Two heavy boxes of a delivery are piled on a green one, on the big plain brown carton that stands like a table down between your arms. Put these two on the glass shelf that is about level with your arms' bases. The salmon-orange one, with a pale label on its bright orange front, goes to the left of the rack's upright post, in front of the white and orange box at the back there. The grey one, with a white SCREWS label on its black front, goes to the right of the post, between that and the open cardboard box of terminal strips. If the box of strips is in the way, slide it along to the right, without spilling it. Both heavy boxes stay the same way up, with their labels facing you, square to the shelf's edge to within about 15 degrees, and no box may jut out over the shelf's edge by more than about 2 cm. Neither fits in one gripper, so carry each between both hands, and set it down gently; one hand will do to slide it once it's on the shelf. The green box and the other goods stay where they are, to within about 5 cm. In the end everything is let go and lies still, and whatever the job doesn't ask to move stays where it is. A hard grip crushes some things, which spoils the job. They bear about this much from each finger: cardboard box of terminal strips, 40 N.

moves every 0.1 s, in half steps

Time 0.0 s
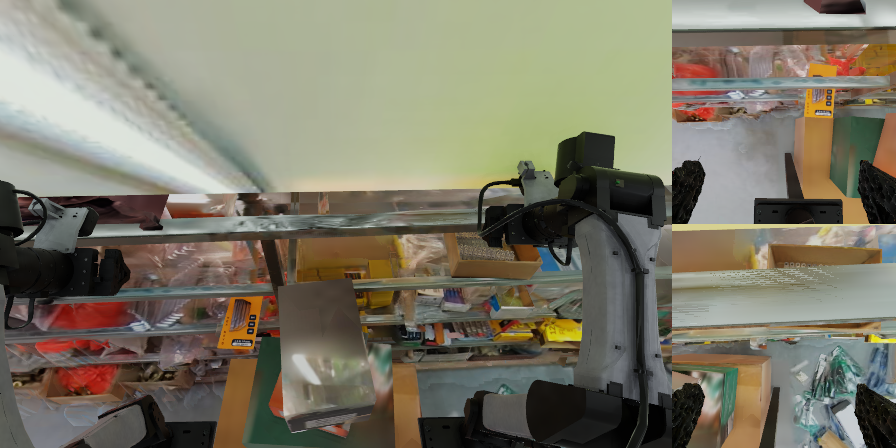C550 R583628349498588547600502500094 L404627327497588548600501504094

R491500505506492501500 L508504503501498494490
R481500510510484501500 L516508506501496488490
R461504510518470502492 L535520510502496478484
R441502508526458503492 L553526513503498470489
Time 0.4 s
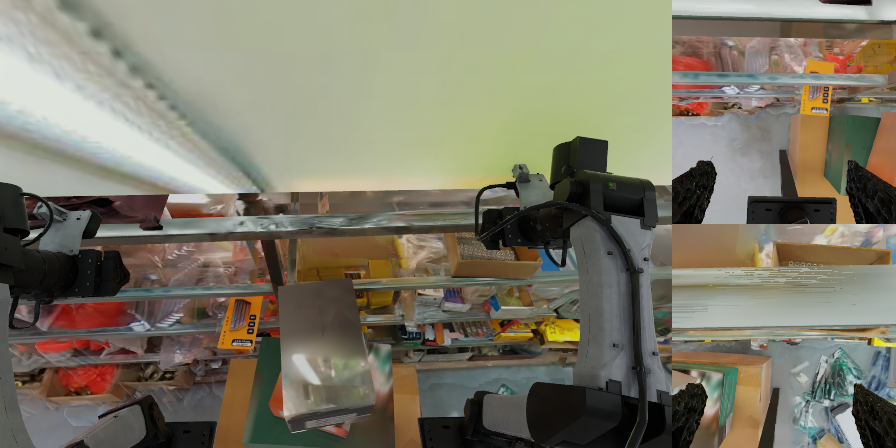C550 R582632350495588548600503506089 L406631327500589545600497506078

R426502500532448503492 L569530513506500464484
R422500500536446504495 L573526514506498462489
R421502502538444504493 L575526514506498462484
R421504504538444504500 L575524516504498460489
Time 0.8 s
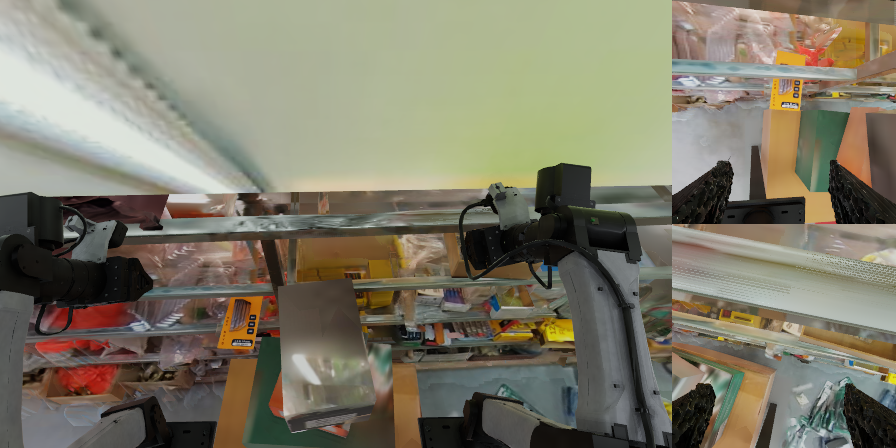C550 R572636347481582554596503529080 L416638328514589543598482506057

R419504504538444504494 L575526516504498460484
R419502502540444504500 L575524514504498458490
R422500500540444504494 L577522514504500458485
R422500498540444504500 L577518514504500458489
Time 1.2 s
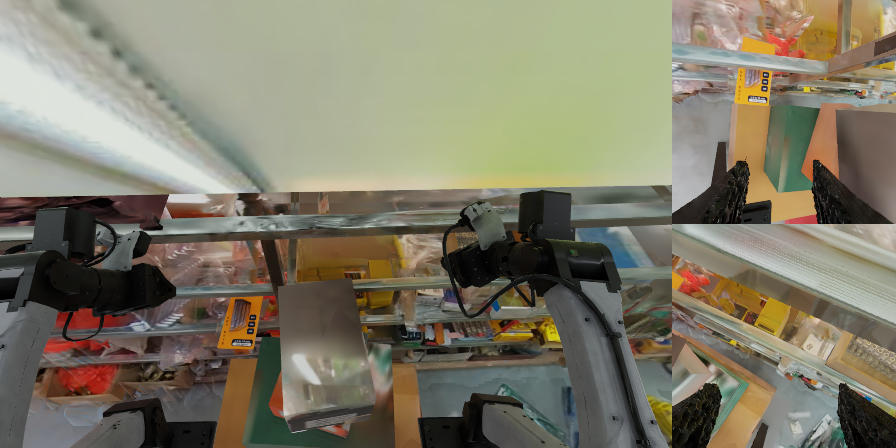C550 R562642346467575558586499551072 L426646329529587540594466507038

R422500498542444504494 L579516514502500458484
R422502496542444504495 L577516512502500458489
R422500496542444506493 L577514512503500456484
R424498494542444506495 L575512510503500456489
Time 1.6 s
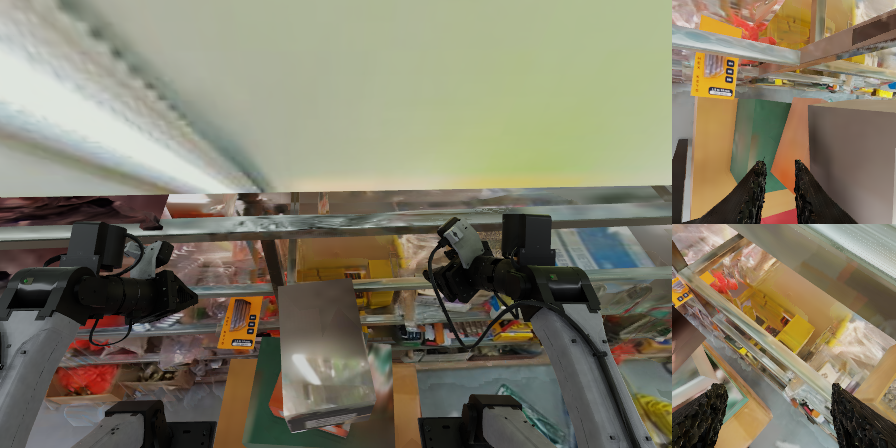C550 R552648344452567557572493569064 L436653329543582537587451508018

R424498492544444506494 L575510510503502456487
R425500490544444506500 L575508510503504456492
R425500486546444507500 L575506510501504456491
R425498486545444509500 L576502508501504456500
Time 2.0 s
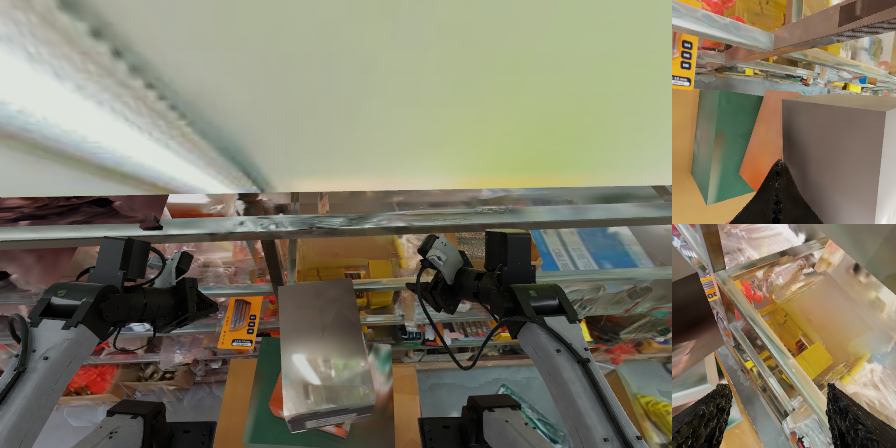C550 R543654342437558552554484583060 L446660329557575534577437510000

R427498482545444509500 L574500508501504456500
R428496480545444509500 L572498505501506456500
R430498477547444509500 L568496503501506456500
R432500475547446509500 L568494501501506456500
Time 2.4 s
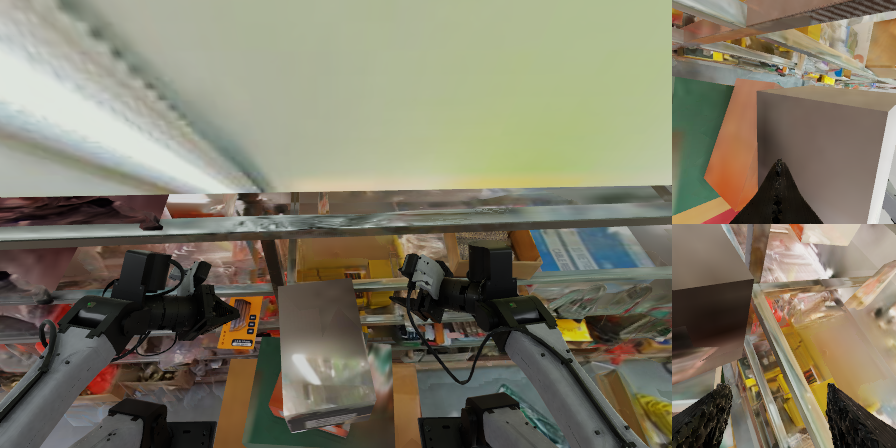C550 R534659340425549543533472590060 L455666328569566530566426513000

R438504474545446511500 L566490499503508454500
R441506472545446511500 L564488499503508454500
R445510470545446511500 L561486496503510454500
R447510464547444511500 L559482494503510456500
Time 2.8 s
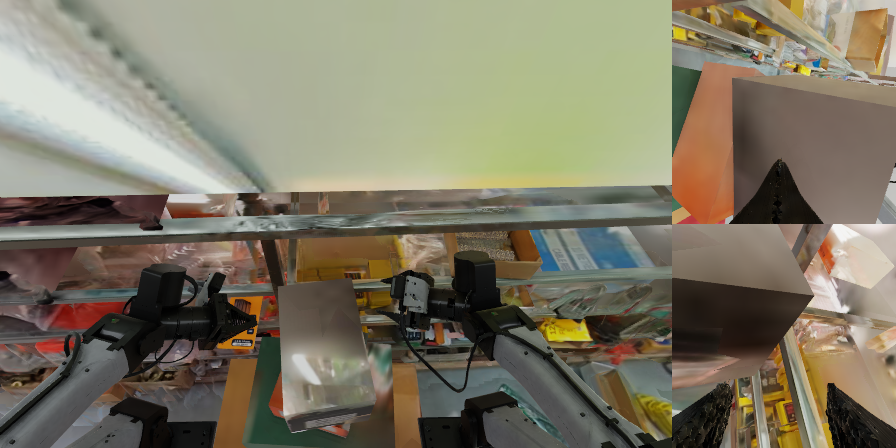C550 R527664336415542532514458590060 L463672327580555526553416516000

R452510463549446513500 L553480491500512458500
R456510461549446513500 L549480489500512458500
R467500468539458512500 L537476492501510468500
R475498471535464512500 L529480489503510472500
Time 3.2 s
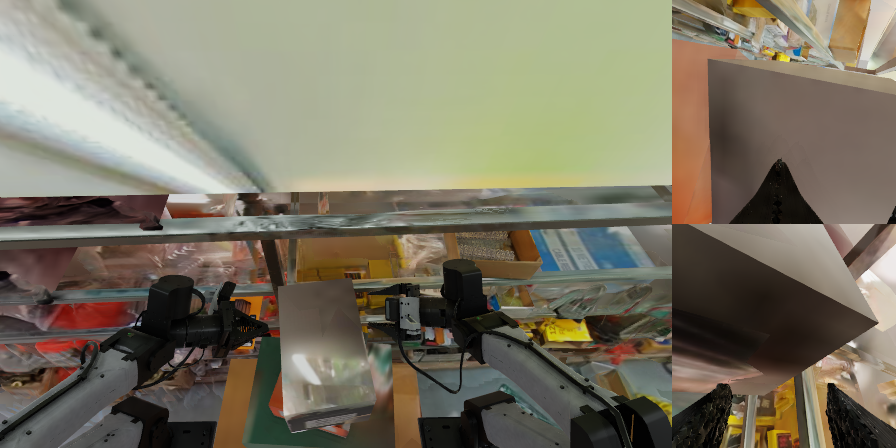C550 R522669333409535521498444583060 L469674325587544523540410518000

R479498470531468511500 L525478489502510476500
R481508466525470511500 L522488484500510478500
R483508468521472510500 L520490484500510482500
R487504474515478510500 L516488486502510484500
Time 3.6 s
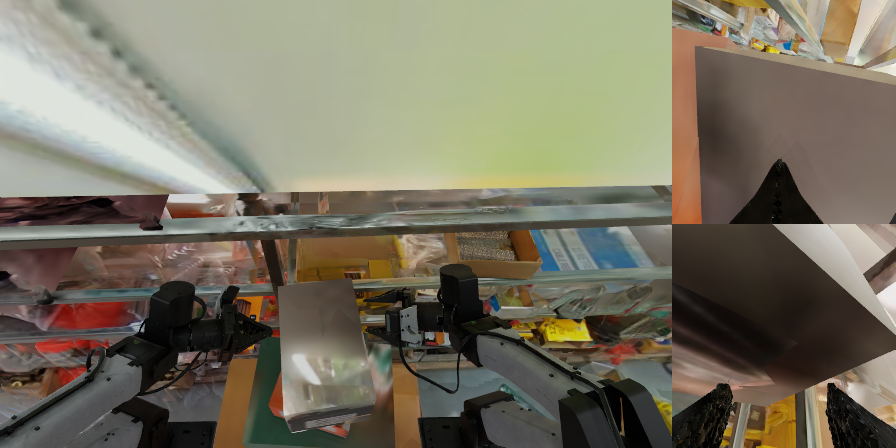C550 R521672331406531515492437577060 L471675323590538521534408520000

R488502477509482507500 L511490487501508488500
R490504477505484507500 L509494487501508490500
R493508475502484504500 L510498485499508492500
R494512475500486504500 L510500483499508494500
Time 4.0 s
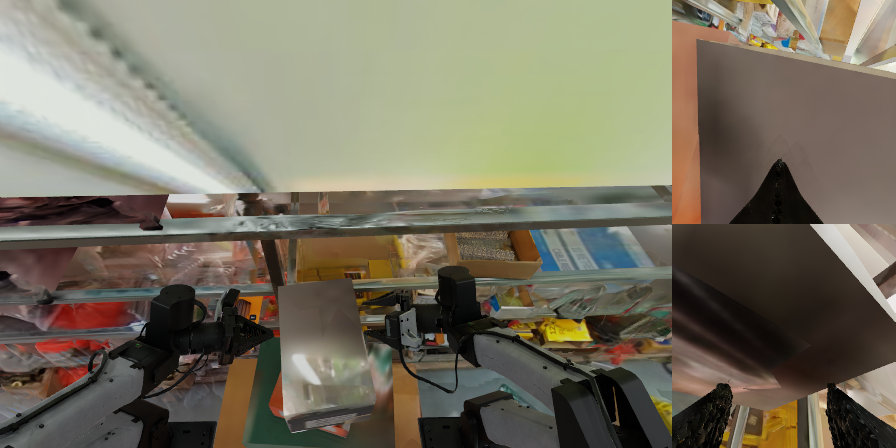C550 R520673330406530513490435575060 L471677322591537520533408521000

R494508475500488504500 L510496485499508494500
R494504477500488504500 L507492489501508494500
R494498479499488506500 L507488493503508494500
R494496481499490506500 L507488493503508494500
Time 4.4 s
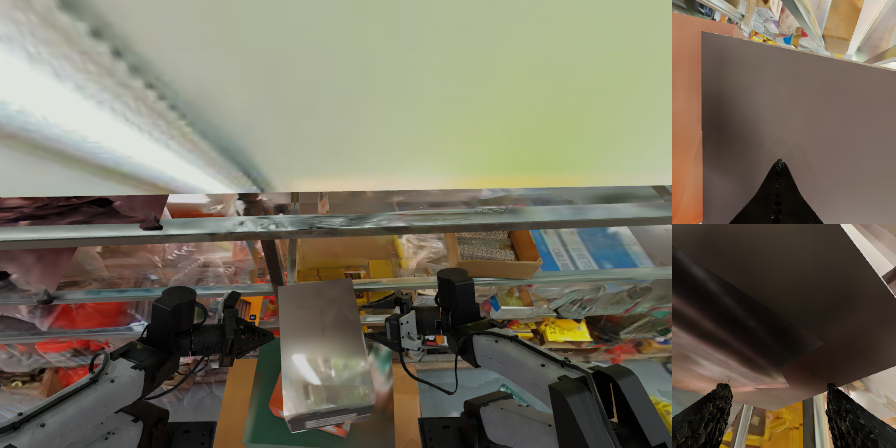C550 R520675329406530512489435575060 L471677322591537519533408522000

R494496483499490506500 L507488493503508494500
R494496483499490506500 L507488493505506492500
R495498485500492504500 L507488495505506494500
R497498490500494502500 L504492496502504496500
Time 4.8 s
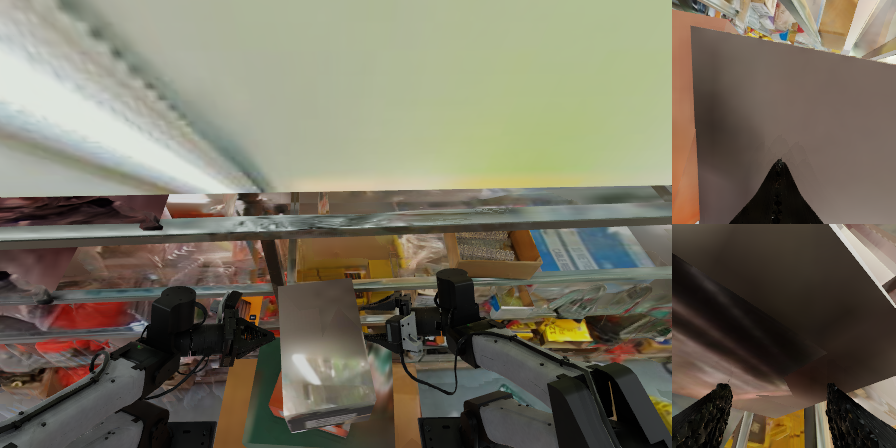C550 R520674328405529509488435575060 L472676321592535517531407520000

R499500494 L502494496
hold
hold
hold
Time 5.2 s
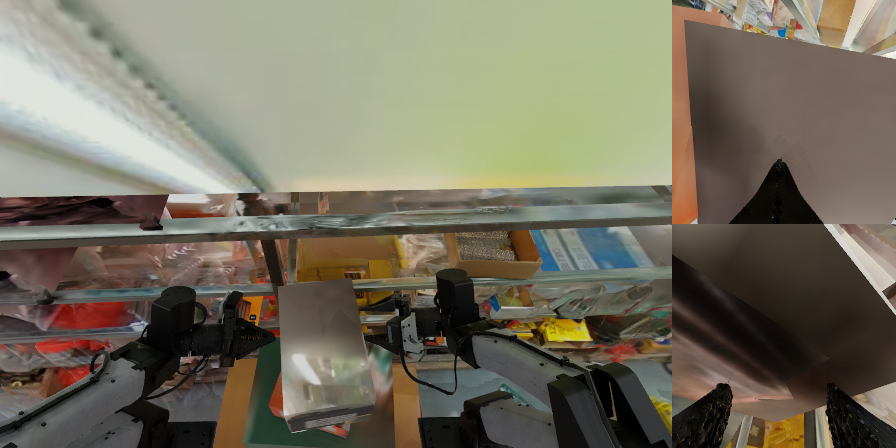C550 R519674327404528508487434574060 L472676321593534516531407520000

hold
R488502497 L512498503
R476502496 L523498506
R470498495498502500500 L529492511504498498500
R474494503500506502500 L528486523508494497500
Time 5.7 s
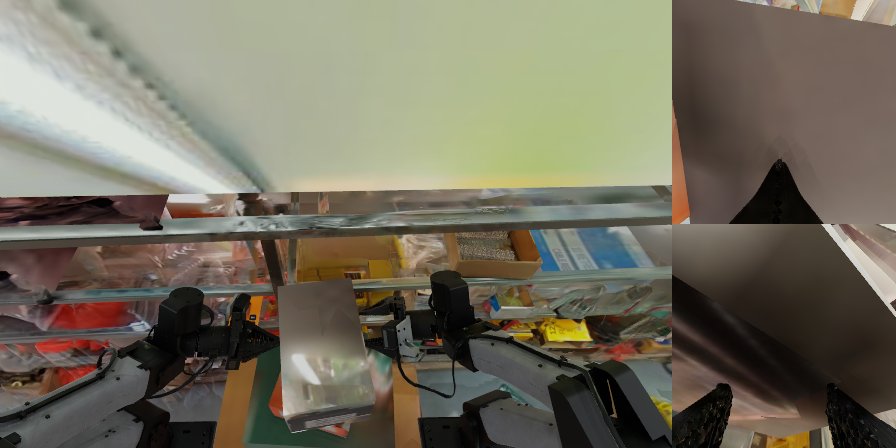C550 R516674325404528505485434574060 L476676319593534512531407520000

R475486493500496504500 L520472524515496493500
R472480481501486508500 L518462520519500492500
R468460475509478513500 L524434521532504485500
R465440470516472520500 L530406521542508478500
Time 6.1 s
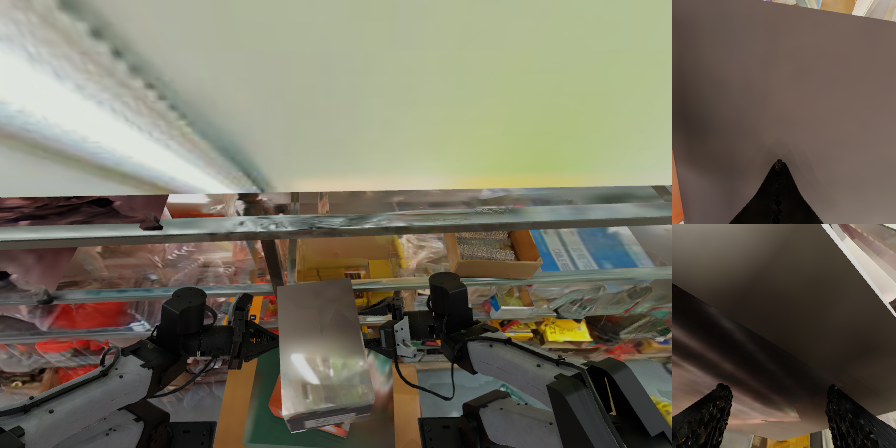C550 R516674325404527506486434574060 L477676319594533511531407521000

R463422472526470525500 L532384525551508471500
R462404474537468528500 L533362528558508468500
R465394470547468531500 L534348526558506466500
R465384466557468532500 L532334523558502464500
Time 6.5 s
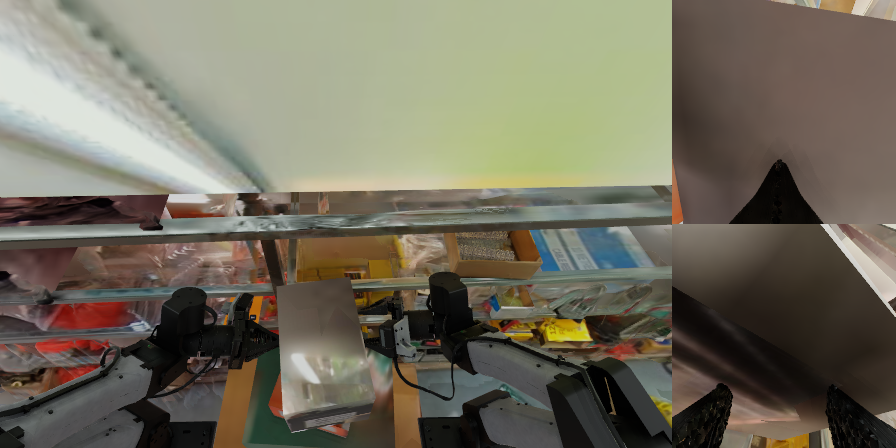C550 R516674325404527506486434574060 L477676319594533512530407521000

R470368459569468533500 L531310513561496458500
R473352451581470534500 L529288507561492454500
R477342447589472535500 L530266499568494447500
R481342446591474533500 L531254495570496441500
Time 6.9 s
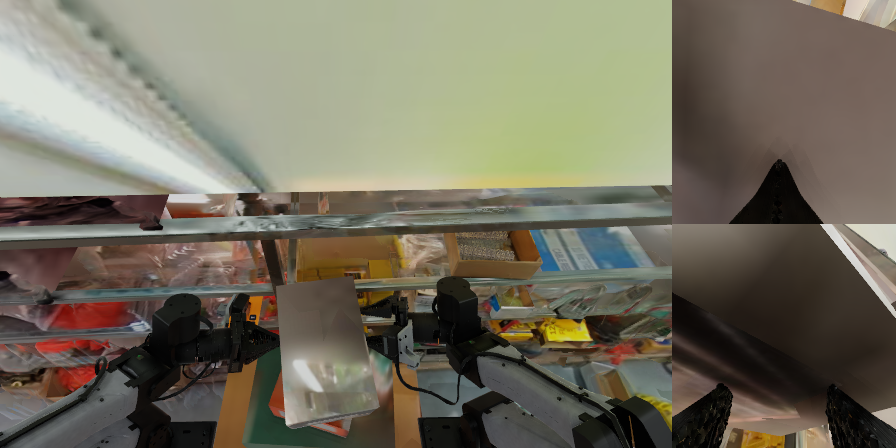C550 R516668323404524513489423563060 L478670317593531519528406520000

R485350450583478533500 L532264497567500438500
R487354454577480530500 L534270499565502438500
R486360460571480529500 L534278505566504440500
R483358466571480529500 L533278507568506441500
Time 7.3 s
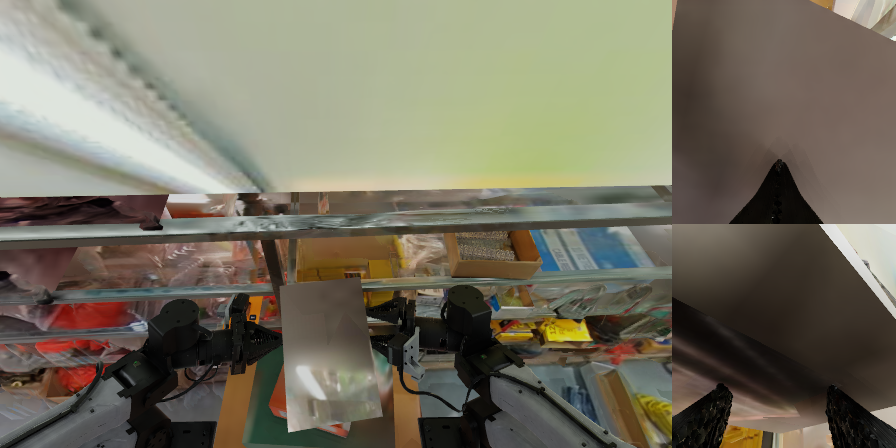C550 R518665322404521520493417555060 L479667316593529522524405520000

R481358470569478529500 L533280511570506441500
R481358474567478529500 L533282513570508441500
R480356478569478529500 L535280514573508439500
R480352478571478531500 L535276514575508439500
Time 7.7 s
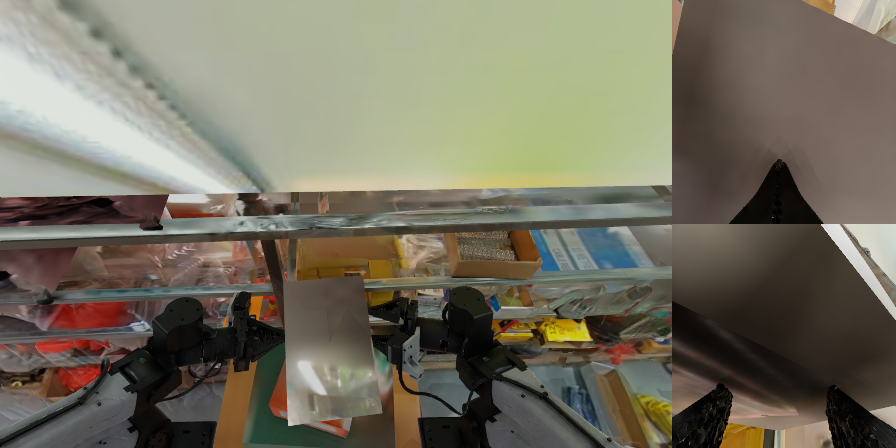C550 R519666323406523524494418557060 L480668319593529524523406523000

R480348480573476532500 L537272514577510438500
R480344480575476532500 L539270512577510436500
R480340482577476532500 L539266512579510436500
R478336482579476532500 L541264510579512436500
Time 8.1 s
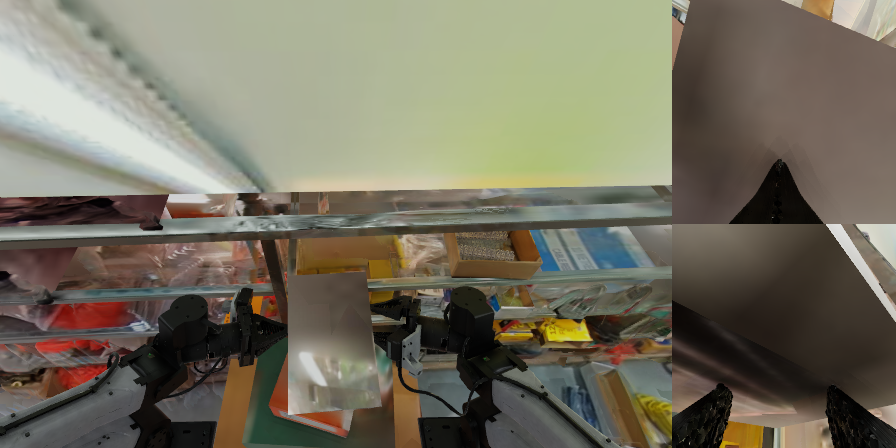C550 R521666325407524528496418557060 L481669322592528528522405523000

R476334483579476532500 L542262506579512434500
R475332485579476532500 L544262506577512434500
R473328487581474532500 L546258507577510432500
R471324487583472533500 L546256505577510432500
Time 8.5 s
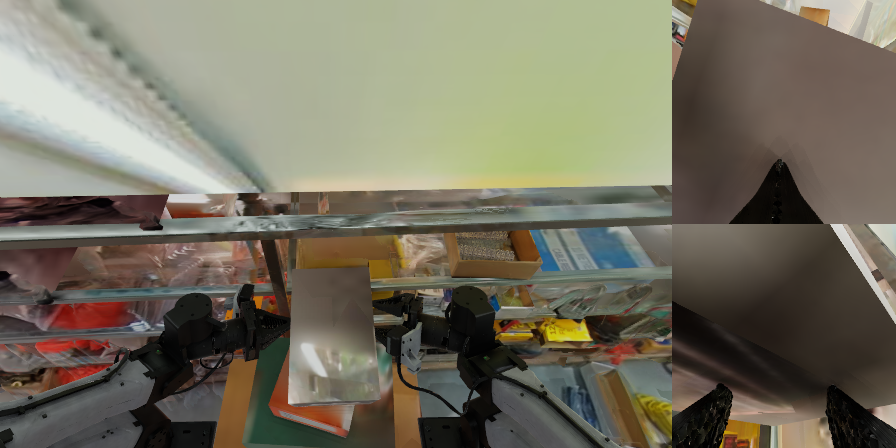C550 R522667328409525533498418558060 L482669326590527533520405524000

R469322489585470533500 L546254503578508430500
R465316488587466533500 L546248503578508428500
R463314492587464531500 L546242501578506426500
R458314494587462531500 L547236497578506424500
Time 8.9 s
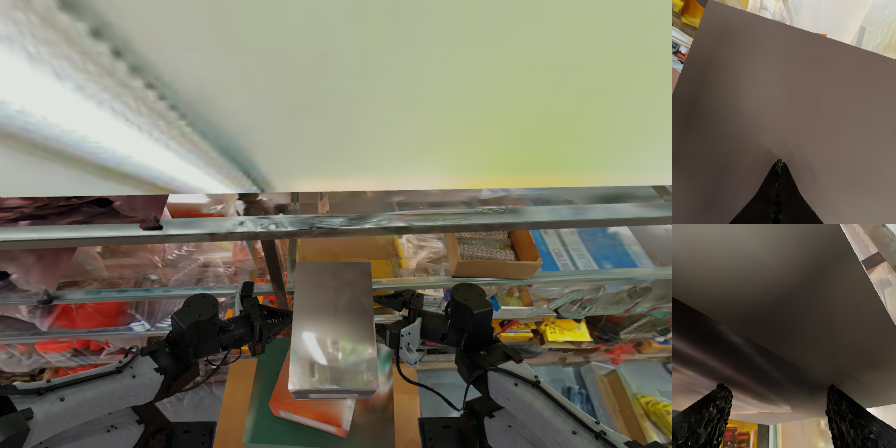C550 R523669331410526536500419559060 L483671331587528542518405526000

R456312497585460531500 L549232493580508422500
R454310499585458531500 L551226491583510420500
R454310501581458530500 L555224492585512418500
R453312503579458530500 L559224494585514418500
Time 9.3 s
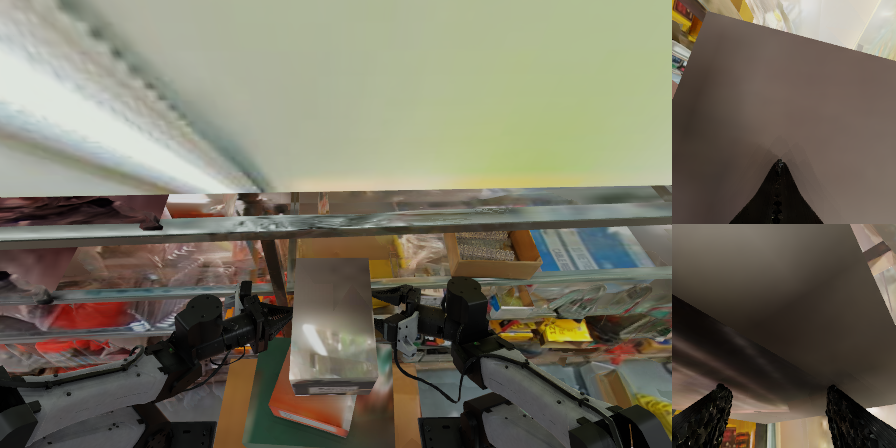C550 R522670335410527535499419559060 L482672334583529548517405527000

R453318505573460530500 L563228496585514418500
R453324505569460531500 L567234497583514418500
R453330505565460531500 L568238499583516418500
R453334507561460530500 L572242499583516418500
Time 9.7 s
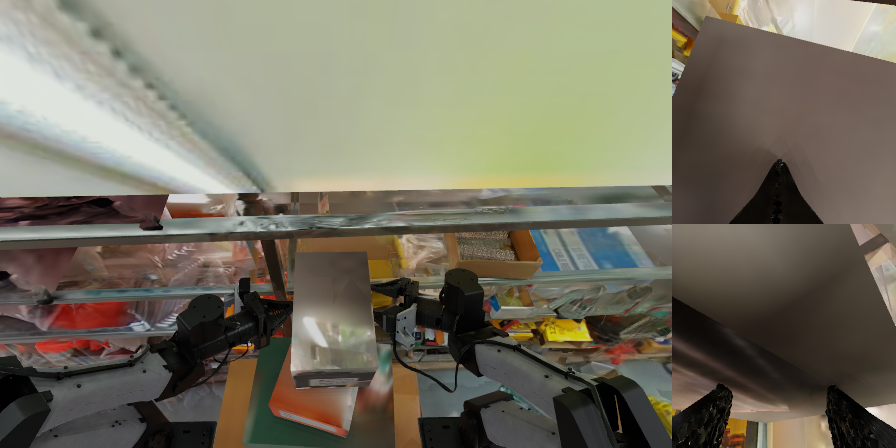C550 R522670339410526534499419559060 L481672337580527554515404525000

R453340509555460530500 L574248500583518420500
R453348509549462527500 L579254498581520420500
R453358509544462527500 L583260496580522422500
R451366509540462526500 L585266495580526424500
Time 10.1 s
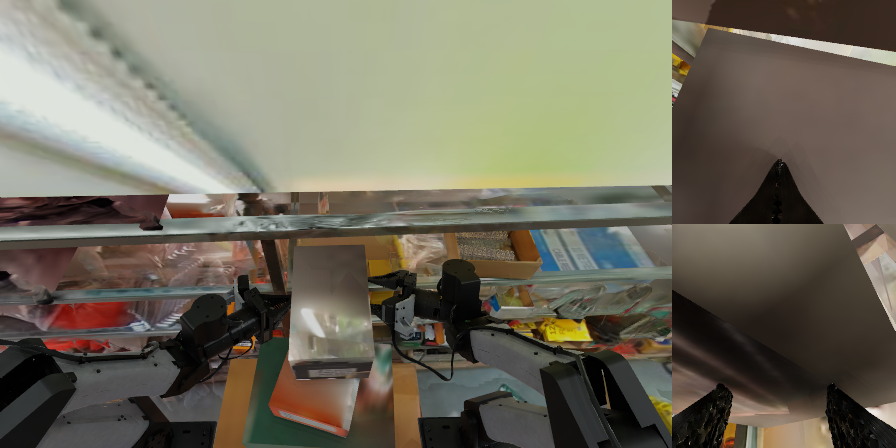C550 R521669343409526532499420561060 L481672341576524560512404524000

R500500500500500500500 L500500500500500500500
R500500500500500500500 L500500500500500500500
R495486485 L498492482496504504500
R493486485 L498494484496504504500
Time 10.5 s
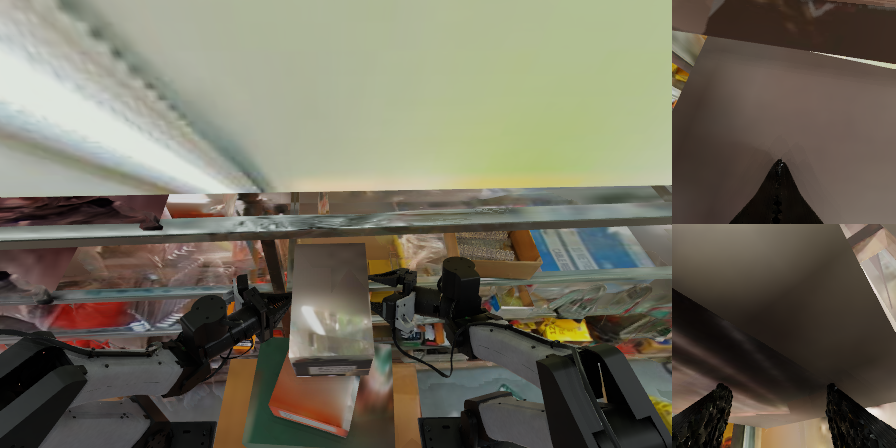C550 R522669344409526533499421561060 L480672342576523561511403523000

R493486487 L501494486
R491486487502494502500 L505500492
R491486487502494504500 L505502494
R491486487502494504500 L505502494
R505486490502494504500 L492496499
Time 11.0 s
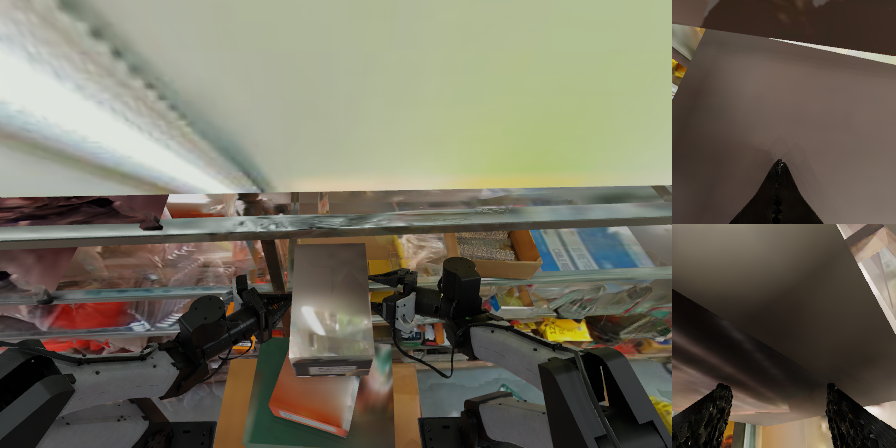C550 R522669343409526533499421561060 L480671341576523561511403523000

R519486492502494504500 L479488504
R524496482492494503489 L469504511498496516500
R527506475483494504489 L460522518501486530500
R528516479480500502489 L462530518504482537500
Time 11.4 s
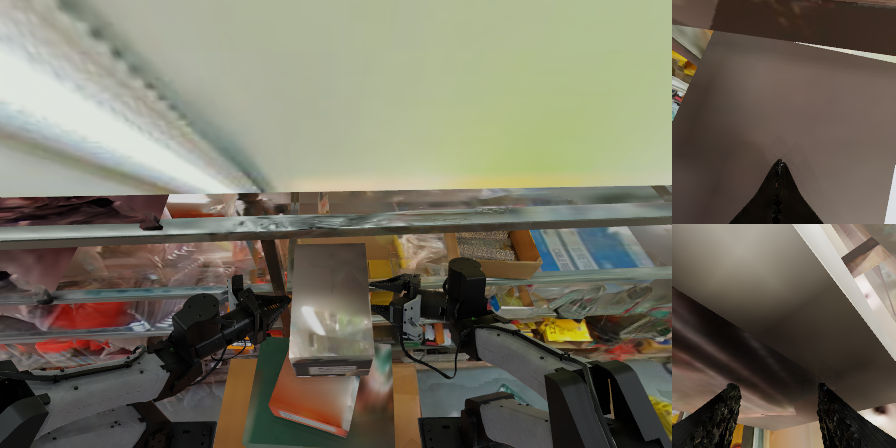C550 R524668340407525527498423564048 L478672339576528559516404524000

R530522483478506500494 L462522520508480537500
R528526485478508498492 L462512522512478537500
R530526485476508498494 L464502520516478536500
R530530481472510499487 L463496510524478541500
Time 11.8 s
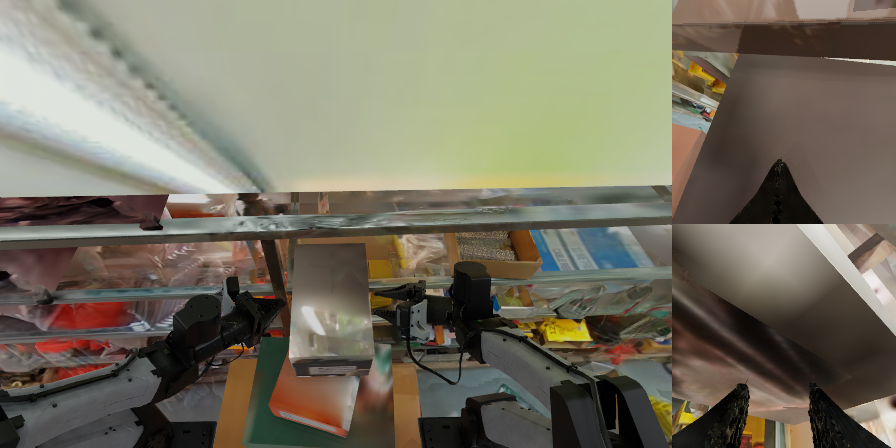C550 R526670336407527525498429570037 L474674339569536563528407522000

R529532475468510499490 L460496502529476547500
R523534468464510498485 L461496490533476552500
R520534466462508498490 L459500486535476554500
R518534464460508498485 L458506482534474556500
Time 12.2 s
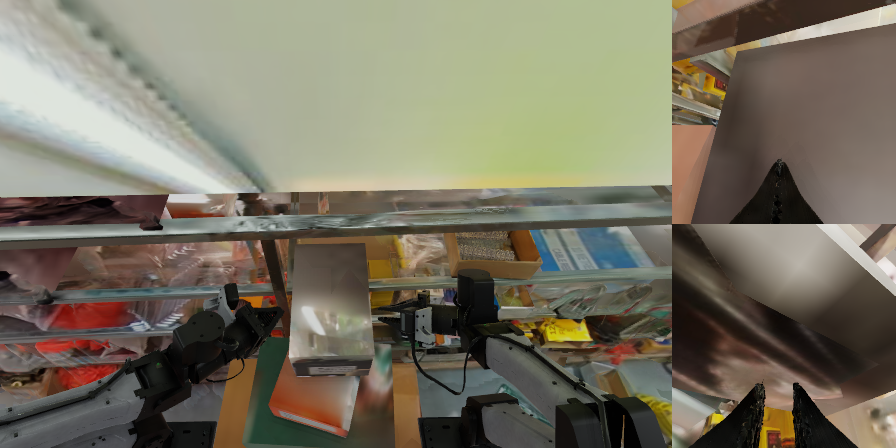C550 R528673331407529522499439579018 L474671333562537569544411508000

R516536461458508498490 L456510481536474556500
R512534461458508498485 L456514479536474556500
R510534459458508500489 L454514479537474554500
R510532459456508499500 L454516481539474552500
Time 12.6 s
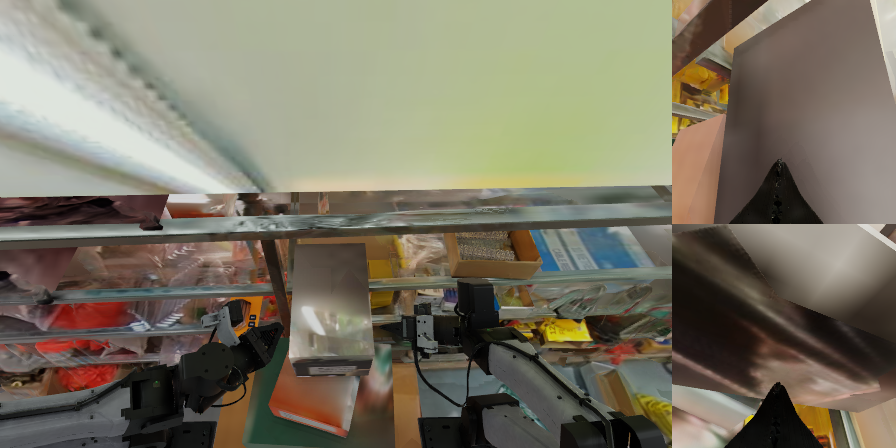C550 R529676325407533517499452588000 L475670324556537575561421494000

R508530459454508499500 L455516483539474550500
R504526458454508497500 L459518488541476550500
R502526458454506497500 L465522490541476550500
R499526456452504497500 L473526493543478551500
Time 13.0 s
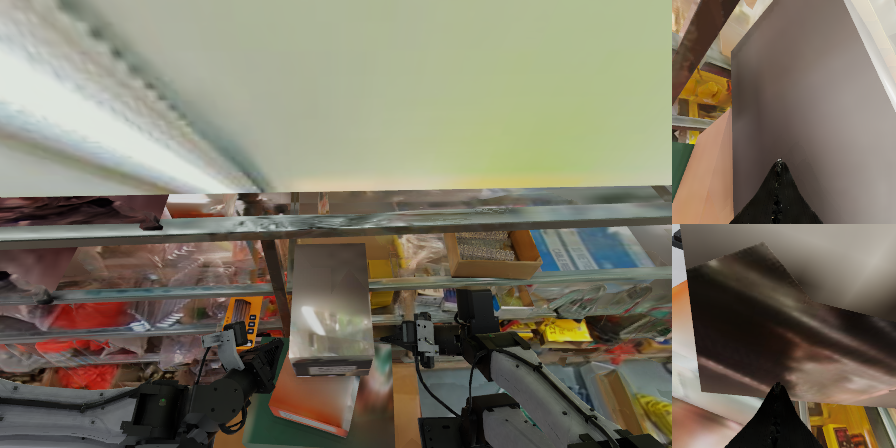C550 R528677319407535512500466594000 L476672316550534580574435481000

R499526456452504497500 L479522494544480545500
R496522457456502496500 L484516498542482537500
R498518464462502496500 L484514502539482530500
R497516472468502495500 L483506506534482522500
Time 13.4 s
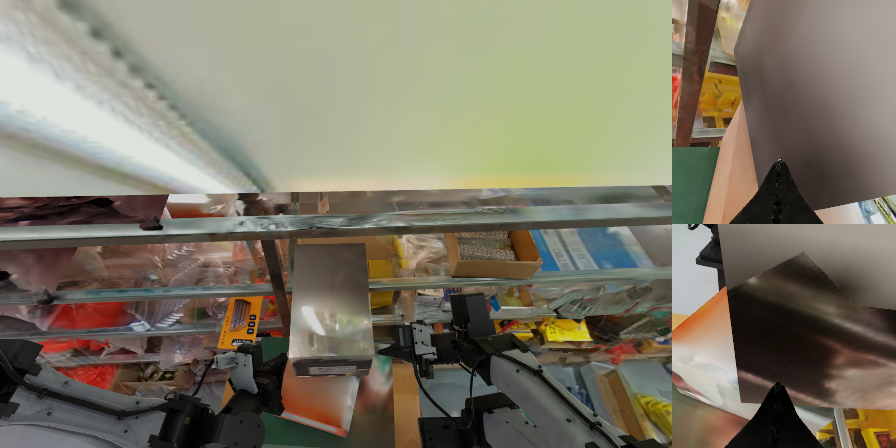C550 R527679313407536504497481598000 L478677312544531584585455472000

R500516480474504495500 L481500508528484517500
R501514486481504494500 L479500510523484512500
R505514490483504494500 L479502512521486514500
R505512492486504495500 L477508512518488516500
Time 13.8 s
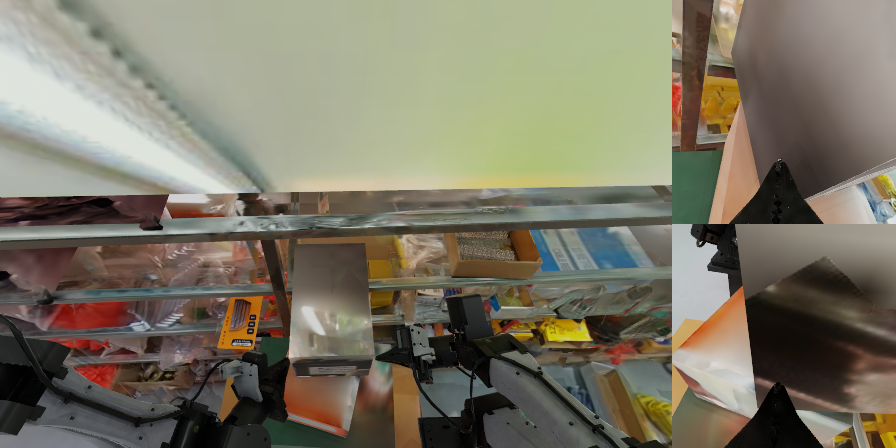C550 R526679311407536500495487599000 L479678311543528586587461469000

R503512494488504495500 L479510510516490516500
R503510494488504495500 L479512508516490516500
R502510496490504495500 L477512510516490516500
R504510498490506495500 L474506513517488514500
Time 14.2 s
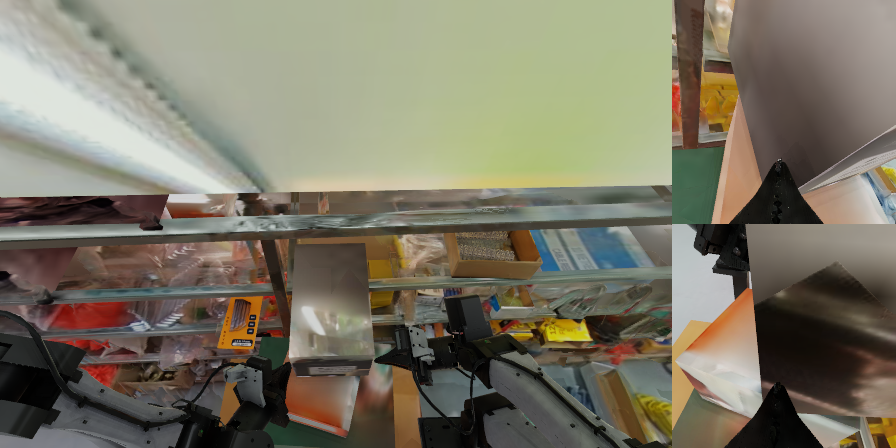C550 R525679309407536498494488599000 L480680310543528586588465467000

R506512501490506495500 L474500515515486510500
R508512503490506495500 L472498517515486510500
R508512503493506493500 L474498517513486509500
R508512503493506493500 L474498517513486509500
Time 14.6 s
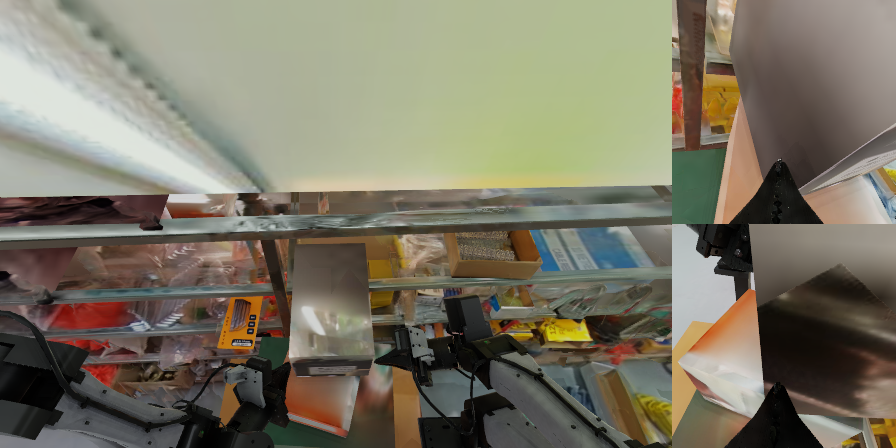C550 R525679309407536498494489599000 L479680310542527587588466468000

R506510503494506495500 L476500516511488509500
R506510505494504495500 L479500512509490507500
R506510505496504496500 L483500508507494507500
R504508504 L489502505506496505500
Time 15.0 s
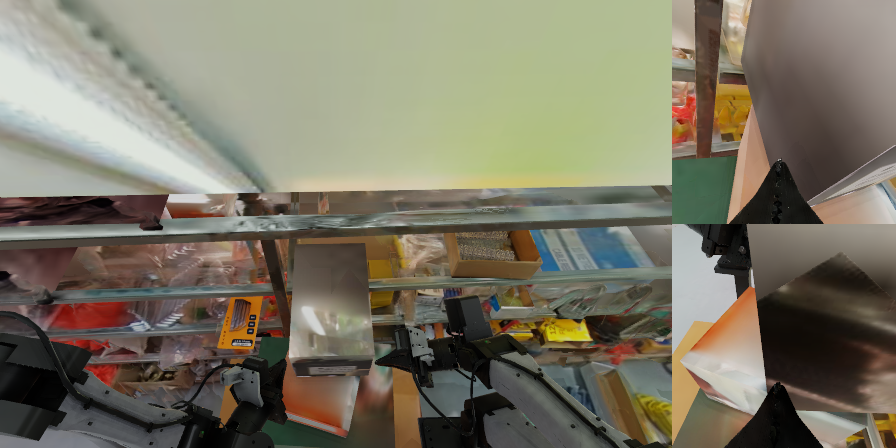C550 R526680309407538498495492599000 L477680311538524589590469470000

R502504504 L494502503
hold
hold
hold
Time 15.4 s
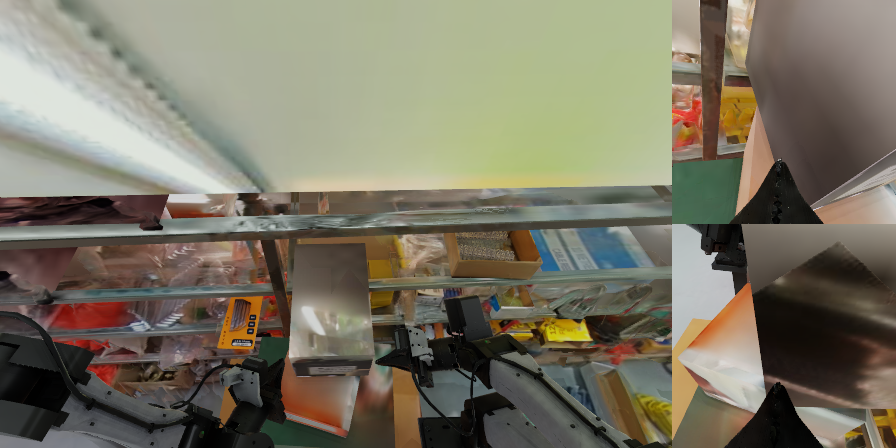C550 R526680309408539499495492600000 L476680311537524590591472470000

hold
R489506509500502500500 L518504504
R478512518500504500500 L531508509498498496500
R470504519504502502500 L552504501493504489500
R466488521510500505500 L569488491488510479500
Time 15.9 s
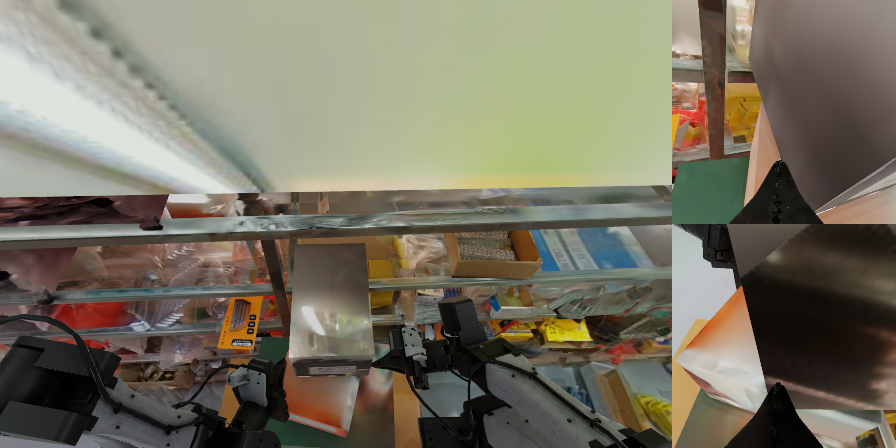C550 R524683309408540497496497600000 L477683312535525590593476471000

R470466517515496512500 L596466470480522464500
R473456507518490518500 L609460457472532457500
R469438507530482525500 L612448451471534451500
R465420506537476532500 L627428443468538440500
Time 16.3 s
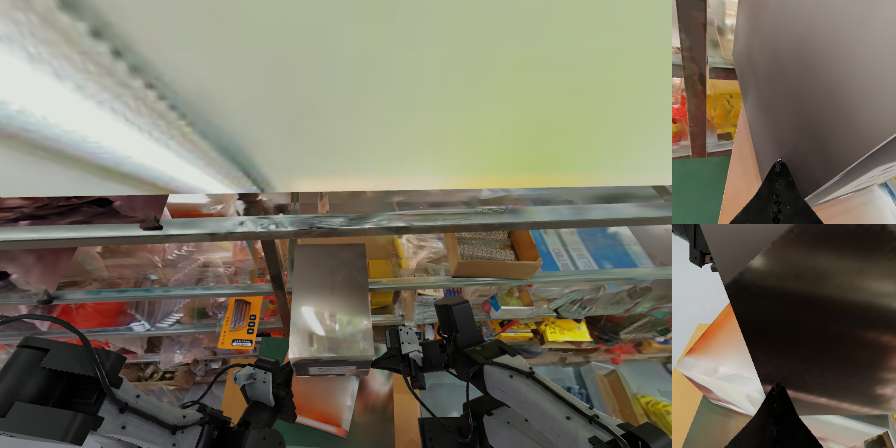C550 R523683309408539497497500600000 L481682312538525589591471470000

R465406508543474535500 L624416448471534435500
R463394510548474539500 L621404454473530429500
R463388512548474539500 L619396456475530429500
R463382510550474541500 L619390456477530427500
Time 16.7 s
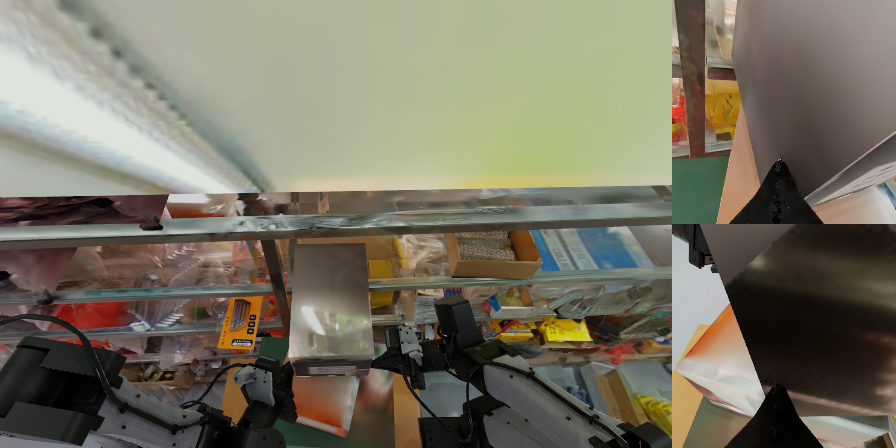C550 R522683309408539497497501600000 L481682312538525589591471470000

R463374510550474541500 L619384456477532427500
R465368510550476541500 L617376458477534427500
R465362512552476544500 L617372458476534425500
R465360512554476542500 L617368456476534425500
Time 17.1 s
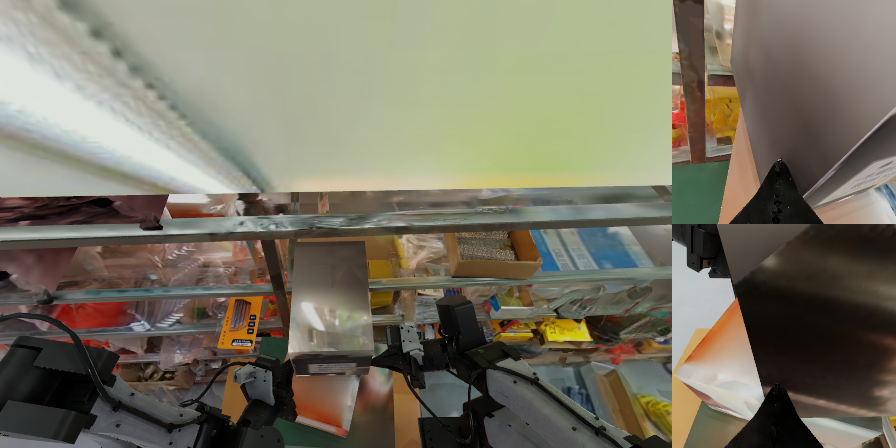C550 R522681309407538499499500600000 L481680312538524589591472469000

R466364517556478540500 L617370458476534425500
R467364523558480538500 L617372458476536425500
R468370533561484536500 L618378464478536425500
R469374545565486535500 L618384468479536428500
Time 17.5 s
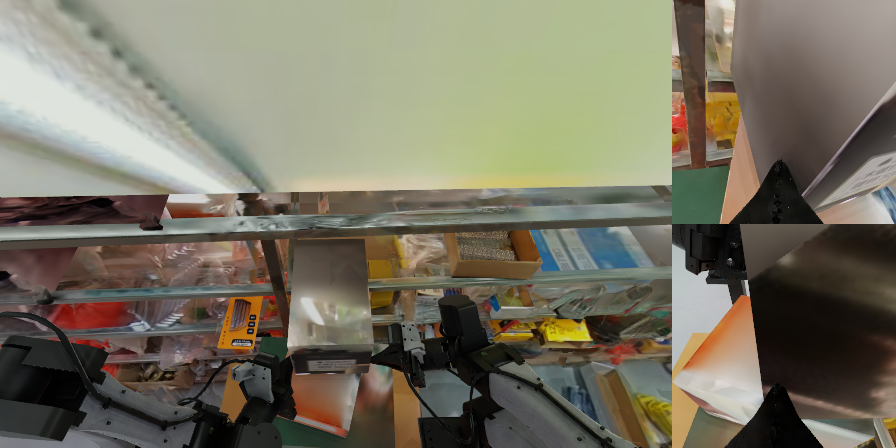C550 R522679310407536501500499600000 L481678313538523590591473469000

R472376559567490533500 L619384478481536428500
R474376576571492531500 L620384486481538426500
R476380580569494529500 L622384490484538424500
R476382580568494527500 L622382490486538424500
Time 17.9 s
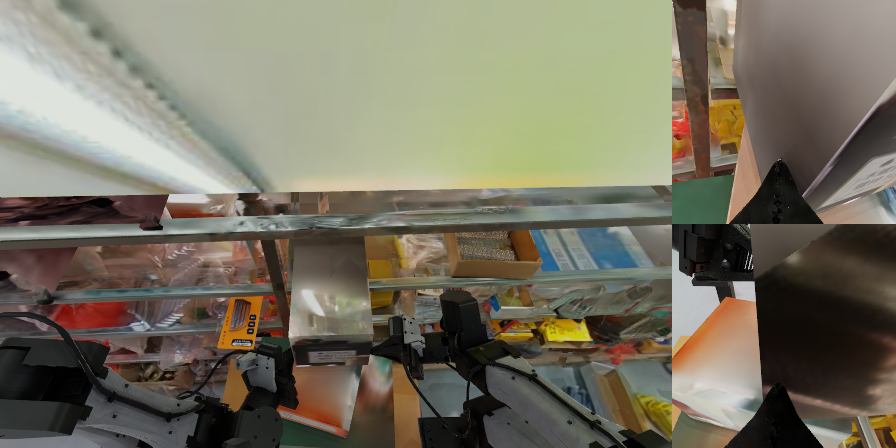C550 R522679315406534505504496600000 L481678317536524590592475470000

R476382574568492527500 L624380487490538423500
R477382572566492527500 L626376487490540421500
R477384572564492525500 L628374487492540419500
R477386570562490524500 L630372487492542421500
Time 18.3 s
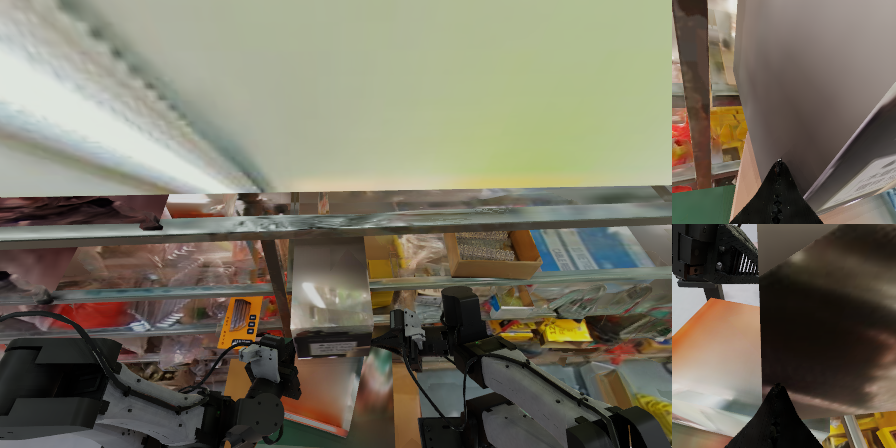C550 R523679319406532508507494600000 L482678321534524591593474472000

R479386570560490522500 L632370487494544421500
R479388568560490522500 L634368490496544421500
R479390568560490522500 L638366490498544421500
R479390566560490522500 L638364492500544424500
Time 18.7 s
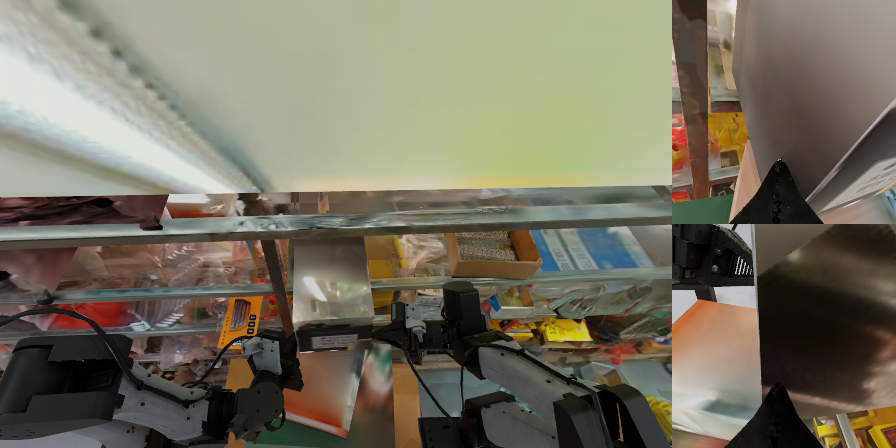C550 R523679323405531510509495599000 L482678325533524591592473473000

R479392568560490520500 L639362494500544424500
R479394570558490520500 L641362496502544424500
R479394568558490520500 L643360497502546424500
R479396566556490520500 L643358497504546426500
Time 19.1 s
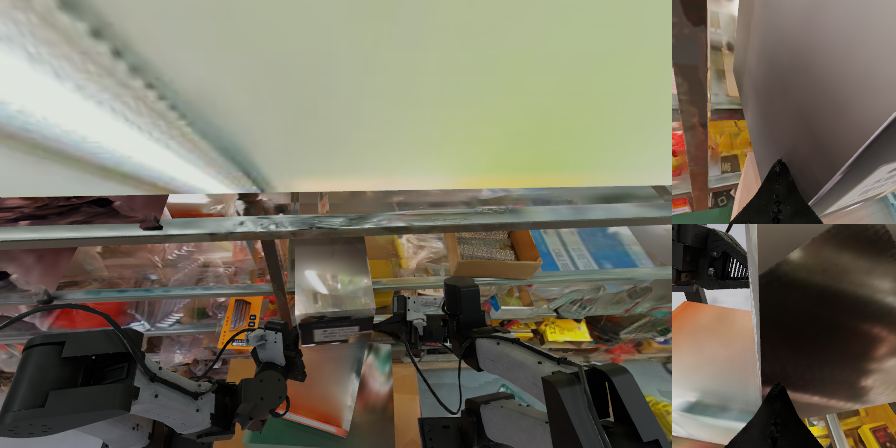C550 R524679327405530513512494599000 L483679329531524592593473475000

R479396566556490518500 L645358495506548426500
R477398566554488518500 L647356497508548426500
R477398564554488518500 L647356497508548426500
R476398562554488518500 L647354497510550425500
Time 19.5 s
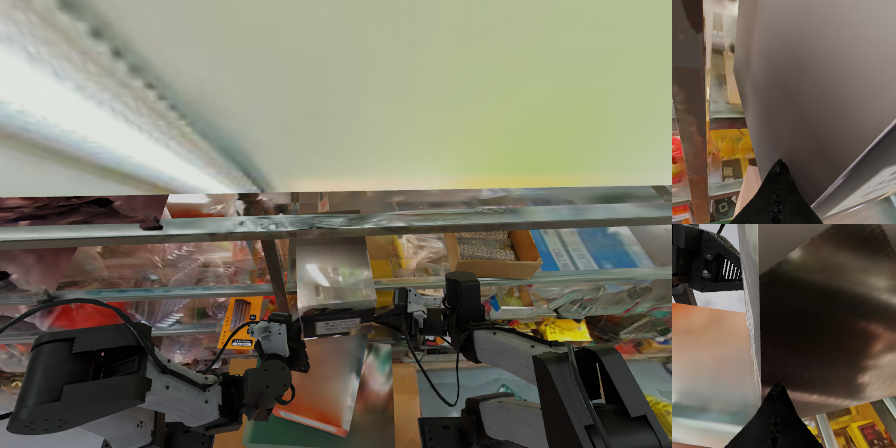C550 R525679332405529516514493599000 L484679333529524593594473477000

R474400562554488518500 L647352497510552425500
R472400559552486517500 L647350497512552425500
R472400561553486515500 L647350497512552427500
R472400561553488515500 L649348497514554425500
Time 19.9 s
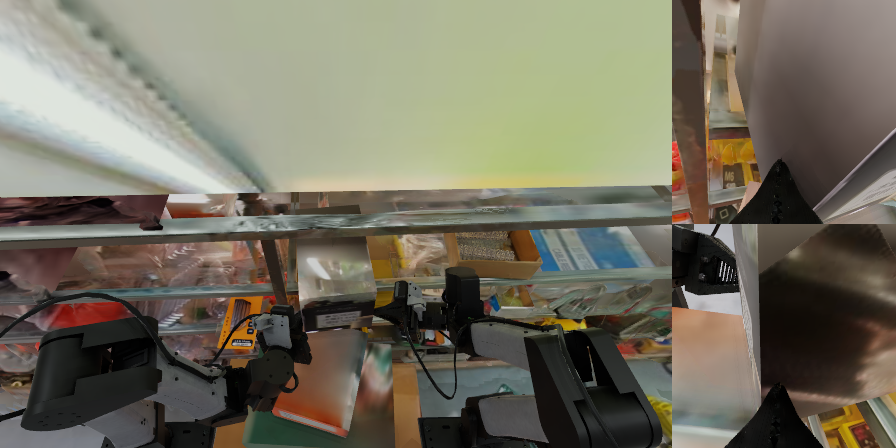C550 R525679336406528518517494598000 L484679337527524593594474479000

R470402559553486515500 L649348497514554425500
R470402559553486515500 L649346497516556425500
R468402559553486515500 L651344497518556425500
R468402559553486513500 L651342499518558425500
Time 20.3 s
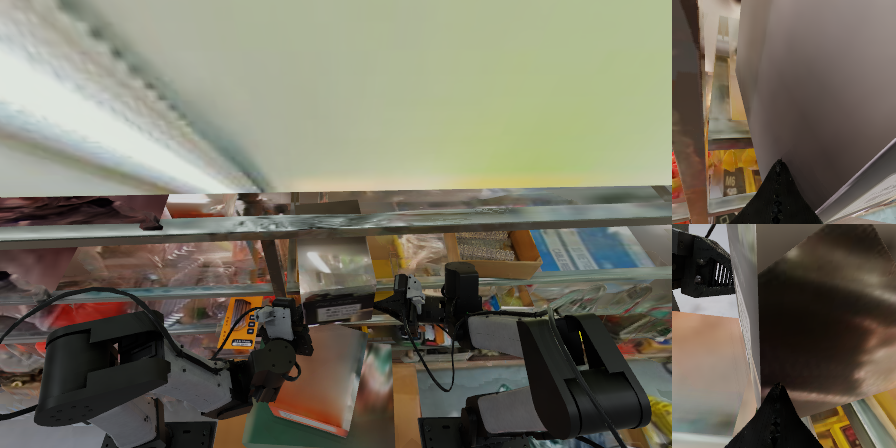C550 R525679340406527520519494598000 L484679341525524594595474481000

R466402559553486513500 L651342497520558426500
R466402559553486513500 L653340498522560426500
R464402557553486513500 L653338498524562426500
R464404557553486513500 L653336498523562428500
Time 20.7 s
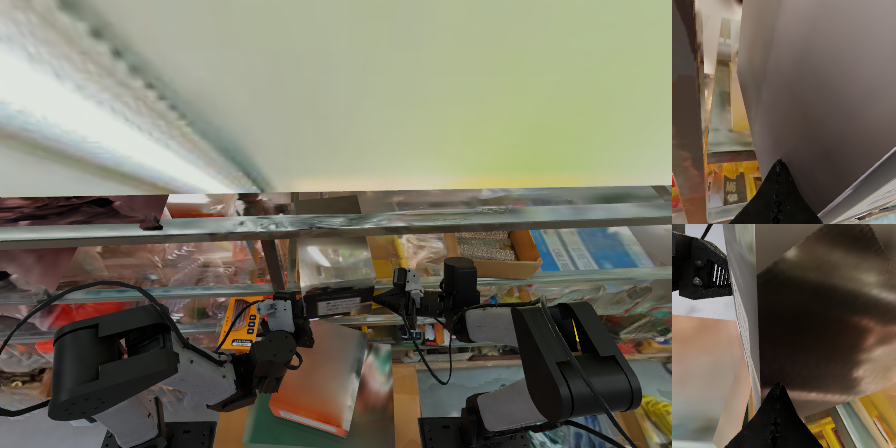C550 R525679344406526521520494598000 L484679345525524594595474482000

R464404555553486513500 L653336496523562428500
R463404550553484513500 L651336493525562428500
R464422522541478512500 L647364481518562438500
R462440498529474513500 L644390471514562445500
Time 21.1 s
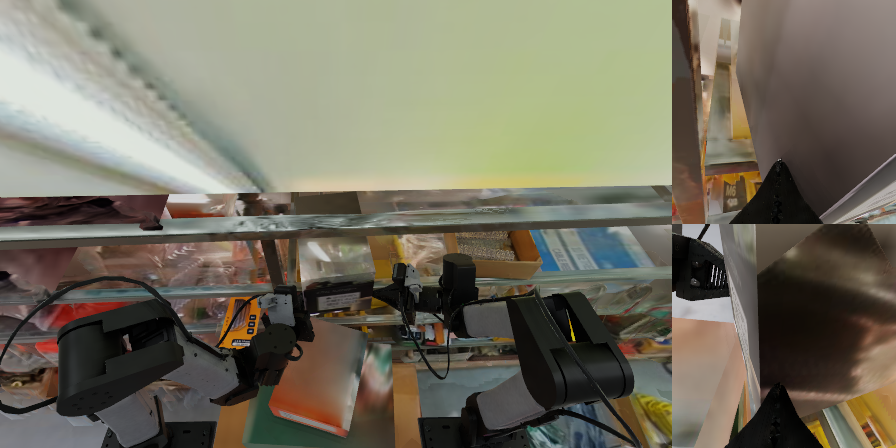C550 R525679347406526523522494597000 L484679348524524594595474482000

R475456489517476510500 L601426480508542461500
R488474483507478509500 L559460492502522476500
R515474495508488505500 L517468492504508482500
R541476508508500501500 L475474493505492488500
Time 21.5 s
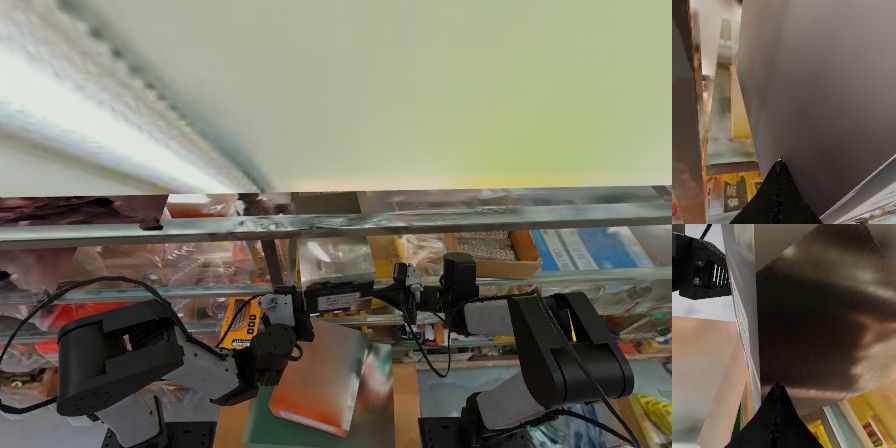C550 R527680346406526521521495598000 L483679347524524594595474482000

R536476506510498503500 L479474492505494488500
R519472508512496501500 L488472495505496486500
R498470504516490504500 L506470499504500484500
R494470503516490504500 L510472499504502484500
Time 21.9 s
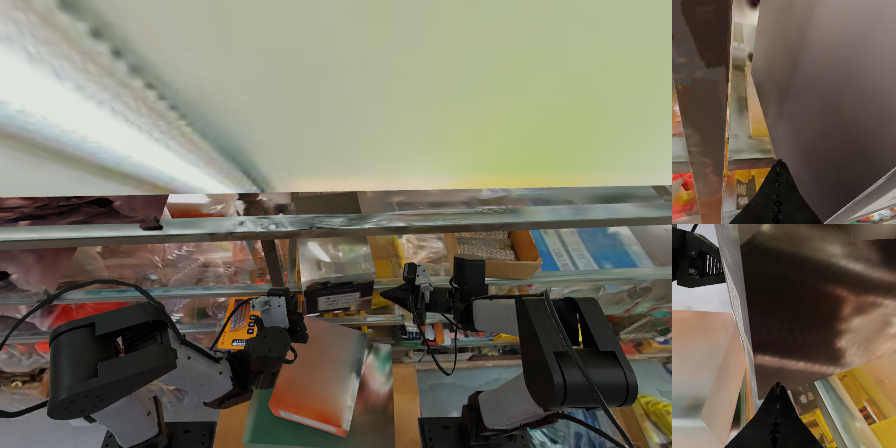C550 R531680347407527523524497597000 L480679347521524595596475485000

R494470503516492504500 L512472497504502484500
R493470505516492504500 L512474497503502486500
R493472505514494503500 L512476499503502486500
R495478506510496501500 L510482501503502488500
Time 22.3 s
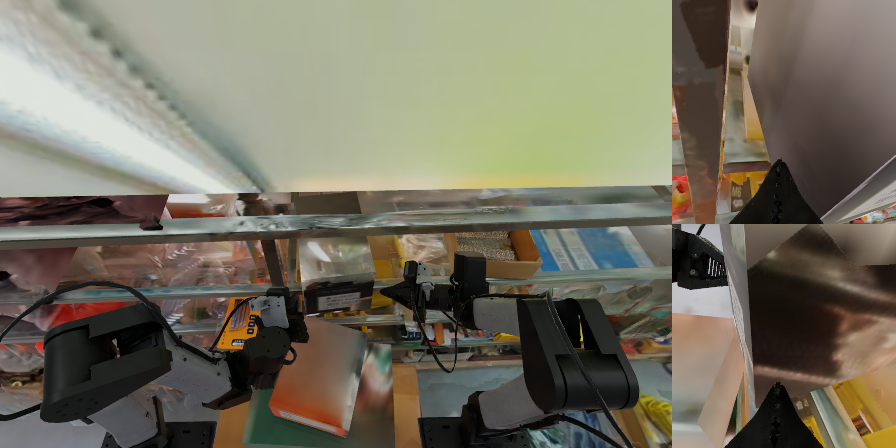C550 R531677347406525522521493597000 L480677346522522595595473485000

R498488502506498501500 L508486503501502492500
R500496502 L506490501501502494500
L506494501
L506498501
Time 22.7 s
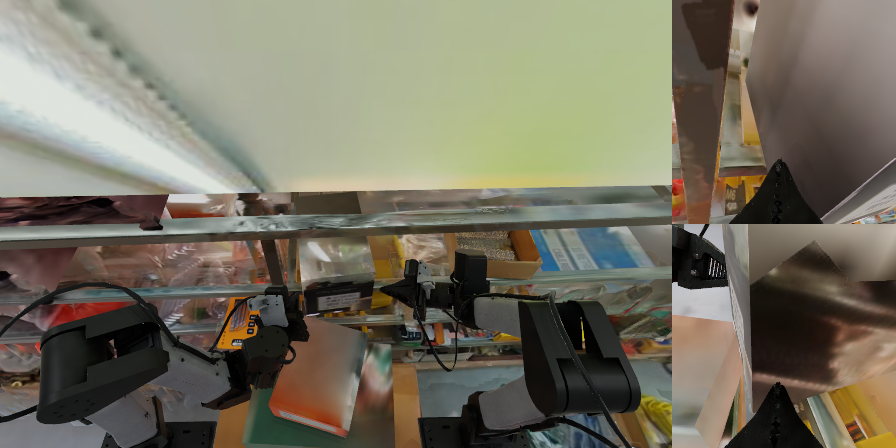C550 R531676347406524522520491597000 L480676346522521595594470485000

L506500501
L506500501
L506500501
L506500501
L504500500
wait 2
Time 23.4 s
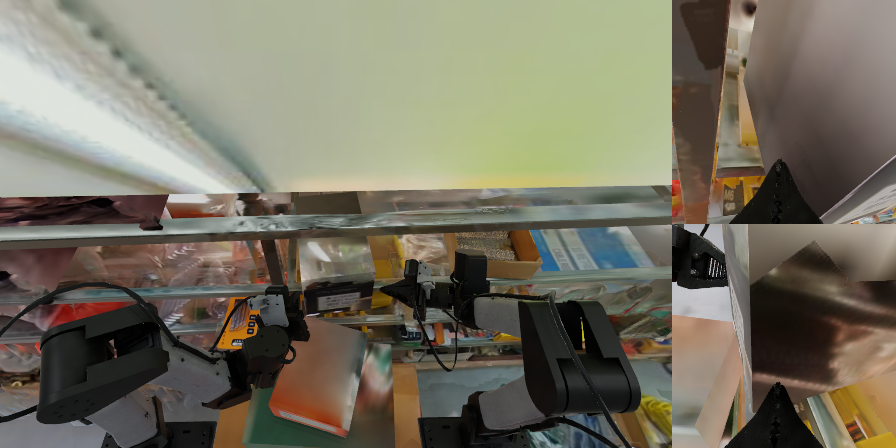C550 R531676347406524522521491597000 L481676346523521595594469484000

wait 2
R510504499496512496500 L486496495504496502500
R522506496495522491500 L473492487508494505500
R520506478495534485500 L468486462513496509500
R514506463496544479500 L460484440518498516500
R494504461500548480500 L485480432520504520500
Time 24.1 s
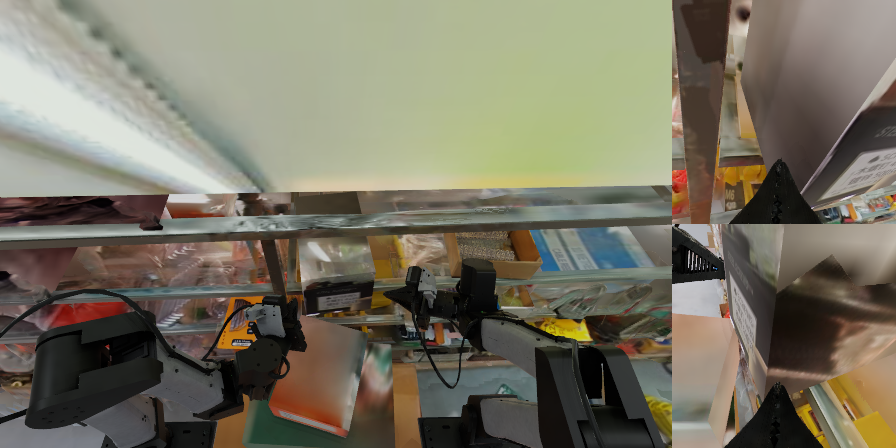C550 R531673342410529534531485594000 L481674340526517595594473479000

R475500471502548482500 L510478439520506520500
R467502491501546488500 L536478465520504520500
R471498513505548492500 L548482487518504522500
R477502524505540494500 L545490515514496520500
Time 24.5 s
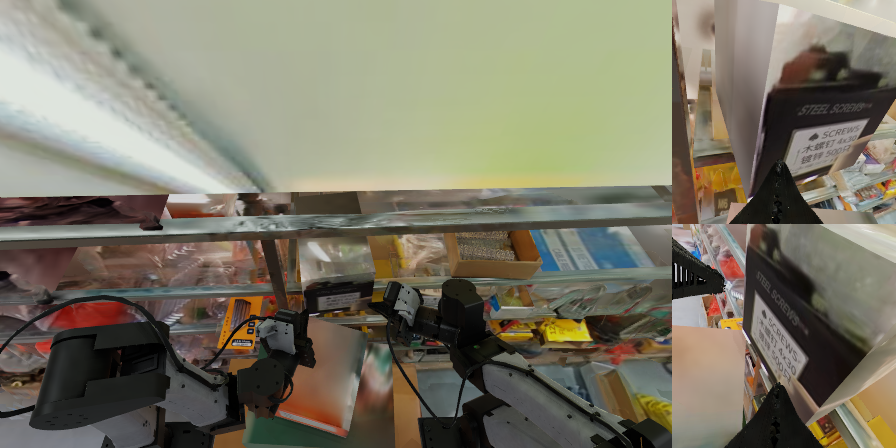C550 R522671335416533544539479590000 L489670334532510594593480470000

R479502524504530496500 L536496526511494515500
R494500536506524499500 L513504531507494513500
R501500544504520500500 L495512532503494512500
R507490551508518501500 L487512533503496510500
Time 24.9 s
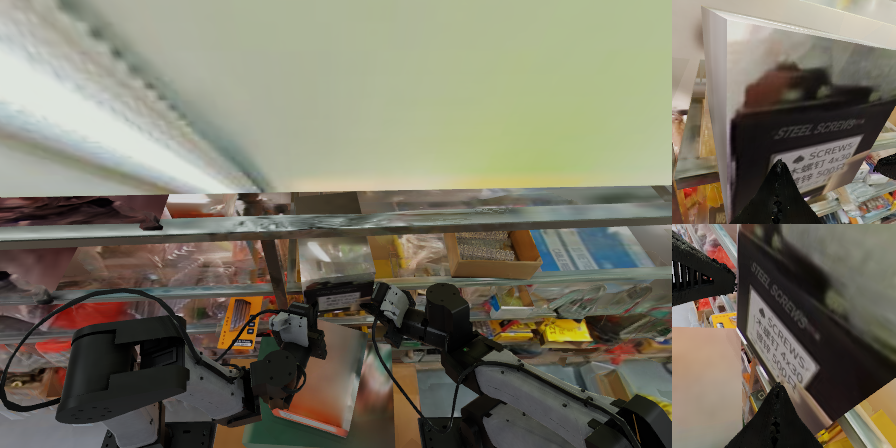C550 R519675337420537548543479588000 L492669338529508595595483472000

R503474551512514505500 L491512529501498510500
R507460553517516506500 L489510525501496508500
R511454553519520506500 L486510523501492508500
R515450554521522506500 L479508524501488508500
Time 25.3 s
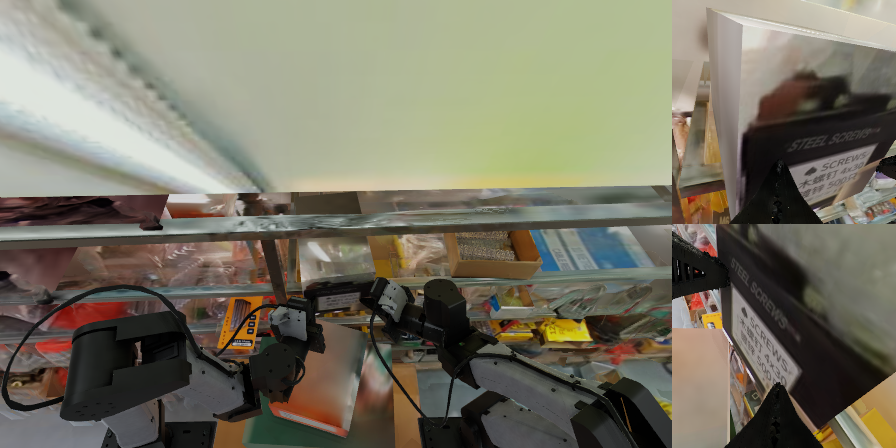C550 R519674340422536551546478586000 L491669340529508595595483473000

R516448556521524506500 L471506529501484506500
R518446560521526508500 L468504537503484506500
R518444562521528508500 L463504542504482504500
R515444568523530508500 L460502552504484504500
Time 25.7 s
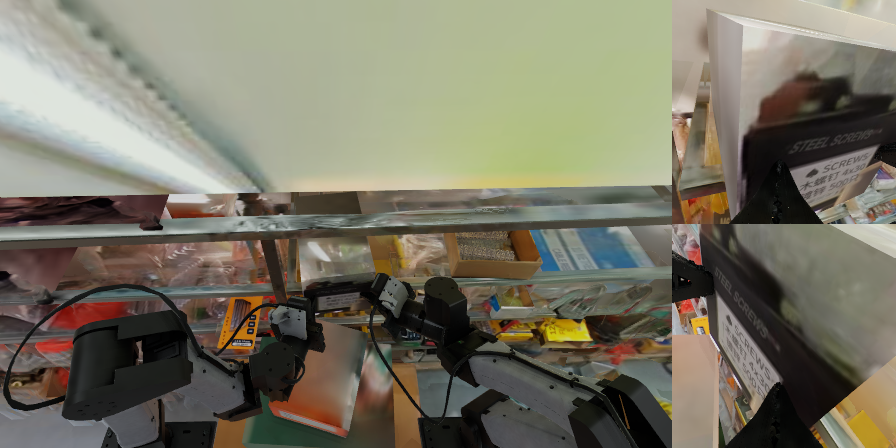C550 R519673342423534554548476584000 L491669341529508595595484473000

R516440578523532510500 L456502560504484502500
R516440582523534510500 L455502566504486502500
R518438582523534510500 L455502564504486502500
R518438582523534508500 L455500562504486500500
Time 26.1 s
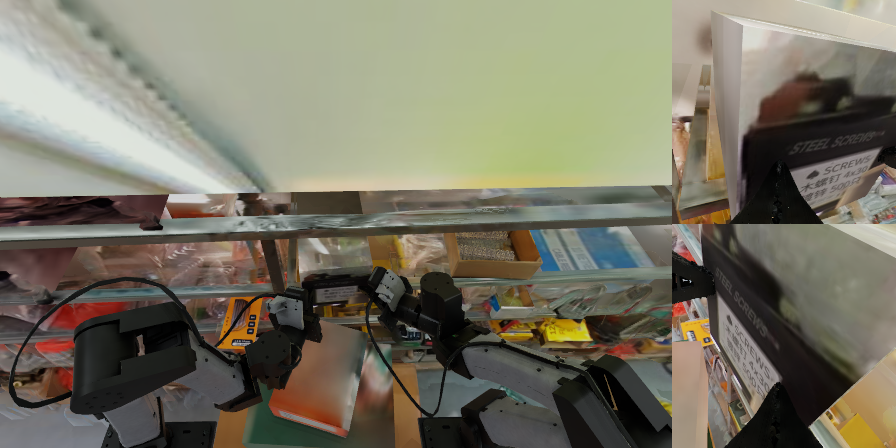C550 R518673346424533556551476583000 L490669346530507595594483471000

R518440582523534508500 L458500560506486501500
R520440582525534509500 L458500560506486501500
R520440582525534511500 L458500560506486501500
R522440583525534511500 L460500560504486500500
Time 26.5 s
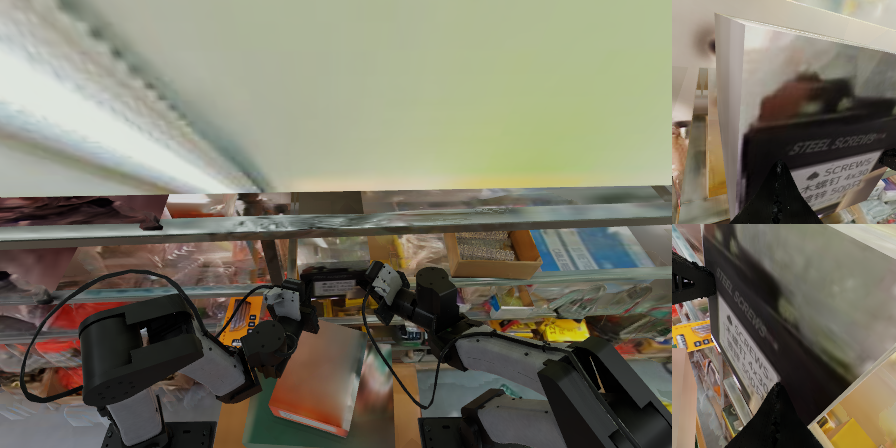C550 R517673350425532558553476581000 L488669351532506594593482469000

R521440585523534510500 L460500560504484500500
R523440585523534508500 L462500560504484500500
R525440587523536508500 L461500562504484500500
R527440589523536508500 L463502563504484500500
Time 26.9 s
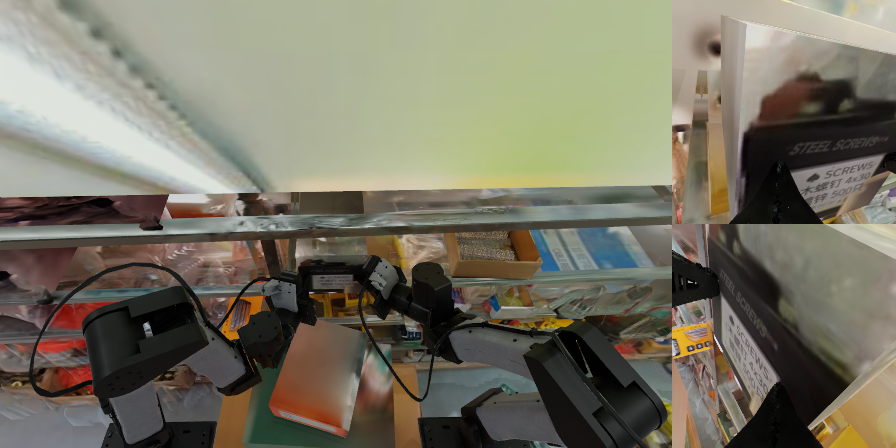C550 R516673354426532559554476581000 L487669355533504594593481468000

R529440591523536508500 L466502561504486500500
R531442592523536508500 L466502561504484502500
R533444592523536508500 L466502559502484502500
R536444582523534506500 L465502549502482504500
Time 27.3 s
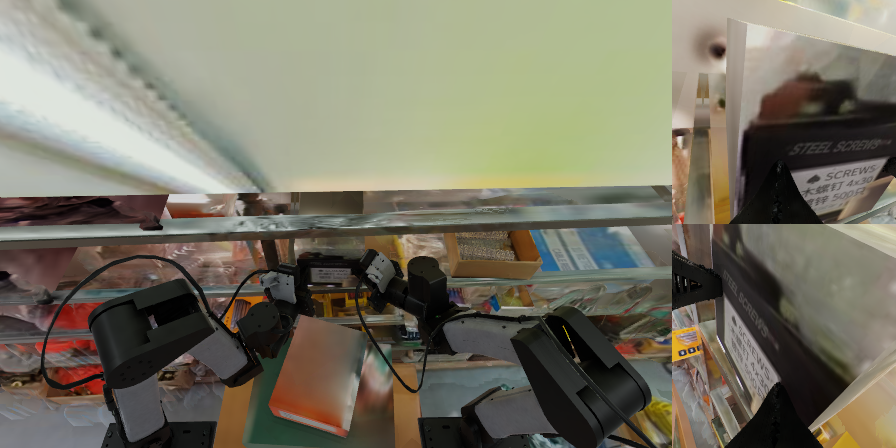C550 R515673357426531560555476580000 L486669360533504594593481468000

R539446574521534506500 L466504539502482504500
R524470541512522505500 L484506516502492504500
R509492513502510502500 L500508500502500504500
R509492515502510502500 L498506500
R510490517502510502500 L498506502
R510490517504512502500 L496508502
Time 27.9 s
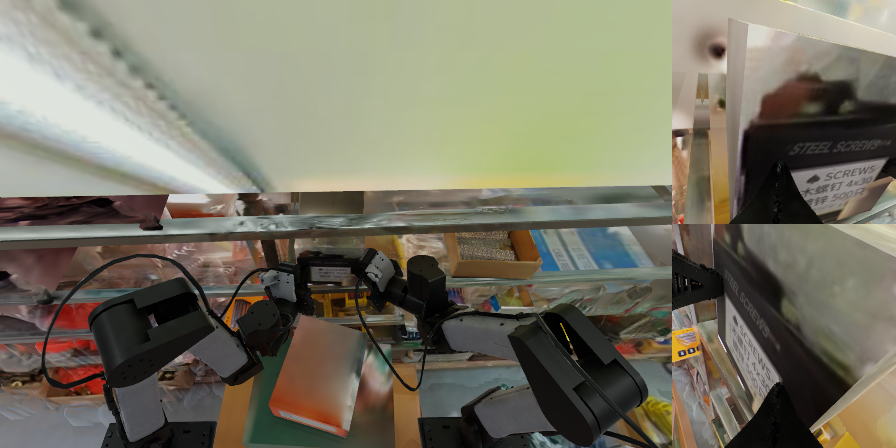C550 R515673358426532560555477580000 L486669360534504594593481468000

R510490517504512502500 L494506503
R510490519504512502500 L496506504
R510490519504512502500 L496506504
R510490517504512502500 L494506503
R510490517506510501500 L496506504
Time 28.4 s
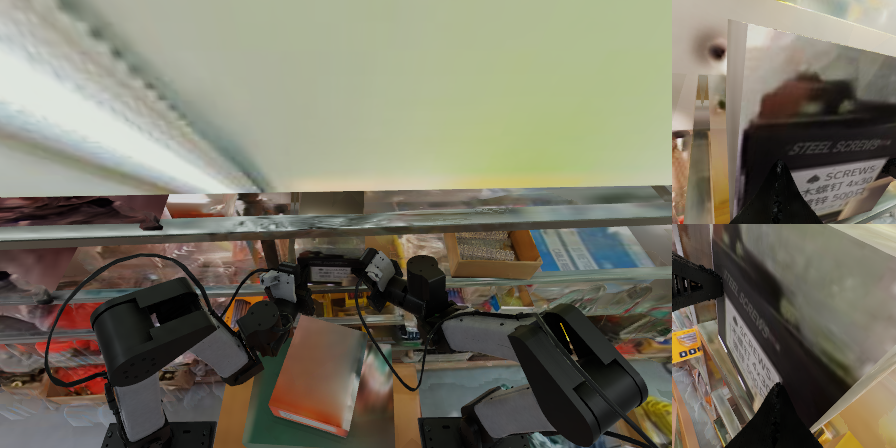C550 R515673358426532560556478580000 L486669360534503594593481468000

R510488517506510501500 L496506502
R510490517506510501500 L496506502
R511490515506508501500 L496506502
R509490515506508501500 L496506502
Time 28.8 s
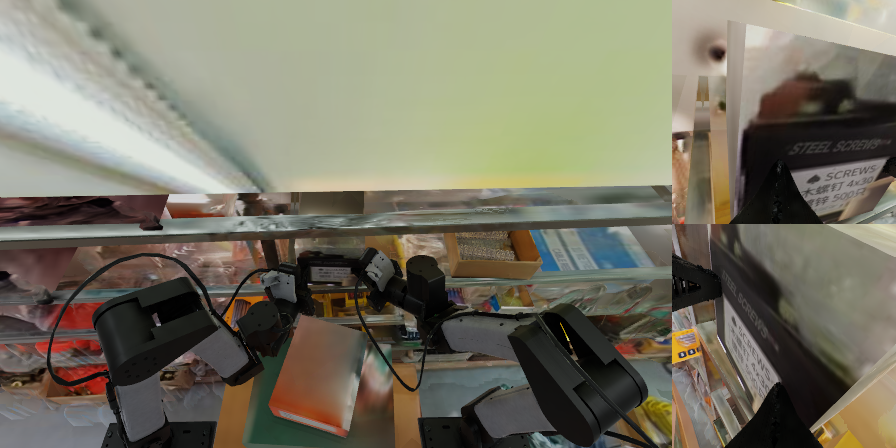C550 R515673358427532560556478580000 L486669360534503594593482467000

R509490515506508501500 L496506502
R509490515506508501500 L496506502
R509490513506506501500 L496506502
R509490513506506501500 L496506502
R509490513504506500500 L496506502
R509490513504506500500 L496506502
R509490513506506501500 L498506502
R509490513506506501500 L498506502
R509490513504506500500 L498506502
R507490513504506500500 L498506502
R507490513504506500500 L498506502
R505490486504502500500 L504510476496504504500
R502492460504498500500 L511514451496508504500
R509502451503504494514 L509526451488510501500
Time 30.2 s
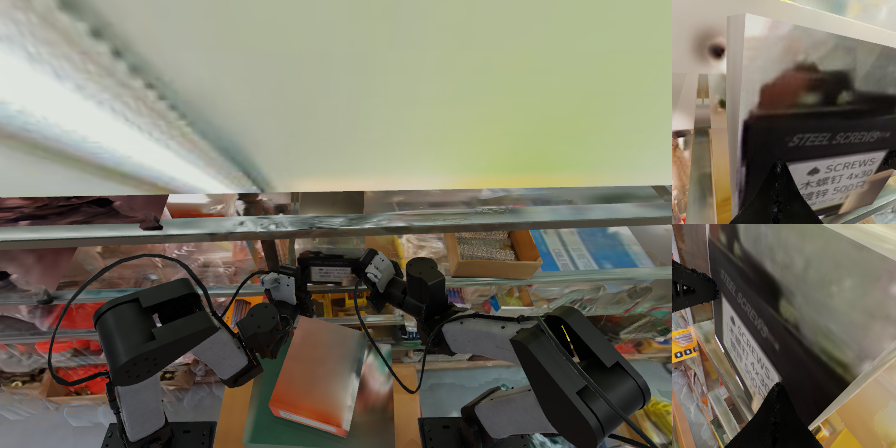C550 R516672357429531563559476577001 L486671358534505594593483467000

R513514447499508490507 L504530456482510496500
R511532447492508483506 L503524470481510488500
R512554443484508478500 L503520472480512484500
R510574427479502474506 L501520472478512482500
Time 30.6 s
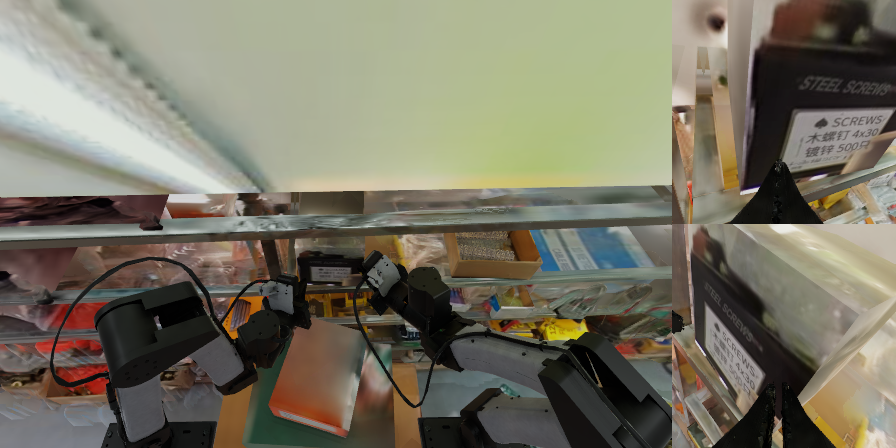C550 R519668355439528574567469567008 L485678355535514593593480468000

R509584414477498469505 L501522470474514481500
R509580408477498467507 L497520472474514479500
R511578409479498468505 L497522472472514479500
R518580399482500462511 L492534465464514478500
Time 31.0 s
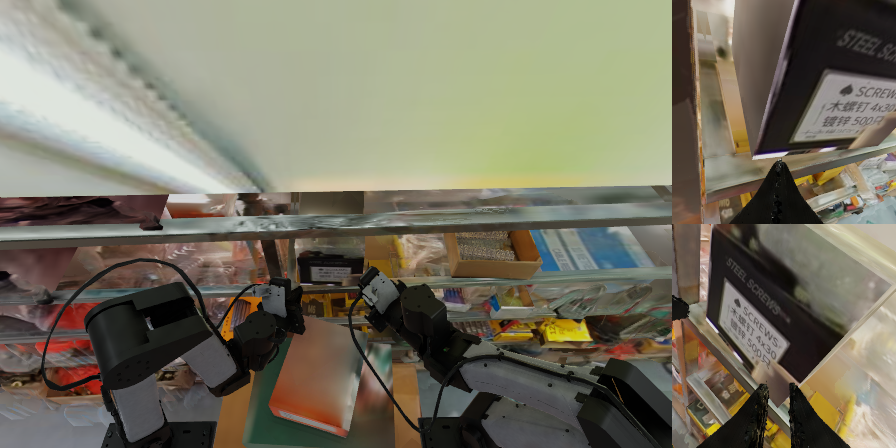C550 R520670347447533578569463562018 L482684354538524589591471469000

R529584392485502454509 L486544458456516475500
R535584393487504450514 L483550452450514475500
R546582406489508449510 L483554448446514474500
R557588419492512445513 L490550443446516476500
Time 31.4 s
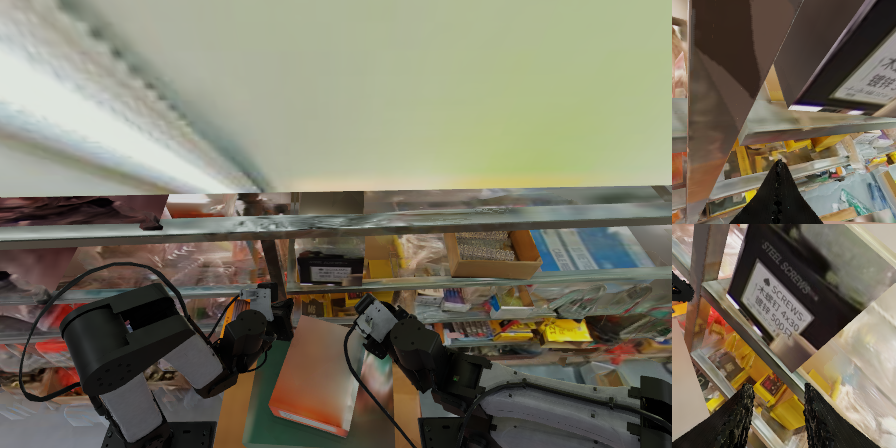C550 R521671334456536582567452557035 L476693350542541581587458476000

R562590428494512443509 L492548441444516476500
R563590436498510445513 L496544437444516478500
R564588444500510446509 L499542434442518478500
R560588446504506446510 L503538430442518478500
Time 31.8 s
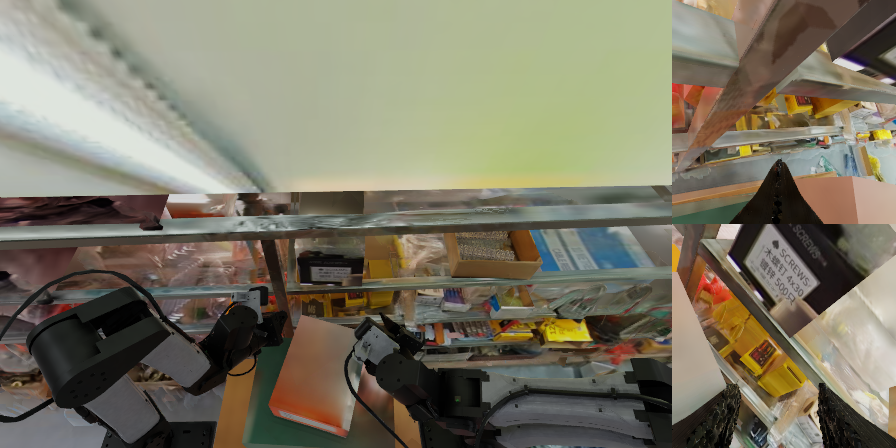C550 R525675326469538587563440549051 L472701345548556568583445487000

R556588447506502446506 L505536428442518478500
R543592438507490448500 L510532427442520476500
R533592433507482452500 L510526427444520476500
R522592426502474460500 L513516431448520475500
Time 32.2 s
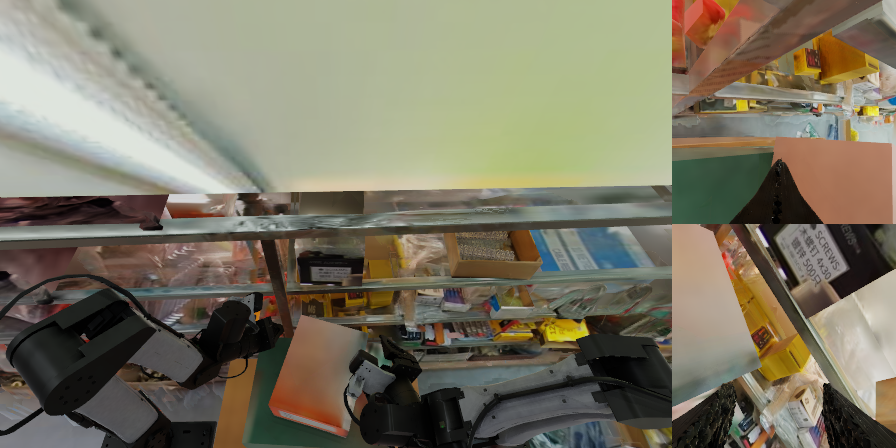C550 R525684316470536589550427546055 L470707339555567550577437500000

R516588427499470466500 L519508434453520473500
R518576440497474470500 L520500444462518476500
R516574443495474471500 L523496448464518476500
R514574443493472471500 L525496452466518476500
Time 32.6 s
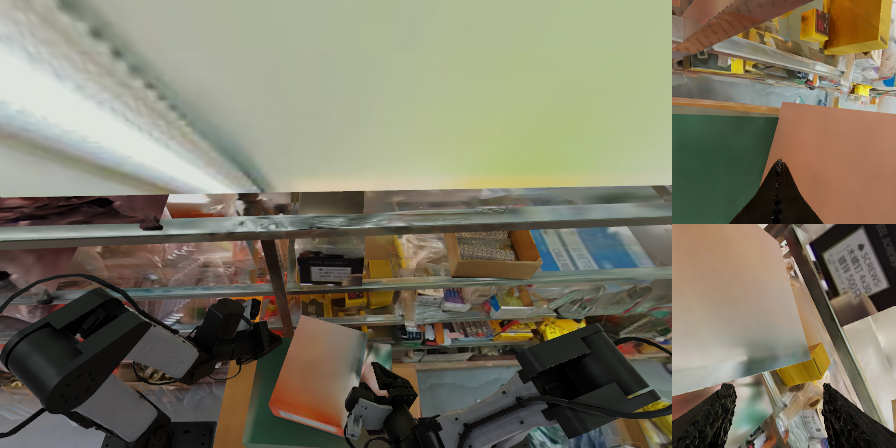C550 R522692306460536584539423551055 L470710333562570535572431509000

R508572441493470471500 L525494456466516476500
R503570450495476471500 L526494462468516477500
R502566462495484471500 L525494468470516479500
R501560470495488471500 L525492472474514479500
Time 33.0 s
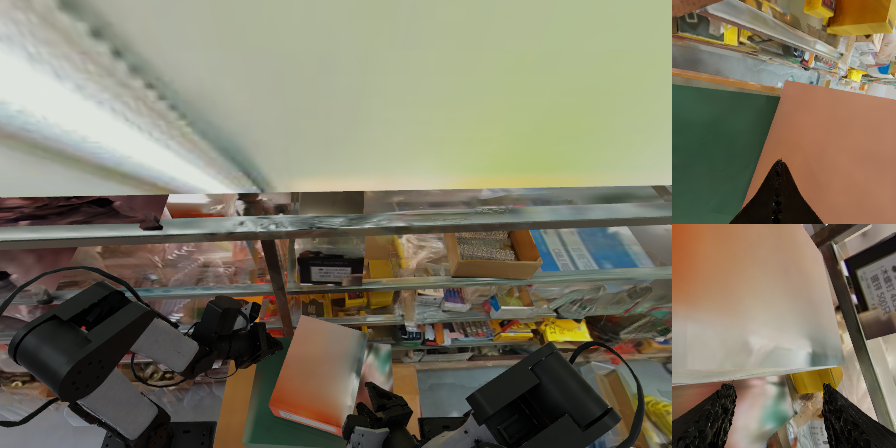C550 R519699299453537580528420553055 L471711330569569524567428517000

R505552474495488473500 L523490472478514482500
R510550479495490473500 L521490472482514484500
R516544484495490473500 L521488476485512486500
R517544490495494471500 L520490482487510489500
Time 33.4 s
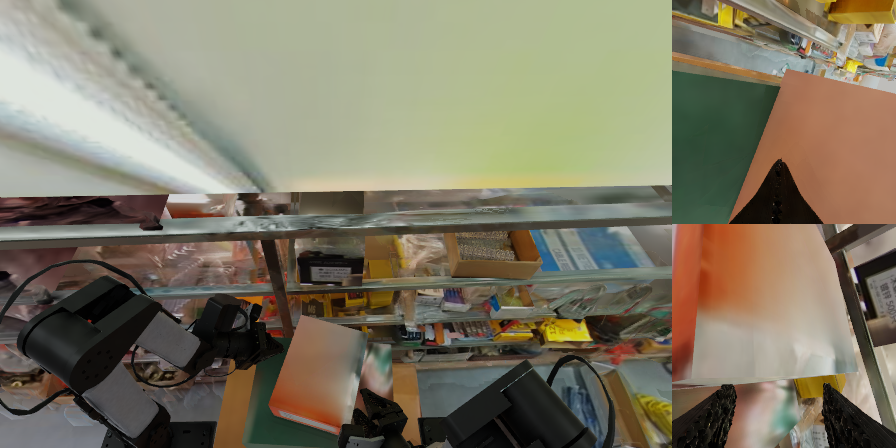C550 R518702297452536580525418552055 L472712329572567518564426520000

R521544494495496471500 L518490486489508491500
R521546496495496469500 L515492489489506491500
R522548498495498469500 L513492489489506491500
R524548500495498467500 L513494489489506491500
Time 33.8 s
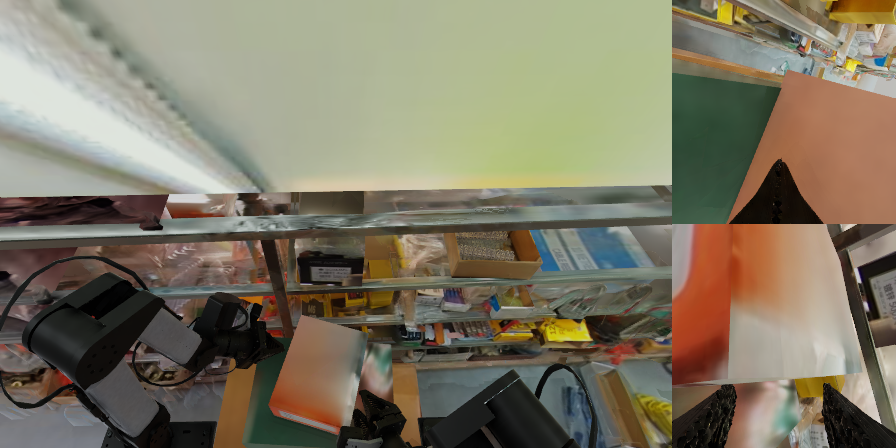C550 R518704297453535581523416550055 L472712329573567516563426522000

R524544498495498469500 L515492488491508491500
R524538498493498471500 L516490486493508493500
R524534498491498471500 L516488486495508493500
R524532498491498473500 L516488484495508493500
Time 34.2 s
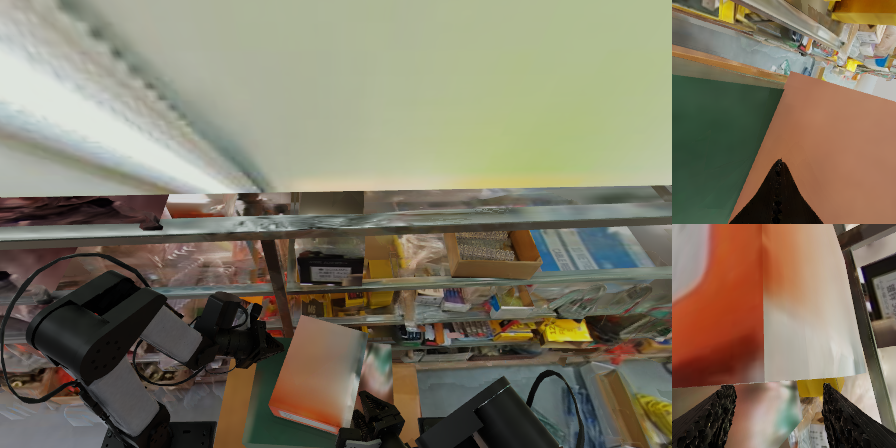C550 R518706297453535581522416549055 L471713329573567515563426523000

R526532499491498473500 L516488486495508493500
R526532499493498471500 L515488488495506493500
R526532499493498473500 L511488491497504494500
R524530498493498475500 L509492493
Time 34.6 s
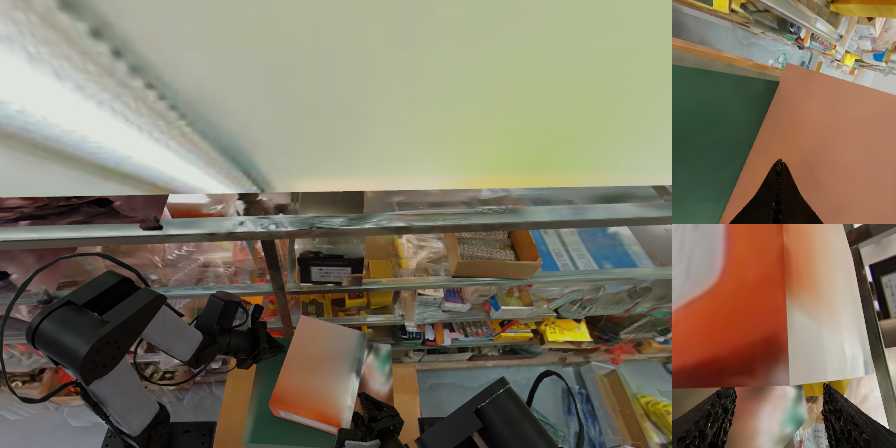C550 R517707296454539580521417552055 L473712328575565512562425525000

R526522503496498476500 L506494497
R524514504500498480500 L504494498
R519508506504498484500 L502496502
R515502508505498490500 L502496502
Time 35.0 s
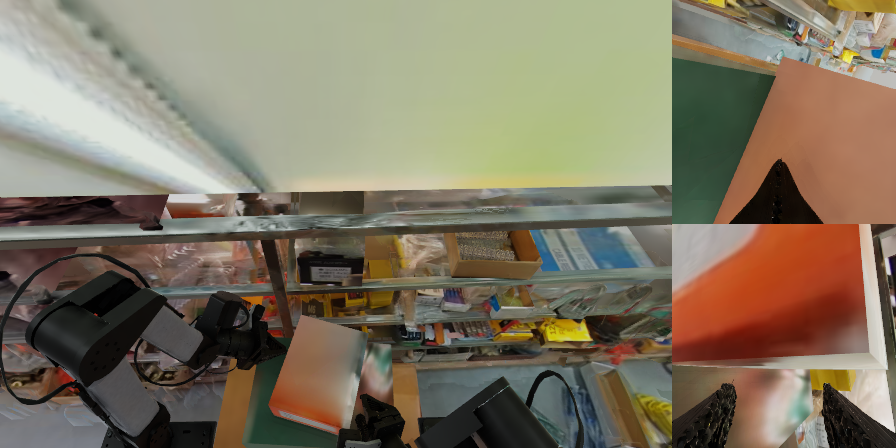C550 R519709296457544579515417554055 L473712328575565511561425525000

R511500507505500494500
R510498505
R508498505
R506498505
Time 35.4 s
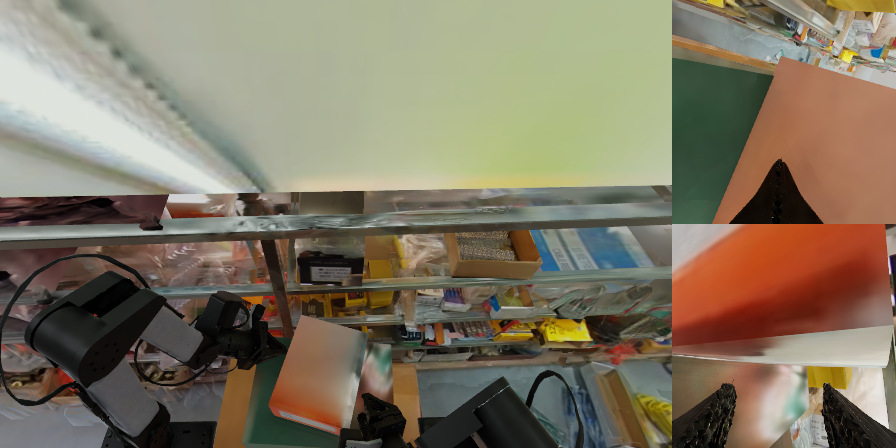C550 R520710297458544579512416553055 L473712328575565511561425524000

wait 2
R496498500
R496498500
R496498500
R496498500
R496498498
R496498500
R496498500
R484496500 L510500499
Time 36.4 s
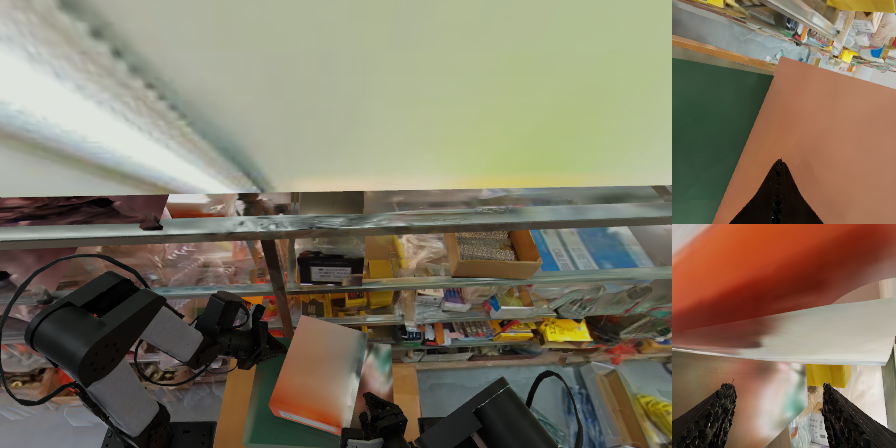C550 R521710297458544580512416553055 L474712328576565511561425524000

R472496503 L521498496504500502500
R461494504502498504500 L529498491502502500500
R455490503501498508500 L529496491500500498500
R456484499501498514500 L524492480495508491500
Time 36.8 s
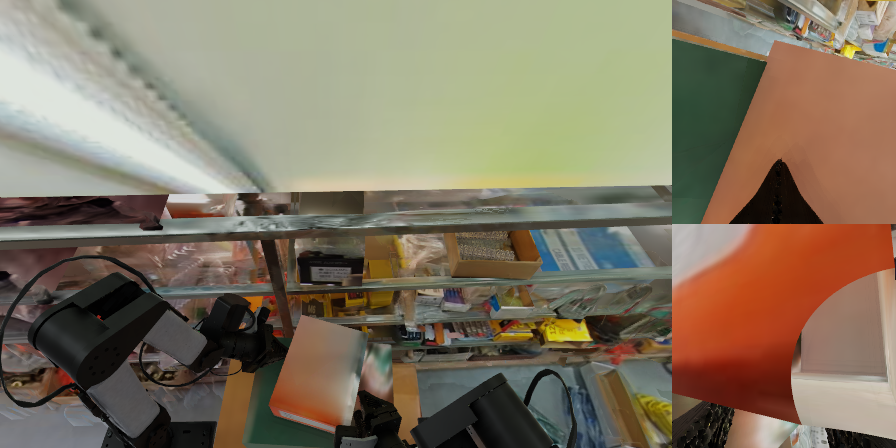C550 R518709298458543580512416553055 L476712326575565510562425525000

R460478496502500518500 L530488463493518487500
R460470496504502522500 L538480448490526481500
R452460497505504531500 L545472432487534474500
R448450499508506537500 L552460427487540469500
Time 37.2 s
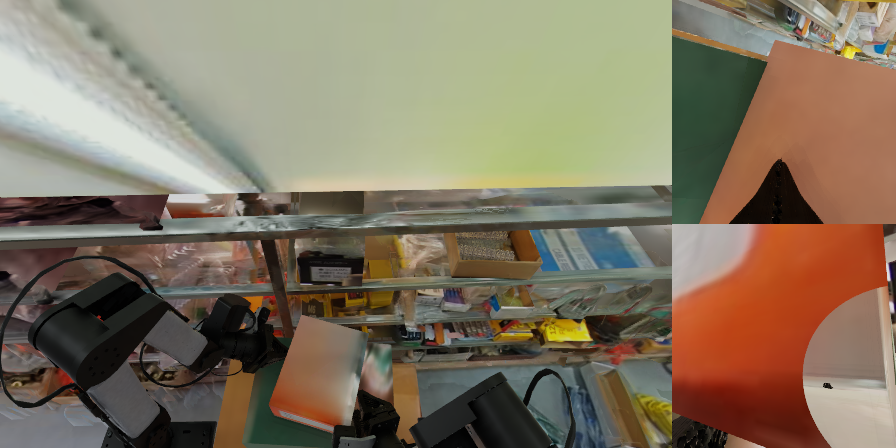C550 R517709298457543580512416552055 L476712326575565510562425525000

R444440500512508541500 L558448424490544463500
R444430500515508546500 L564438426492548459500
R441422502517510548500 L568428429497550455500
R441416504519508548500 L568422429495552455500
R439410504519508548500 L566416426493554455500
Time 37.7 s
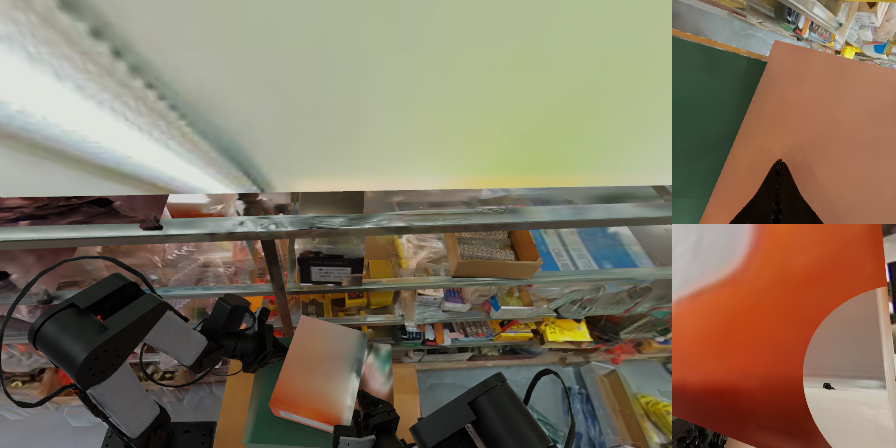C550 R517709298457543580512415552055 L476712326575565510562426525000

R439398506517504550500 L560404424490556457500
R437386506513502550500 L555394419486558456500
R433374505511500551500 L549380419485558454500
R425368504507500553500 L544370424483556450500
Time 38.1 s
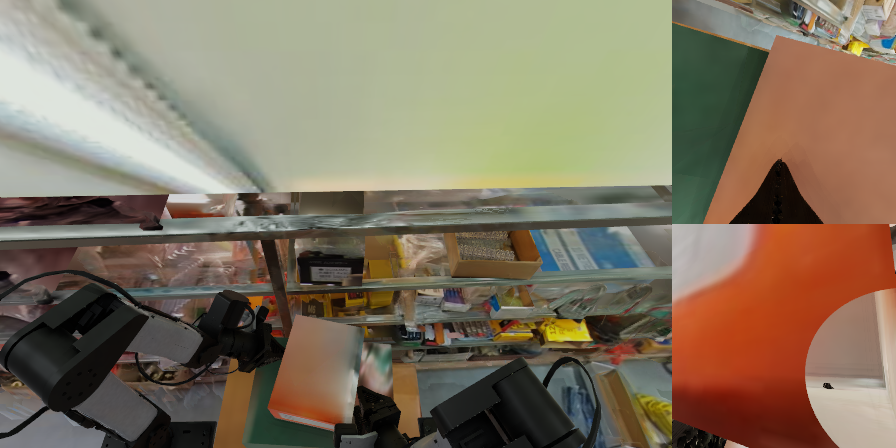C550 R517705299454542578508414551055 L475708324572569507565429525000

R417360502504500555500 L538360425483552446500
R411354501502502557500 L534354427484550444500
R405346500500502558500 L528350426484548442500
R403342502498504558500 L525348428484546440500
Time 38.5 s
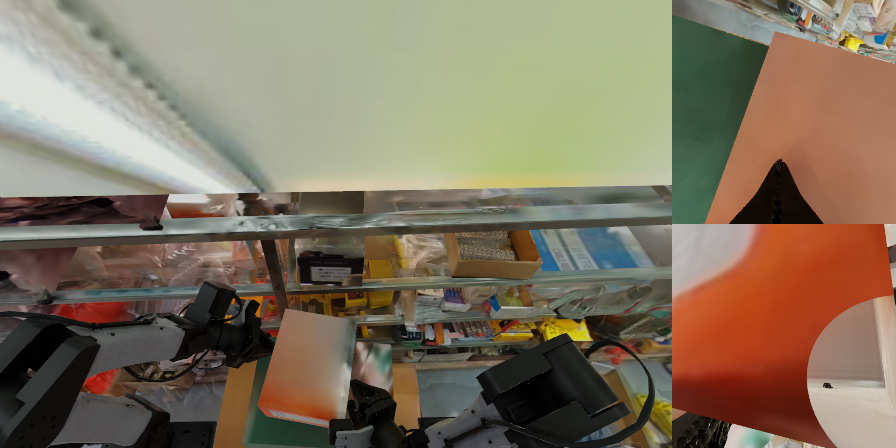C550 R513697300449541576506414551055 L470699324573568505565428525000

R395334501498504560500 L519346430484542438500
R385326500496504562500 L513346431484536438500
R373320499494504562500 L509344437486532438500
R367314500491502563500 L506344440486528438500
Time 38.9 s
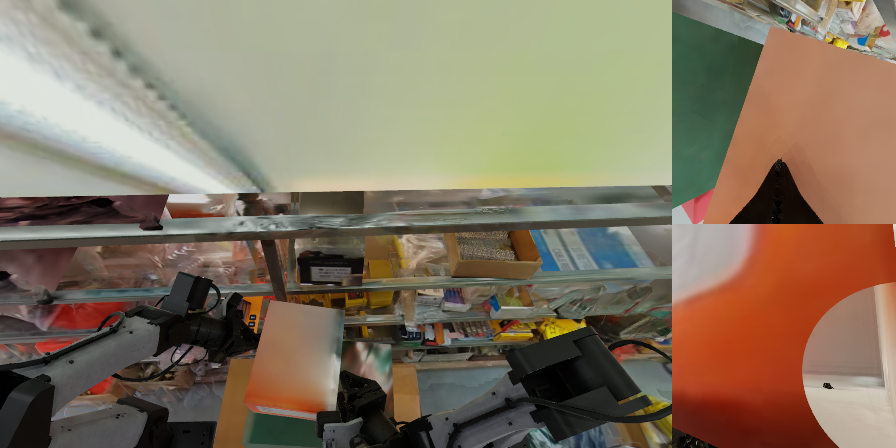C550 R507688302449539576507413549055 L463689324575566507562426527000

R363308504491502565500 L504344444488524438500
R359304506491498567500 L502344446488520436500
R352298509491496571500 L499352448488516440500
R348296511490494573500 L497362449488512442500
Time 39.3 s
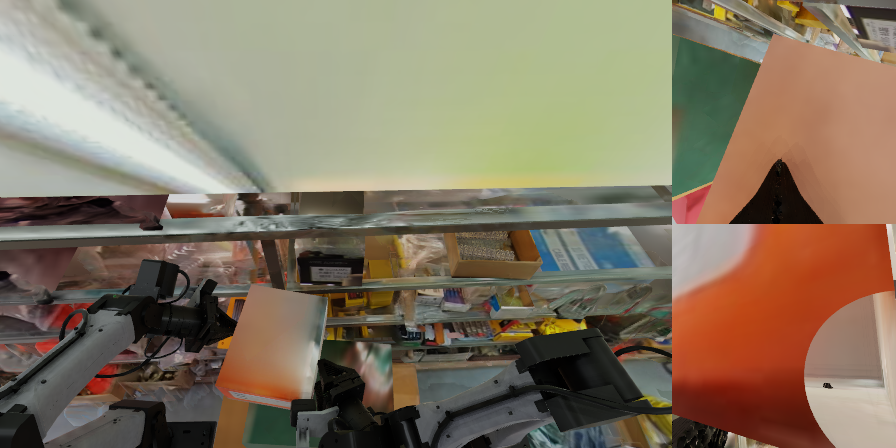C550 R496678304448538577509413549055 L452679327574565517559425529000

R344302512492492574500 L496376445485512448500
R344306514494492574500 L492388439483510454500
R342310512494488574500 L495398433478508456500
R338310508494482578500 L495410431474506457500
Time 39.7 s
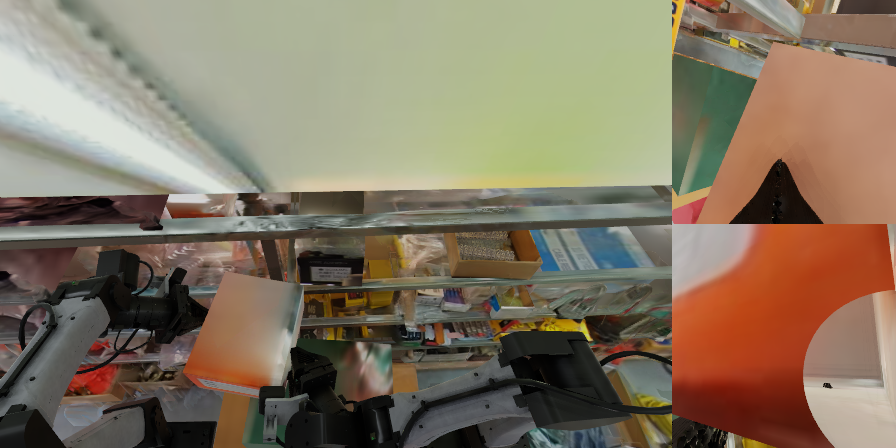C550 R483672307448538577510414549055 L439672330569568525561427529000

R333310501496474580500 L495422431472502459500
R327306498498468582500 L497428431470498459500
R329298501502460583500 L500432442472490457500
R333288503505454585500 L505436454475484453500
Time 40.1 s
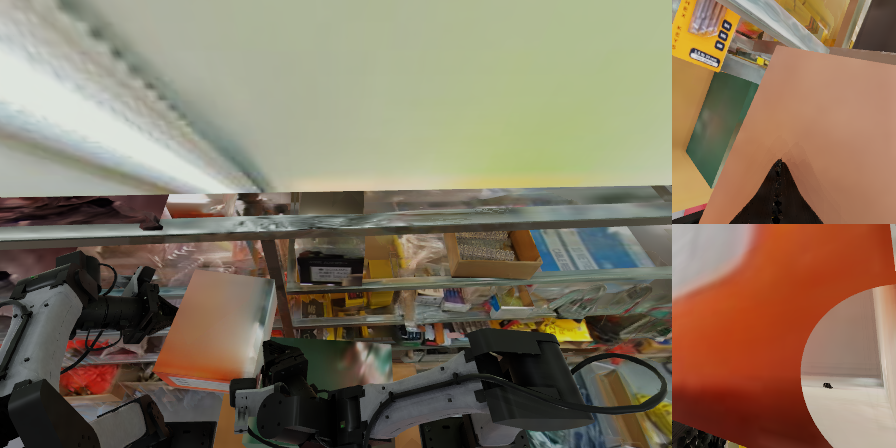C550 R470671310443538573507414551055 L425670329561573530565432535000

R348280509509448585500 L521436468477478445500
R362272510513444586500 L534434481480476438500
R376260515519440586500 L551430495487476432500
R384250516523436587500 L559428512493476427500
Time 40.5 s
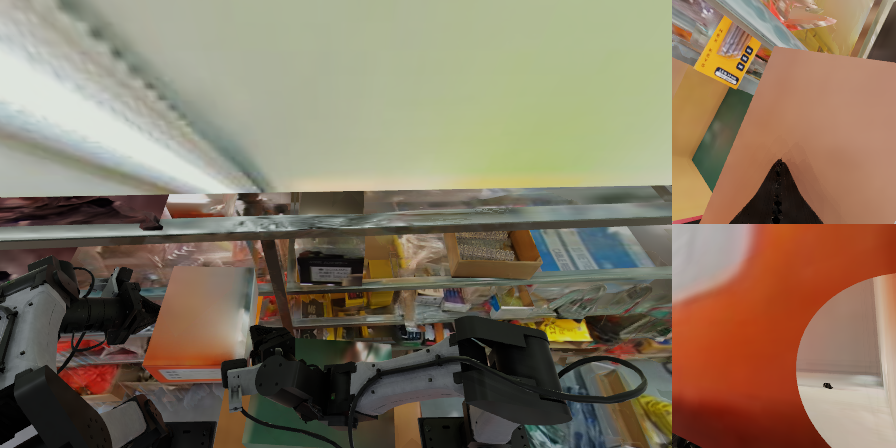C550 R464671319436540565501415553055 L417670331555575538561433543000

R390242517527434587500 L566422527502476424500
R392236515533434588500 L571418537510478419500
R394236513535438588500 L572424540517482415500
R398232516537442588500 L570432541522488420500
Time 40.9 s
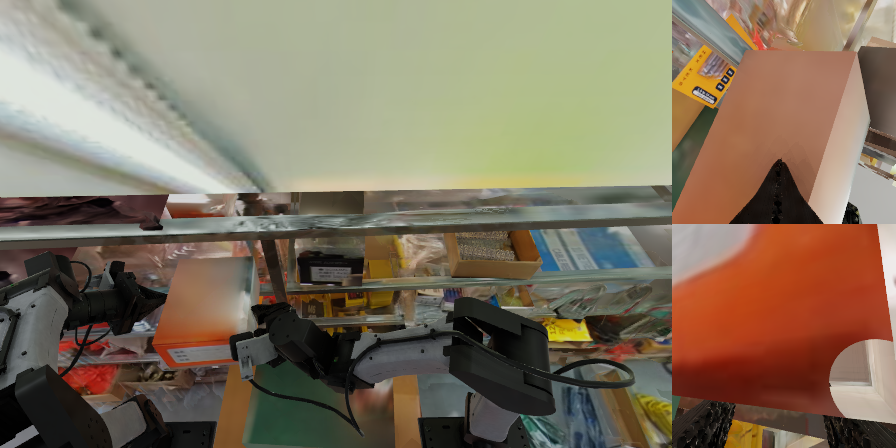C550 R464674330430544556493417556055 L415669339555566551546425548000

R400230518539448588500 L571434537526496422500
R398234518539454586500 L567432537530504425500
R394234513540462584500 L563432533530512427500
R395234509540468582500 L561430528531518429500
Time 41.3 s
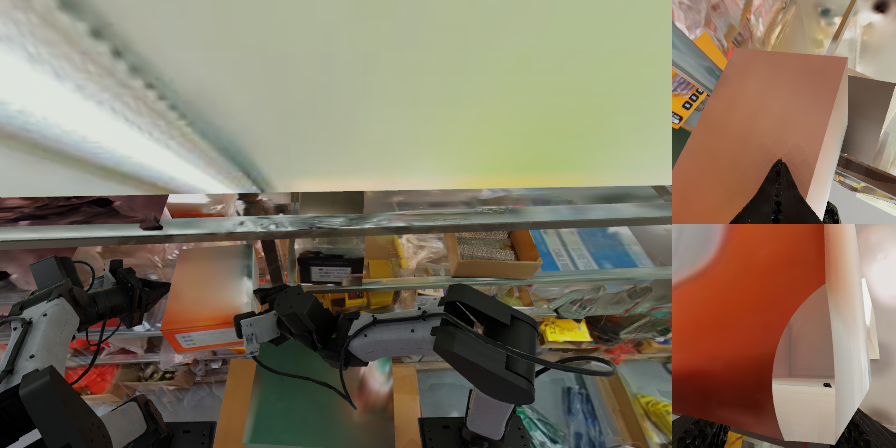C550 R463674340429544555492418556055 L415669346556554563531416546000

R391234505538472582500 L562428524533522431500
R389234501536476580500 L560432520533528433500
R384236496534478578500 L559432514533532437500
R382236496534482578500 L559432510533536437500
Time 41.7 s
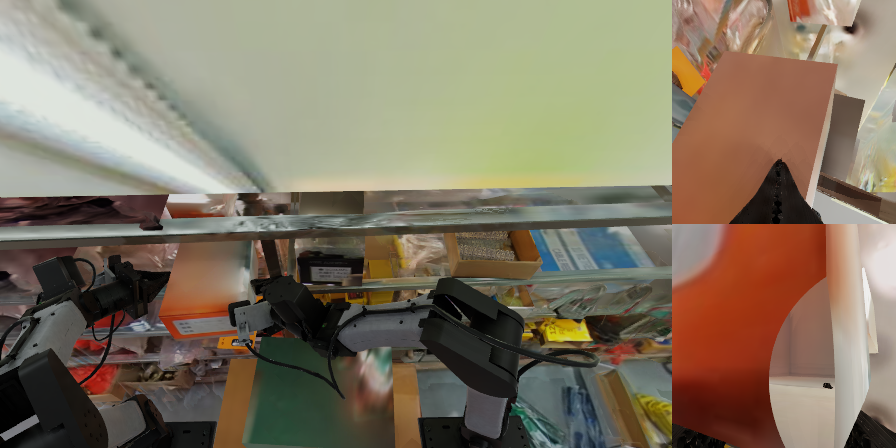C550 R460674345433546559493418556055 L412669353556543570519410540000

R378238493532486578500 L560432502532540441500
R376240493530488577500 L561432498534542445500
R372242489528490577500 L559434494533544451500
R367246484526490577500 L557438490533546455500
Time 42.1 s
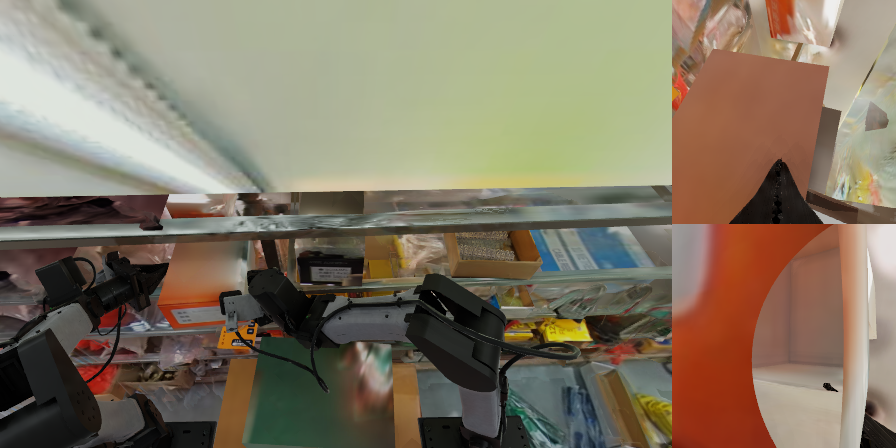C550 R458674351443549566494417556055 L410669359557533576508406534000

R361248482526490577500 L556442488530546461500
R355250481524490577500 L556446488530546465500
R351246481526488579500 L558452482527548469500
R349244478526484581500 L563460478527550473500
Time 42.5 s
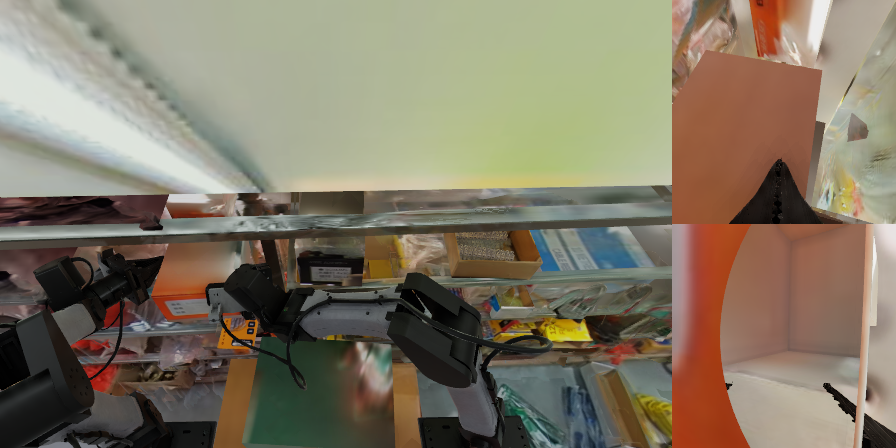C550 R454674355454551572495417556055 L406669363554526580501405530000

R354250469529476587500 L574470467525554476500
R361254460531468594500 L585480458522558478500
R368262456530466596500 L591486453520558480500
R366266456530464596500 L591496451516558478500
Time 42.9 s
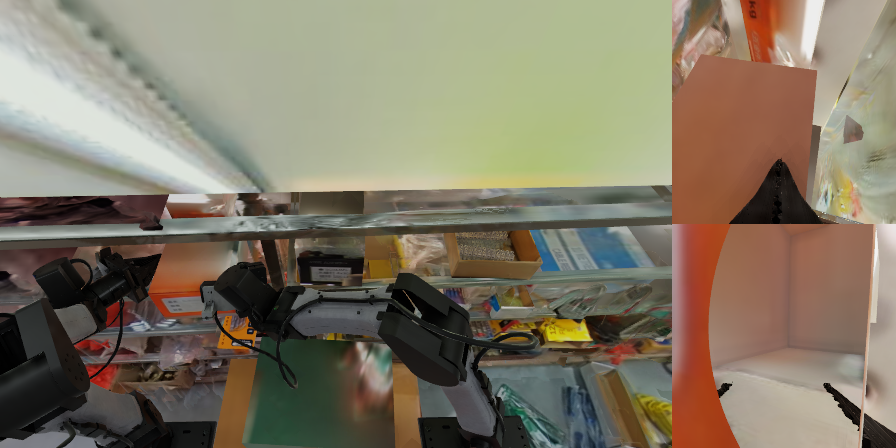C550 R452674356457552574496417555055 L404669365554522581502403525000

R366272456530464596500 L591502451512556477500
R366276456528464595500 L591510451509556475500
R366284456527462593500 L592514449503554474500
R366294456527462591500 L592520447499552472500
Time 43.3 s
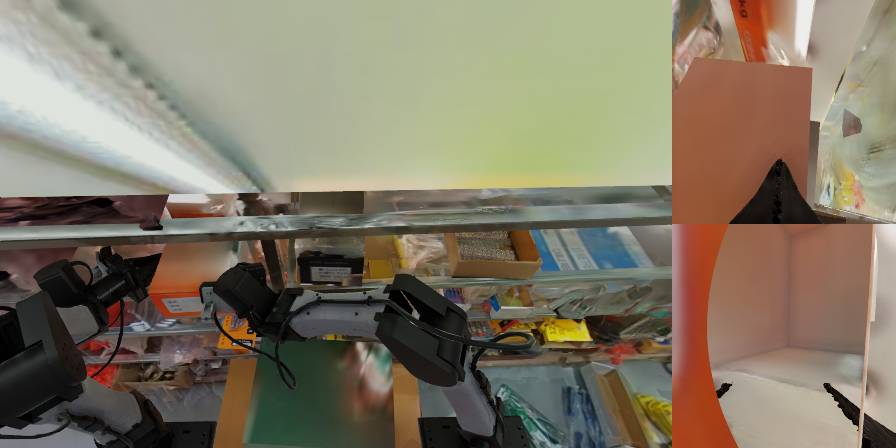C550 R452674356458551575496416554055 L404670365556518581504402520000

R368308454523460585500 L592524447491550469500
R368324452520460580500 L592528445487548469500
R376354455515460570500 L586536448481542468500
R384386456510462559500 L577542452479536468500
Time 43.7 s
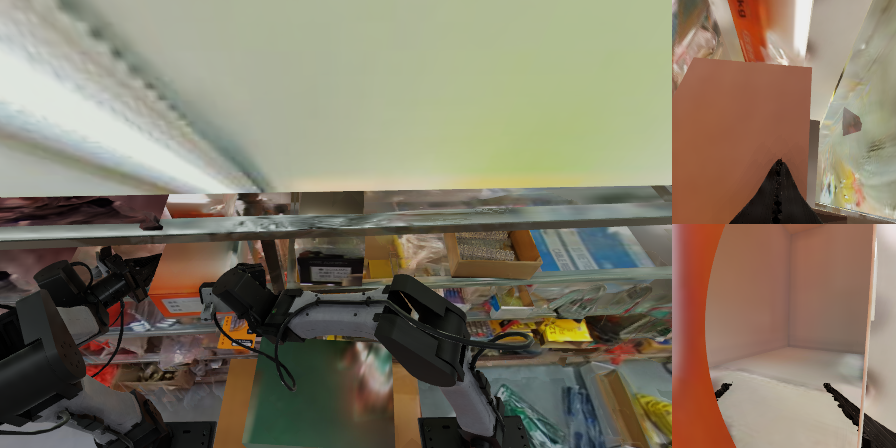C550 R452675356458550576496416554055 L404670365556518581504402519000

R410426461506468543500 L552548461477524473500
R435464467501474528500 L527556469476512479500
R465480468500480518500 L493552473477498486500
R495486473499486510500 L458544482482486496500
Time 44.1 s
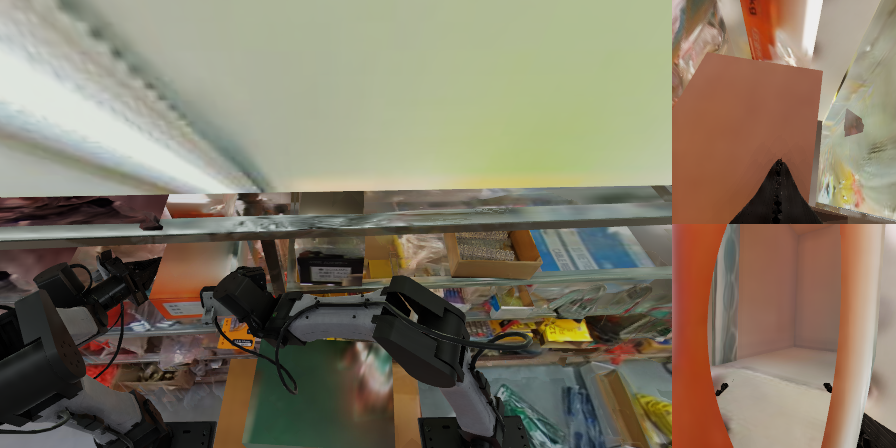C550 R452677354458551575495416554055 L404672364556520581501403523000

R495486473499486508500 L461542484484486496500
R490476477499488508500 L471532489488490499500
R476448483502488516500 L488524495492496499500
R471442487502488518500 L490522497492498499500
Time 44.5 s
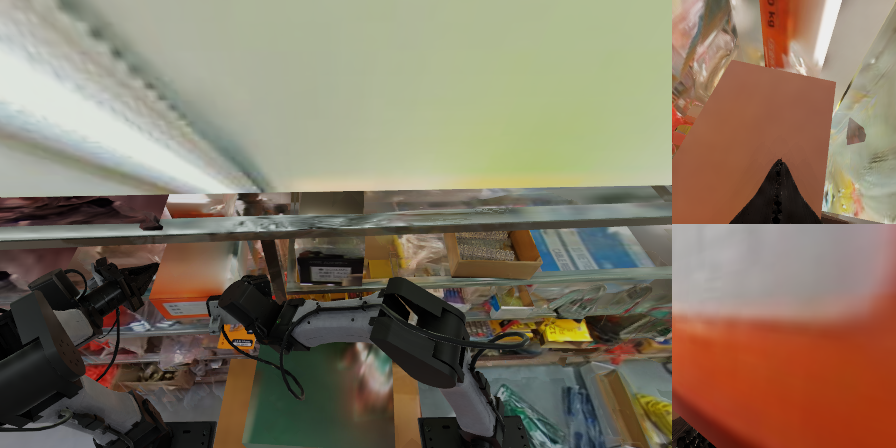C550 R455682352459554574491417556055 L401674362553522582500404526000

R473442487502488518500 L490520499494498499500
R473442487502488518500 L490518499494498499500
R475446489502490516500 L488514501
R479458492503492514500 L490510501
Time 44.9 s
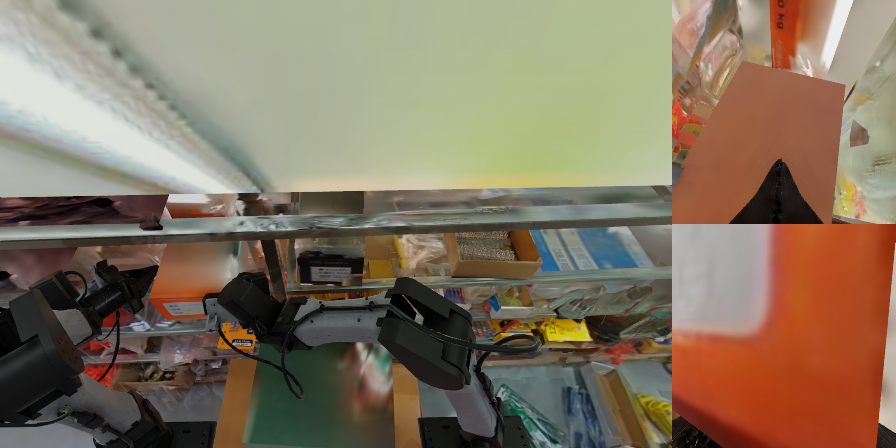C550 R453677351455552573494417555055 L400676361553524581499404529000

R484476496501494508500 L494504501
R490492501
R492494501
R492494501
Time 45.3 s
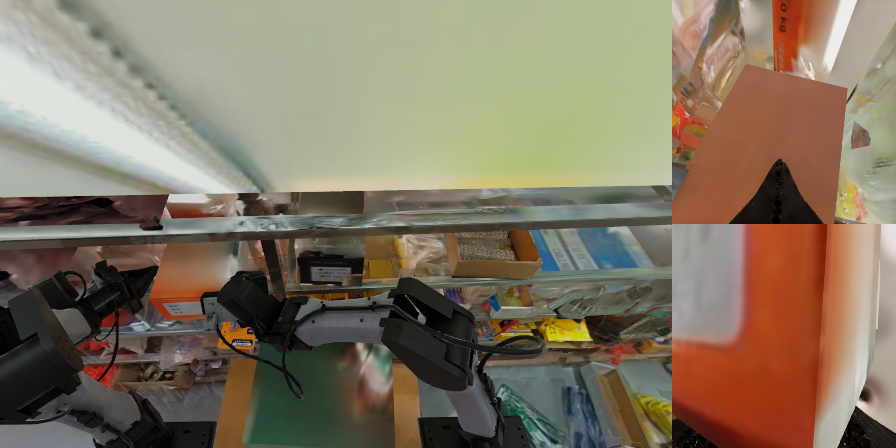C550 R452676351453551572494416555055 L400677362553524581499404529000

R492494501
R494496501
R494496501
R494496501
R494496501
R494496499
R494496501
R494496501
R514496485498504498483 L498504496499498506500
R535494471495510491483 L495510491499496514500
R559486438493516487474 L492510479497494528500
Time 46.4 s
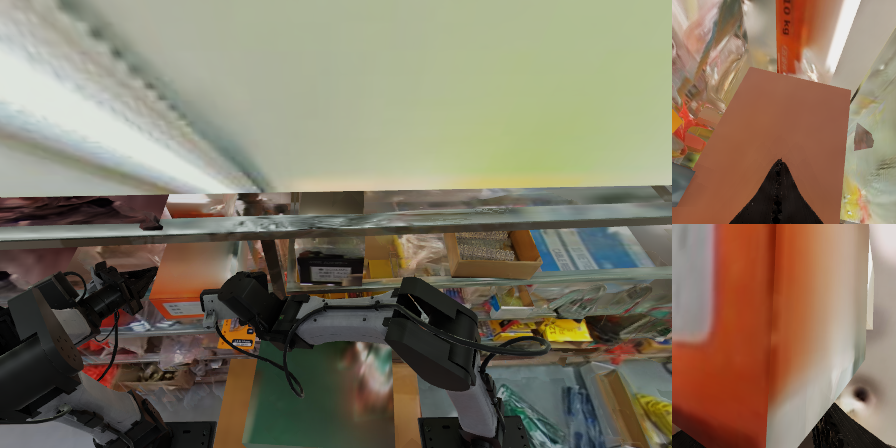C550 R452672350452550572496416555035 L399678361551527582501405530000

R580484408494520481483 L491506471498494542500
R555492391495518485476 L494494463501496552500
R527508396499518490485 L498492460500498556500
R489550434501516490486 L503496454496500556500
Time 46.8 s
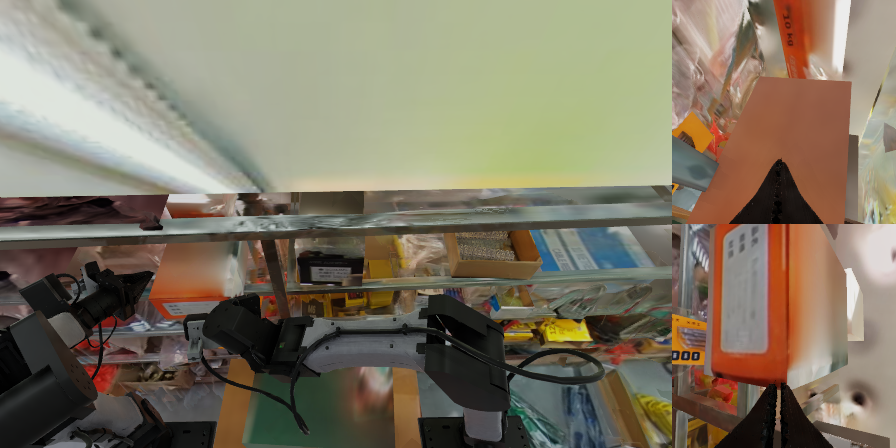C550 R450664331446549568497418557003 L397676357541537583524407529000

R463576468501514490494 L507498450494502556500
R447598509507518489500 L510498445492504554500
R441616530511522489500 L512498443491504553500
R456614536513524487500 L514496441487506553500
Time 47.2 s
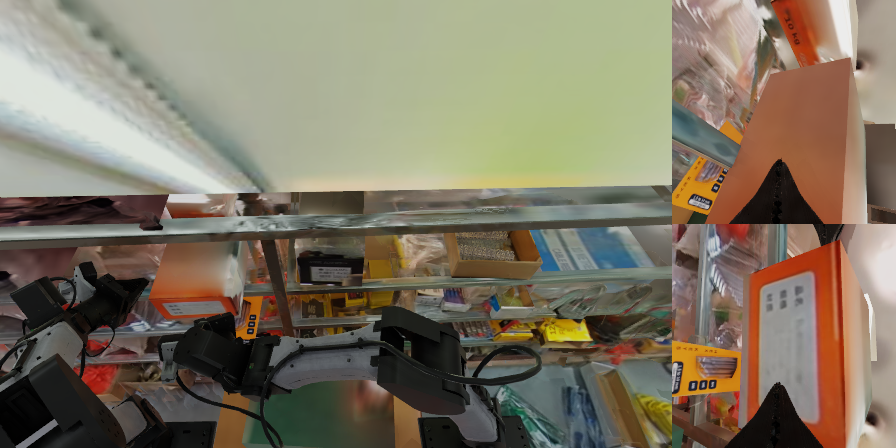C550 R437674327444548568497418556000 L397673350530548583548418530000

R468600535513524489500 L516492441485508553500
R494566540511522489500 L515476447483512551500
R512544543511520489500 L517464453481516550500
R525532549509520487500 L513454471488516541500
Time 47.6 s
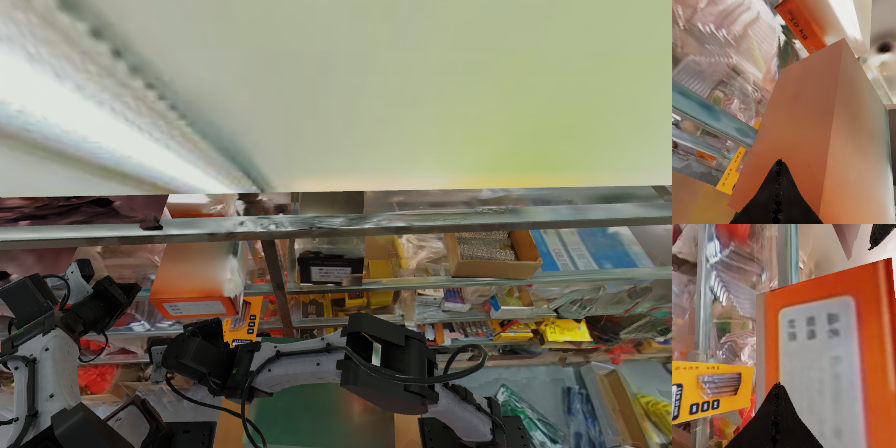C550 R430680329444546569500417555000 L397666344520558579569435531000

R529534553509520487500 L516452484495514532500
R536536562509524487500 L513474487496510518500
R542538565509528487500 L513488489497506510500
R543536567509530487500 L511498491497504506500
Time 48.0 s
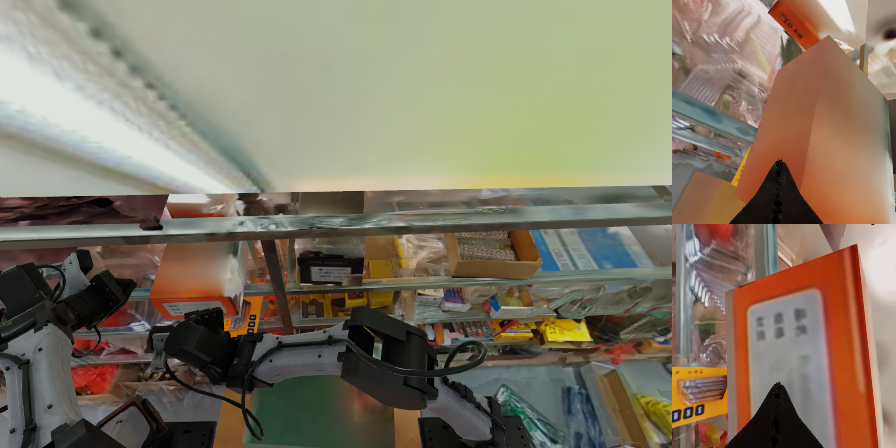C550 R430677334445543571504416553000 L398662343517562577575442530000

R545532569511532489500 L511496493499504506500
R547530571511534489500 L510492497501504506500
R548524585511536491500 L510490497501504506500
R549524593513538491500 L508490499
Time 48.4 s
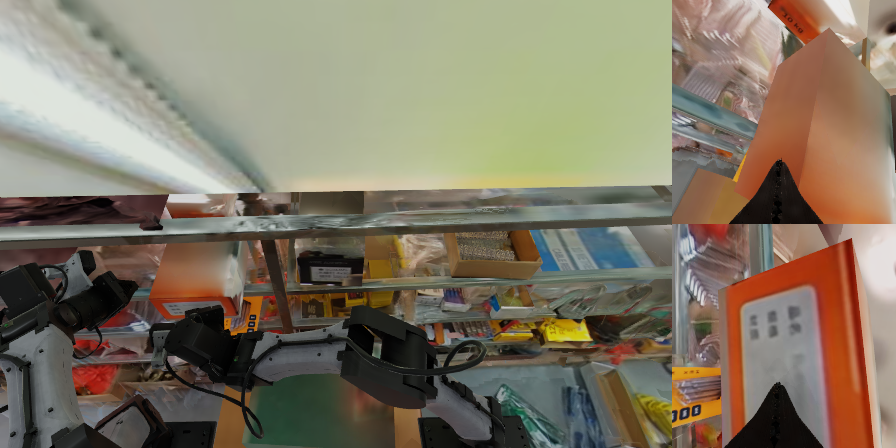C550 R430676335445542572504415553000 L399662342517563576577443530000

R548520603513538493500 L502494498
R549520610513540493500 L500498500
R550518616513540493500
R552518618513540493500
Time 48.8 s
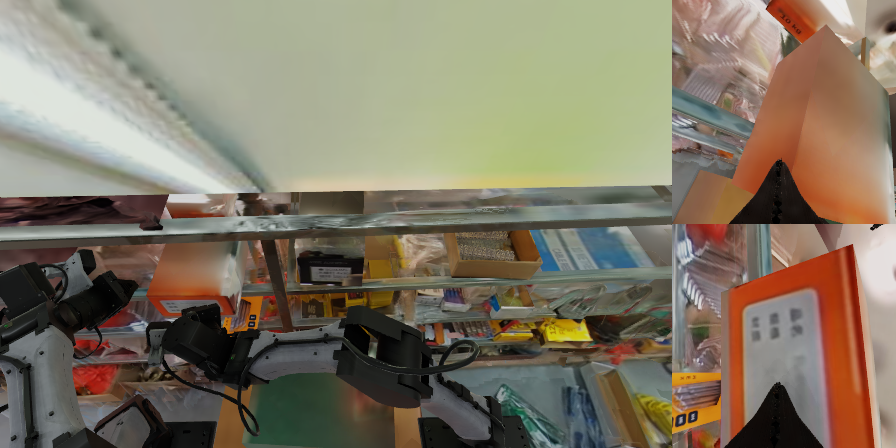C550 R428676336444542572504415553000 L399661342517563576577444529000

R556518622511542493500
R560518625511542493500
R561520627511544493500
R565520627513544491500
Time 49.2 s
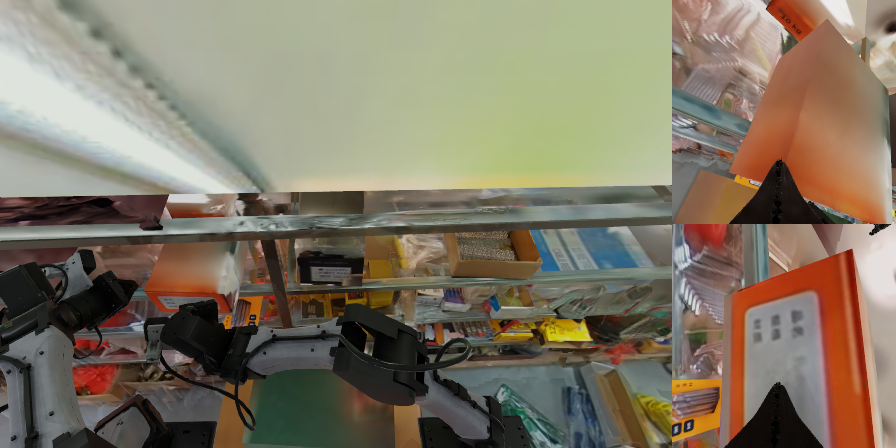C550 R426676338443542571504415553000 L399661342517563576577444529000

R565518629513546491500
R569520632513546489500
R569520634513546491500
R573520634513548489500
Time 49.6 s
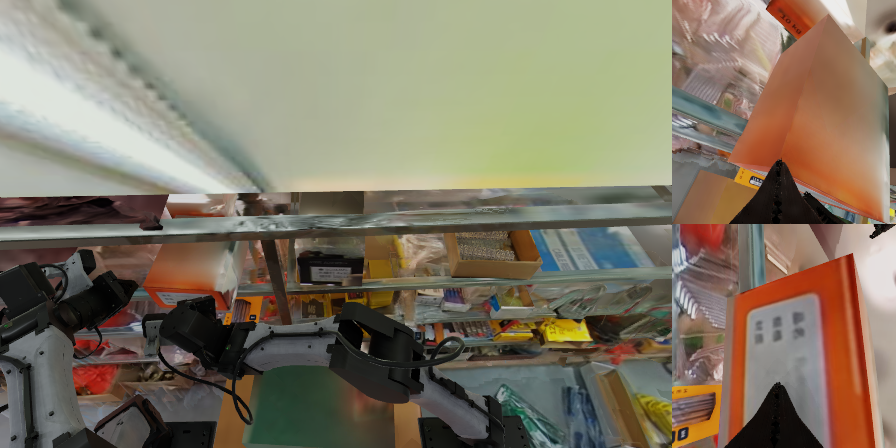C550 R424677340442541570504415553000 L399661342517563576577444529000

R574520636513548489500
R574520638513548489500
R500500500500500500500
R500500500500500500500
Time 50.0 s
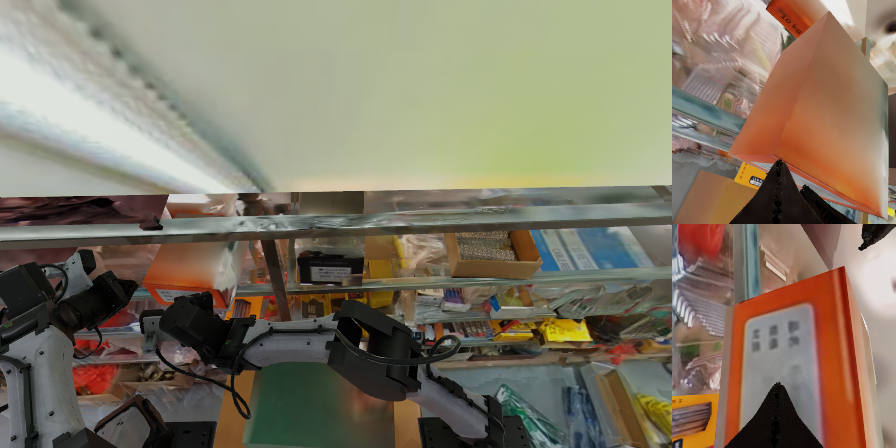C550 R422675341439540568505416553000 L399661342517563576577444529000

R508502505
R517506514502508496500
R519512512501510494500
R523514510501512492500
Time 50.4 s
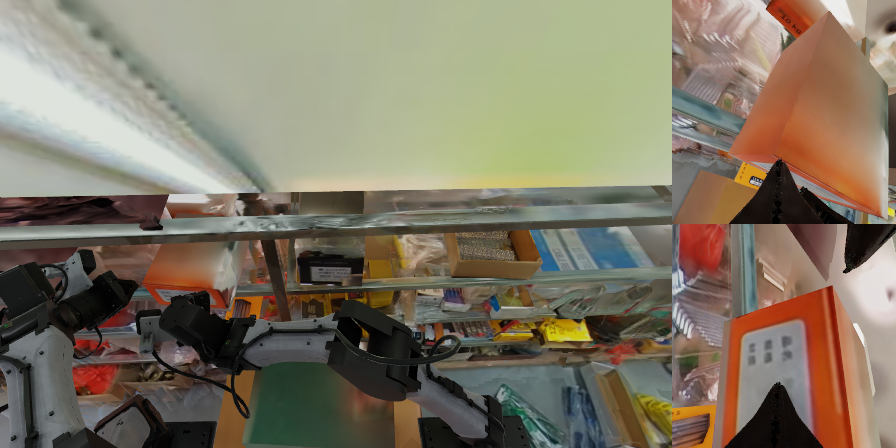C550 R420674341436538567506416553000 L399661342517563576577444529000

R525516513501512490500
R525518513501514490500
R524518496501512490500
R526518483501512490500
R533518477500524498500
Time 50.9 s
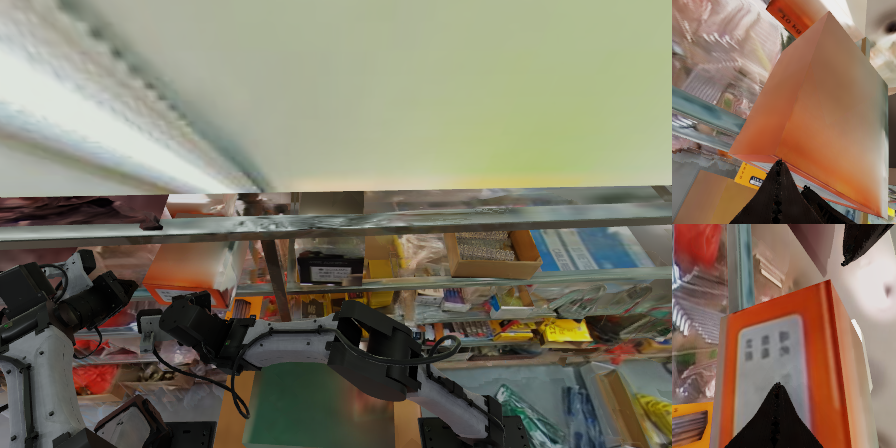C550 R421674341438537569507415552000 L399661342517563576577444529000

R539518468499536506500
R547522469500546516500
R555526477500554522500
R563534492502558524500
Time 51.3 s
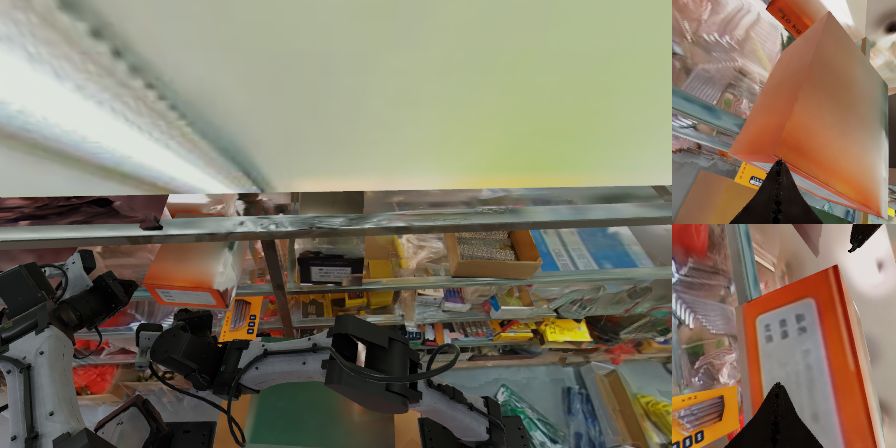C550 R425675334447534578520416550000 L399661342517563576577444529000

R566540507504560524500
R571556517504558522500
R570576521504556519500
R562594522503546508500
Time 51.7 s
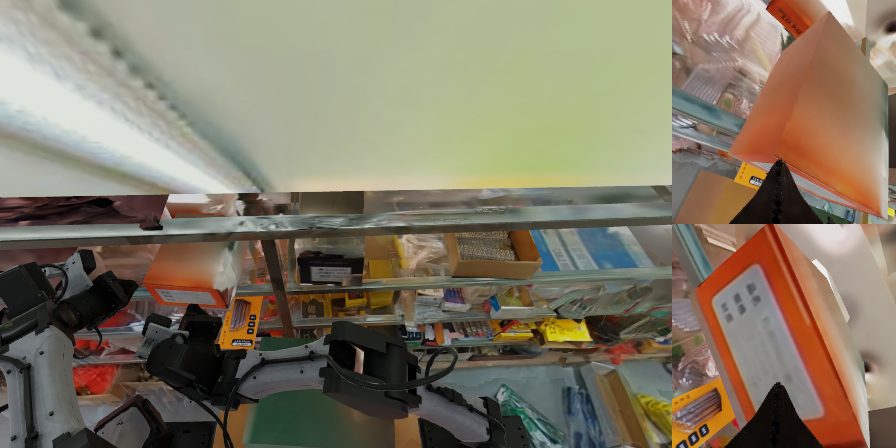C550 R431674336462525589544420541000 L399661342517563576577444529000

R552604523504538498500
R542590524503526494500
R533570530503518494500
R527552531503514494500
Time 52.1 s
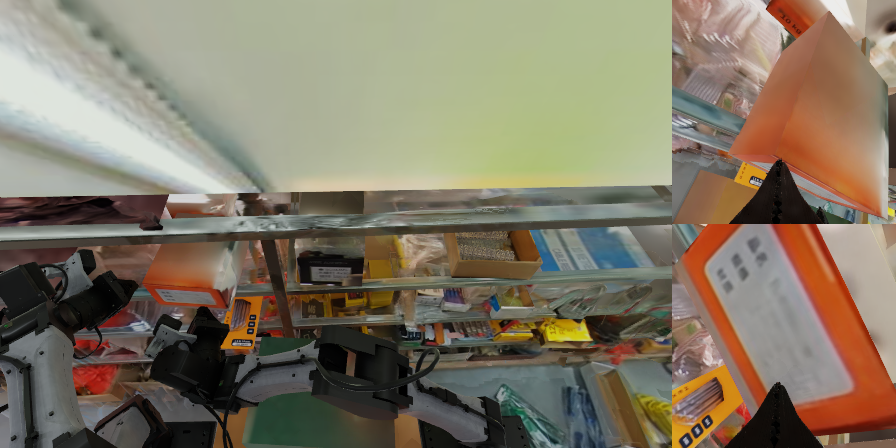C550 R433679338469524592549421537000 L399661342517563576577444529000

R528550539501512494500
R532552543501514492500
R534552542501514492500
R532548541501514492500
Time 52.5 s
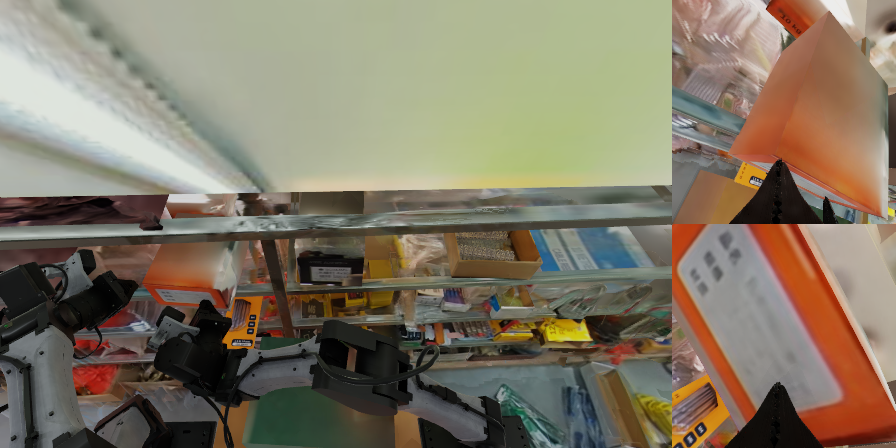C550 R434678341470523593552422536000 L399661342517563576577444529000

R537544552503516494500
R538542562503516494500
R541538575502516496500
R540536582502516496500
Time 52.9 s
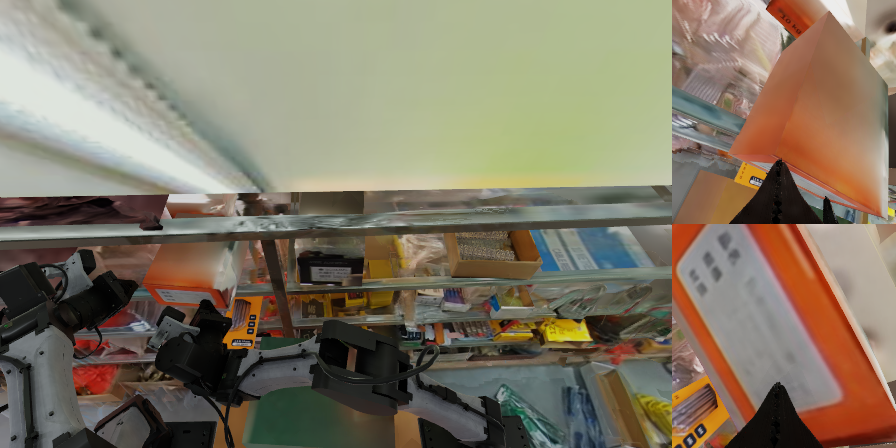C550 R434678341470522593552422535000 L399661342517563576577444529000

R541534591502514496500
R540532597502514498500
R542532599504514498500
R544532599504514498500
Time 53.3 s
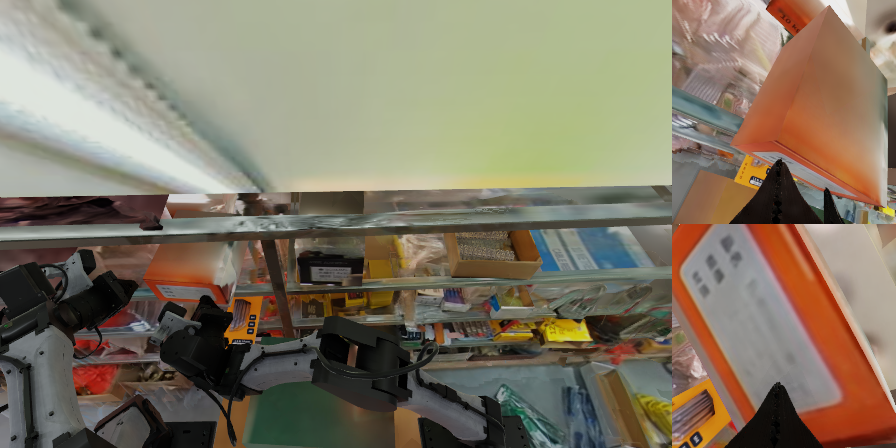C550 R433678344467522592552423537000 L399661342517563576577444529000

R544532597504514498500
R543532593502514496500
R543532591502514496500
R543532591502514496500
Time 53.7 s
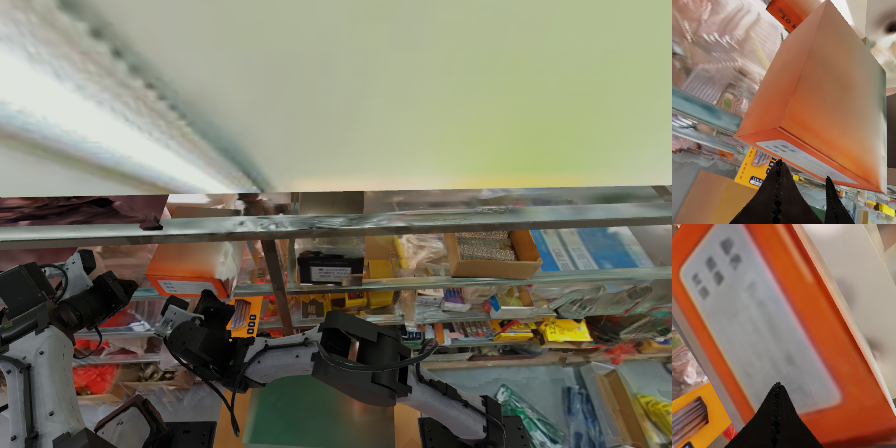C550 R433678347465521591551422538000 L399661342517563576577444529000

R543532591502514498500
R543532593502512498500
R543530593504512498500
R543530593504512498500
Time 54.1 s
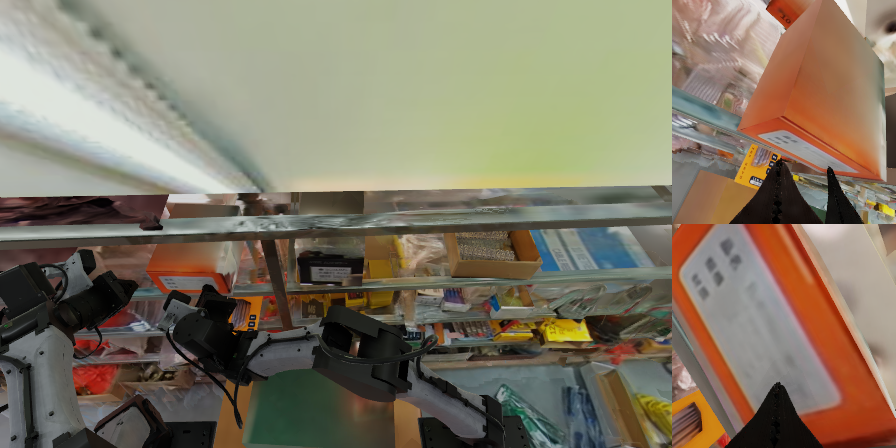C550 R433678351462521590549422539000 L399661342517563576577444529000

R543530591504512498500
R543530589502512500500
R543530587502512500500
R546532579502516500500
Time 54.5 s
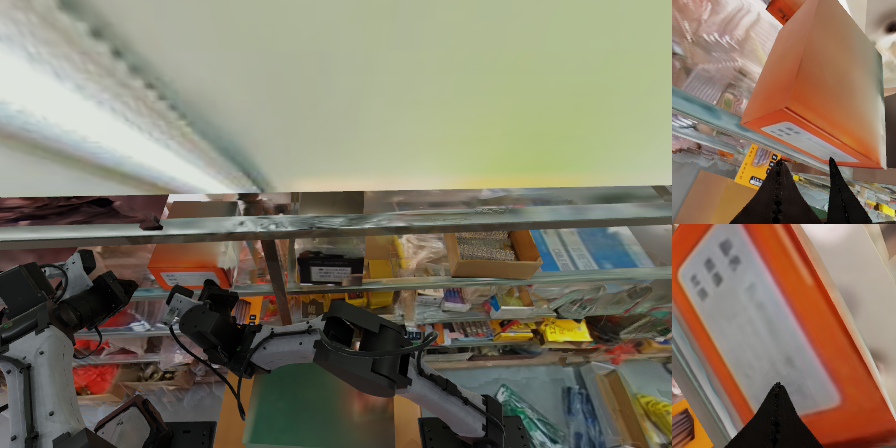C550 R433678354460521589548422540000 L399661342517563576577444529000

R547532573502518500500
R536546540501514494500
R525560509497510490500
R527558511497512490500
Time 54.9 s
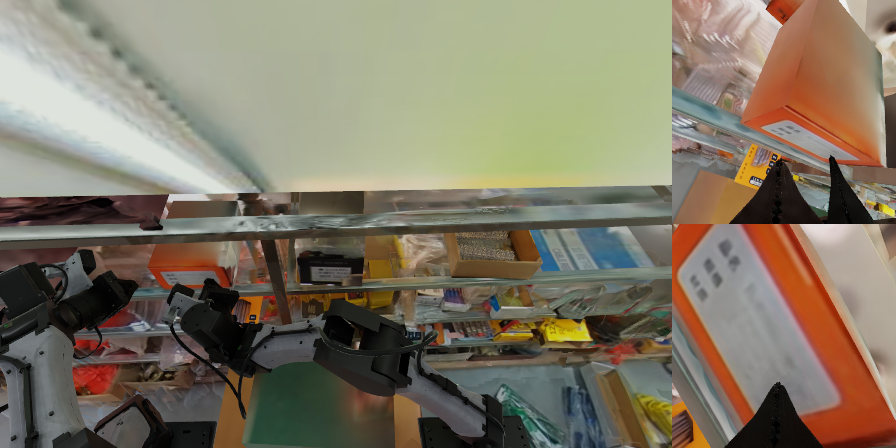C550 R433678354460521589548422540000 L399661342517563576577444529000

R529558515497512488500
R529558515497512488500
R528558517497512488500
R528558517497512488500
R528558517497512488500
R527556515497512488500
R527556515497510488500
R527554515497510488500
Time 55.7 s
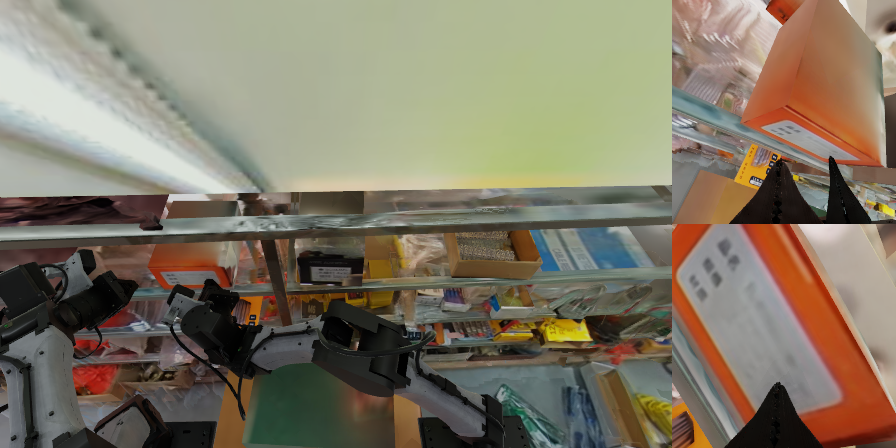C550 R433678354461519590550423539000 L399661342517563576577444529000

R525550515497508486500
R523546514495506485500
R521540514495506487500
R517534514495504487500
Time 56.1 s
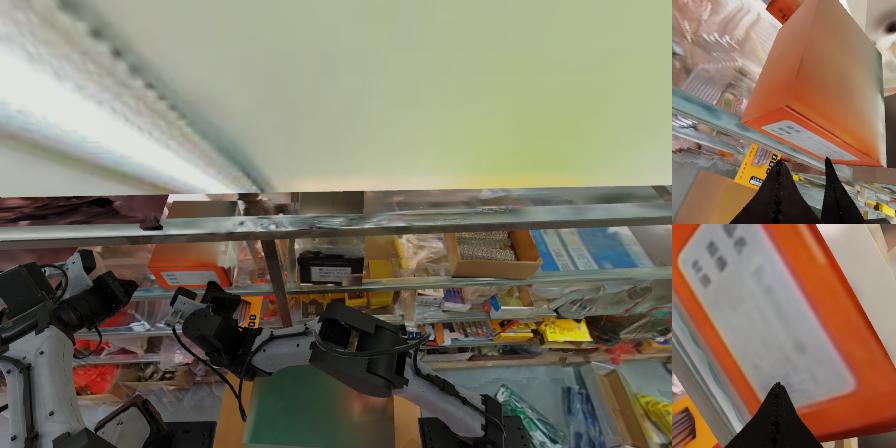C550 R434680354462520591551422538000 L399661342517563576577444529000

R517532514497504488500
R517530512497504488500
R517528512497502488500
R515526514497502488500
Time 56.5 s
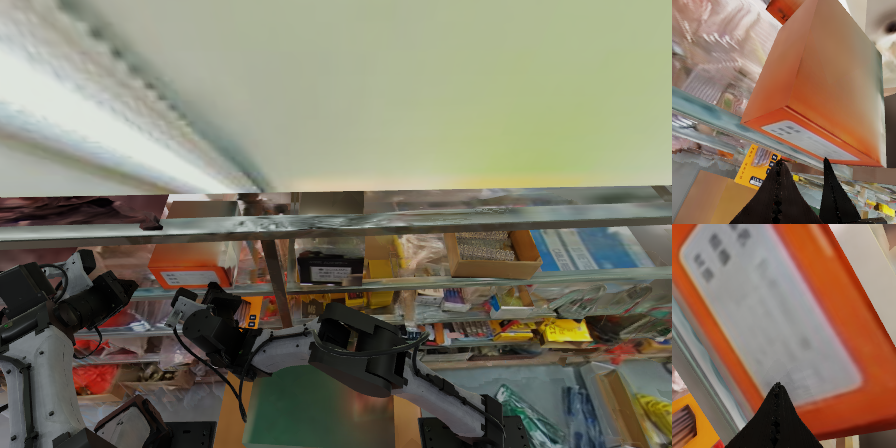C550 R434681354463520591550422538000 L399661342517563576578444529000

R515524514497502488500
R513520513497502490500
R513518513497502490500
R511518511497502490500
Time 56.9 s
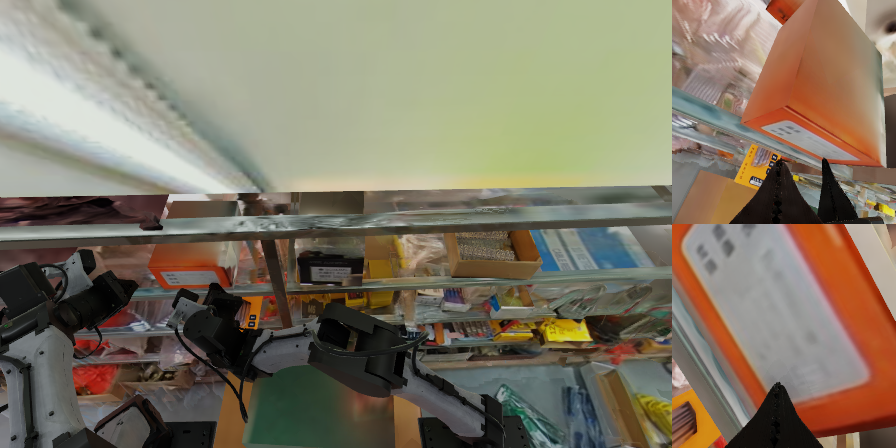C550 R435682354463521591549422538000 L399661342517563576578444529000

R511516511497502492500
R509512511499502494500
R509510511499502494500
R509510511
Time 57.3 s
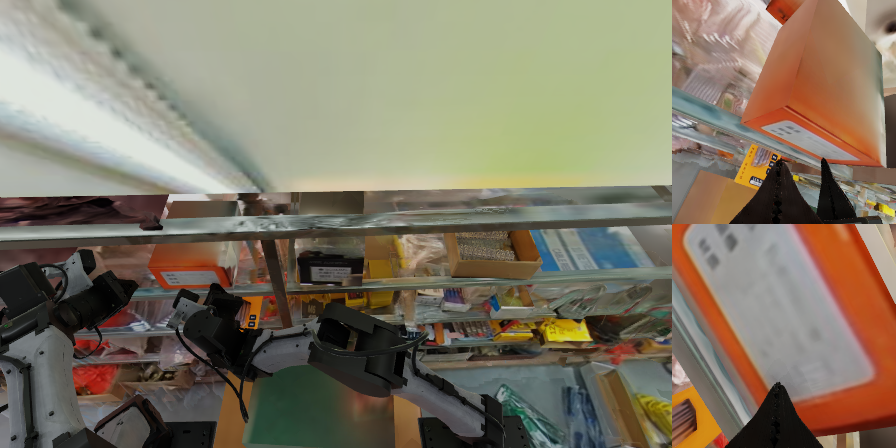C550 R435683354464521591549421538000 L399661342517563576578444529000

R507508509
R507508511
R507508511
R507508511
R507506511
R507506509
R507506509
R507506509
R507506509
R507506509
R504510484499498494500 L501500494500502500519
R500516458497496492500 L501500486498504500519
R502510440499498494519 L498496480498506500533
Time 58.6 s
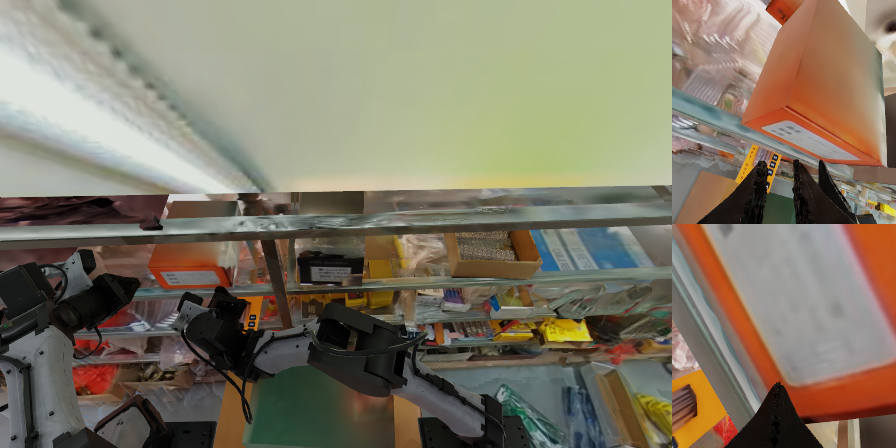C550 R439688354468525591543418538002 L399661342517563576578444529023

R492486423502496500519 L496494476498506498520
R470450396507488515532 L499492474498506496529
R465452374503478512520 L503492474498506496519
R451430386504478521510 L508494479498506496510
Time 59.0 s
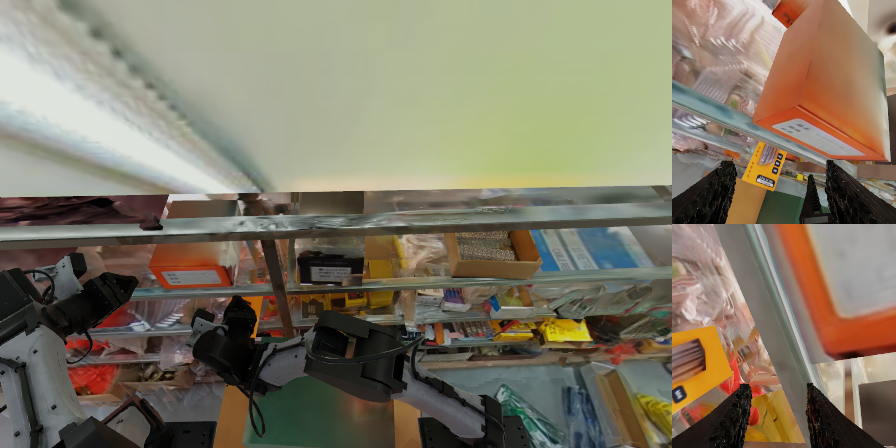C550 R445697348473529592534414537036 L396660340516562576579445529056

R439404409505480531500 L512496483498506496500
R438388435504484537500 L513498487498506496500
R442386438504484537500 L511496487499504494500
R452374415502472538519 L506494484499502494519
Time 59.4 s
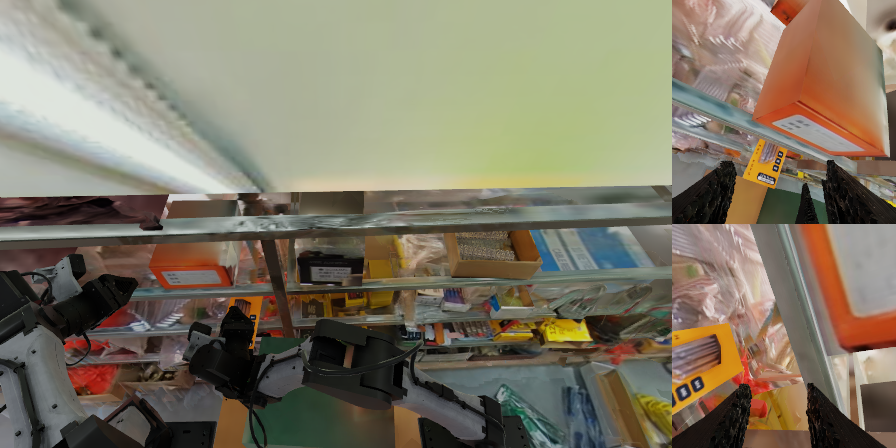C550 R444698343472529592532413537041 L396660339517562576579445528061

R452374417502472538519 L506494484499502494519
R444372422502474540510 L505496488498504496510
R423364432501474546500 L509500493498504496500
R422370436501476546500 L509500493
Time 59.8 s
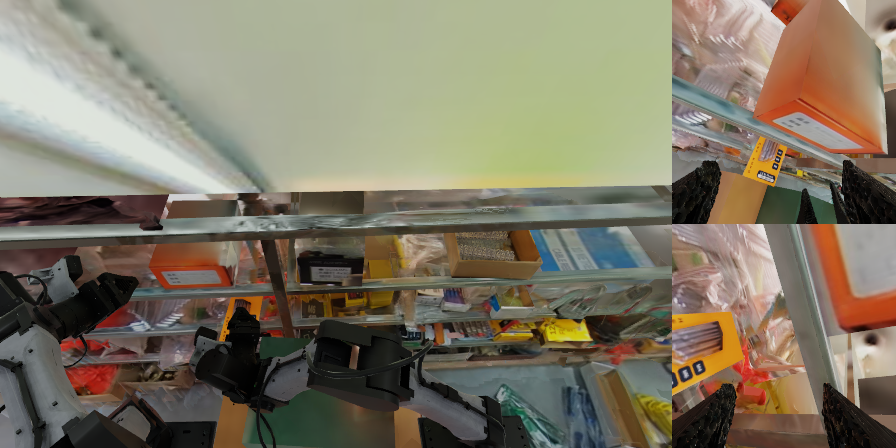C550 R448698341472530591529412538055 L396659338517562576579445527075

R424372438501476544500 L509498495
R424372438501476544500 L509498495
R429378444502478542500 L507498495
R454382439500474538500 L499496492
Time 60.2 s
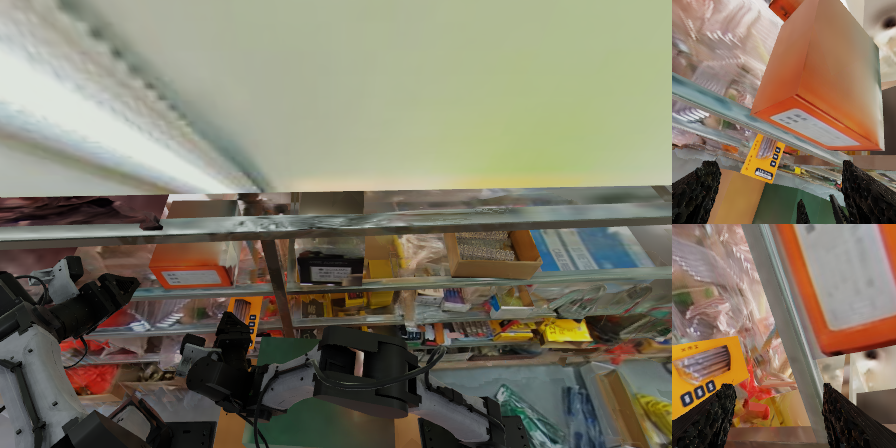C550 R441689334461527588534416541055 L397659337519563576578444527075

R476410457499480530500 L497496492
R512432479498478516520 L493496493500498500520
R533462495498478504520 L494498495500498500520
R544482503498478496510 L494500497500498500510
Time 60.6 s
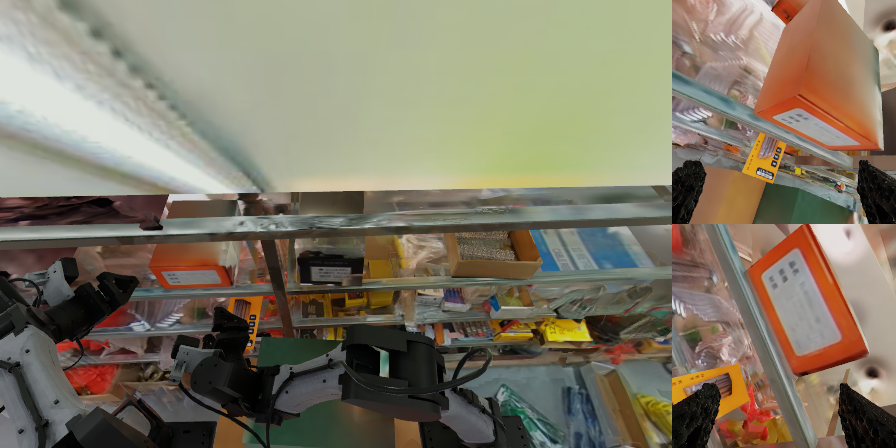C550 R442677328448525582537420548075 L395659336518562576578444528093

R534480505500480498500 L494498499
R529482515502488500519
R526486517502494500519
R525492515502496498510
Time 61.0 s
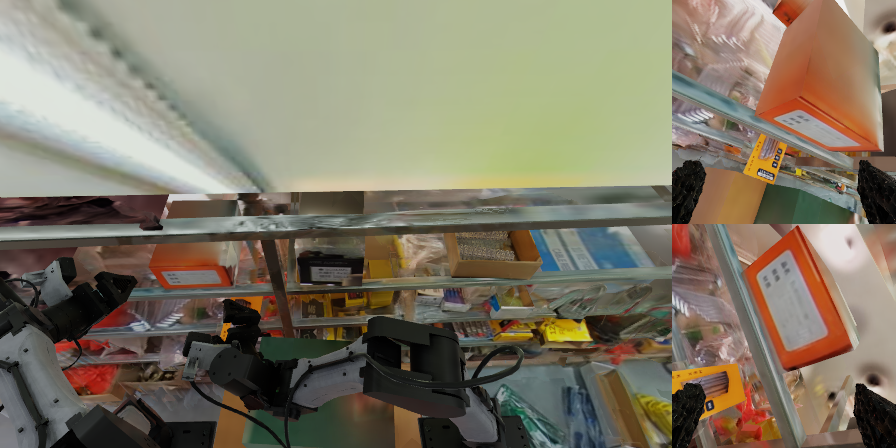C550 R446674329444525579535421550093 L395658336517562576578444528093

R525496515
R524494517
R526494519
R526494519
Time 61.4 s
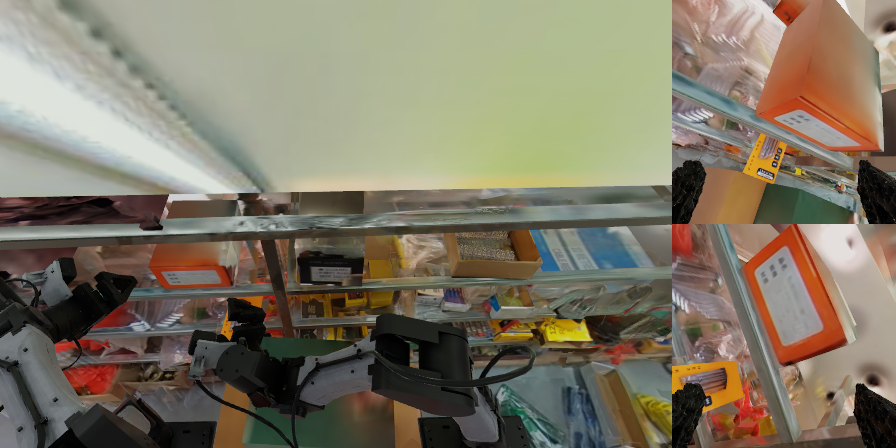C550 R448673329443526578534421551093 L395658336518562576578444528093

R522494518
R516496516
R513498513
R513502511
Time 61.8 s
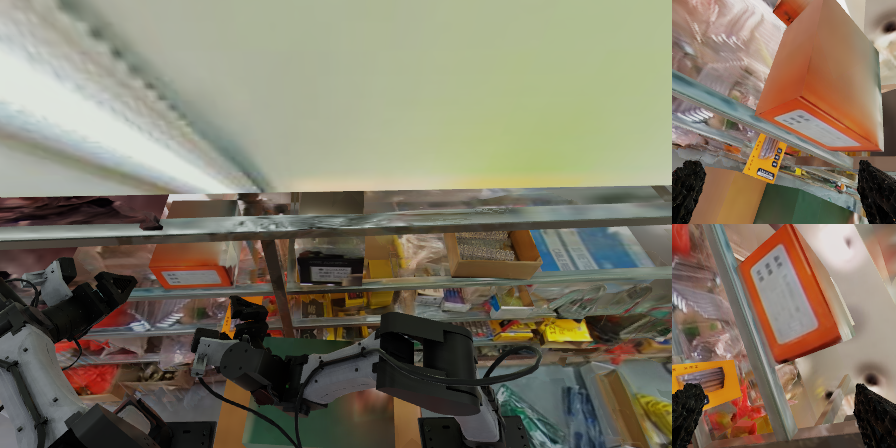C550 R449673330443525578534421551093 L395658336518562576578444528093

R513502513
R511500511
R505496507
R502496502
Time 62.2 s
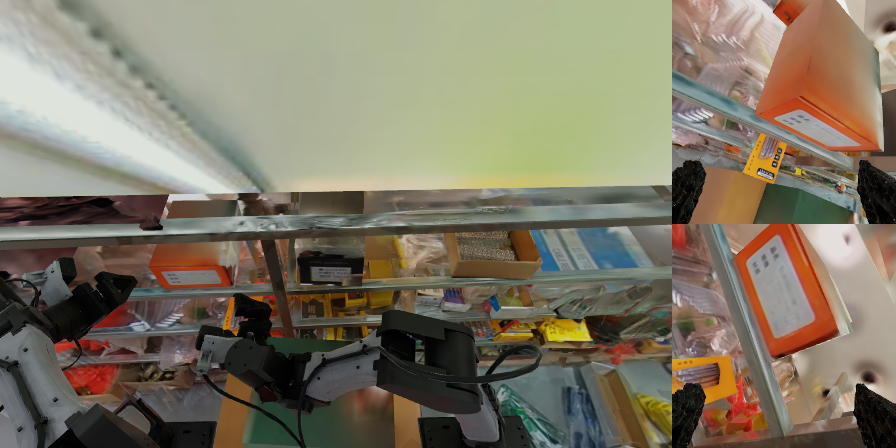C550 R451673331443525579534420550093 L395658336518562576578444528093

hold
hold
hold
hold
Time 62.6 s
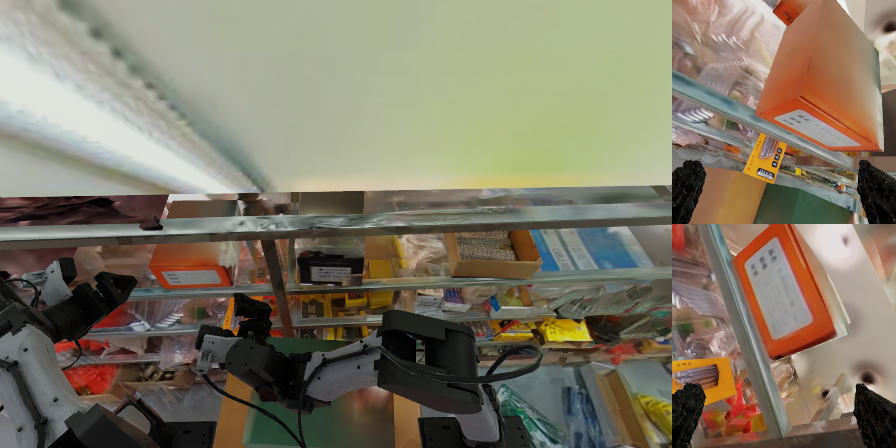C550 R451672331443525579534420550093 L395658336518562576578444528093

hold
hold
hold
hold
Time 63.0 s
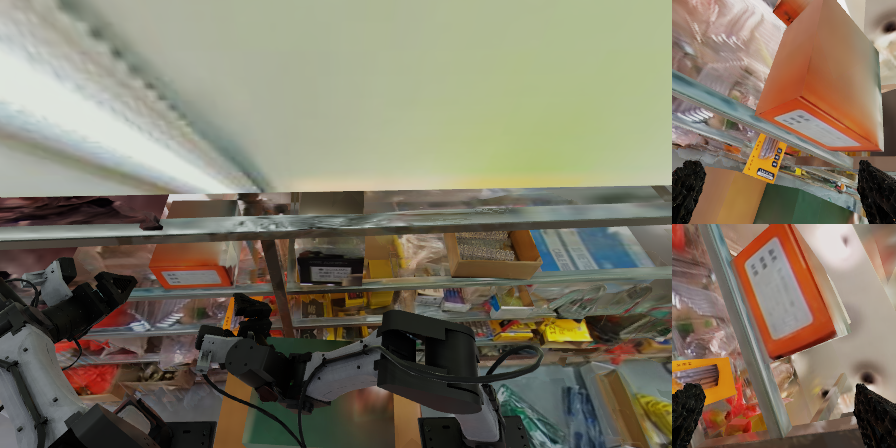C550 R451672331443525579534420550093 L395658336518562576578444528093

hold
hold
hold
hold
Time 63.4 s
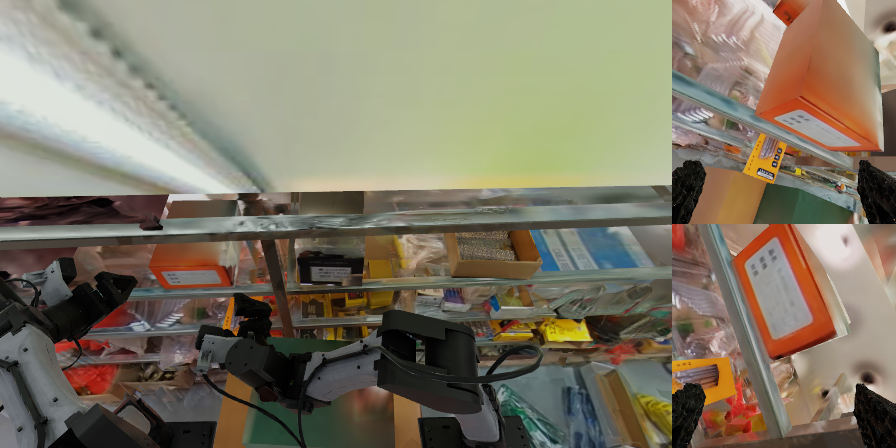C550 R451672331443525579534420550093 L395658336518562576578444528093

hold
hold
hold
hold
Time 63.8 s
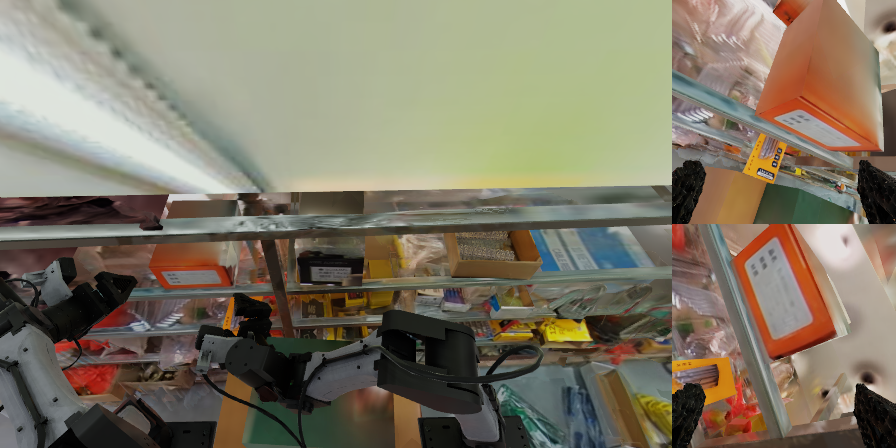C550 R451672331443525579534420550093 L395658336518562576578444528093

done
